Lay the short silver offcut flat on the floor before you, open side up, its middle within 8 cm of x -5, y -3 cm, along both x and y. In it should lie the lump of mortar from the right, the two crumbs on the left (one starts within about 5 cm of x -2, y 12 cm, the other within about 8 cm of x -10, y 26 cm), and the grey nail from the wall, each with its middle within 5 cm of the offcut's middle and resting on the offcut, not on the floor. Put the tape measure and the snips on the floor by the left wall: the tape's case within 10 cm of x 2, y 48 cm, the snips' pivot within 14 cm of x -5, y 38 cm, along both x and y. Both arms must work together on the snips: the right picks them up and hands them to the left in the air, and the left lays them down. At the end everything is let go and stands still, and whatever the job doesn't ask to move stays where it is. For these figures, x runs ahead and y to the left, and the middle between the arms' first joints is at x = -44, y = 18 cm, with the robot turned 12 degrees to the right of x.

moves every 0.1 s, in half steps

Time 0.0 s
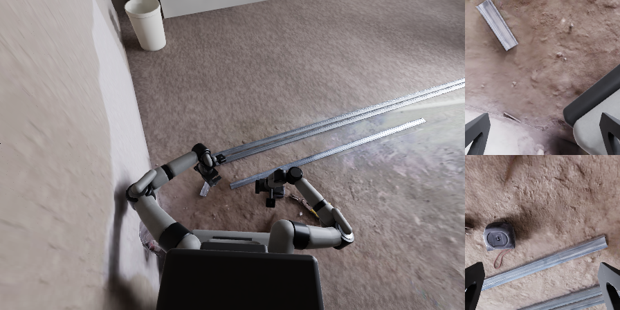C559 R546787363499600501400499507089e600729298 L472770375504600501567498425089e420697324

L501508504500498500500e501504501
L507528513499494496500e506514508
L512558525500486492500e513526515
L515592531498480487500e519540521
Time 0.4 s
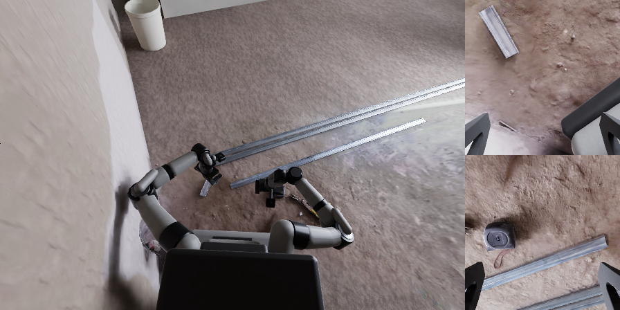C559 R546787363499600501400499507089e600729298 L473777380509600502572495431089e422700326

L512618537498476487500e526552525
L506634542501474490500e532560528
L501646540504472493500e536568526
L494654535506472494500e540572522
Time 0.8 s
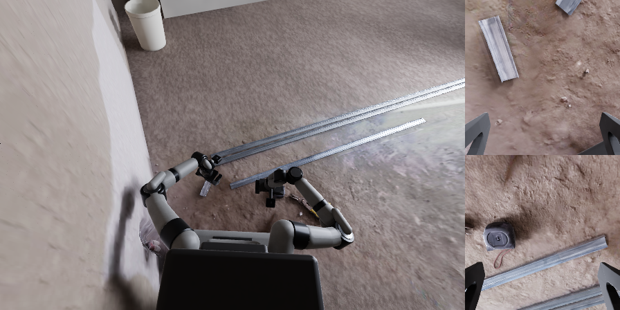C559 R546787363499600501400499507089e600729298 L472803390515599508585492447089e428711331

L484654531510474498500e543572519
L476644527513478501500e544570515
L475632520514482503500e544566509
L475614517516486504500e543560505
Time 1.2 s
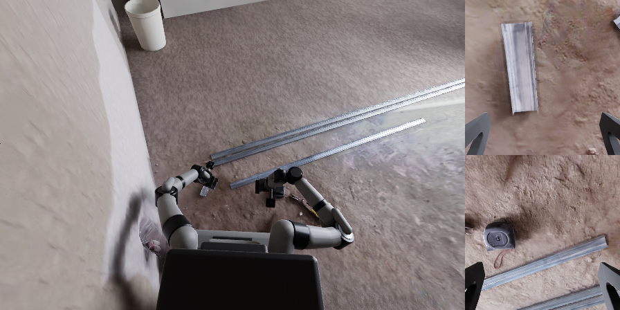C559 R546787363499600501400499507089e600729298 L464830397511597521593498463089e436724333

L476594510514490505500e538554501
L483572506514494505500e533544501
L489552506511498505500e525532500
L497530503506500503500e517520500
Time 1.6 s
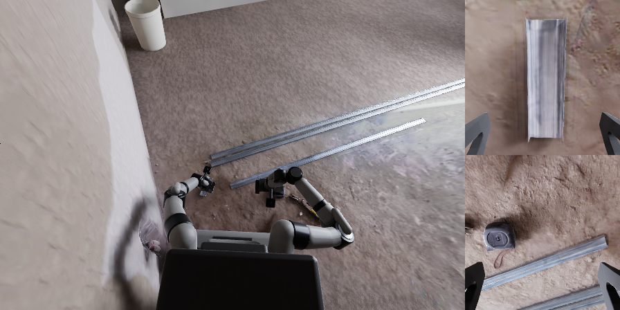C559 R546787363499600501400499507089e600729298 L459843399505595530594505467089e441732333

L506512500e508508500
L510504498
L506504497
L506502497
L504502499
L504502499
L506502497
L506502497
L506504497
L506504497
L506502497
L504502499
L504502499
L506502497
L498516490500500500495
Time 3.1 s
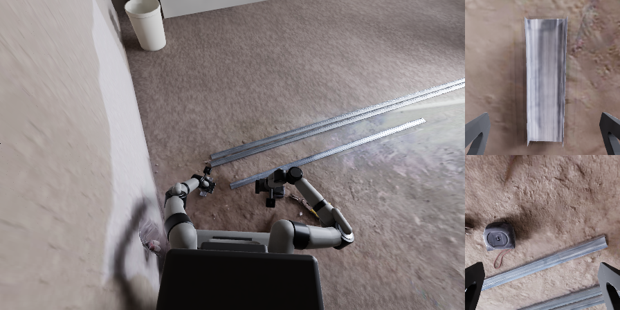C559 R546787363499600501400499507089e600729298 L459844399505595531594506467088e442733333

L494530483500500500495
L493528485499500499490
L500530486499502499490
L506524494500502500490
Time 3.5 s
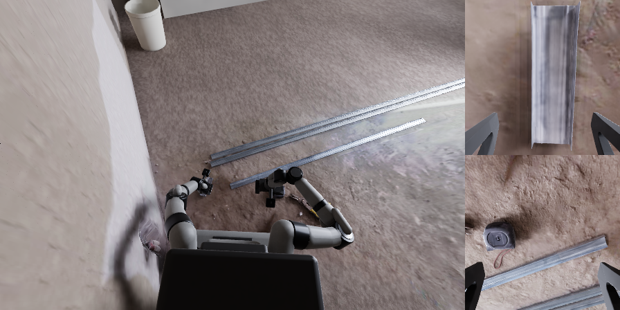C559 R546787363499600501400499507089e600729298 L456849398504595531595506468074e443736333

L508524494499502499490
L511522494499502499490
L508514497501502499494
L510512498
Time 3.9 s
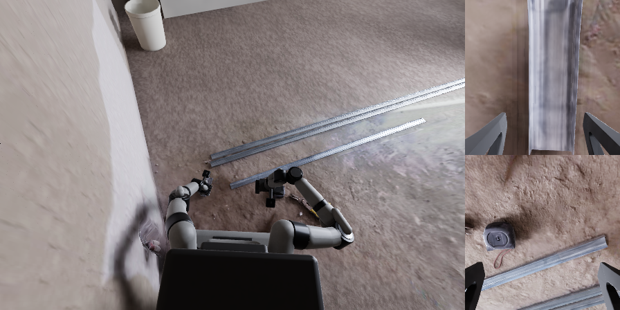C559 R546787363499600501400499507089e600729298 L457852397504595531595506468062e445738333

L508514497e523508502
L508512497e523506502
L513508498
L513508501
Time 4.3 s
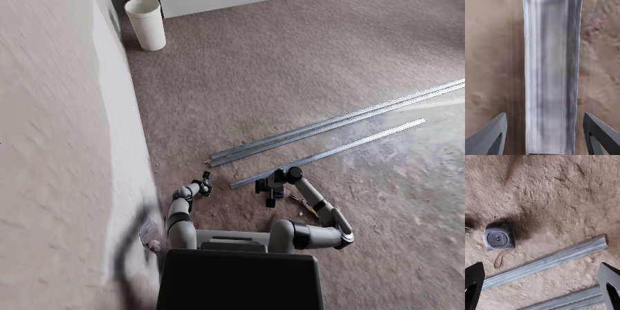C559 R546787363499600501400499507089e600729298 L457854397505595531594506468062e448739333

L507508501
L507508498
L510506496499502499495
L508504497499502499495
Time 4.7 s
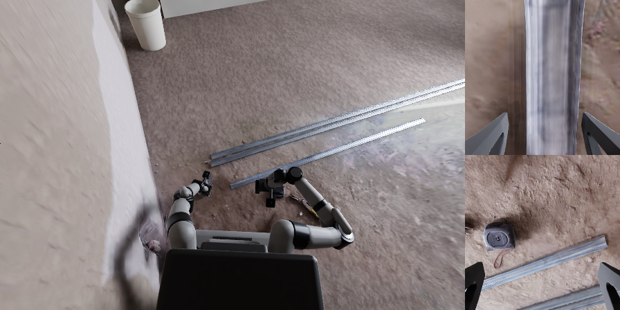C559 R546787363499600501400499507089e600729298 L457854397505595532595506468058e449739333

L507502498499500499490
L507502498499500499490
L507504496499502499490
L507504496499502499490
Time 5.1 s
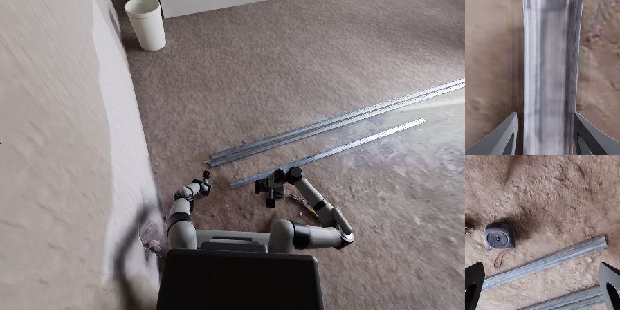C559 R546787363499600501400499507089e600729298 L457854398505595532595505468042e449739333

L504504496500502500490
L504504496500502500490
L504504496499500501490
L506502497500500500495
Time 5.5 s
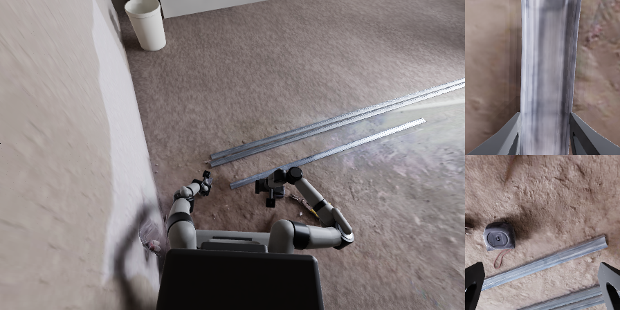C559 R546787363499600501400499507089e600729298 L457854398505595532595505468038e449739333

L504504496500502500495
L503504494499502501495
L507504496499502499505
L506504497
L506504497
L504504496
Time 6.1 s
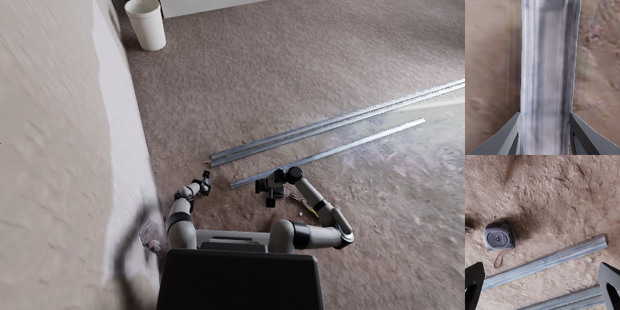C559 R546787363499600501400499507089e600729298 L457854398505595532595505468039e449739333

L504504496
L504504496
L504504496
L504504496
L504504496
L504504496
L504502496
L504502496
L500502497
L500502497
L500502497
L501502496
L501502496
hold
L504502499
R524516498500508500500 L504480499500514500500
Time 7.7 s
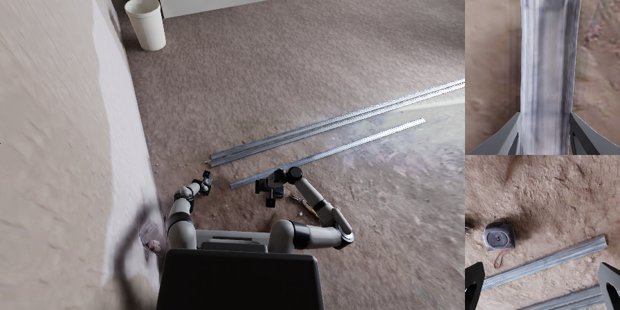C559 R547787363498600501400498508089e601729297 L458854397506595531594505466039e448738333

R548532496500514500500 L501458496499530501500
R569544492499518499500 L499452501501534501500
R568544490499520499500e517472474 L486448520506526503500
R569544492497520497500e514470477 L492456514504524501500
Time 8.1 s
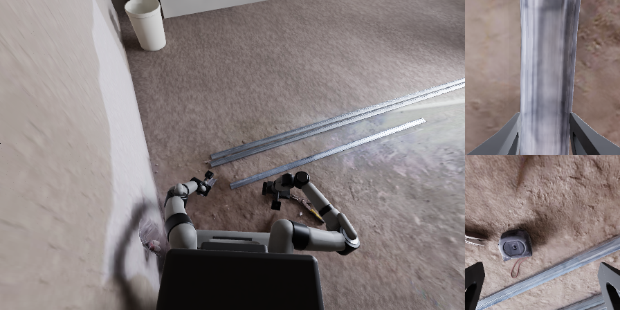C559 R557795362498600501402498519089e603727292 L459848395513595528585504447039e442732333

R552528495499514496500 L500472508501516501500
R548524499501514499500 L507476507503516500500
R555534498500516500500 L514476503503522500500
R569544492497518497500 L520476500503526500500
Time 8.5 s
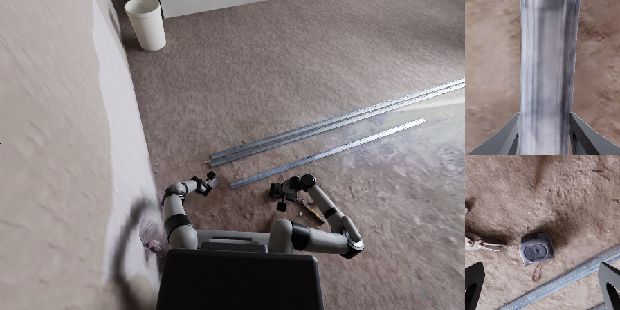C559 R568801362499600501404498529089e605725289 L462845393517595525576503435039e441729333

R549532495499514499500 L506478508504516501500
R547528495500514500500 L510484504504516501500
R557534496500516500500 L520488497503524503500
R573544493499520496500 L530490492501528501500
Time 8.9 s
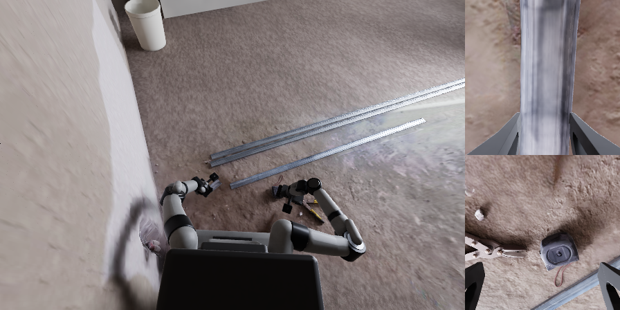C559 R578807361499600501408498538089e606725287 L465844391519595523566505425039e440726333

R548530494499514499500 L520488502503516500500
R544528495499512499500 L527486504503516497500
R558532498501516499500 L528490497503524500500
R571542496500520497500 L534492491503528500500
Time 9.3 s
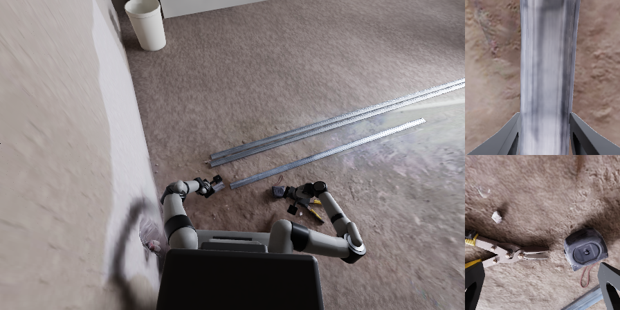C559 R588813360499600501412499548089e606727286 L470844389523595520555505417039e441725334

R545532491499512499500 L527490498503518500500
R544528495500512500500 L525490500503518500500
R548532499501516501500 L527490498503522500500
R568542496499520499500 L535492492503526500500
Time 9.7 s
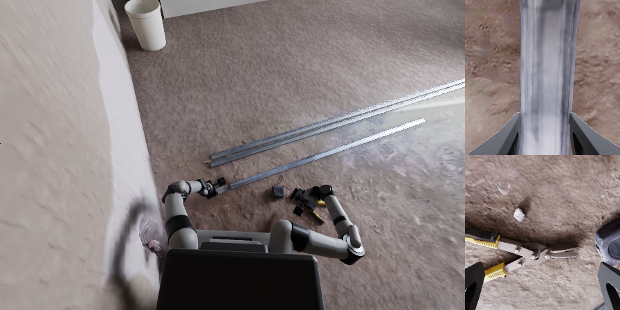C559 R599819359501600500418500557089e606729285 L475844387525595517543505410039e443725334

R537532494499512501500 L528492497501518499500
R532530495500510503500 L531490494501522499500
R547534498501514501500 L537490491503532500500
R547528498499512499500 L534492494503526500500
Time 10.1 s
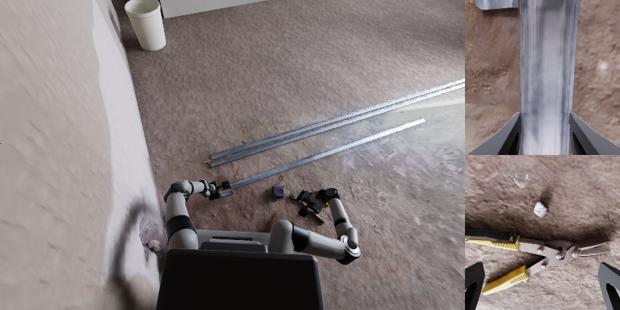C559 R609826358501600500424501565089e605734286 L481844384528595512527504404039e445724335

R511516497 L544490492503528500500
R493504502 L545492485503536500500
R497500503 L555492481501540499500
L558492481501540499500
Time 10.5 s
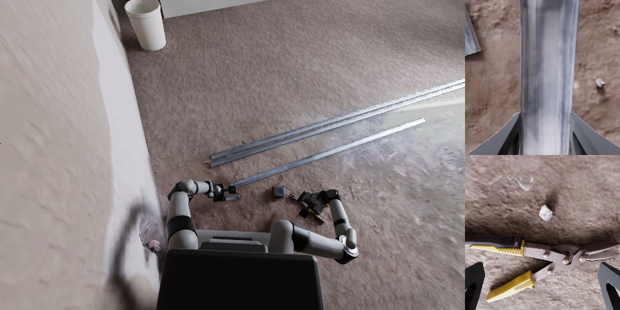C559 R609827358500600499425501566089e604735286 L489844379531595506507504400039e449724335

L555492484503542500500
L553492485503542500500
L551492488503540500500
L551492488503540500500
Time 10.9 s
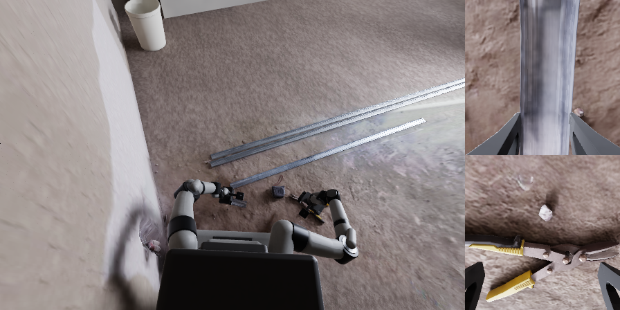C559 R609827358500600499424501566089e604735286 L500844374532595496477504403039e455724336

L551492485503540500500e520504502
L552492484503540500500e518506501
L552496484503538500500
L550502474500540500500
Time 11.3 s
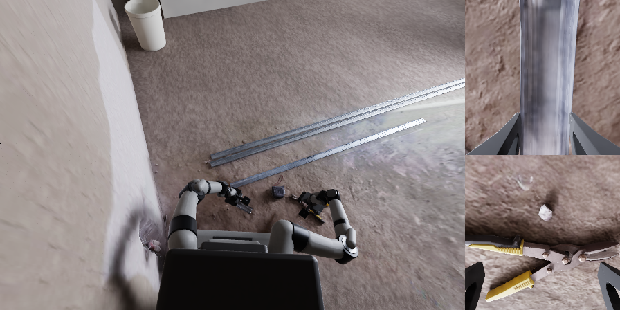C559 R609827358500600499424501565089e604735286 L511843369529595488448505415039e460726336

L548512479500538500500
L537520485501534501500
L521518490500522500500
L511518494500508500500
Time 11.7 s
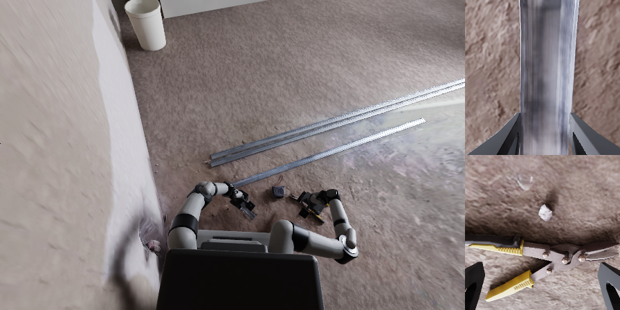C559 R609827358500600499424501565089e604735286 L518847365526595482432505427038e467730335

L504522504
L501522504
L503518503e500520494
L506510503e500516497
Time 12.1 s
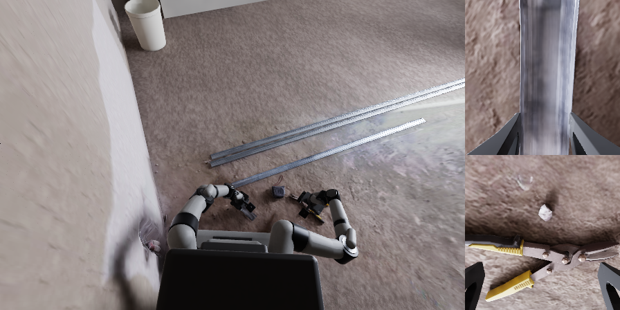C559 R609827358500600499424501565089e604735286 L519851365526595482432505427038e468735334

L499512504
L492514506
L496514504
L504508501
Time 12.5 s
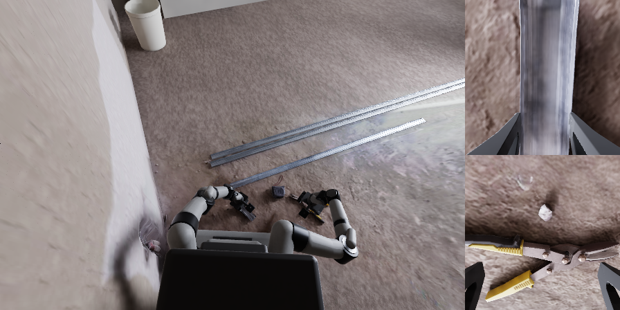C559 R609827358500600499424501565089e604735286 L518854366525595483432505426038e469737333

L507502501
L506498503
L503498503
hold
hold
L503498503
L503498503
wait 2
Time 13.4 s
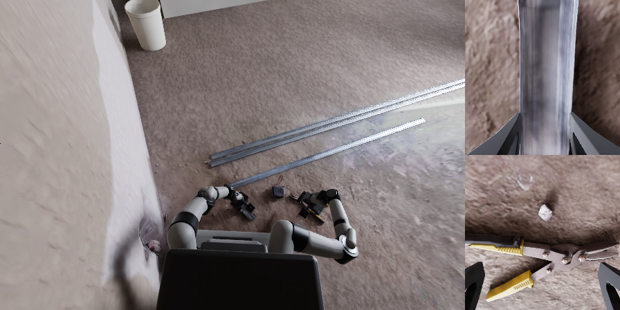C559 R609827358500600499424501565089e604735286 L518854366525595483432505427038e470738333

hold
hold
hold
hold
L499500501501500499518
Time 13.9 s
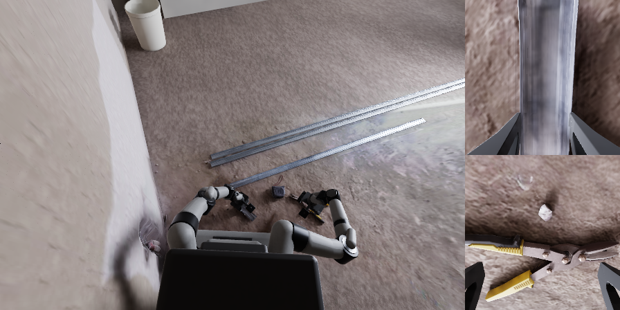C559 R609827358500600499424501565089e604735286 L519854365525595483432505427041e470738333

L499500501501500499518
L500500500500500500512
hold
hold
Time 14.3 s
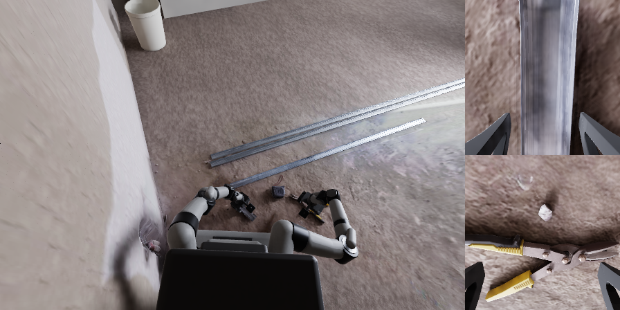C559 R609827358500600499424501565089e604735286 L519854366526595483432505427055e469737333

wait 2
L493474502500498500500
L487448499501494501500
L467456499502478507495
L445480502503464511495
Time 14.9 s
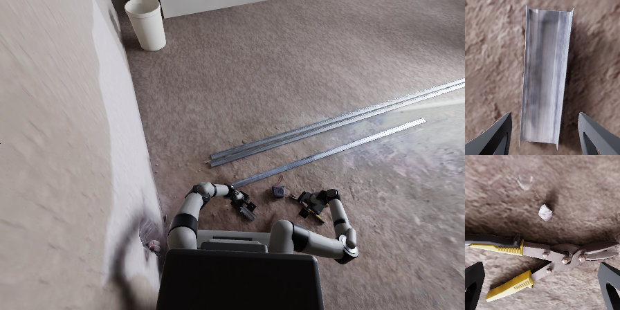C559 R609827358500600499424501565089e604735286 L519847364526595484437504423054e465730336

L433498491500460514490
L436502483500460514490
L442498485502460513490
L442496488500462511490
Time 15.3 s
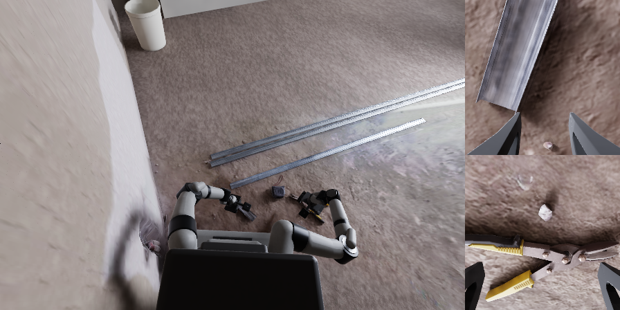C559 R609827358500600499424501565089e604735286 L506847361521597491464499407036e456726336

L439498485499460513490
L439498485502460513493
L445496485500460511500e457500495
L445496485500460511500e459502494
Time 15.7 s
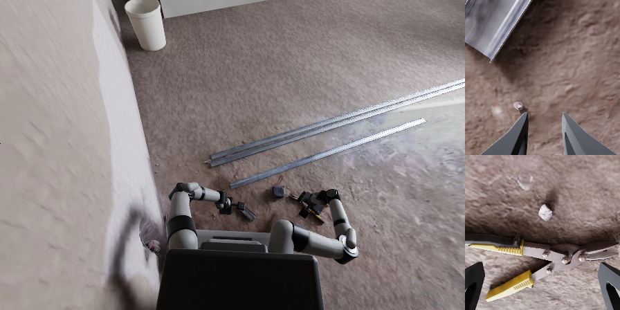C559 R609827358500600499424501565089e604735286 L495846359515599497491498400027e449724335

L442500483500458511500
L442504471499460513500
L446502475497460511500
L446500478497460511500
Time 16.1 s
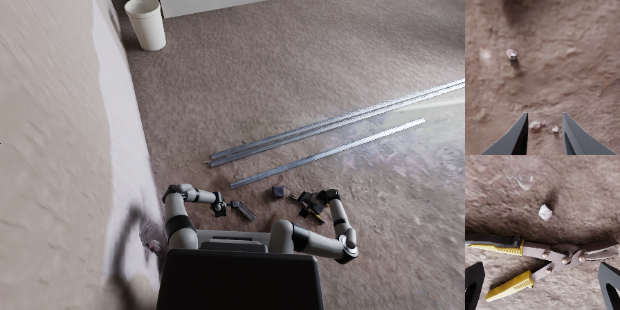C559 R609827358500600499424501565089e604735286 L484845356507600500520499402027e442725334

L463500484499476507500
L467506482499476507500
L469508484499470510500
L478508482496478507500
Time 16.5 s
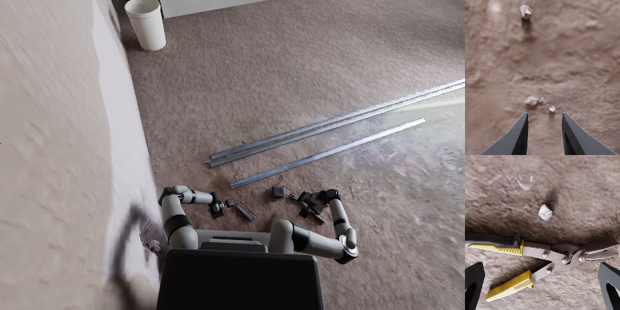C559 R609827358500600499424501565089e604735286 L478846354502600501538500407027e439727333

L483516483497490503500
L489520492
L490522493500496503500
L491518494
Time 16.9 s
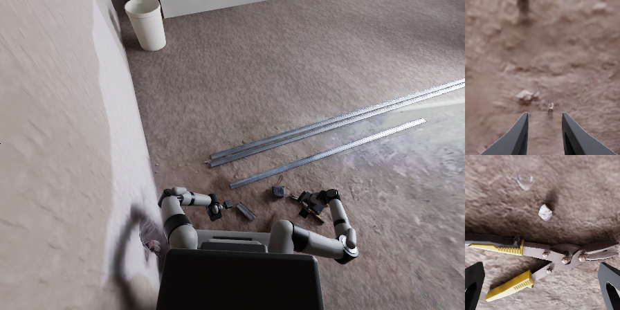C559 R609827358500600499424501565089e604735286 L475850352500600500541500409027e438729332

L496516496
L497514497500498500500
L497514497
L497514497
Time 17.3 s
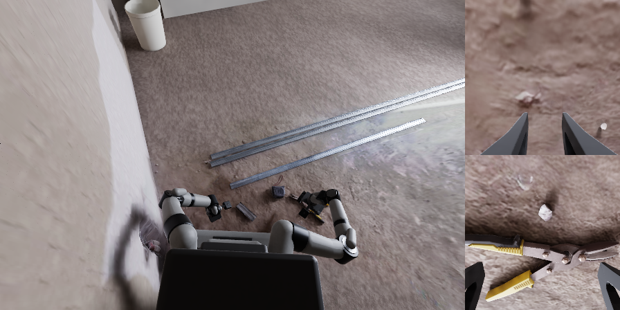C559 R609827358500600499424501565089e604735286 L474852352500600500542500409027e438731331

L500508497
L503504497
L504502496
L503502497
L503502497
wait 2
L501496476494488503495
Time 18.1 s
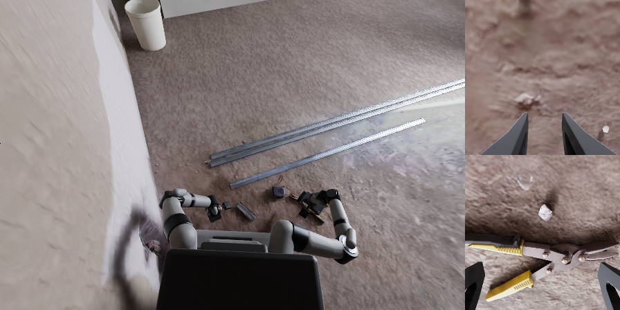C559 R609827358500600499424501565089e604735286 L474853352499600500544500410026e439732331

L504492456490478504495
L502494460492486503494
L497498463493488504500
L494494463492484506500
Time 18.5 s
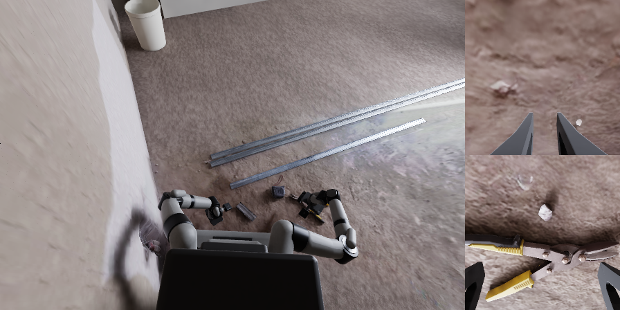C559 R609827358500600499424501565089e604735286 L475851345498600495554497416019e437733330

L499494460490486504500
L498496468493488504500
L497498480497492503500
L497502483496496501500
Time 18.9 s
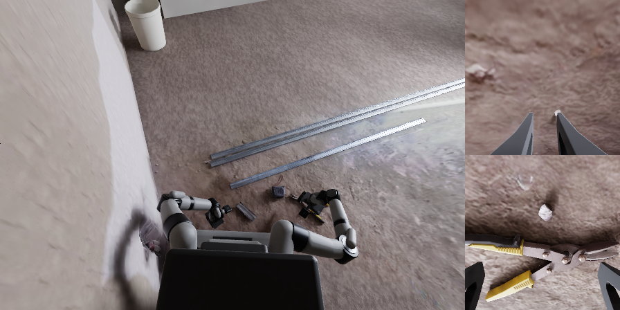C559 R609827358500600499424501565089e604735286 L475851341496600492559496420019e436734330

L497506483496496501500e510496504
L498508482496494501500e513498504
L497508486
L500506494500496503500
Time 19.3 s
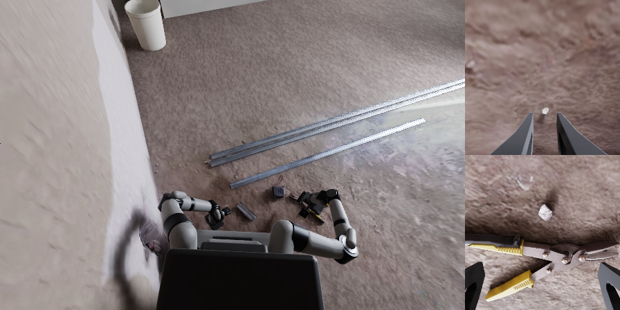C559 R609827358500600499424501565089e604735286 L475853337496599489562494421019e437735330

L498506490
L500504492
L500502494e507496504
Le507494504
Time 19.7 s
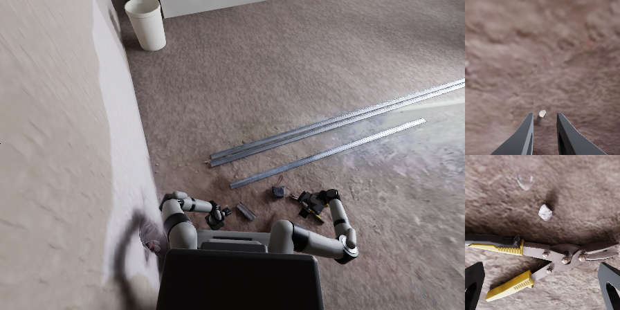C559 R609827358500600499424501565089e604735286 L476854336496599489563494422019e438735330

L497498497
L497496503
hold
hold
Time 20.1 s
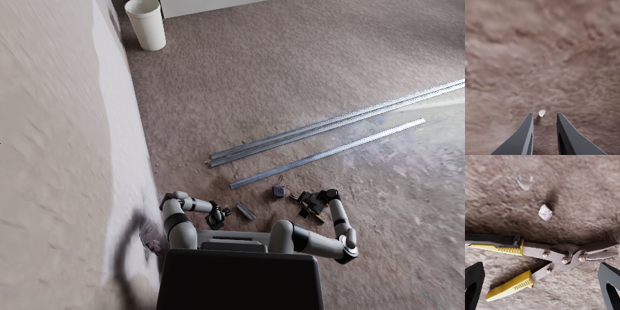C559 R609827358500600499424501565089e604735286 L476854336496599489562494422019e438735330

hold
hold
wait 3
L499506501
L497512503
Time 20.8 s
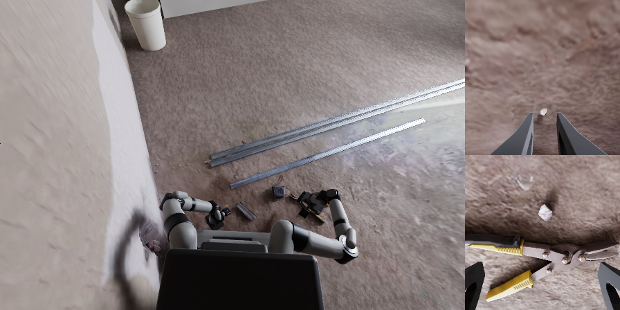C559 R609827358500600499424501565089e604735286 L475853337495599489563494422019e438735330

L497514503
L501512499
L506512494
L504510496e517498505
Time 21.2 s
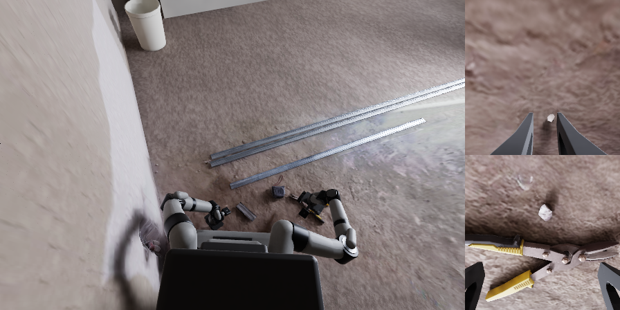C559 R609827358500600499424501565089e604735286 L474855338495599489563495423019e439736330

L503508497e519494507
L504504499499500499495
L504502501499498499495
L504502499499498499493
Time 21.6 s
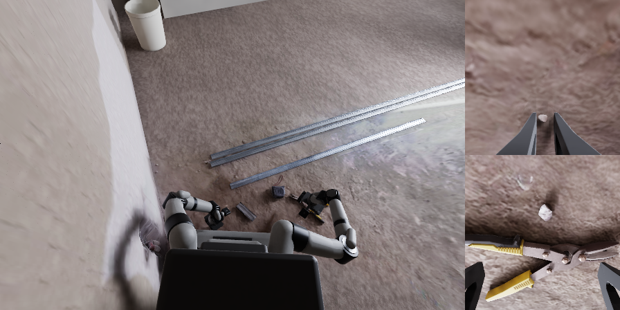C559 R609827358500600499424501565089e604735286 L474856338494599490563495422013e441735331

L506502497499500499494
L507502496499500499495
L506502497499500499495
L503502497499500499495
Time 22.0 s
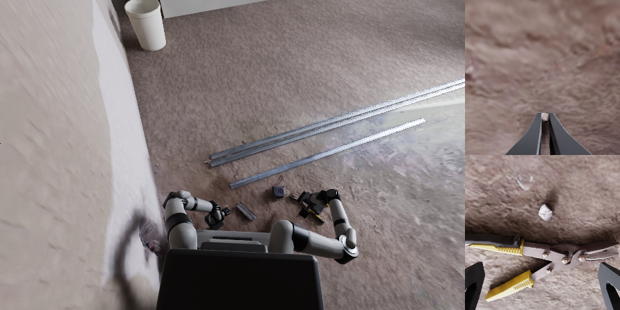C559 R609827358500600499424501565089e604735286 L474856338495599489563495422006e442735331

L503502497499500499495
L503502497499500499506
L503502497
hold
hold
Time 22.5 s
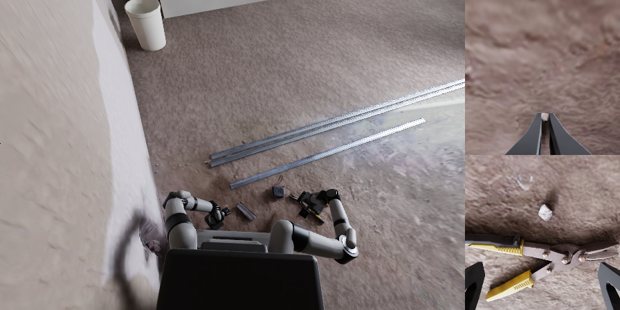C559 R609827358500600499424501565089e604735286 L475856337495599489563495422006e441734331

hold
L503470500503498494500
L504436501505498489500
L523438519508498489500
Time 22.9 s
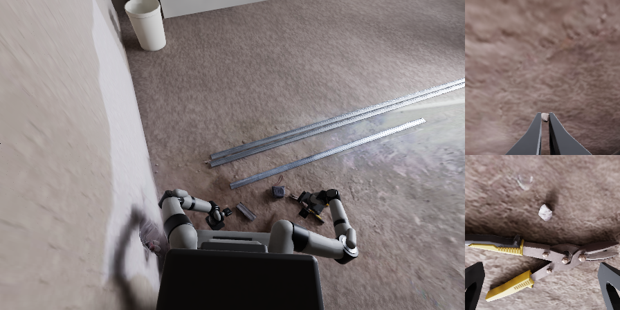C559 R609827358500600499424501565089e604735286 L477849336501599489563491423006e439730331

L536462543511496491500
L560474541511496488500e526480514
L543484522506498491500e527482512
L543492528507500493500
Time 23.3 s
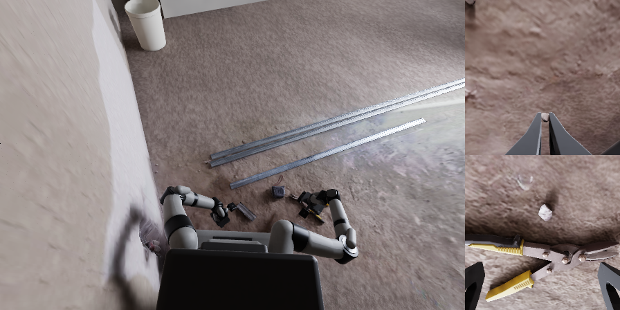C559 R609827358500600499424501565089e604735286 L487845342508599495564490423006e441727333

L550498535507498493500
L564498534507498490500
L561496520504500490500
L554500519503500491500e538498509
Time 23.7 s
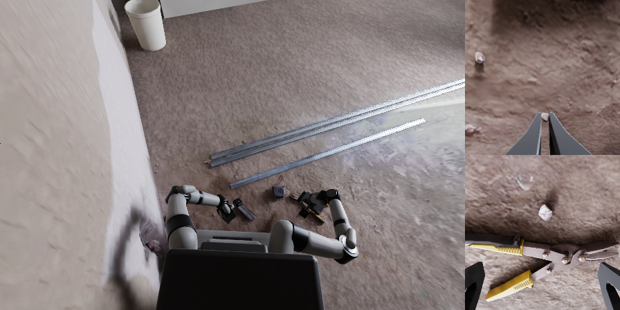C559 R609827358500600499424501565089e604735286 L496844348513599499563491423006e446728334

L557502527504498490500e544498509
L570496534505500489500
L558492526504500490500
L554496525504498490500
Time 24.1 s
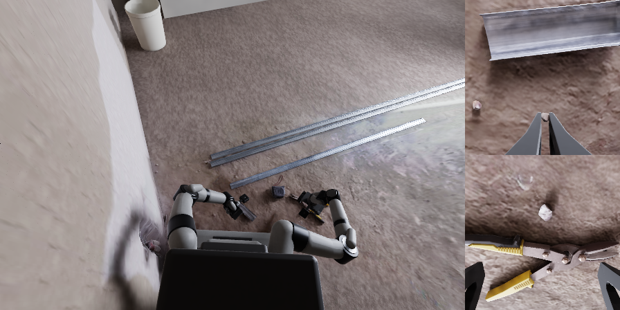C559 R609827358500600499424501565089e604735286 L508844354520598502564488424006e454728336

L556502523504498490500
L556500526506498491500e540506502
L554498519504500490500e540500502
L536498509
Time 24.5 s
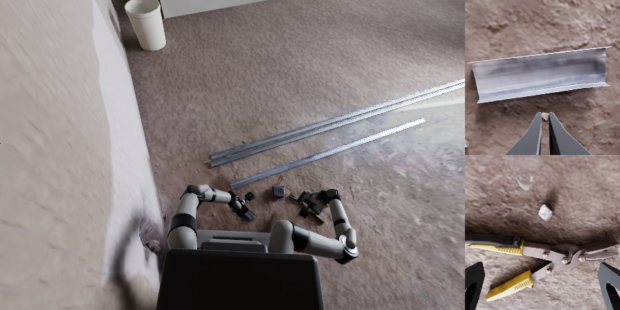C559 R609827358500600499424501565089e604735286 L517845357526596505564486424006e460730336

L520506511
L510518507
L509522503501500499500
L515516495
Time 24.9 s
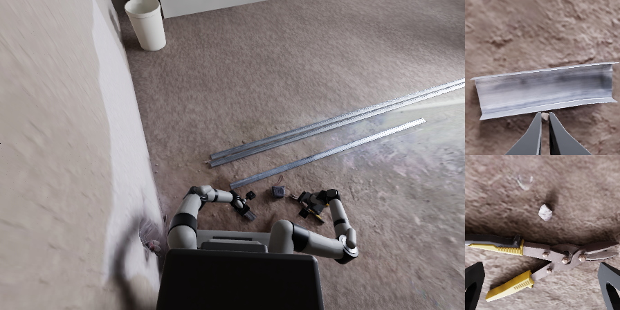C559 R609827358500600499424501565089e604735286 L520847360527596506564487424006e463732335

L513514498
L510512504
L510512501500500497500e518504495
L510512501e518504495
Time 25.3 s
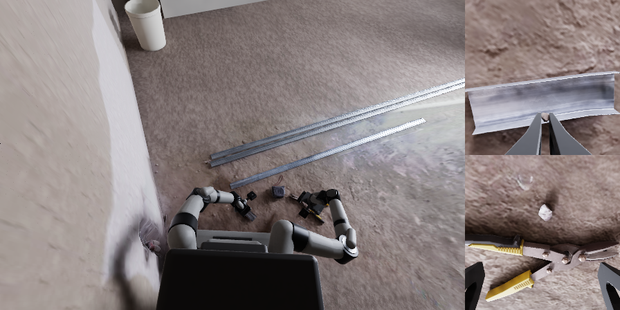C559 R609827358500600499424501565089e604735286 L521850360528596507564487424006e465734334

L508508500
L506502503
L504500496
hold
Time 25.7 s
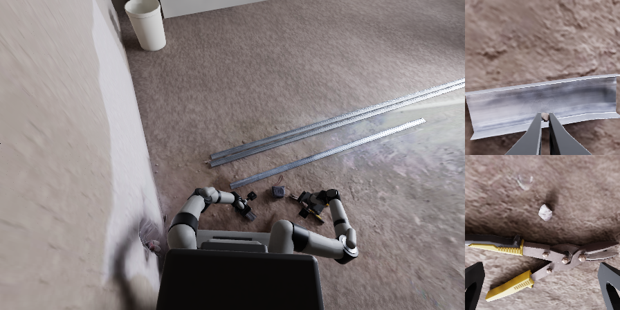C559 R609827358500600499424501565089e604735286 L522851361528596507564487424006e467735334

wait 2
L499504504
L497510509
L499514504
L503514500
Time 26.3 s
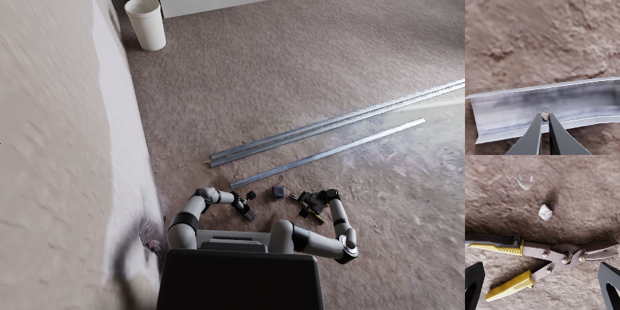C559 R609827358500600499424501565089e604735286 L521852362528596507564487425006e467736334

L504512496
L503508497
L500504500500500500514
L500502500500500500512
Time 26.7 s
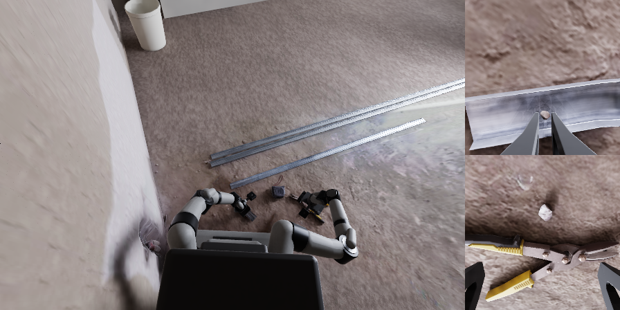C559 R609827358500600499424501565089e604735286 L521854361528596507564486425013e468737333

L501502499500500500507
hold
hold
hold
L496474501
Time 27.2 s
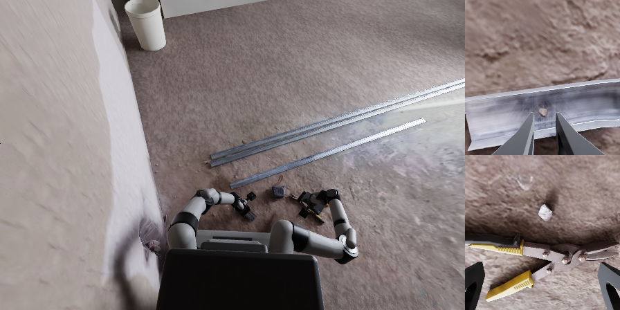C559 R609827358500600499424501565089e604735286 L522853361528596506564486425017e467736333

L490446502501502501500
L459452516504504507522
L426476531509506514522
L413492524507508515513
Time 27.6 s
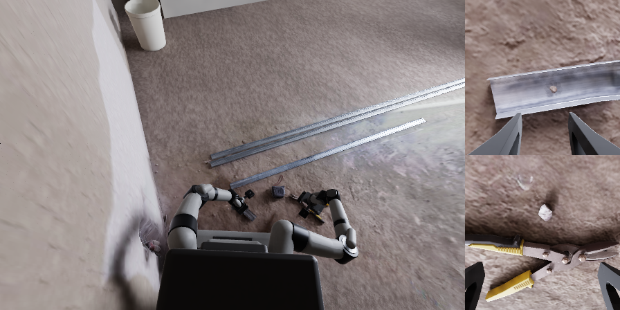C559 R609827358500600499424501565089e604735286 L517846362527596507562488423037e463730336

L415498516506510517500
L430498515506510514500
L442498511503508511500
L452498506502506510500
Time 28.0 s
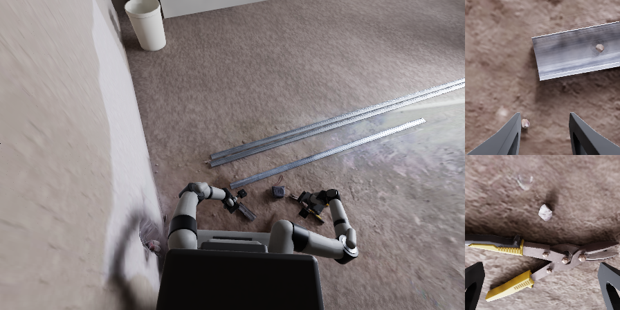C559 R609827358500600499424501565089e604735286 L502846365517598510558498419039e459726336

L468498505502504507500
L479510502e484510499
L486518500e487520496
L486522495
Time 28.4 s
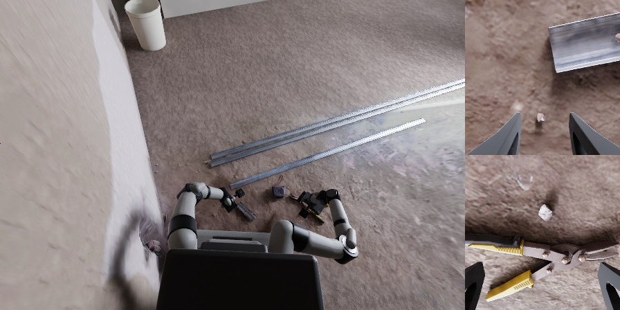C559 R609827358500600499424501565089e604735286 L499848367516598511556500417039e457727336

L487520493
L489516500500502503500
L489516500
L491516497
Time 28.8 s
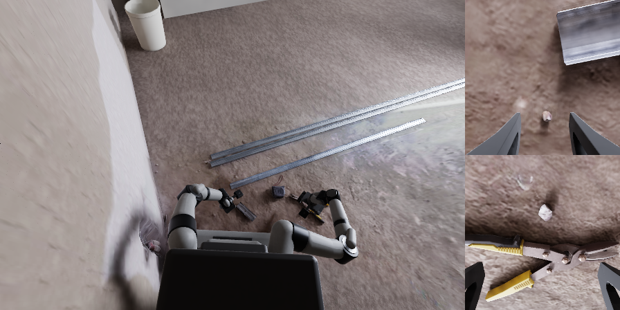C559 R609827358500600499424501565089e604735286 L497851367515598510556500417039e457729335

L494514497
L496508499
L497504497
hold
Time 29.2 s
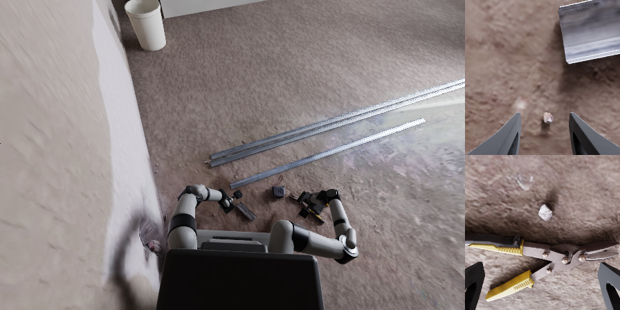C559 R609827358500600499424501565089e604735286 L496852367515598510556500417039e457731335

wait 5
L501506499
L500512497
L501514496
L500510497
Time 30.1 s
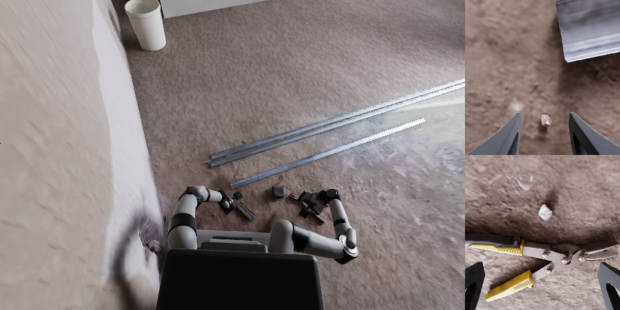C559 R609827358500600499424501565089e604735286 L496854366514598510556500417039e458732335

L500508500
L499508501
L500508500
L500506500
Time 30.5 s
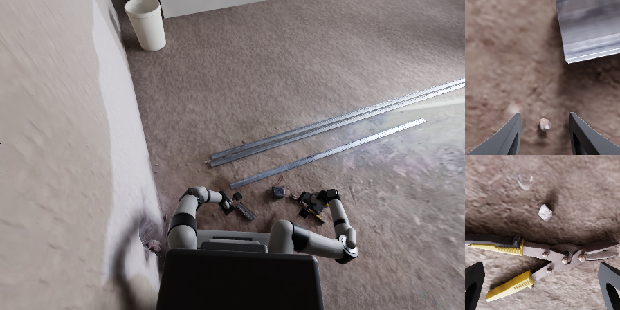C559 R609827358500600499424501565089e604735286 L496856366514598510556500417039e458733334

L501502501500500500495
L500500503500500500495
L500500503500500500492e493506499
L499500501500500500492e490506499
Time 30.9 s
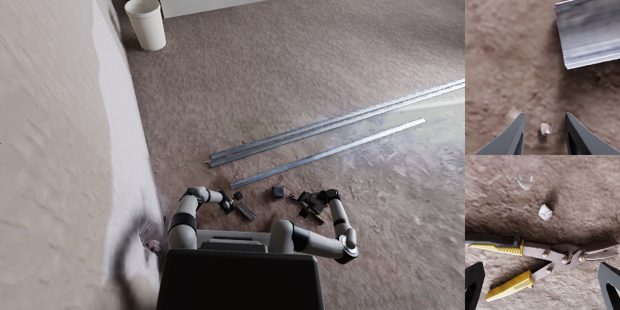C559 R609827358500600499424501565089e604735286 L497856367515598511555500417030e458734334

L496502499499498501492
L493502496500498503492
L496500499500498503492
L497500497499498501492
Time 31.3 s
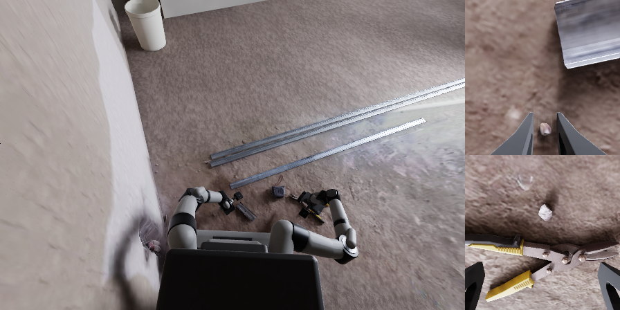C559 R609827358500600499424501565089e604735286 L497856366515598510555500417017e458734334

L497500500500498500492
L497500500500500500493
L496500499499500501495
L499500499499498501495
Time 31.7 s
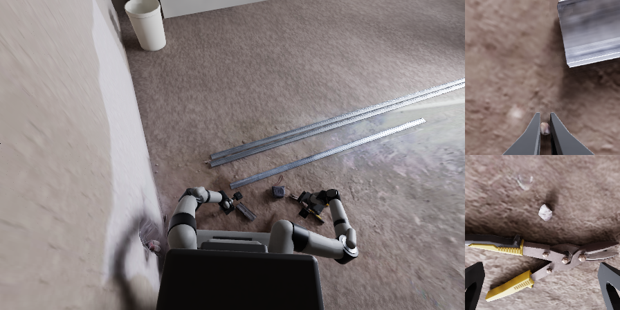C559 R609827358500600499424501565089e604735286 L496856366515598510555501417008e458734334

L500500500500498500495
L497500497500498500495
L499500499500498500495
L500500497499500501506
hold
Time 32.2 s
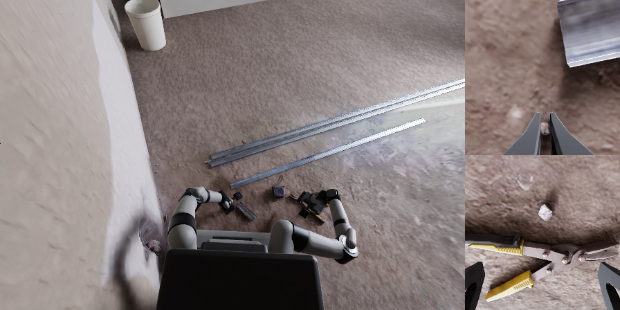C559 R609827358500600499424501565089e604735286 L496856366515598510555501417008e458734334

hold
hold
hold
L496500499
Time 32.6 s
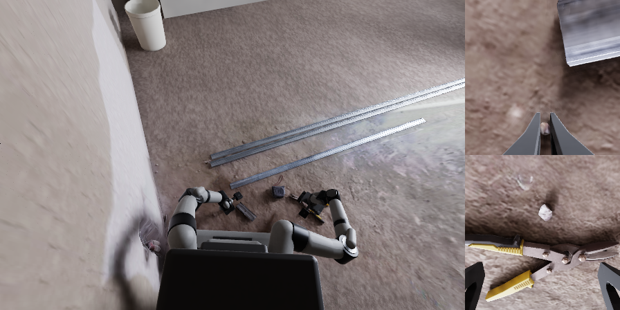C559 R609827358500600499424501565089e604736286 L496856366514598510555501417008e458734334

hold
hold
hold
R499518499500506500460 L500472500499494496500
R496538499500512500460 L501444499497488492500
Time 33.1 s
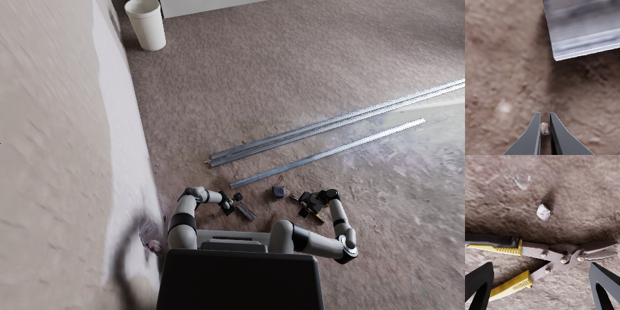C559 R609828358500600499425500566075e604736286 L497855364516598508556498417008e457734334

R496550499500516500465 L526440511500484489500
R494558492500516500486 L546450525501482490500
R496548493500514500500 L555466512501484490500
R497544494500512500500 L566480500498488490500
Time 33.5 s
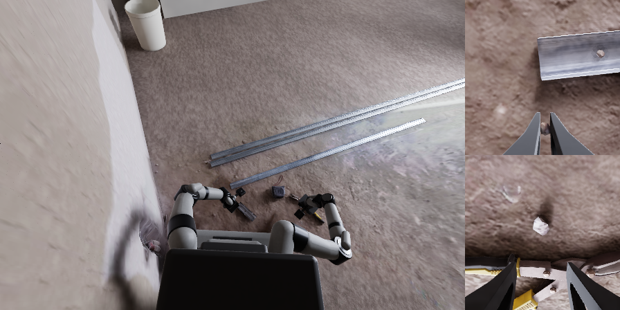C559 R608838358500600500432500574039e601743286 L505845365522597509565492425008e455729336

R501540499500510500500 L562492502498488490500
R499536499500508500500 L559496502500490492500
R499528499500506500500 L544500501500490494500e530506501
R499518501 L530500504499492496500e525498500
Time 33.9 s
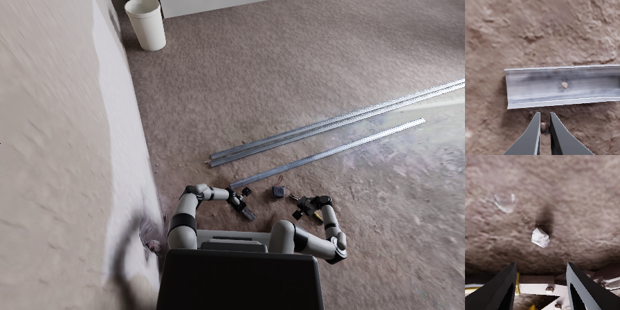C559 R607844358500600499435500576039e599747287 L515845364526596508570487430008e459731336

R503518500 L521506507
R503518500 L513512510
R501516499 L510516504
R500510503 L514516497501498496500
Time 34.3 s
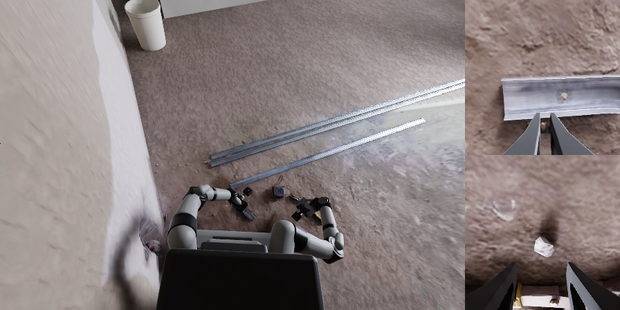C559 R608847357500600499436501577039e597749288 L516847365526596509571487431008e462732335

R500508503 L513512501
R500510503 L510512504e518504498
R500512500 L510510507e523502497
R500510500 L514506505
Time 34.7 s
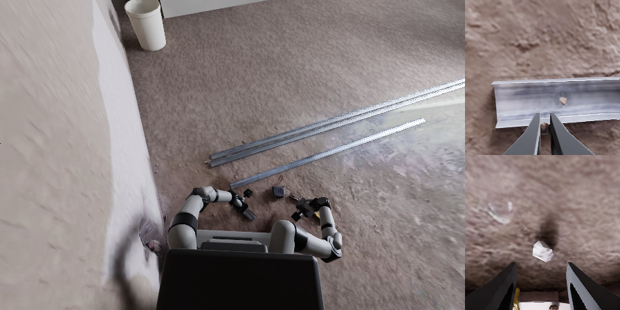C559 R607850357500600499436501577039e596750289 L518850365526596509571488431008e465734334

R501504501 L513500507
L506500503
L506500503
L504500504
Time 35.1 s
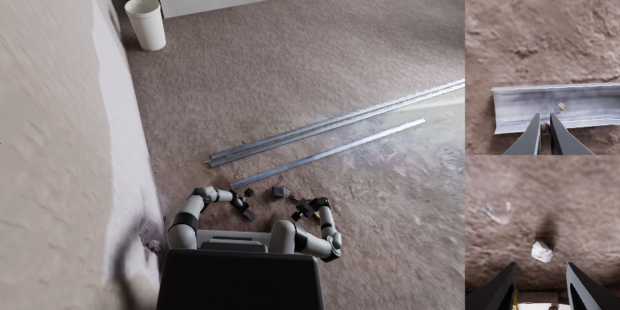C559 R608850358500600500436501577039e596751289 L518851365526596509571487431008e466734334

L504500504
L504498504
L504498504
L504498504
L504498504
L504498504
L504498504
L503498503
hold
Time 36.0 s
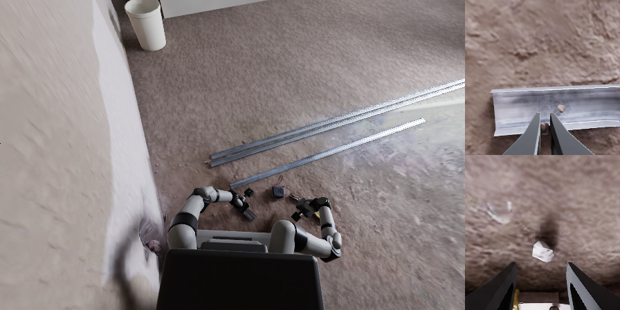C559 R608850357500600500436501577039e596751289 L519850365527596510571487431008e466735334

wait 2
R499510499 L501502499
R497518497 L500506500
R493520496 L500506500
R492516500 L500508500
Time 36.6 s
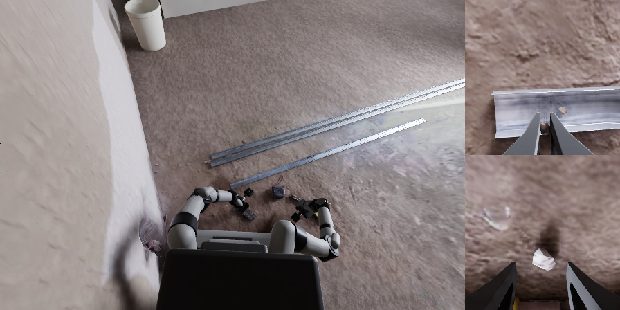C559 R608852357501600500436501577039e594752290 L519851366527596510571487431008e466735334

R496514499 L501506499
R497510500 L500510497
R497508500 L499514499
R499506501 L499512499
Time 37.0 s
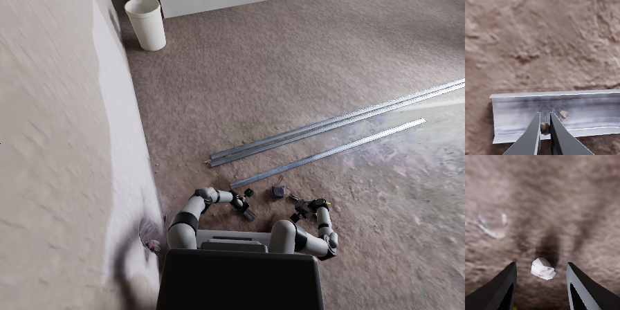C559 R607855357500600500436501577039e593753291 L519853366528596510572486431008e467736334

L500508497
R499502501 L500506497
R499502501500502500495 L499504499500502500514
R500502500500502500495 L497504500500500500512
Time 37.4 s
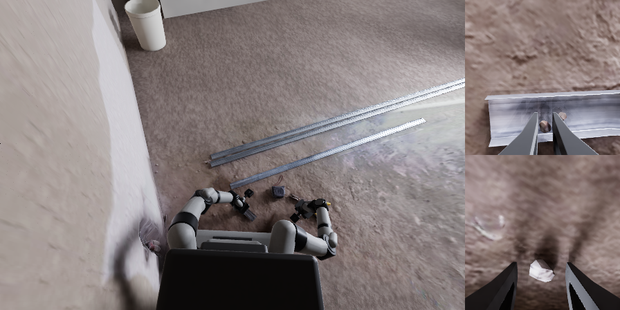C559 R607855357500600500436500577036e593754291 L519853365528596509571486431015e467737333

R500500500500502500492 L497502500500500500508
R501500499500502500492
R500500497500500500492
R501500499500500500492
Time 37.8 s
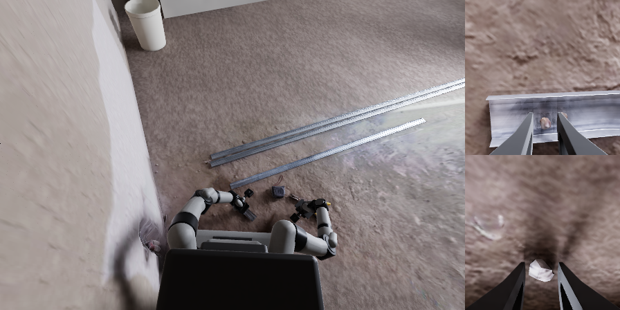C559 R607855357500600500436500577024e593754291 L519853365528595510571486431019e467737333

R500500500500502500492
R500500500500502500492
R501500499500500500492
R500500500500500500495
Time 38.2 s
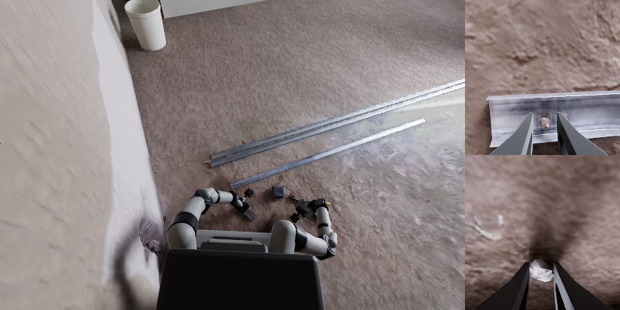C559 R607855357500600500436500577019e593754291 L519853365528595510571486431019e467737333

R501500499500502500495
R501500499500502500506
hold
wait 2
R500478500 L492472500500502503500
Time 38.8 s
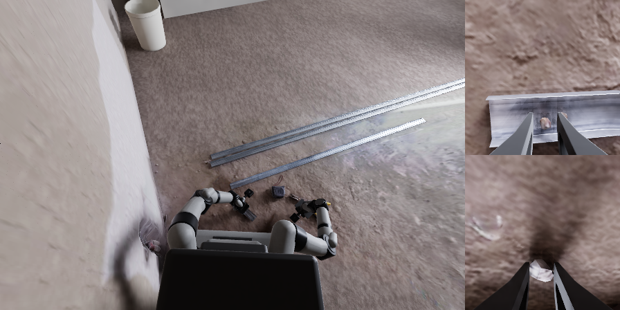C559 R607855357500600500437500577019e593754291 L519853365528595510571486431019e467737333

R500454500 L486444497
R491456494 L453452505500506511540
R483470492497498497500 L421478510500510517540
R466484486 L405496500498512520540
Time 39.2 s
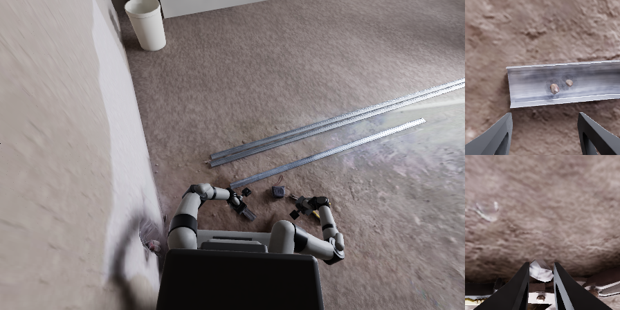C559 R605846359500600502437498578019e598749287 L513846364524597507568488428053e462729336

R473494485 L439498494496510513537
R470496488497496497500 L445496497497510511525
R463494492 L436494494497514514510
R445494494 L419496491496514518500
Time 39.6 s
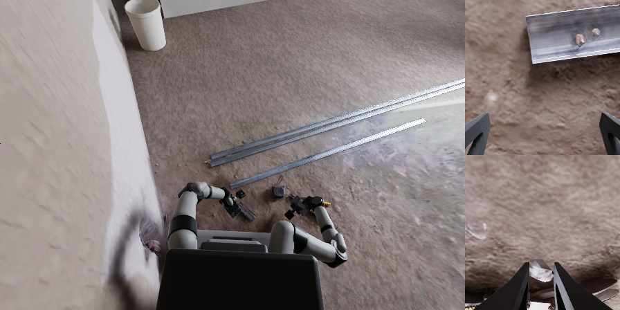C559 R596844359500600501436499577019e599748284 L499846361515599502562493422089e458725336

R463498489 L439496500499508513500
R466502489497496500500 L445496497497510511500
R457502492 L433496491496514513500e469490498
R442502494 L422496491496514516500e463490498
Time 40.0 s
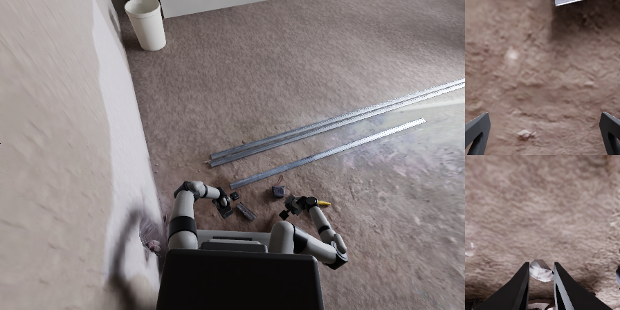C559 R588843358500600501435500576019e599748283 L487846360506600499555496417089e454723336

R457504492 L438496498497506511500
R457506492499496501500 L440496493496508513500
R450504494 L436494491497512514500
R435502495 L424494493496514516500e469492495
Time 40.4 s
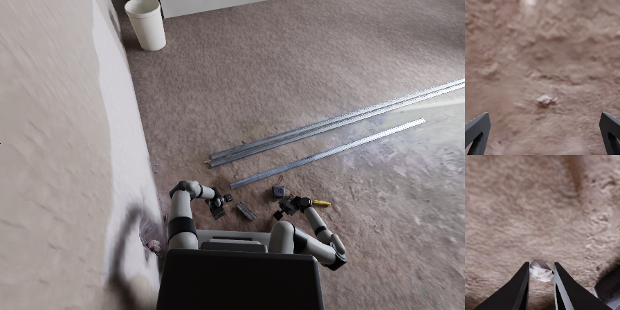C559 R579843358500600501434499575019e598749282 L474846358498600497549499413089e450721336

R455504495 L439496497497510511500e467500493
R457504495499496499500 L439498497497506511500
R453504497 L435498487495512514500
R435502498 L426496484495514517500
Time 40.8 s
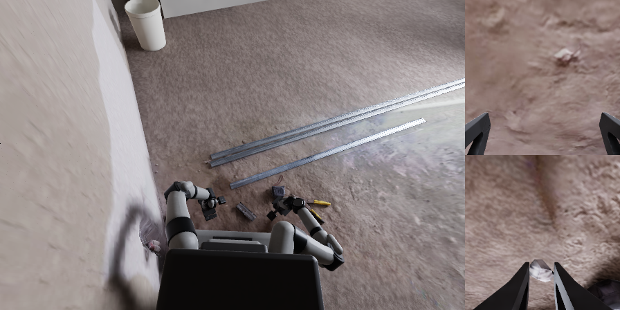C559 R570843358500600500433500574019e597752282 L462846356489599495542500409089e446720335

R453502497 L445494497499508513500e472498492
R456502496500496500500 L443492501499508513500e466500492
R453502497 L433496494496510513500
R436502497500496500500 L419500480493514516500
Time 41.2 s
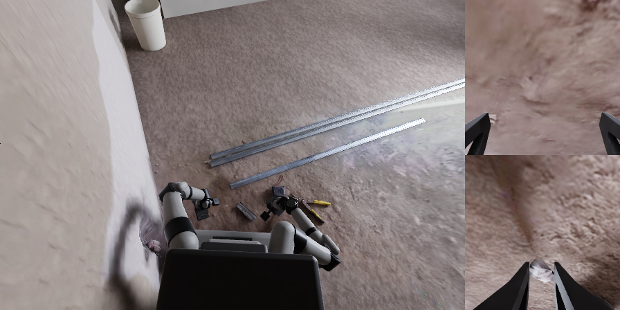C559 R561844357500600500432500573019e595755282 L450845356479598495534502406089e441720334

R452500498 L439498488497508511500
R458502498500496500500 L448496494499508510500e473500491
R452502498 L436494497497512514500e469500489
R436500497 L421494490496512516500
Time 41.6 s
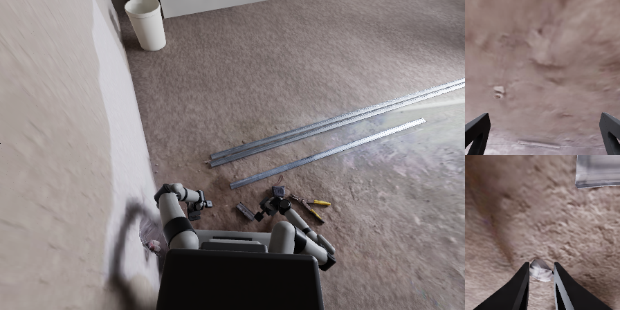C559 R552844357500600500431500572019e591759283 L437844355471596496526503403089e437719332

R452496501 L440500484495508511500
R458498501500496500500 L446498490497508511500
R452502498 L441496495499512513500e477504489
R436502497 L424496493496514516500e470504485
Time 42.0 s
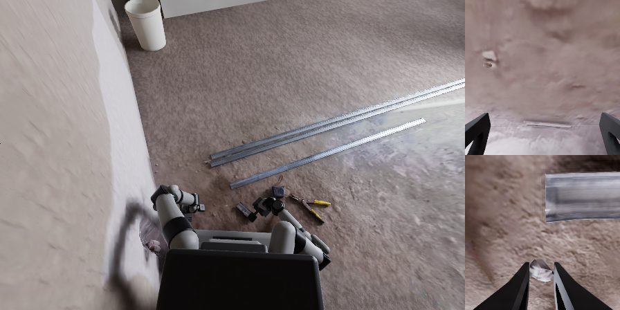C559 R543844356500600499430500571019e588762284 L425844353462593496517503401089e434719331

R456498502 L438496490496506513500
R460500503500496500500 L443502487496508513500
R460504501 L439504491496512513500
R456506499 L435504490497510514500e477514486
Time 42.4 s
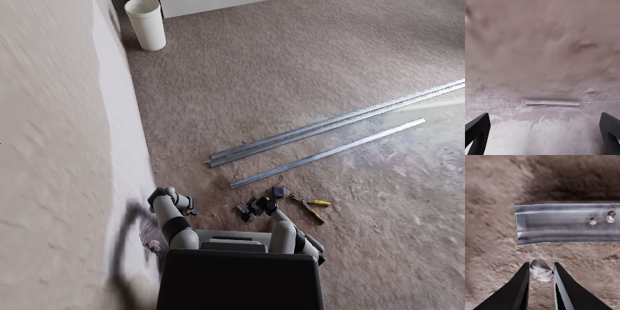C559 R535844357499600500428499570019e584765285 L415845351455589496511501401089e431720329

R467508499 L448504494497508511500e473514485
R484506499 L466502492499504507500
R490510499e497498509 L479510490
R496516499e499498510 L482514496
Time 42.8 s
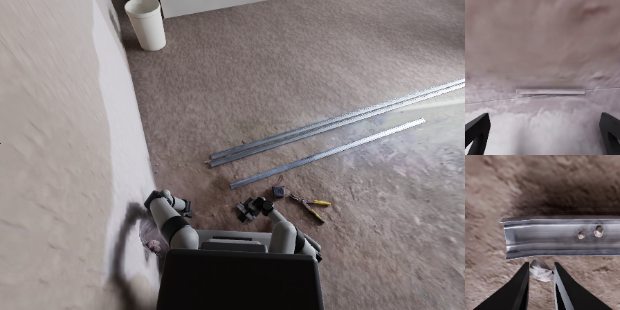C559 R531846356499600499428500570019e582767286 L407846349450587497506500400089e428723327

R494516500 L483518497
R492512503 L487516502
R492510503 L490512504e486516489
R493510502 L490510504e483514489
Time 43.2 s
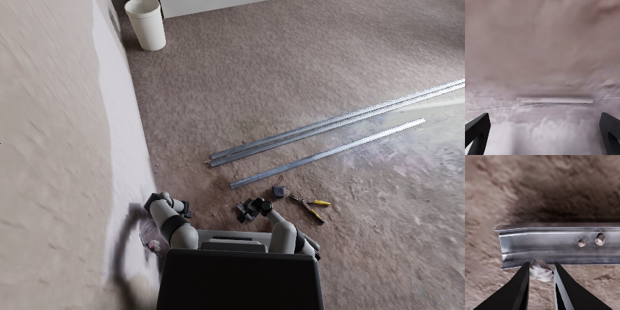C559 R530848357500600499429500570019e580767287 L405849351451587499505501400089e427726326

R493510502 L484508493
R492510500 L484512488
R493508499503498500500 L487508496
R496506499 L493504502
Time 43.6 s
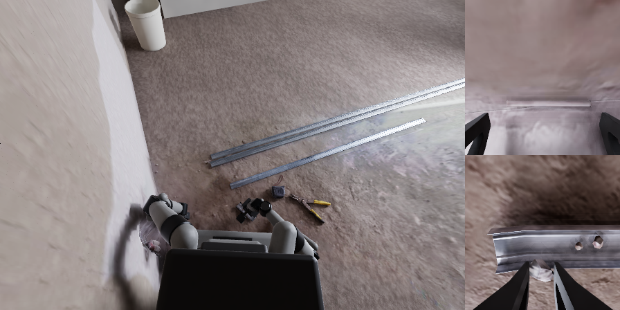C559 R529849357500600500429500570019e580768287 L403851348450587497506500400089e425728325

R496504499 L499500504
R497502497 L500498506
L500498506
L499498504
L499498504
L500498506
L500498506
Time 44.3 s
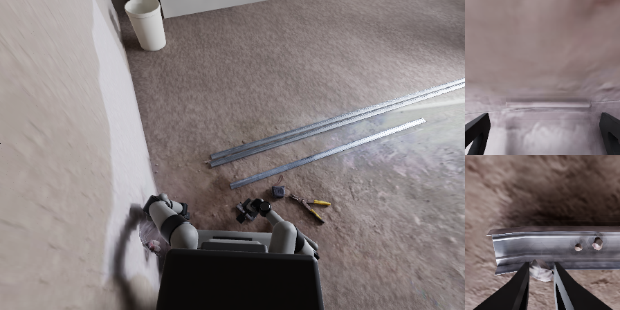C559 R529850357500600501428500570019e580768287 L403852348450587497506500400089e425728325

L499498504
L499498504
L499498504
L499498504
L499498504
R499504496 L494506500
R497508492 L493512496
R497510489 L494516492
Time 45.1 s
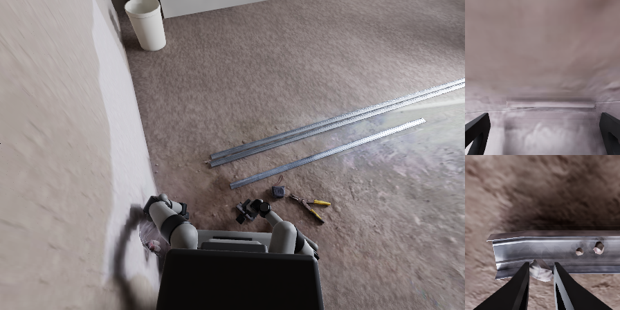C559 R528851356500600501428499570019e579768286 L401852348450587497507500400089e425729325

R497508492 L498514490
R500510497 L497510497
R503512500 L499508501
R501514499 L499508501
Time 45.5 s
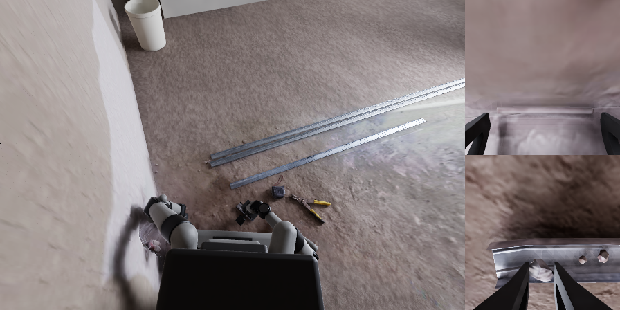C559 R528853355500600501428499570019e579769286 L400854347450586496507500400089e425730324

R500510500 L503508500
R499508499 L503508500
R500504500497498500514 L504504501500502500495
R501502499497498500512 L504502501500502500495
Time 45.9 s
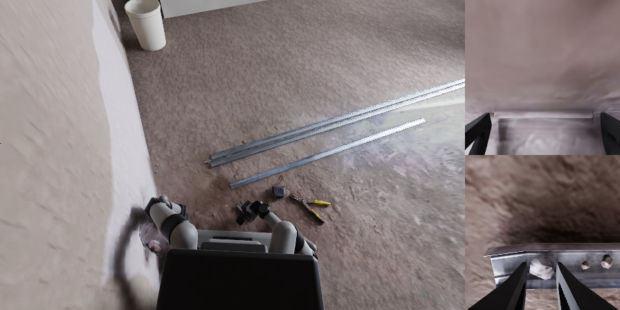C559 R528854355500600501428500570026e578769286 L400855347450586496507500400086e426731324

R500500500500498500507 L504502501500502500492
L501502501500502500492
L500500500500502500492
L501502499500500500492
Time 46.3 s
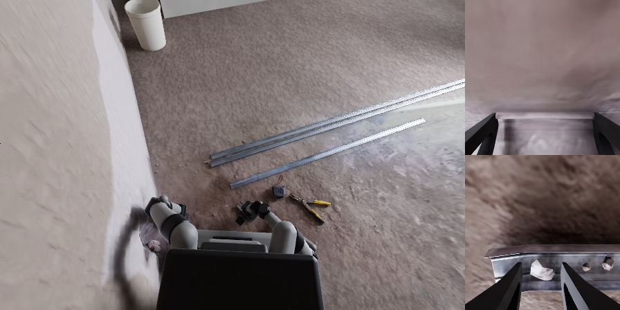C559 R528854355500600500428500570030e578769286 L400855348450586497507500400076e426731324

L503502500500500500492
L501502499500500500495
L503502497500500500495e491504494
L503502497500500500506
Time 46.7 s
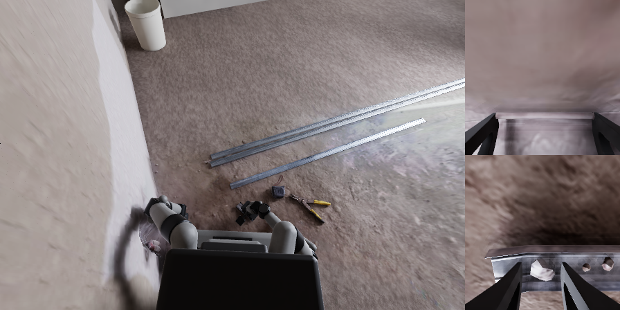C559 R528854355500600500428500569030e578769286 L400855349450586498506501400075e425731324

L504502496
L501502490
L501502490
L501502490
L500502492
L500502492
L500502492
L500502492
L500502492
L501502493
L501502496
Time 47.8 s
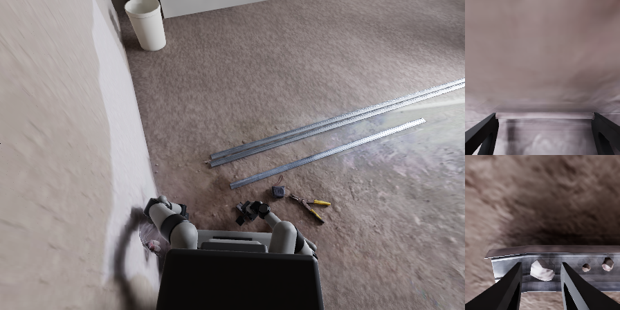C559 R528854355500600500428500569030e578769286 L401855349450586498506501400075e425731324

L501502496
L501502496
L501502496
L501502496
L501502496
L501502496
hold
L501502496
hold
R507476501500502500500 L514476503
R513452501500504500500 L527450507
R533460507499514499540 L544444520503496497500
R558482515497524497540 L550448540508490494500
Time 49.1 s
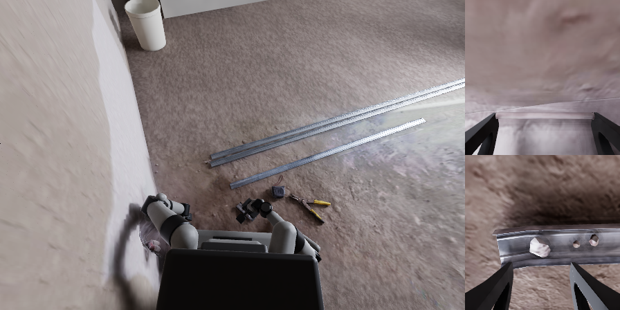C559 R530847357498600501431498573054e581767285 L408849347452587495508499400075e424726324

R562494510497524497531 L557462533507490493500
R558496506499524499511 L564476526506488491500
R555498503499524499500 L567486529507486490500
R561498506499526499500 L577490530507486487500
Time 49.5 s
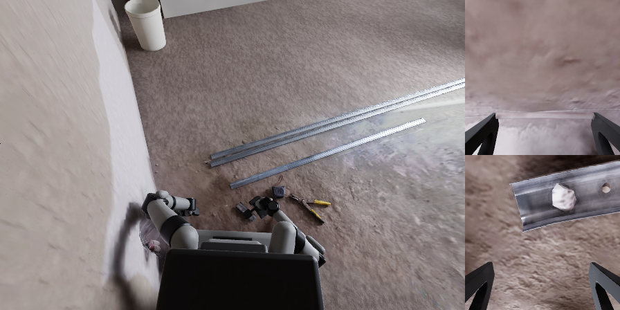C559 R542846359500600500444500583074e585765283 L421845349458591492517500402075e425724326

R538498504500516500500 L547494523506494491500
R535498506500516500500 L543494522507494493500
R541498506499520501500 L556494523507488490500
R561496512500526500500 L575492526507486487500
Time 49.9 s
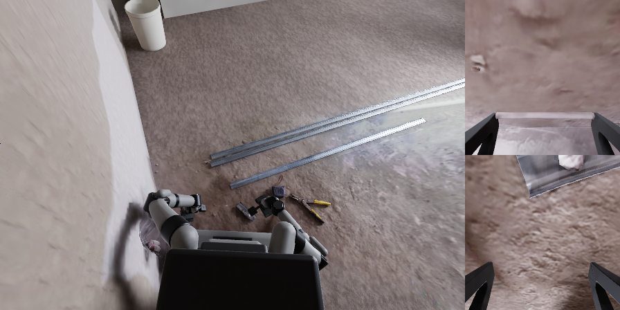C559 R550845361499600501455499589074e587764282 L432845352465593492525501403075e426725327

R541500506499516499500 L550494520504492493500
R537502502497516500500 L547496518504492493500
R547502503497522500500 L558496517506488491500
R564498512499528499500 L571494524508486489500
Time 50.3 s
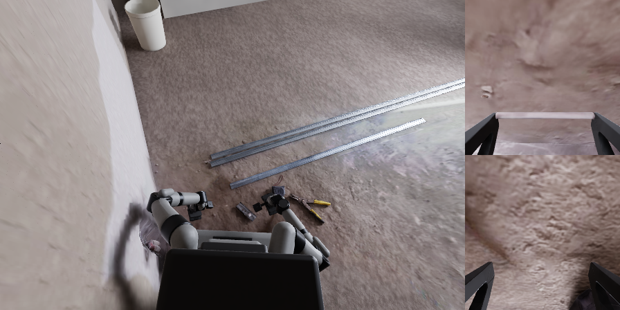C559 R559844364499600501467499594074e588763281 L443845354472596491532501405075e428727328

R544502504499516499500 L550494518506492491500
R540504499497516500500 L547496515504492493500
R547504503499522501500 L554494519506488491500
R568500510499528499500 L573494526505486489500
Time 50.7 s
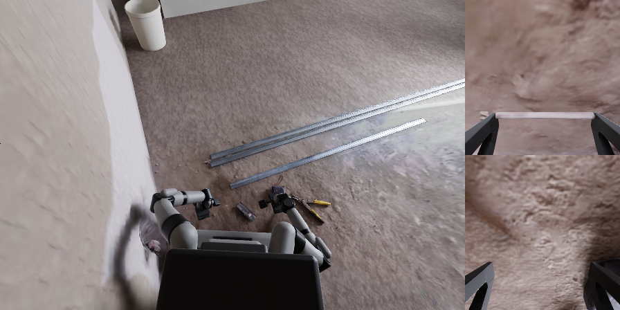C559 R567844366499600501479499598074e589763281 L455845355480598491539500408075e431730329

R565498510499526499500e510488504 L575494526505486489500
R560498507499526499500 L574496521507486490500
R562496510499526499500 L570496520507486490500
R543496511501516499500 L538498515504492493500
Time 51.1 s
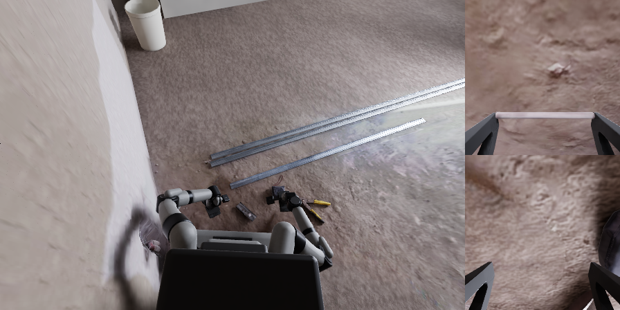C559 R578844367500600500495500600074e590761282 L470844358489599492546498411075e434734330

R541498509500516500500 L540496516504490493500
R545500508499522501500 L554496522506486491500
R565496513499528499500 L571496524507484490500
R536494512500516500500 L547496515503492494500
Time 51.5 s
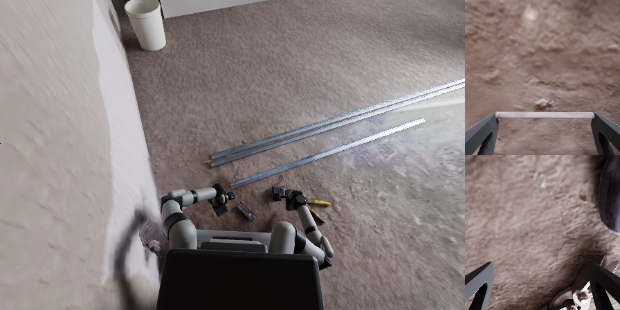C559 R588843369501600500508500600074e590761283 L482844360496600494553497415075e438738330

R530496512501516501500 L543496513503492494500e521506507
R541498509500522503500 L550496520504486493500
R560496510499528501500 L571494527508484489500
R537494511500518500500 L554494519506492491500
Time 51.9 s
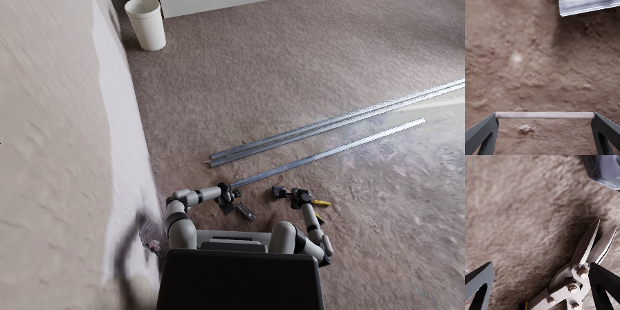C559 R597843371501600500520500598074e590761285 L492844362502600495559495419075e442741331

R531496511500516500500 L547496515504492493500
R538500509499522501500 L553498520504486490500
R557498510499528501500 L571496524505484489500
R536494512501518501500 L553494515506490491500
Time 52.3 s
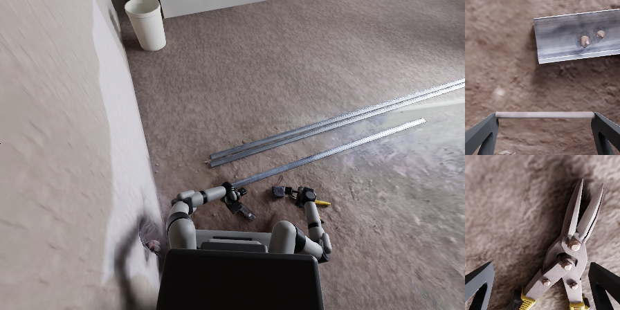C559 R606843373501600500533500594074e589761289 L503844363509600497564492424075e447745331

R526498511500516503500 L548496516506490491500
R527506507500518503500 L544498520504488493500
R533506507499520501500 L553496520504488493500
R530500509500516500500 L553494515504490490500
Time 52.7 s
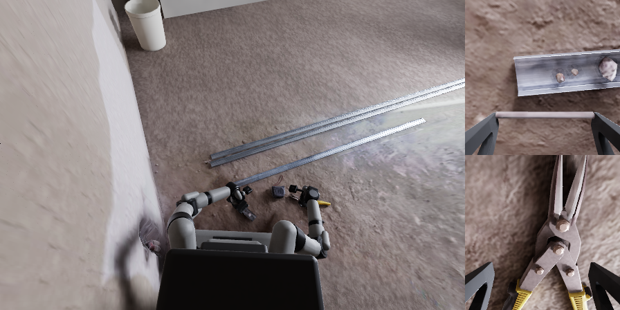C559 R611844374500600499542501591074e587760292 L513844365515599499568489428075e452748331

R519498510501510501500 L531496514503492494500e521492507
R514508505501506499500 L512508514503494500500e521488507
R511516503 L503514517504498501500
R504520501 L507510518
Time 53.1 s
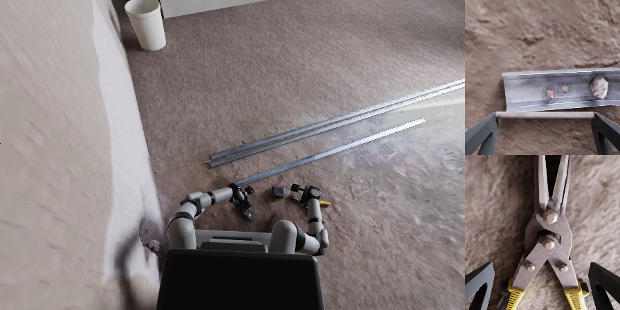C559 R614845375500600499546500589074e586760295 L516846365517599500571488430075e456748331

R503514503501502501500 L510508513504498499500
R503512503 L507508513
R504512501 L504512510
R507510504 L506510511
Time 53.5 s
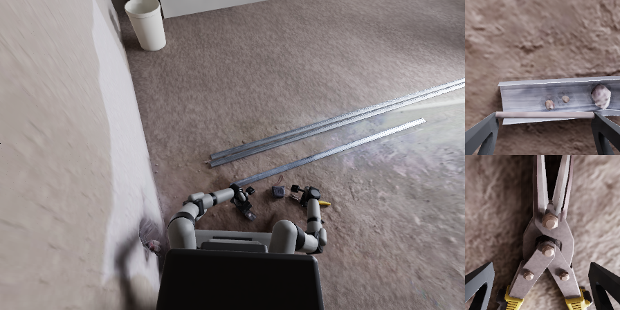C559 R614848375500600500546500589074e585760297 L517849366517599501571488430075e458749331

R507510504500504500500 L509506511503498497500
R504504504 L506502511
L499500513e509488506
L496498513e507488507
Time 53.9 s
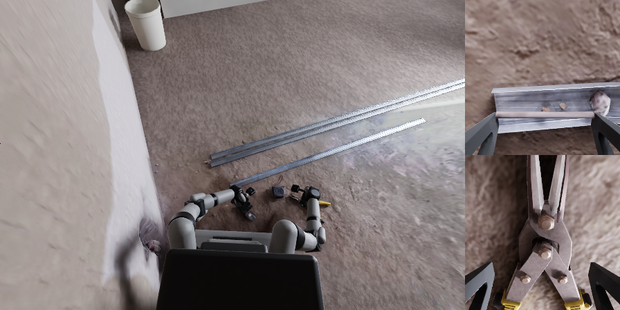C559 R614849376500600500547501588074e584760299 L518851365518598501571487431075e460749331

L497494511
L500490517
L500492514
L500492514
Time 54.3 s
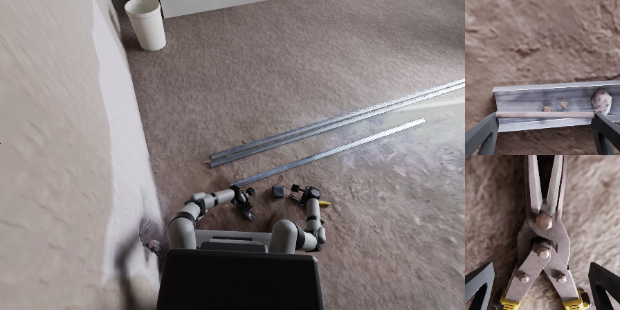C559 R615849376500600500548500588074e584760299 L518851365518598501571488430075e460748331

L500494511
L502496510
L502496510
L500496508
L499496510
L499496510
L499496510
L499496510
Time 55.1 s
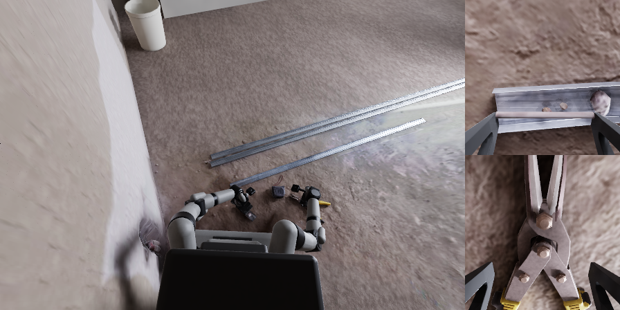C559 R615849376500600500548500588074e584760299 L518850366518598501571488430075e460748331

L499496510
L499496507
hold
hold
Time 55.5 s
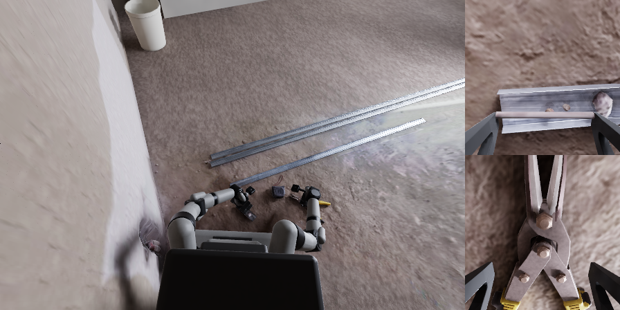C559 R615849376500600500548500588074e583760299 L518850367518598502571488431075e460748331

hold
R499510501 L501502501500498500504
R500518503500504500500 L503504503
R497520506 L501506501
R494512509500502500500 L503506500
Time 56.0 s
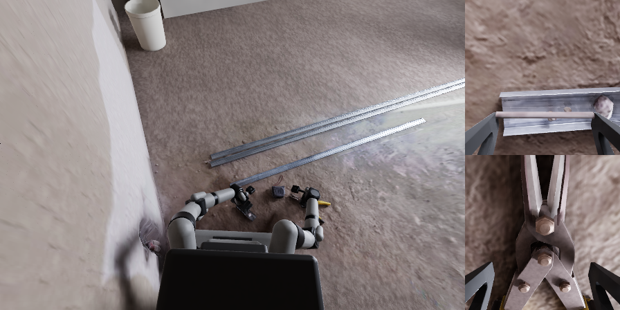C559 R615853375500600499550501587074e581760302 L519850367518598502572488431075e461748331

R494508509 L501508499
R499508507 L500510500
R499508504 L501508499
R499506501 L501508496
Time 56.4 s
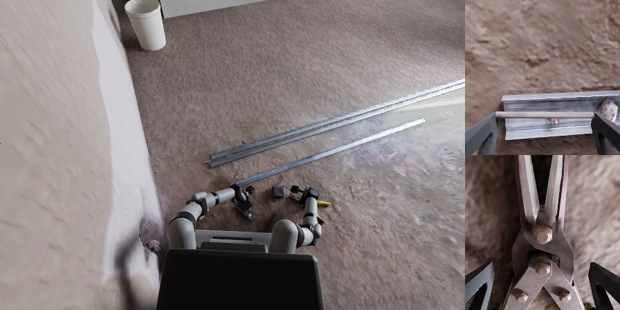C559 R615854376500600498550501586074e580759305 L518851368518598502572488431075e462748331

R499506504 L501510496
R500506503 L501510496e514494503
R499504504 L500510497e514492503
R497500506503500500494 L501504496499502501514
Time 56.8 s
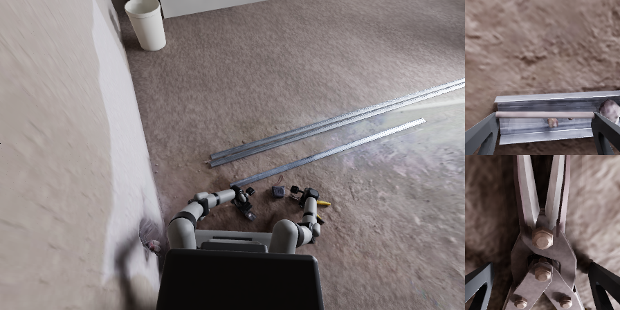C559 R615855376500600499550501586073e579759307 L518853367518598502572488432077e464747331

R499498504503500500494 L503498503500500500509
R499498504503500500488 L500500500500500500505
R500502500501500501488
R500502500500500500488
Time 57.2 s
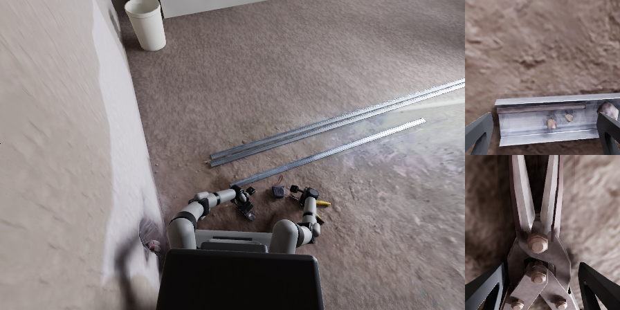C559 R615855376500600499550500587056e579759307 L519853367518598502572488431084e464747331

R500500500500500500488
R501498501500500500488
R500498503500500500488
R500498503500500500488
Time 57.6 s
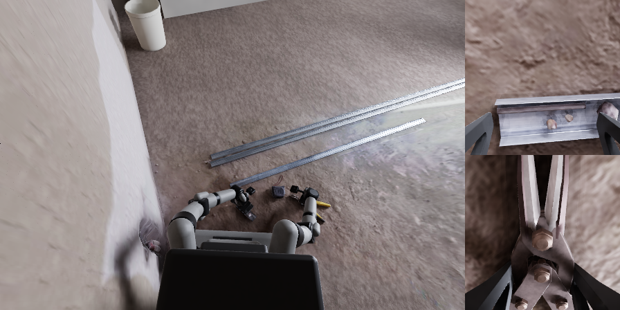C559 R615855376500600499550501586042e579759307 L519853367518598502572488431084e464747331

R500500500500500500488
R500500500500500500488
R500498500501500501488
R500498500501500501488
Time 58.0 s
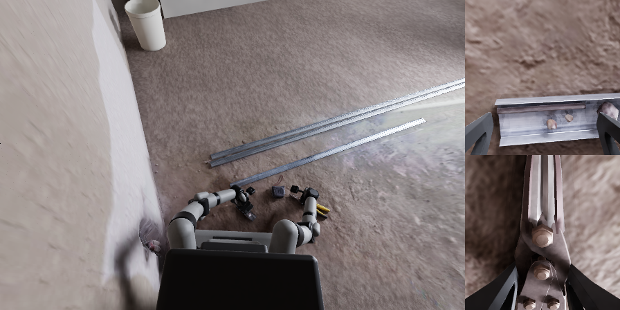C559 R615855376500600499550501586036e579759307 L519853367518598502572488431084e464747331

R500498503503500500494
R496498504501500501494
R496498504501500501494
R497498503501500501504
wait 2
R496498504
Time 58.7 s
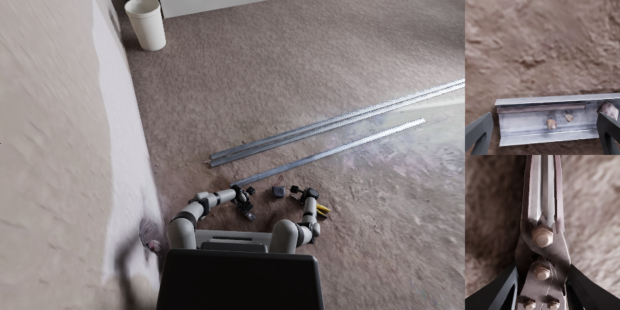C559 R615855376500600499550501586037e579759306 L519853367518598502572488431084e464747331

R496498504
R497498503
R497498503
R497498503
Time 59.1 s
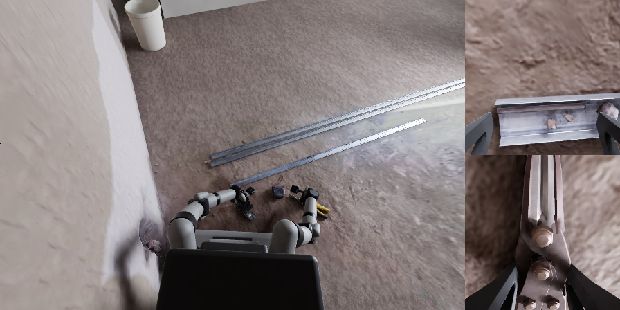C559 R615855376500600500550500586037e579759306 L519853367518598502572488431084e464747331

R499498504
R497498506
hold
hold
R500468500500500500490 L499472501
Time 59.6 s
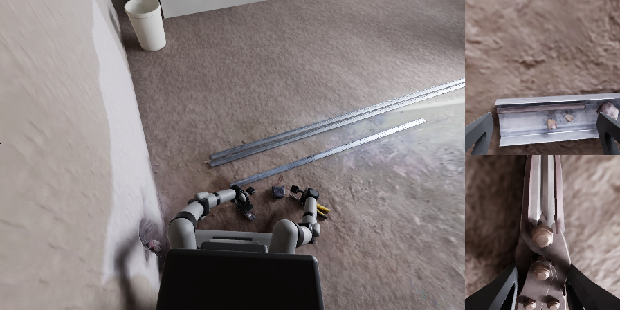C559 R614855376499600500551501586037e580759305 L519852367519598501572487432084e463747332

R500438500 L499444501
R497422497503498503490 L489440512507510496486
R504420493506498506490 L482456513511516488486
R498438490504498507490 L476476507508514489493
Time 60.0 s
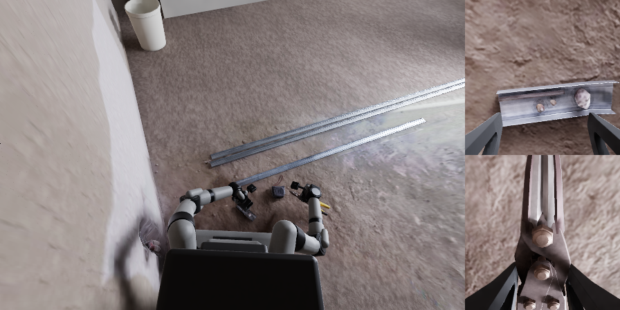C559 R611841377495600503549500587036e587760293 L520842367526597503567484427069e454742333

R479448490510496515490 L475472509511518486500
R457446492516494527490 L482462510514524480500e443454504
R449444490517492531490 L478456515515524479500e442448502
R447444488519492529490 L473454519518524478500
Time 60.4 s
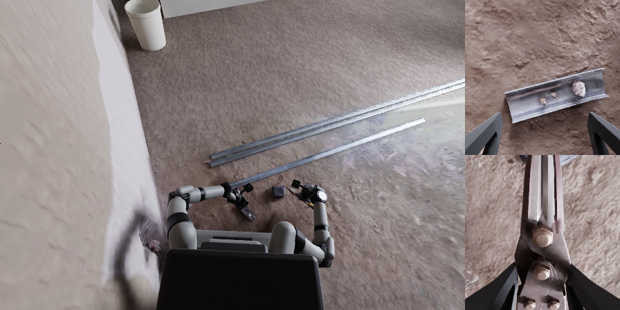C559 R602830376476596514547499588036e590761283 L518834368542591506551482416069e443735333

R442444488520492531490 L476454516517524477500
R439446488519490532490 L478458509514524477500
R438446490519490532490e502506460 L476458510515524479500
R438444493520490531490e499506463 L478458509515524479500
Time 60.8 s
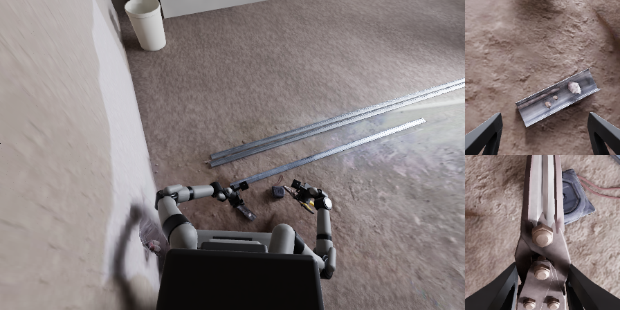C559 R590819374453585524543498590036e590764274 L515825370558581506533483407069e433728331

R439444494520490531490 L478458509514524477500
R441444495522492532490 L479458507514524477500
R431448494522492535490 L477460506515524479500
R424452493522490535490e483518472 L482460505515526479500
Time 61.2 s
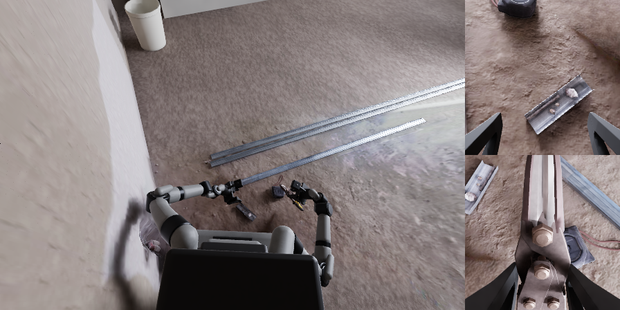C559 R578809373434568533539494592036e587768268 L512816372573568502513489402069e426724328

R428454491522492532490e485514475 L482460505512524479500
R432452495523492531490 L482458507512524479500
R459468499514496520490 L483476512510512487500
R455470498513496521490 L482480507508512489500
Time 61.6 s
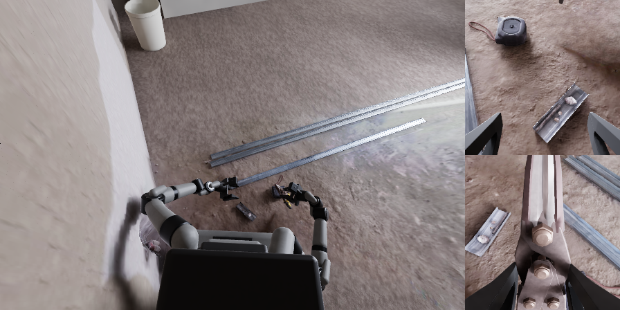C559 R568803371422551537537491592036e583771264 L510808373582558496498496400069e423722326

R438462495519494527490 L484472502511520483500
R448468497517494522490e490508490 L487478504510514487500
R449474495515494522490e491506492 L482482507508512489500
R442470494519494527490 L486472500510520481500
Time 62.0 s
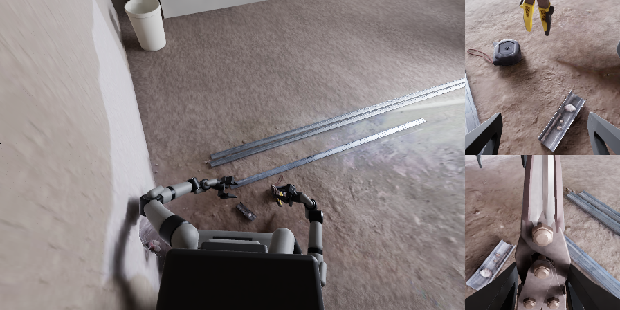C559 R557798370414534538536487593036e580773262 L509802373587548489486504401069e422723326

R456476496514496520490 L487480504508514486500
R449480495513496524490 L487484504508514489500
R442472497520494528490 L490478499510520481500
R449474498516494524490 L492484503507514487500
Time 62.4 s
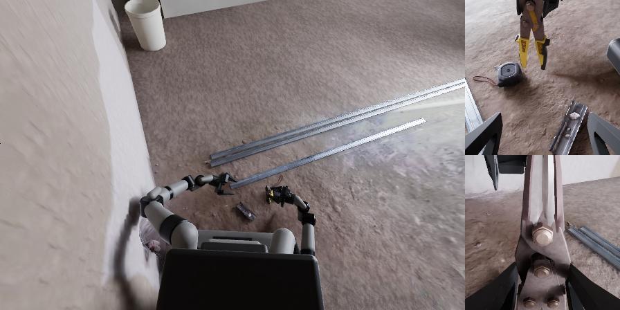C559 R548795369409518537535483592036e575776262 L506796375591539483477512404069e421726325

R452480495515496522490e483510500 L500488497507514487500
R446476495519496527490e479512502 L506482491510520481500
R450484494512496522490 L504488499507514487500
R459482496513498521490 L514494494506510491500
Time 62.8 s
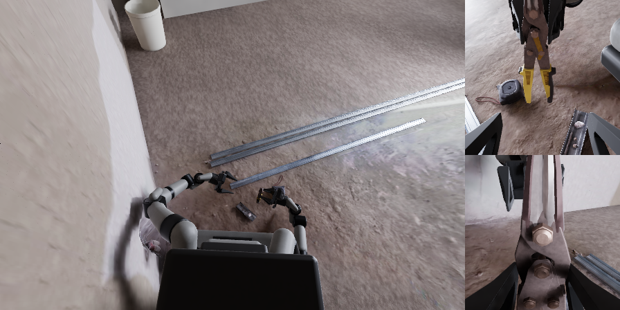C559 R537793367406500535534481592036e570779262 L506793374592530475468521408069e423730326

R460478498516498521490 L524492490506510491500
R448480497513496524490 L524490490506510491500
R469484498510496515490 L514496494503508494500
R483482500510498513490e497502509 L514506494
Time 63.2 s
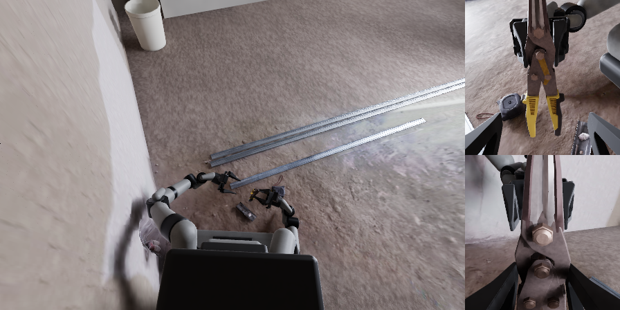C559 R530792366407486533535479591036e565782263 L510791373592526471464525410069e426733327

R482482502509498511490e502500510 L521510493
R476484499507498510490 L524508490
R487488502507500507490 L521508493
R489486503507500507490 L517510494
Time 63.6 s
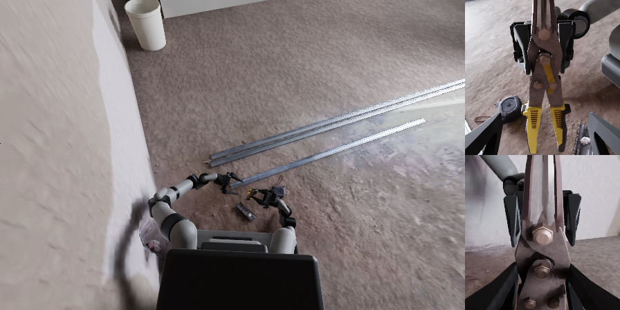C559 R526791366407481531535477591036e564782264 L513791372592526470464526410069e427733327

R484486502507500510490 L517508494
R486484500507500510490 L515508493
R486486500506498508490e503498508 L515508493
R490486499506498506490e510496507 L514506494
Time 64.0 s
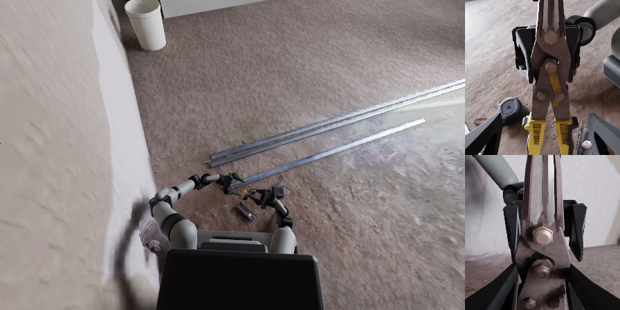C559 R523790366408476530535477591036e563782265 L516792372592526470464526410069e428734328

R496488501 L510506496
R504490504 L504506496
R504490504 L503506497
R503490503 L503506497
R503490503 L503506497
R503490503 L503506497
R503490503 L503506497
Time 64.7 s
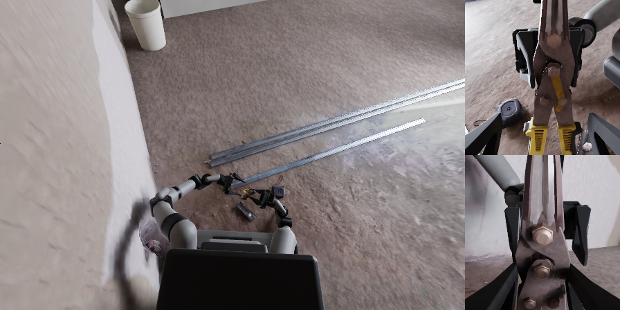C559 R523790366408475529535476591036e564782265 L516792371592526470464526410069e428734328

R503488503 L503506497
R503488503 L503504497
R501492501
R501492501
R501492501
R501492501
R501492501
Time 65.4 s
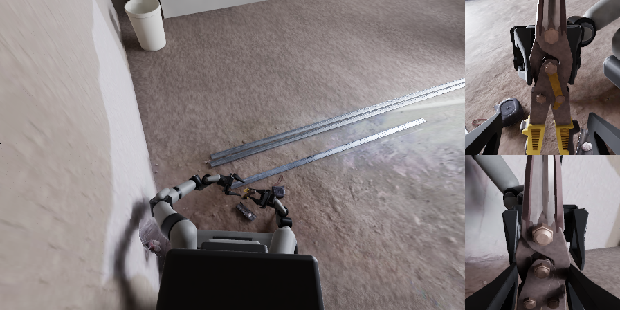C559 R523790366408475530536476590036e564782266 L517793371592526471464525410069e428734328

R499494501
R499494501
R499494501
R500496500
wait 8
L513506493
L524510487
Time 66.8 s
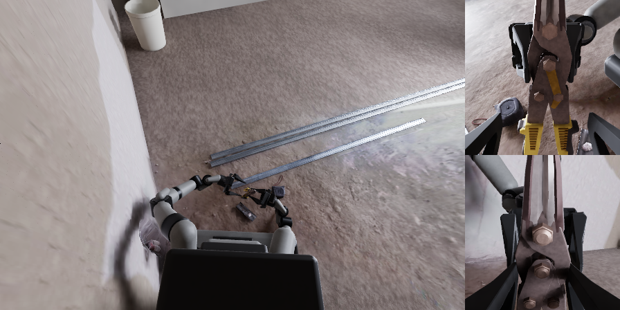C559 R523789366408474530536476590036e564782266 L518794370592527471464525410069e428734328

L522508485
L518504490
L515504495
L515504495
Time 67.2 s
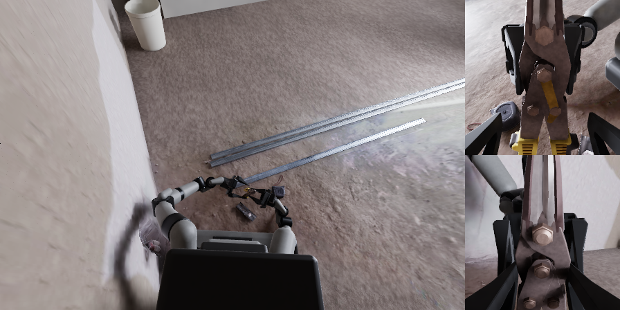C559 R523789366408474530536476590036e564782266 L522795368592527471464525410069e430735328

L515502495
L508502497
L510504496
L511504497
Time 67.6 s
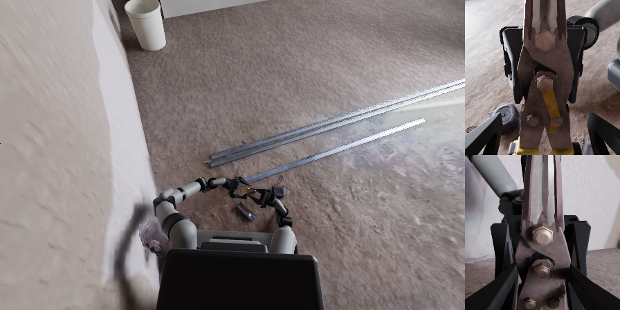C559 R523789366408474530536476590036e564782266 L524795368592527471464525410069e431736329

L508502497
L504502499
L503502500
L503502500500500500460
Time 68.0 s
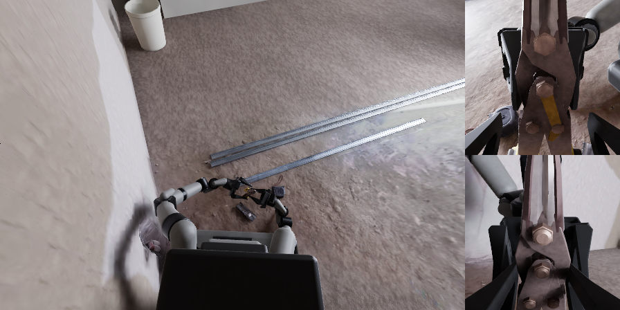C559 R523789366408474530536476590036e564782266 L525796367592526470464525410069e431736329

L500500500500500500460
L499500501500500500460
L497502500500500500460
L497500500500500500460
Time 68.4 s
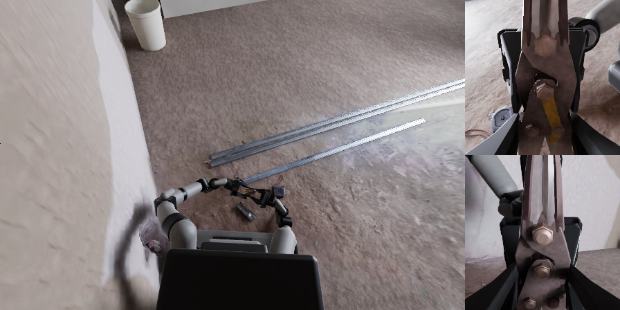C559 R523789366408474530536476590036e564782266 L526796367592526470464525410040e432737329

L496500501500500500460
L499500501
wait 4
R500500500500500500526
R500500500500500500526
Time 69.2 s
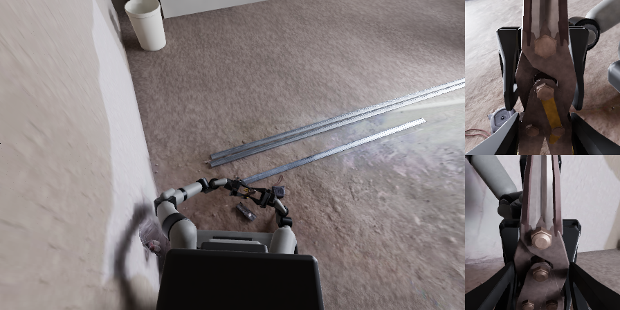C559 R523788366408474529536475590051e564782266 L525796367592526470464525410040e432737329

R499504499500500500519
R499510499 L500496503
R500510497 L499494504
R500510497 L499494504
R500510497 L500494503
R528520491 L478490512
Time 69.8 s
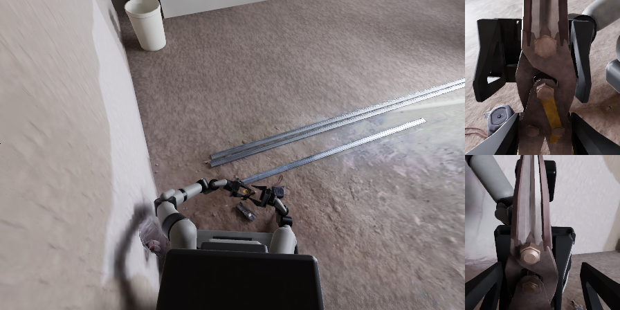C559 R524787366408473529536474590061e564782266 L525797366591526469463524410040e431737328

R555530484 L454484519
R546530486 L459484522
R531534494484510493528e532486478 L457496522507500507490
R528538500474518489528e532484461 L452504518510506513490
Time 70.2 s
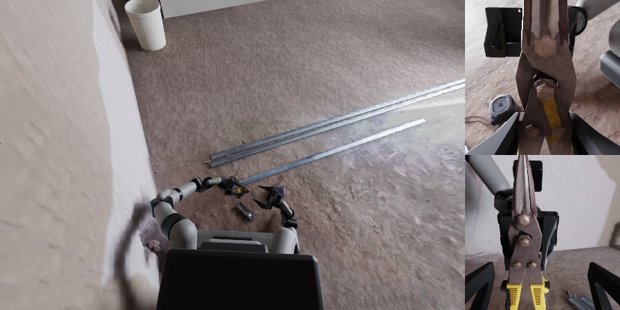C559 R532790366410475535540477588080e568780264 L516797368590530469462524411040e429735328

R535550501467522485516 L444510518517512520490
R531554502467524485500 L441518521520512522490
R530554504466524486500 L441520521520512522490
R533552504467524485500 L442520519520512522490
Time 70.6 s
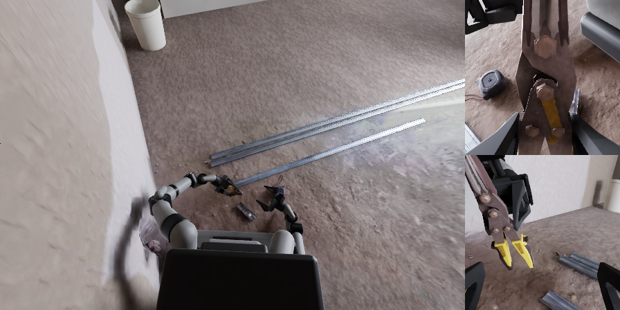C559 R539797368416492554554491584089e571778256 L505802371581547466450528418040e428731329

R533552504467524485500 L442520519520512522490
R530552504467524485500 L444520521520512522490
R533554504467524485500 L445524519520514522490
R534552505470526485500 L447524521520512522490
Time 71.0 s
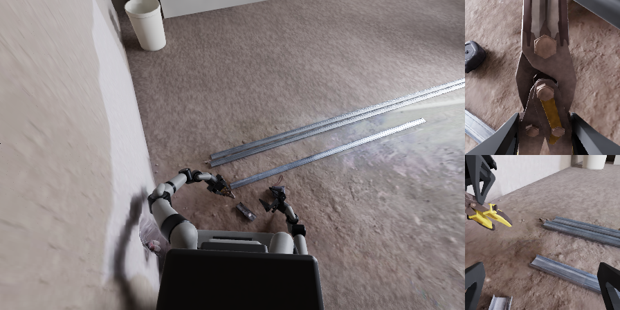C559 R546805371427512567568502573089e573776251 L493809373568565466437528427040e428728330

R534550505470526485500 L452526518520512522490
R534550502467524485500 L456526516520512522490
R537550502467524485500 L456530513519512521490
R537548505470526485500 L455534512519512521490
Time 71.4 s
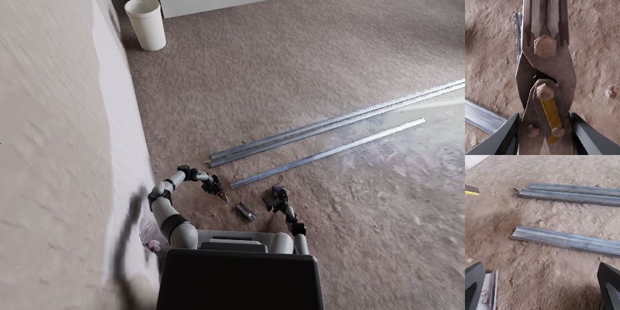C559 R553812373442532575580510559089e574775250 L483816375553579470427525437040e429726330

R537548505470526485500 L456536511520512522490
R537546505470524485500 L459536511520512522490
R537542508470524485500 L459538513520512522490
R534540508470526485500 L463538509519512521490
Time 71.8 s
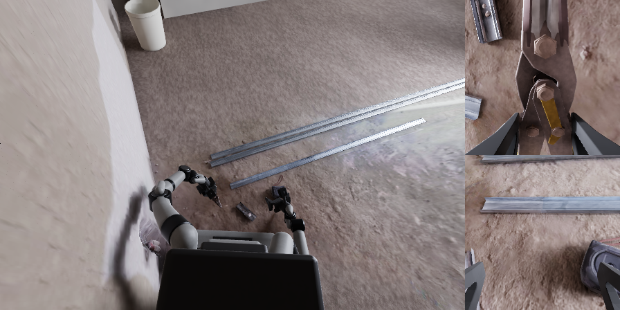C559 R560821374459553574590512541089e575775252 L473826376536590477417519447040e429725331

R536540509470526485500 L466540509520512522490
R536538509473526485500e502506538 L465542508520512522490
R541540509473526485500 L465542508520512522490
R541544506470526488500 L465542508519512521490
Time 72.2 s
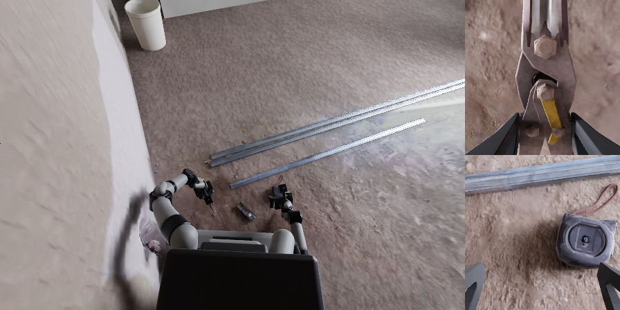C559 R566827376478570568597509523089e574777260 L464835376518597486411510456040e429725330

R537544505470526488500 L468544508519514521490
R535540506470526488500 L470546508519514521490
R534540508471526486500 L477548503516512518490
R528536508474524486500 L486544500512508514490
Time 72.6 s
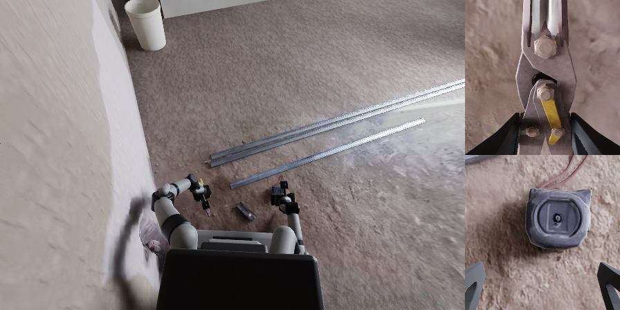C559 R573834378495583556600503504089e571779271 L458845377503600496406501465040e431728330

R516530507480516492500 L490534502509506508490
R511530505490508496500 L492528503507502504490
R513530504494504497500 L492522506
R510530501494502497500 L494520503
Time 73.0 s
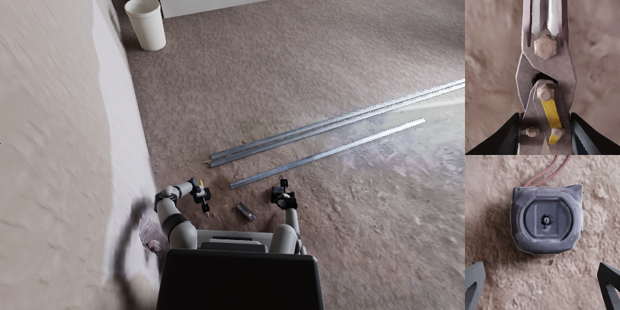C559 R575838381499586552600501499089e568779277 L457850377499600500406499467040e433731330

R506528500 L499516504
R506522503 L502512507
R506522500 L503510506
R503524497 L501510504
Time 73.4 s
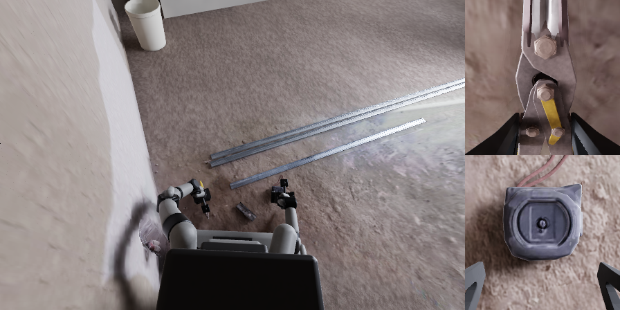C559 R576841382500586551600500498089e568779279 L456853377499600500406499467040e435733330

R503524500 L500512503
R503520497 L500508503
R501514496 L500502503
R501512493 L501500504e510498504
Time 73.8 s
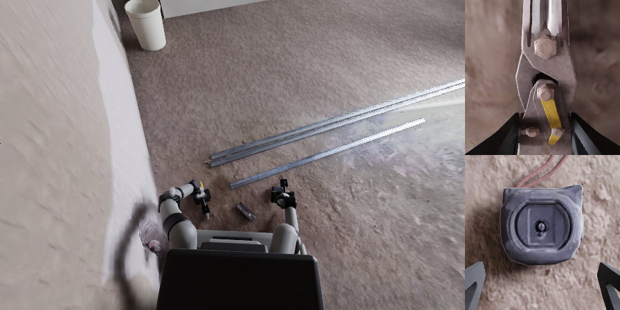C559 R576843383500586551600501498089e568779280 L456855377499600500406499467040e436735330

R501510493 L500498506e510498504
R500512492 L500496506
R501512493 L500494508
R500512492 L499496507
R500512492 L500496506
R500512492 L500496506
R500512492 L500496506
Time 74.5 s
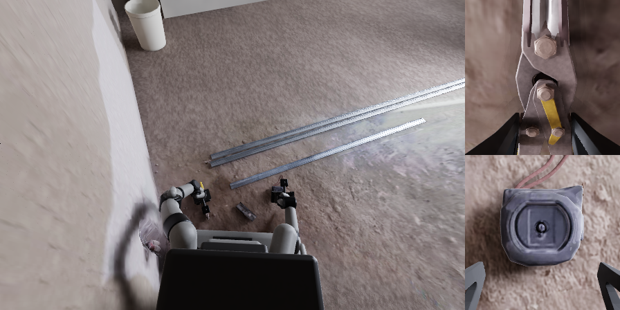C559 R576843383501586551600500498089e568779280 L456855376499600500405499467040e437735331

R501512490 L499496507
R501510493 L500496506
R501506496 L499498504
R501506496 L499498504
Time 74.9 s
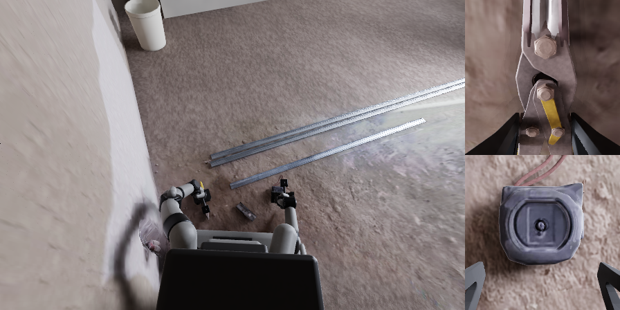C559 R576843383501586550600500498089e568779280 L456855377499600500405499467040e437735331

R500504494 L499498504
R500504494 L499498504
R500504497 L499498504
L499498504
R500504497 L499498504
R500504497
R500504497
hold
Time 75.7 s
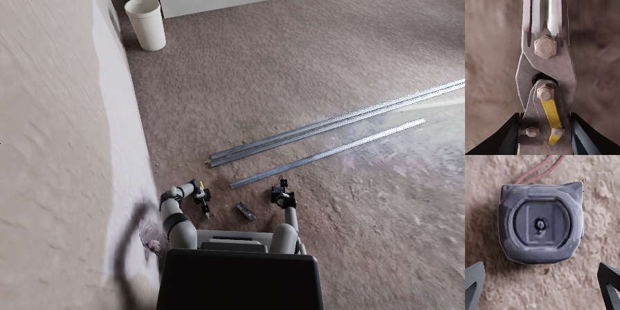C559 R576844383501586550600500498089e568779280 L456855377499600500406500467040e437735331

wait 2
R499506499500504500500
R496508501500508500500
R499512507500506500500
R503516508
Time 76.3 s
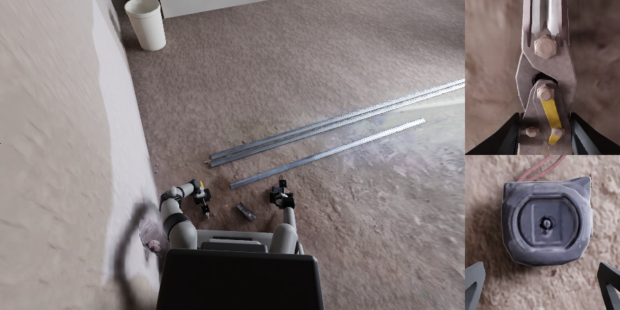C559 R575847382501587549600501496089e565780281 L456855377499600500406500467040e437735331

R507514510
R503508517
R502512518
R500514514
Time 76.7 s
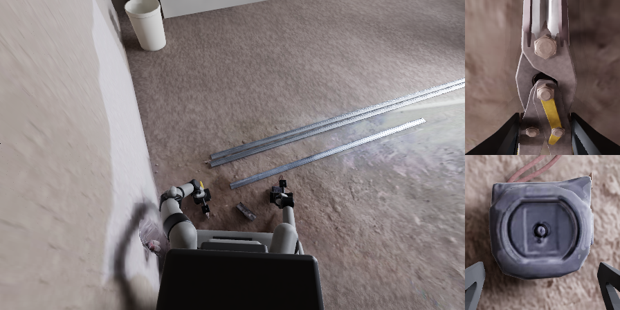C559 R576849384502587549600500495089e565779284 L456855377500600500406500467040e437735331

R500508511
R500504511
R500504511
R500506511
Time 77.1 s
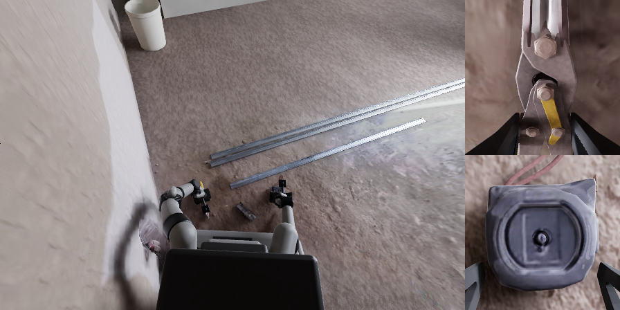C559 R576852386502587549600500495089e565779286 L456855377500600500406500467040e437735331

R502508510
R502508510
R500502508501500499460 L500500500500500500540
R499498507501500499460 L500500500500500500540
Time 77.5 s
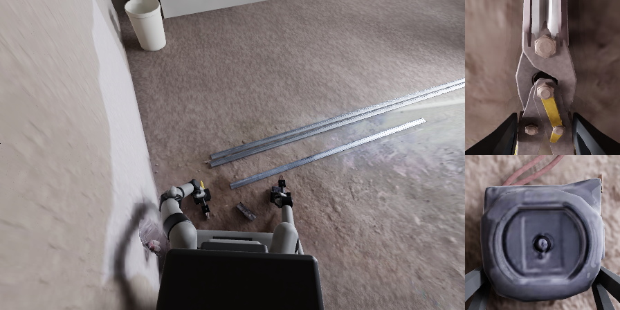C559 R576854387502587549600500495076e564779287 L456854377499600500406500467054e437734331

R501496504501500499460 L500500500500500500540
R501496504501500499460 L501502496497500500519
R501496504501500499460 L501502496
R501496504 L500504494
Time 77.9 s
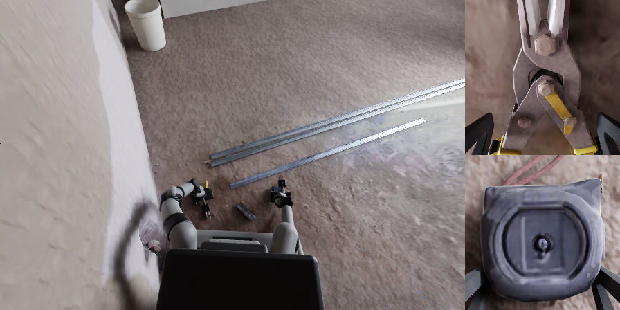C559 R575854387502587549600500495076e564779287 L456854378500600500406500467083e437734331

R501496504 L500504492
R501496504 L500504492
R501496504 L498504493
R501496504 L498504493
R501496504 L500504492
R501496504 L500504492
R503496503 L498506493
L497506492
L500504492
L500504492
L497506492
L497506492
L500504492
L500504492
L500504492
R500470500 L497478494500500500500
R500438500 L494452500
R469422498501494501490 L479434541516500510500
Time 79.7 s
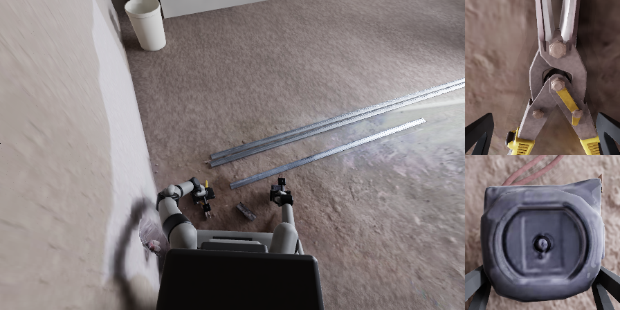C559 R574846387502587550600500496076e565779286 L458848379501600502405502468083e434730331

R446428490501488499490 L465434577531500516500
R422464480499484501490 L470444574529500514500
R419498474497482503490 L477458558523500511500
R429510473496484501490 L480464553521500510500
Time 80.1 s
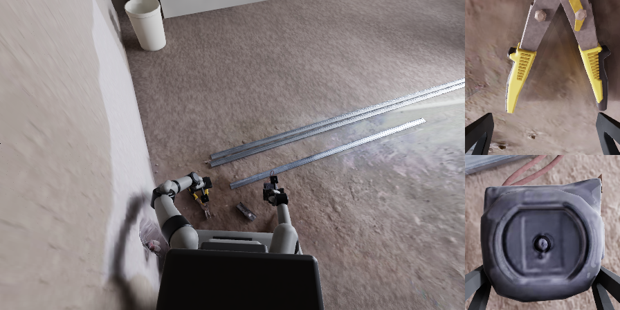C559 R560839385496586550600501507076e564780282 L453837394494597522406501466083e432722331

R459502482497490500490e483510486 L484480529513502507500
R457496489501490499490e480510489 L485478530514502508500
R443496490501488501490 L484472540519502510500
R415500484500484503490 L482462553521500510500
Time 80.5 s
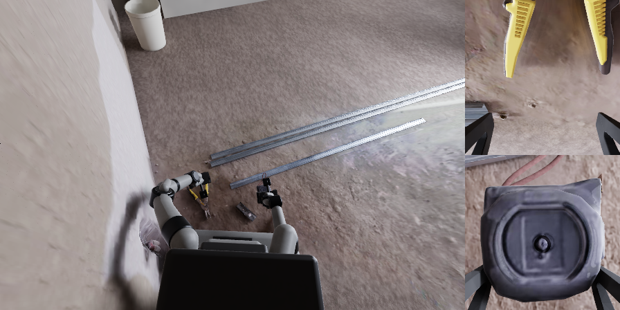C559 R549839382492587549599500516076e562781280 L451831403489594533406501467083e432720331

R449498490500490500490 L486474537513500507500
R457498489500492500490 L488478533513502507500e511488505
R446494490500488500490 L485472544519502510500
R421496484500484500490 L487462557523500508500
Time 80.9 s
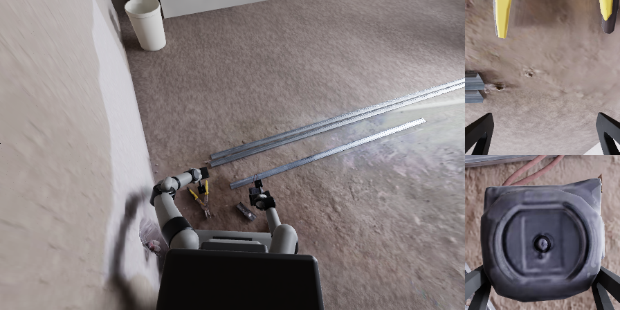C559 R538840379488587548597500524076e560782279 L447825411484589543406499467083e433717332

R449498490500490500490e480506495 L494470541516500504500
R457496492500492500490 L493480530511500503500
R442496488500488500490 L492482528511502505500
R416496483500482503490 L491478536514502505500
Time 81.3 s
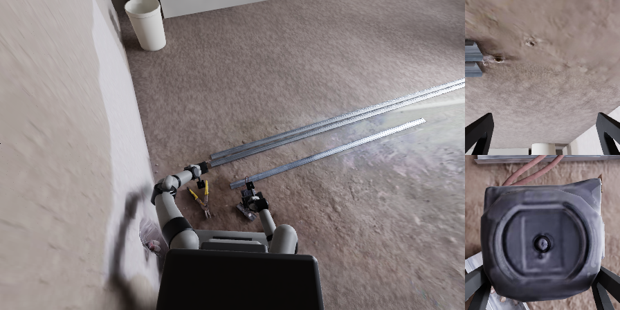C559 R526840376484587547595500532076e558782279 L446820418482584551406500467083e434717333

R448494491500490503490 L496484524510500504500
R462494496501492499490 L499494510
R448496494500488497490
R421498484499484501490e472504506
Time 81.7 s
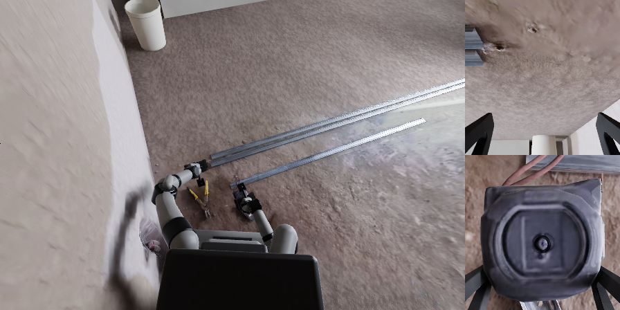C559 R515839374480587546591500540076e556783280 L446819420481582554406500467083e435716333

R450498491500490500490e475506500
R455502489499492501490
R437504484497488500490
R416502480499482501490
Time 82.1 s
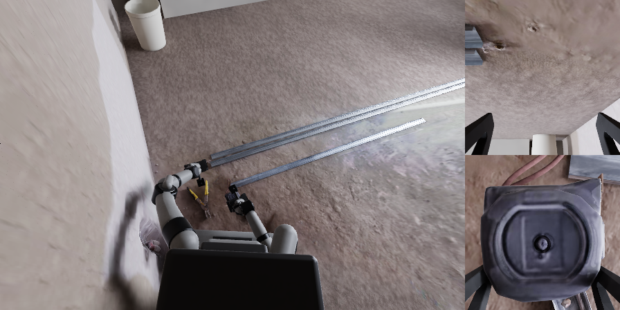C559 R503840371476587543588500548076e552783281 L446818420481582554406500467083e435716333

R450496491500490500490
R460496498501492499490
R446496495501488499490
R419496486500484503490
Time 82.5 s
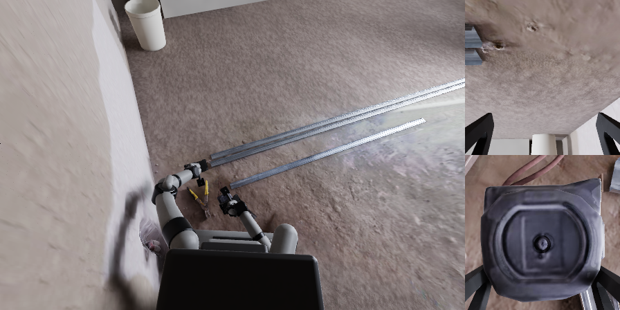C559 R495840369474587542584500554076e549783283 L445818420481582554406500467083e435716333

R448494494500490503490
R455494498501492501490
R443496495501488499490e469500512
R418494487501482501490
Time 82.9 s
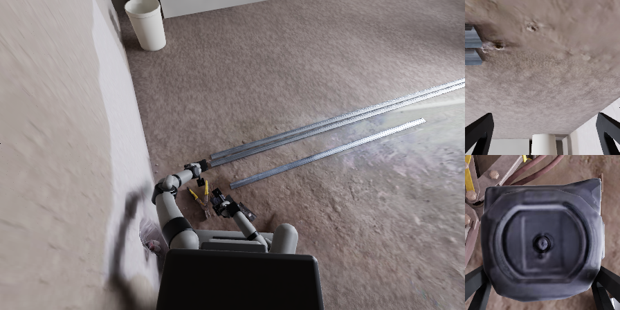C559 R484841368471587540580498560076e545782285 L445818420481582554406500467083e435716333

R440494490499488504490
R448494494500490503490
R442496494501488499490
R416492486501484501490
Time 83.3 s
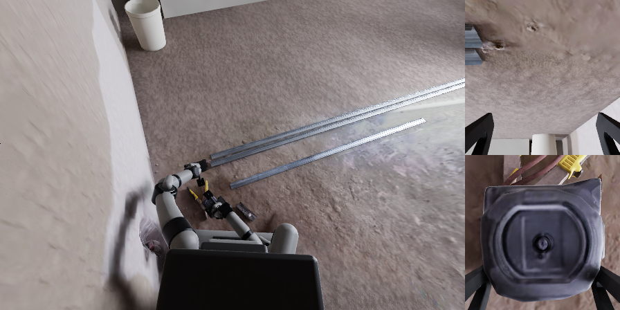C559 R470841364467587536573500569076e540782288 L445818420481582554406500467083e435716333

R440490493501490504490
R450492499501490501490
R442496494500488500490
R416492486500482503490
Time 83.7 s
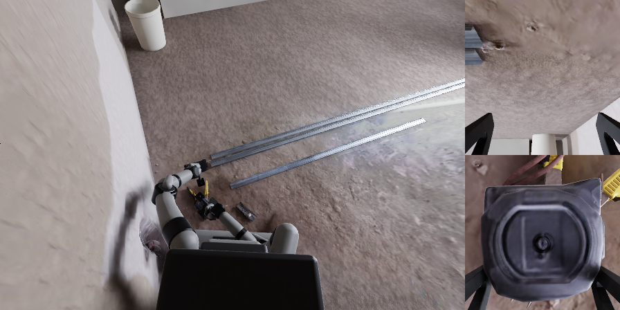C559 R459842361464588533567499574076e534780292 L445818420481582554406500467083e435716333

R438488493501488504490
R445488500503490503490
R439494494500488500490
R419492483499484501490
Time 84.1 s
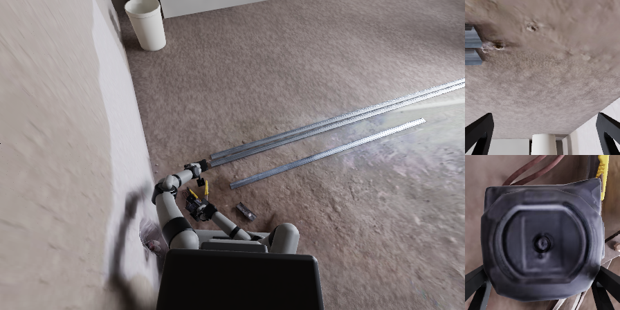C559 R448842359462588529560499580076e528778296 L445818420481582554406500467083e435716333

R439486491501488504490
R446498498501490504490
R448518497501488501490
R446520490499488501490
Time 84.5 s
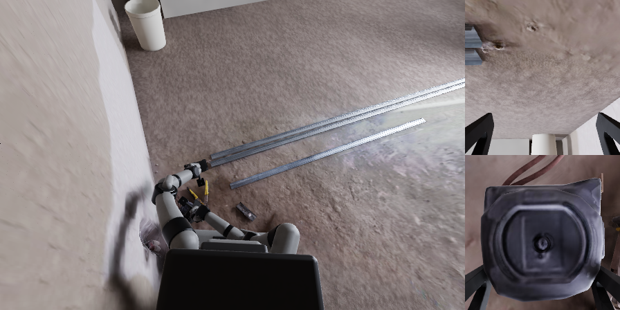C559 R438845357459587527554500584076e521775299 L445818420481582554406500467083e435716333

R453508494500490503490
R467506499
R480510503
R492516503
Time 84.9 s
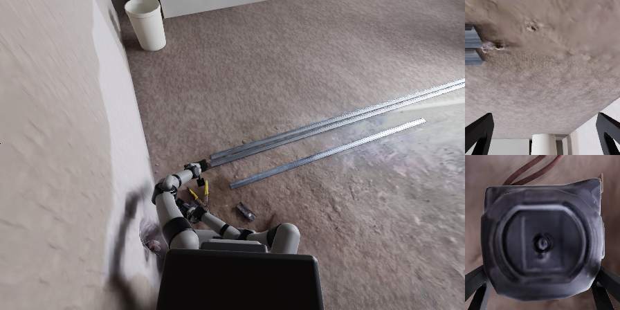C559 R434848357457587526551499586076e517772301 L445818420481582554406500467083e435716333

R493516499
R491510497
R489506500
R492506500
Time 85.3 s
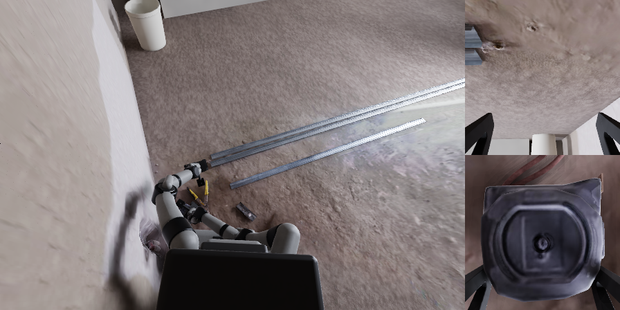C559 R434851357458587526551499586076e516772302 L445818420481582554406500467083e435716333

R490506499
R490506499
R490500499
R492494500
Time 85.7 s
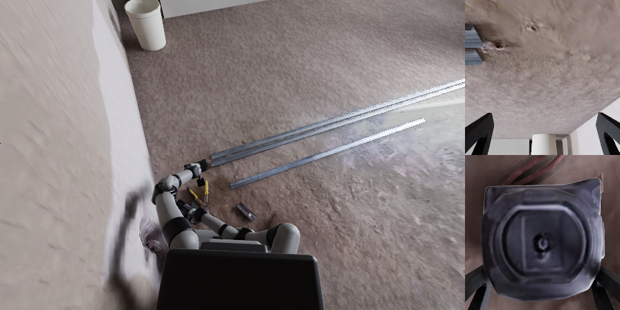C559 R434853357458587526551499586076e515771302 L445818420481582554406500467083e435716333

R493494499
R494496497
R494498497
R494496497
R494498497
R494498497
R494496497
R493496499
R494498497
R494496497
R493496499
R494496497
R494496497499500501515
R494496497499500501515
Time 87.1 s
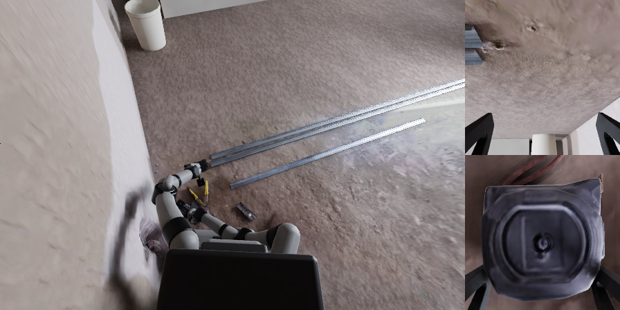C559 R434853357458587526551499586081e515771302 L445818420481582554406500467083e435716333

R494498497499500501513
R494498497
R496498496
R497500497
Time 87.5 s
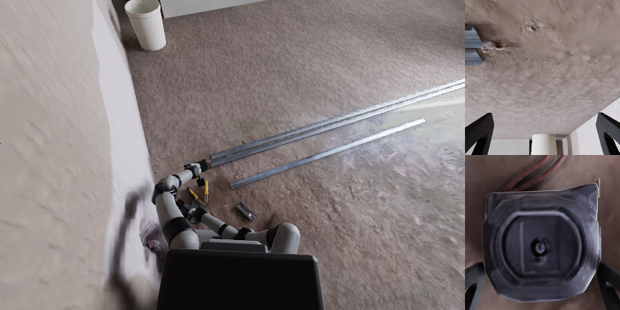C559 R433852358457586527551499586089e515771302 L445818420481582554406500467083e435716333

R499500496
R506470491496500496500
R514440486494500492500
R515424481491500492500
R522428485493500490500
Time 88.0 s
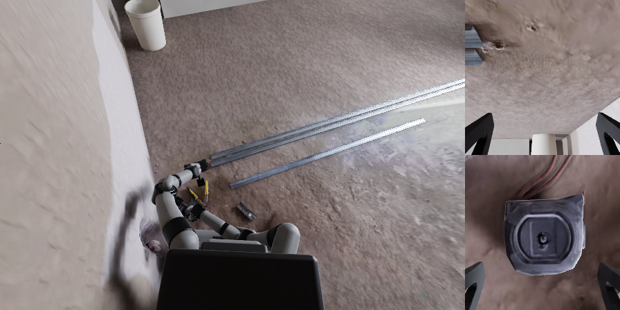C559 R435839356461589524552500586089e518772301 L445818420481582554406500467083e435716333

R520468486496500493500
R508496489
R507510490
R504508490
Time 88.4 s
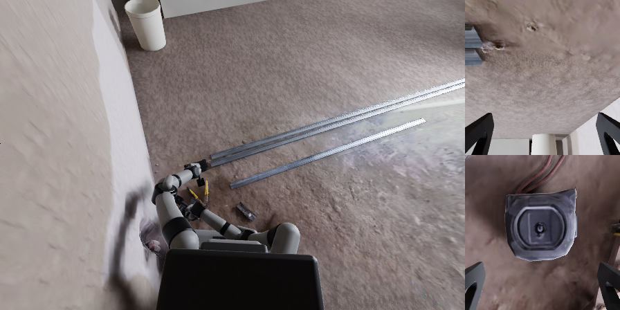C559 R436836356462590524552499586089e519773301 L445818420481582554406500467083e435716333

R501506493
R503506491
R501504493
R500504492
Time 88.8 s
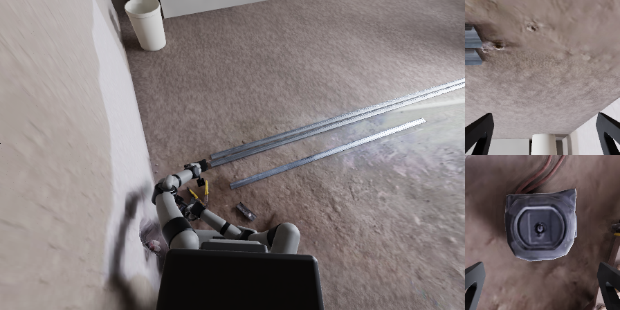C559 R436836356462590524552499586089e519773301 L445818420481582554406500467083e435716333

R501506490
R500504492
R501504493
R501504493
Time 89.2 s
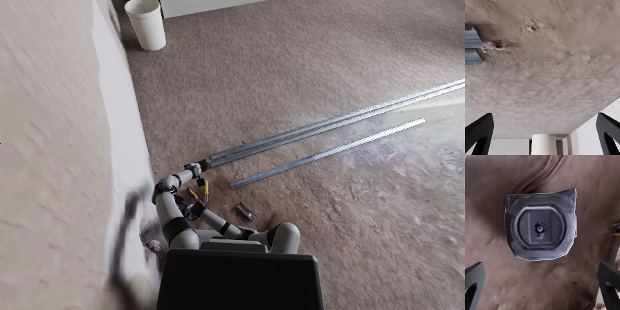C559 R436836356462590524552499586089e519773301 L445818420481582554406500467083e435716333

R501504493
R501504493
R500504492
R501504493
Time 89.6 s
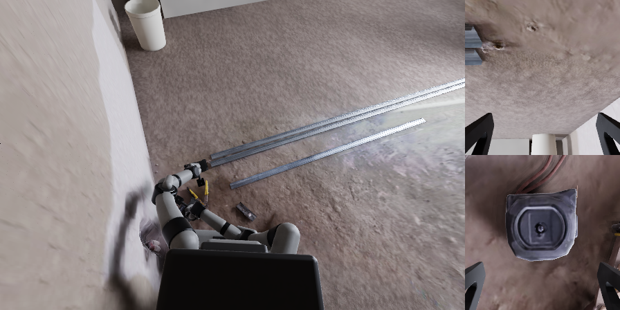C559 R436836356462590524552499586089e519773301 L445818420481582554406500467083e435716333

R501502496
R501504496
R501504496
R501502496
R501502496
R500504494
R503504494
R501502496
done
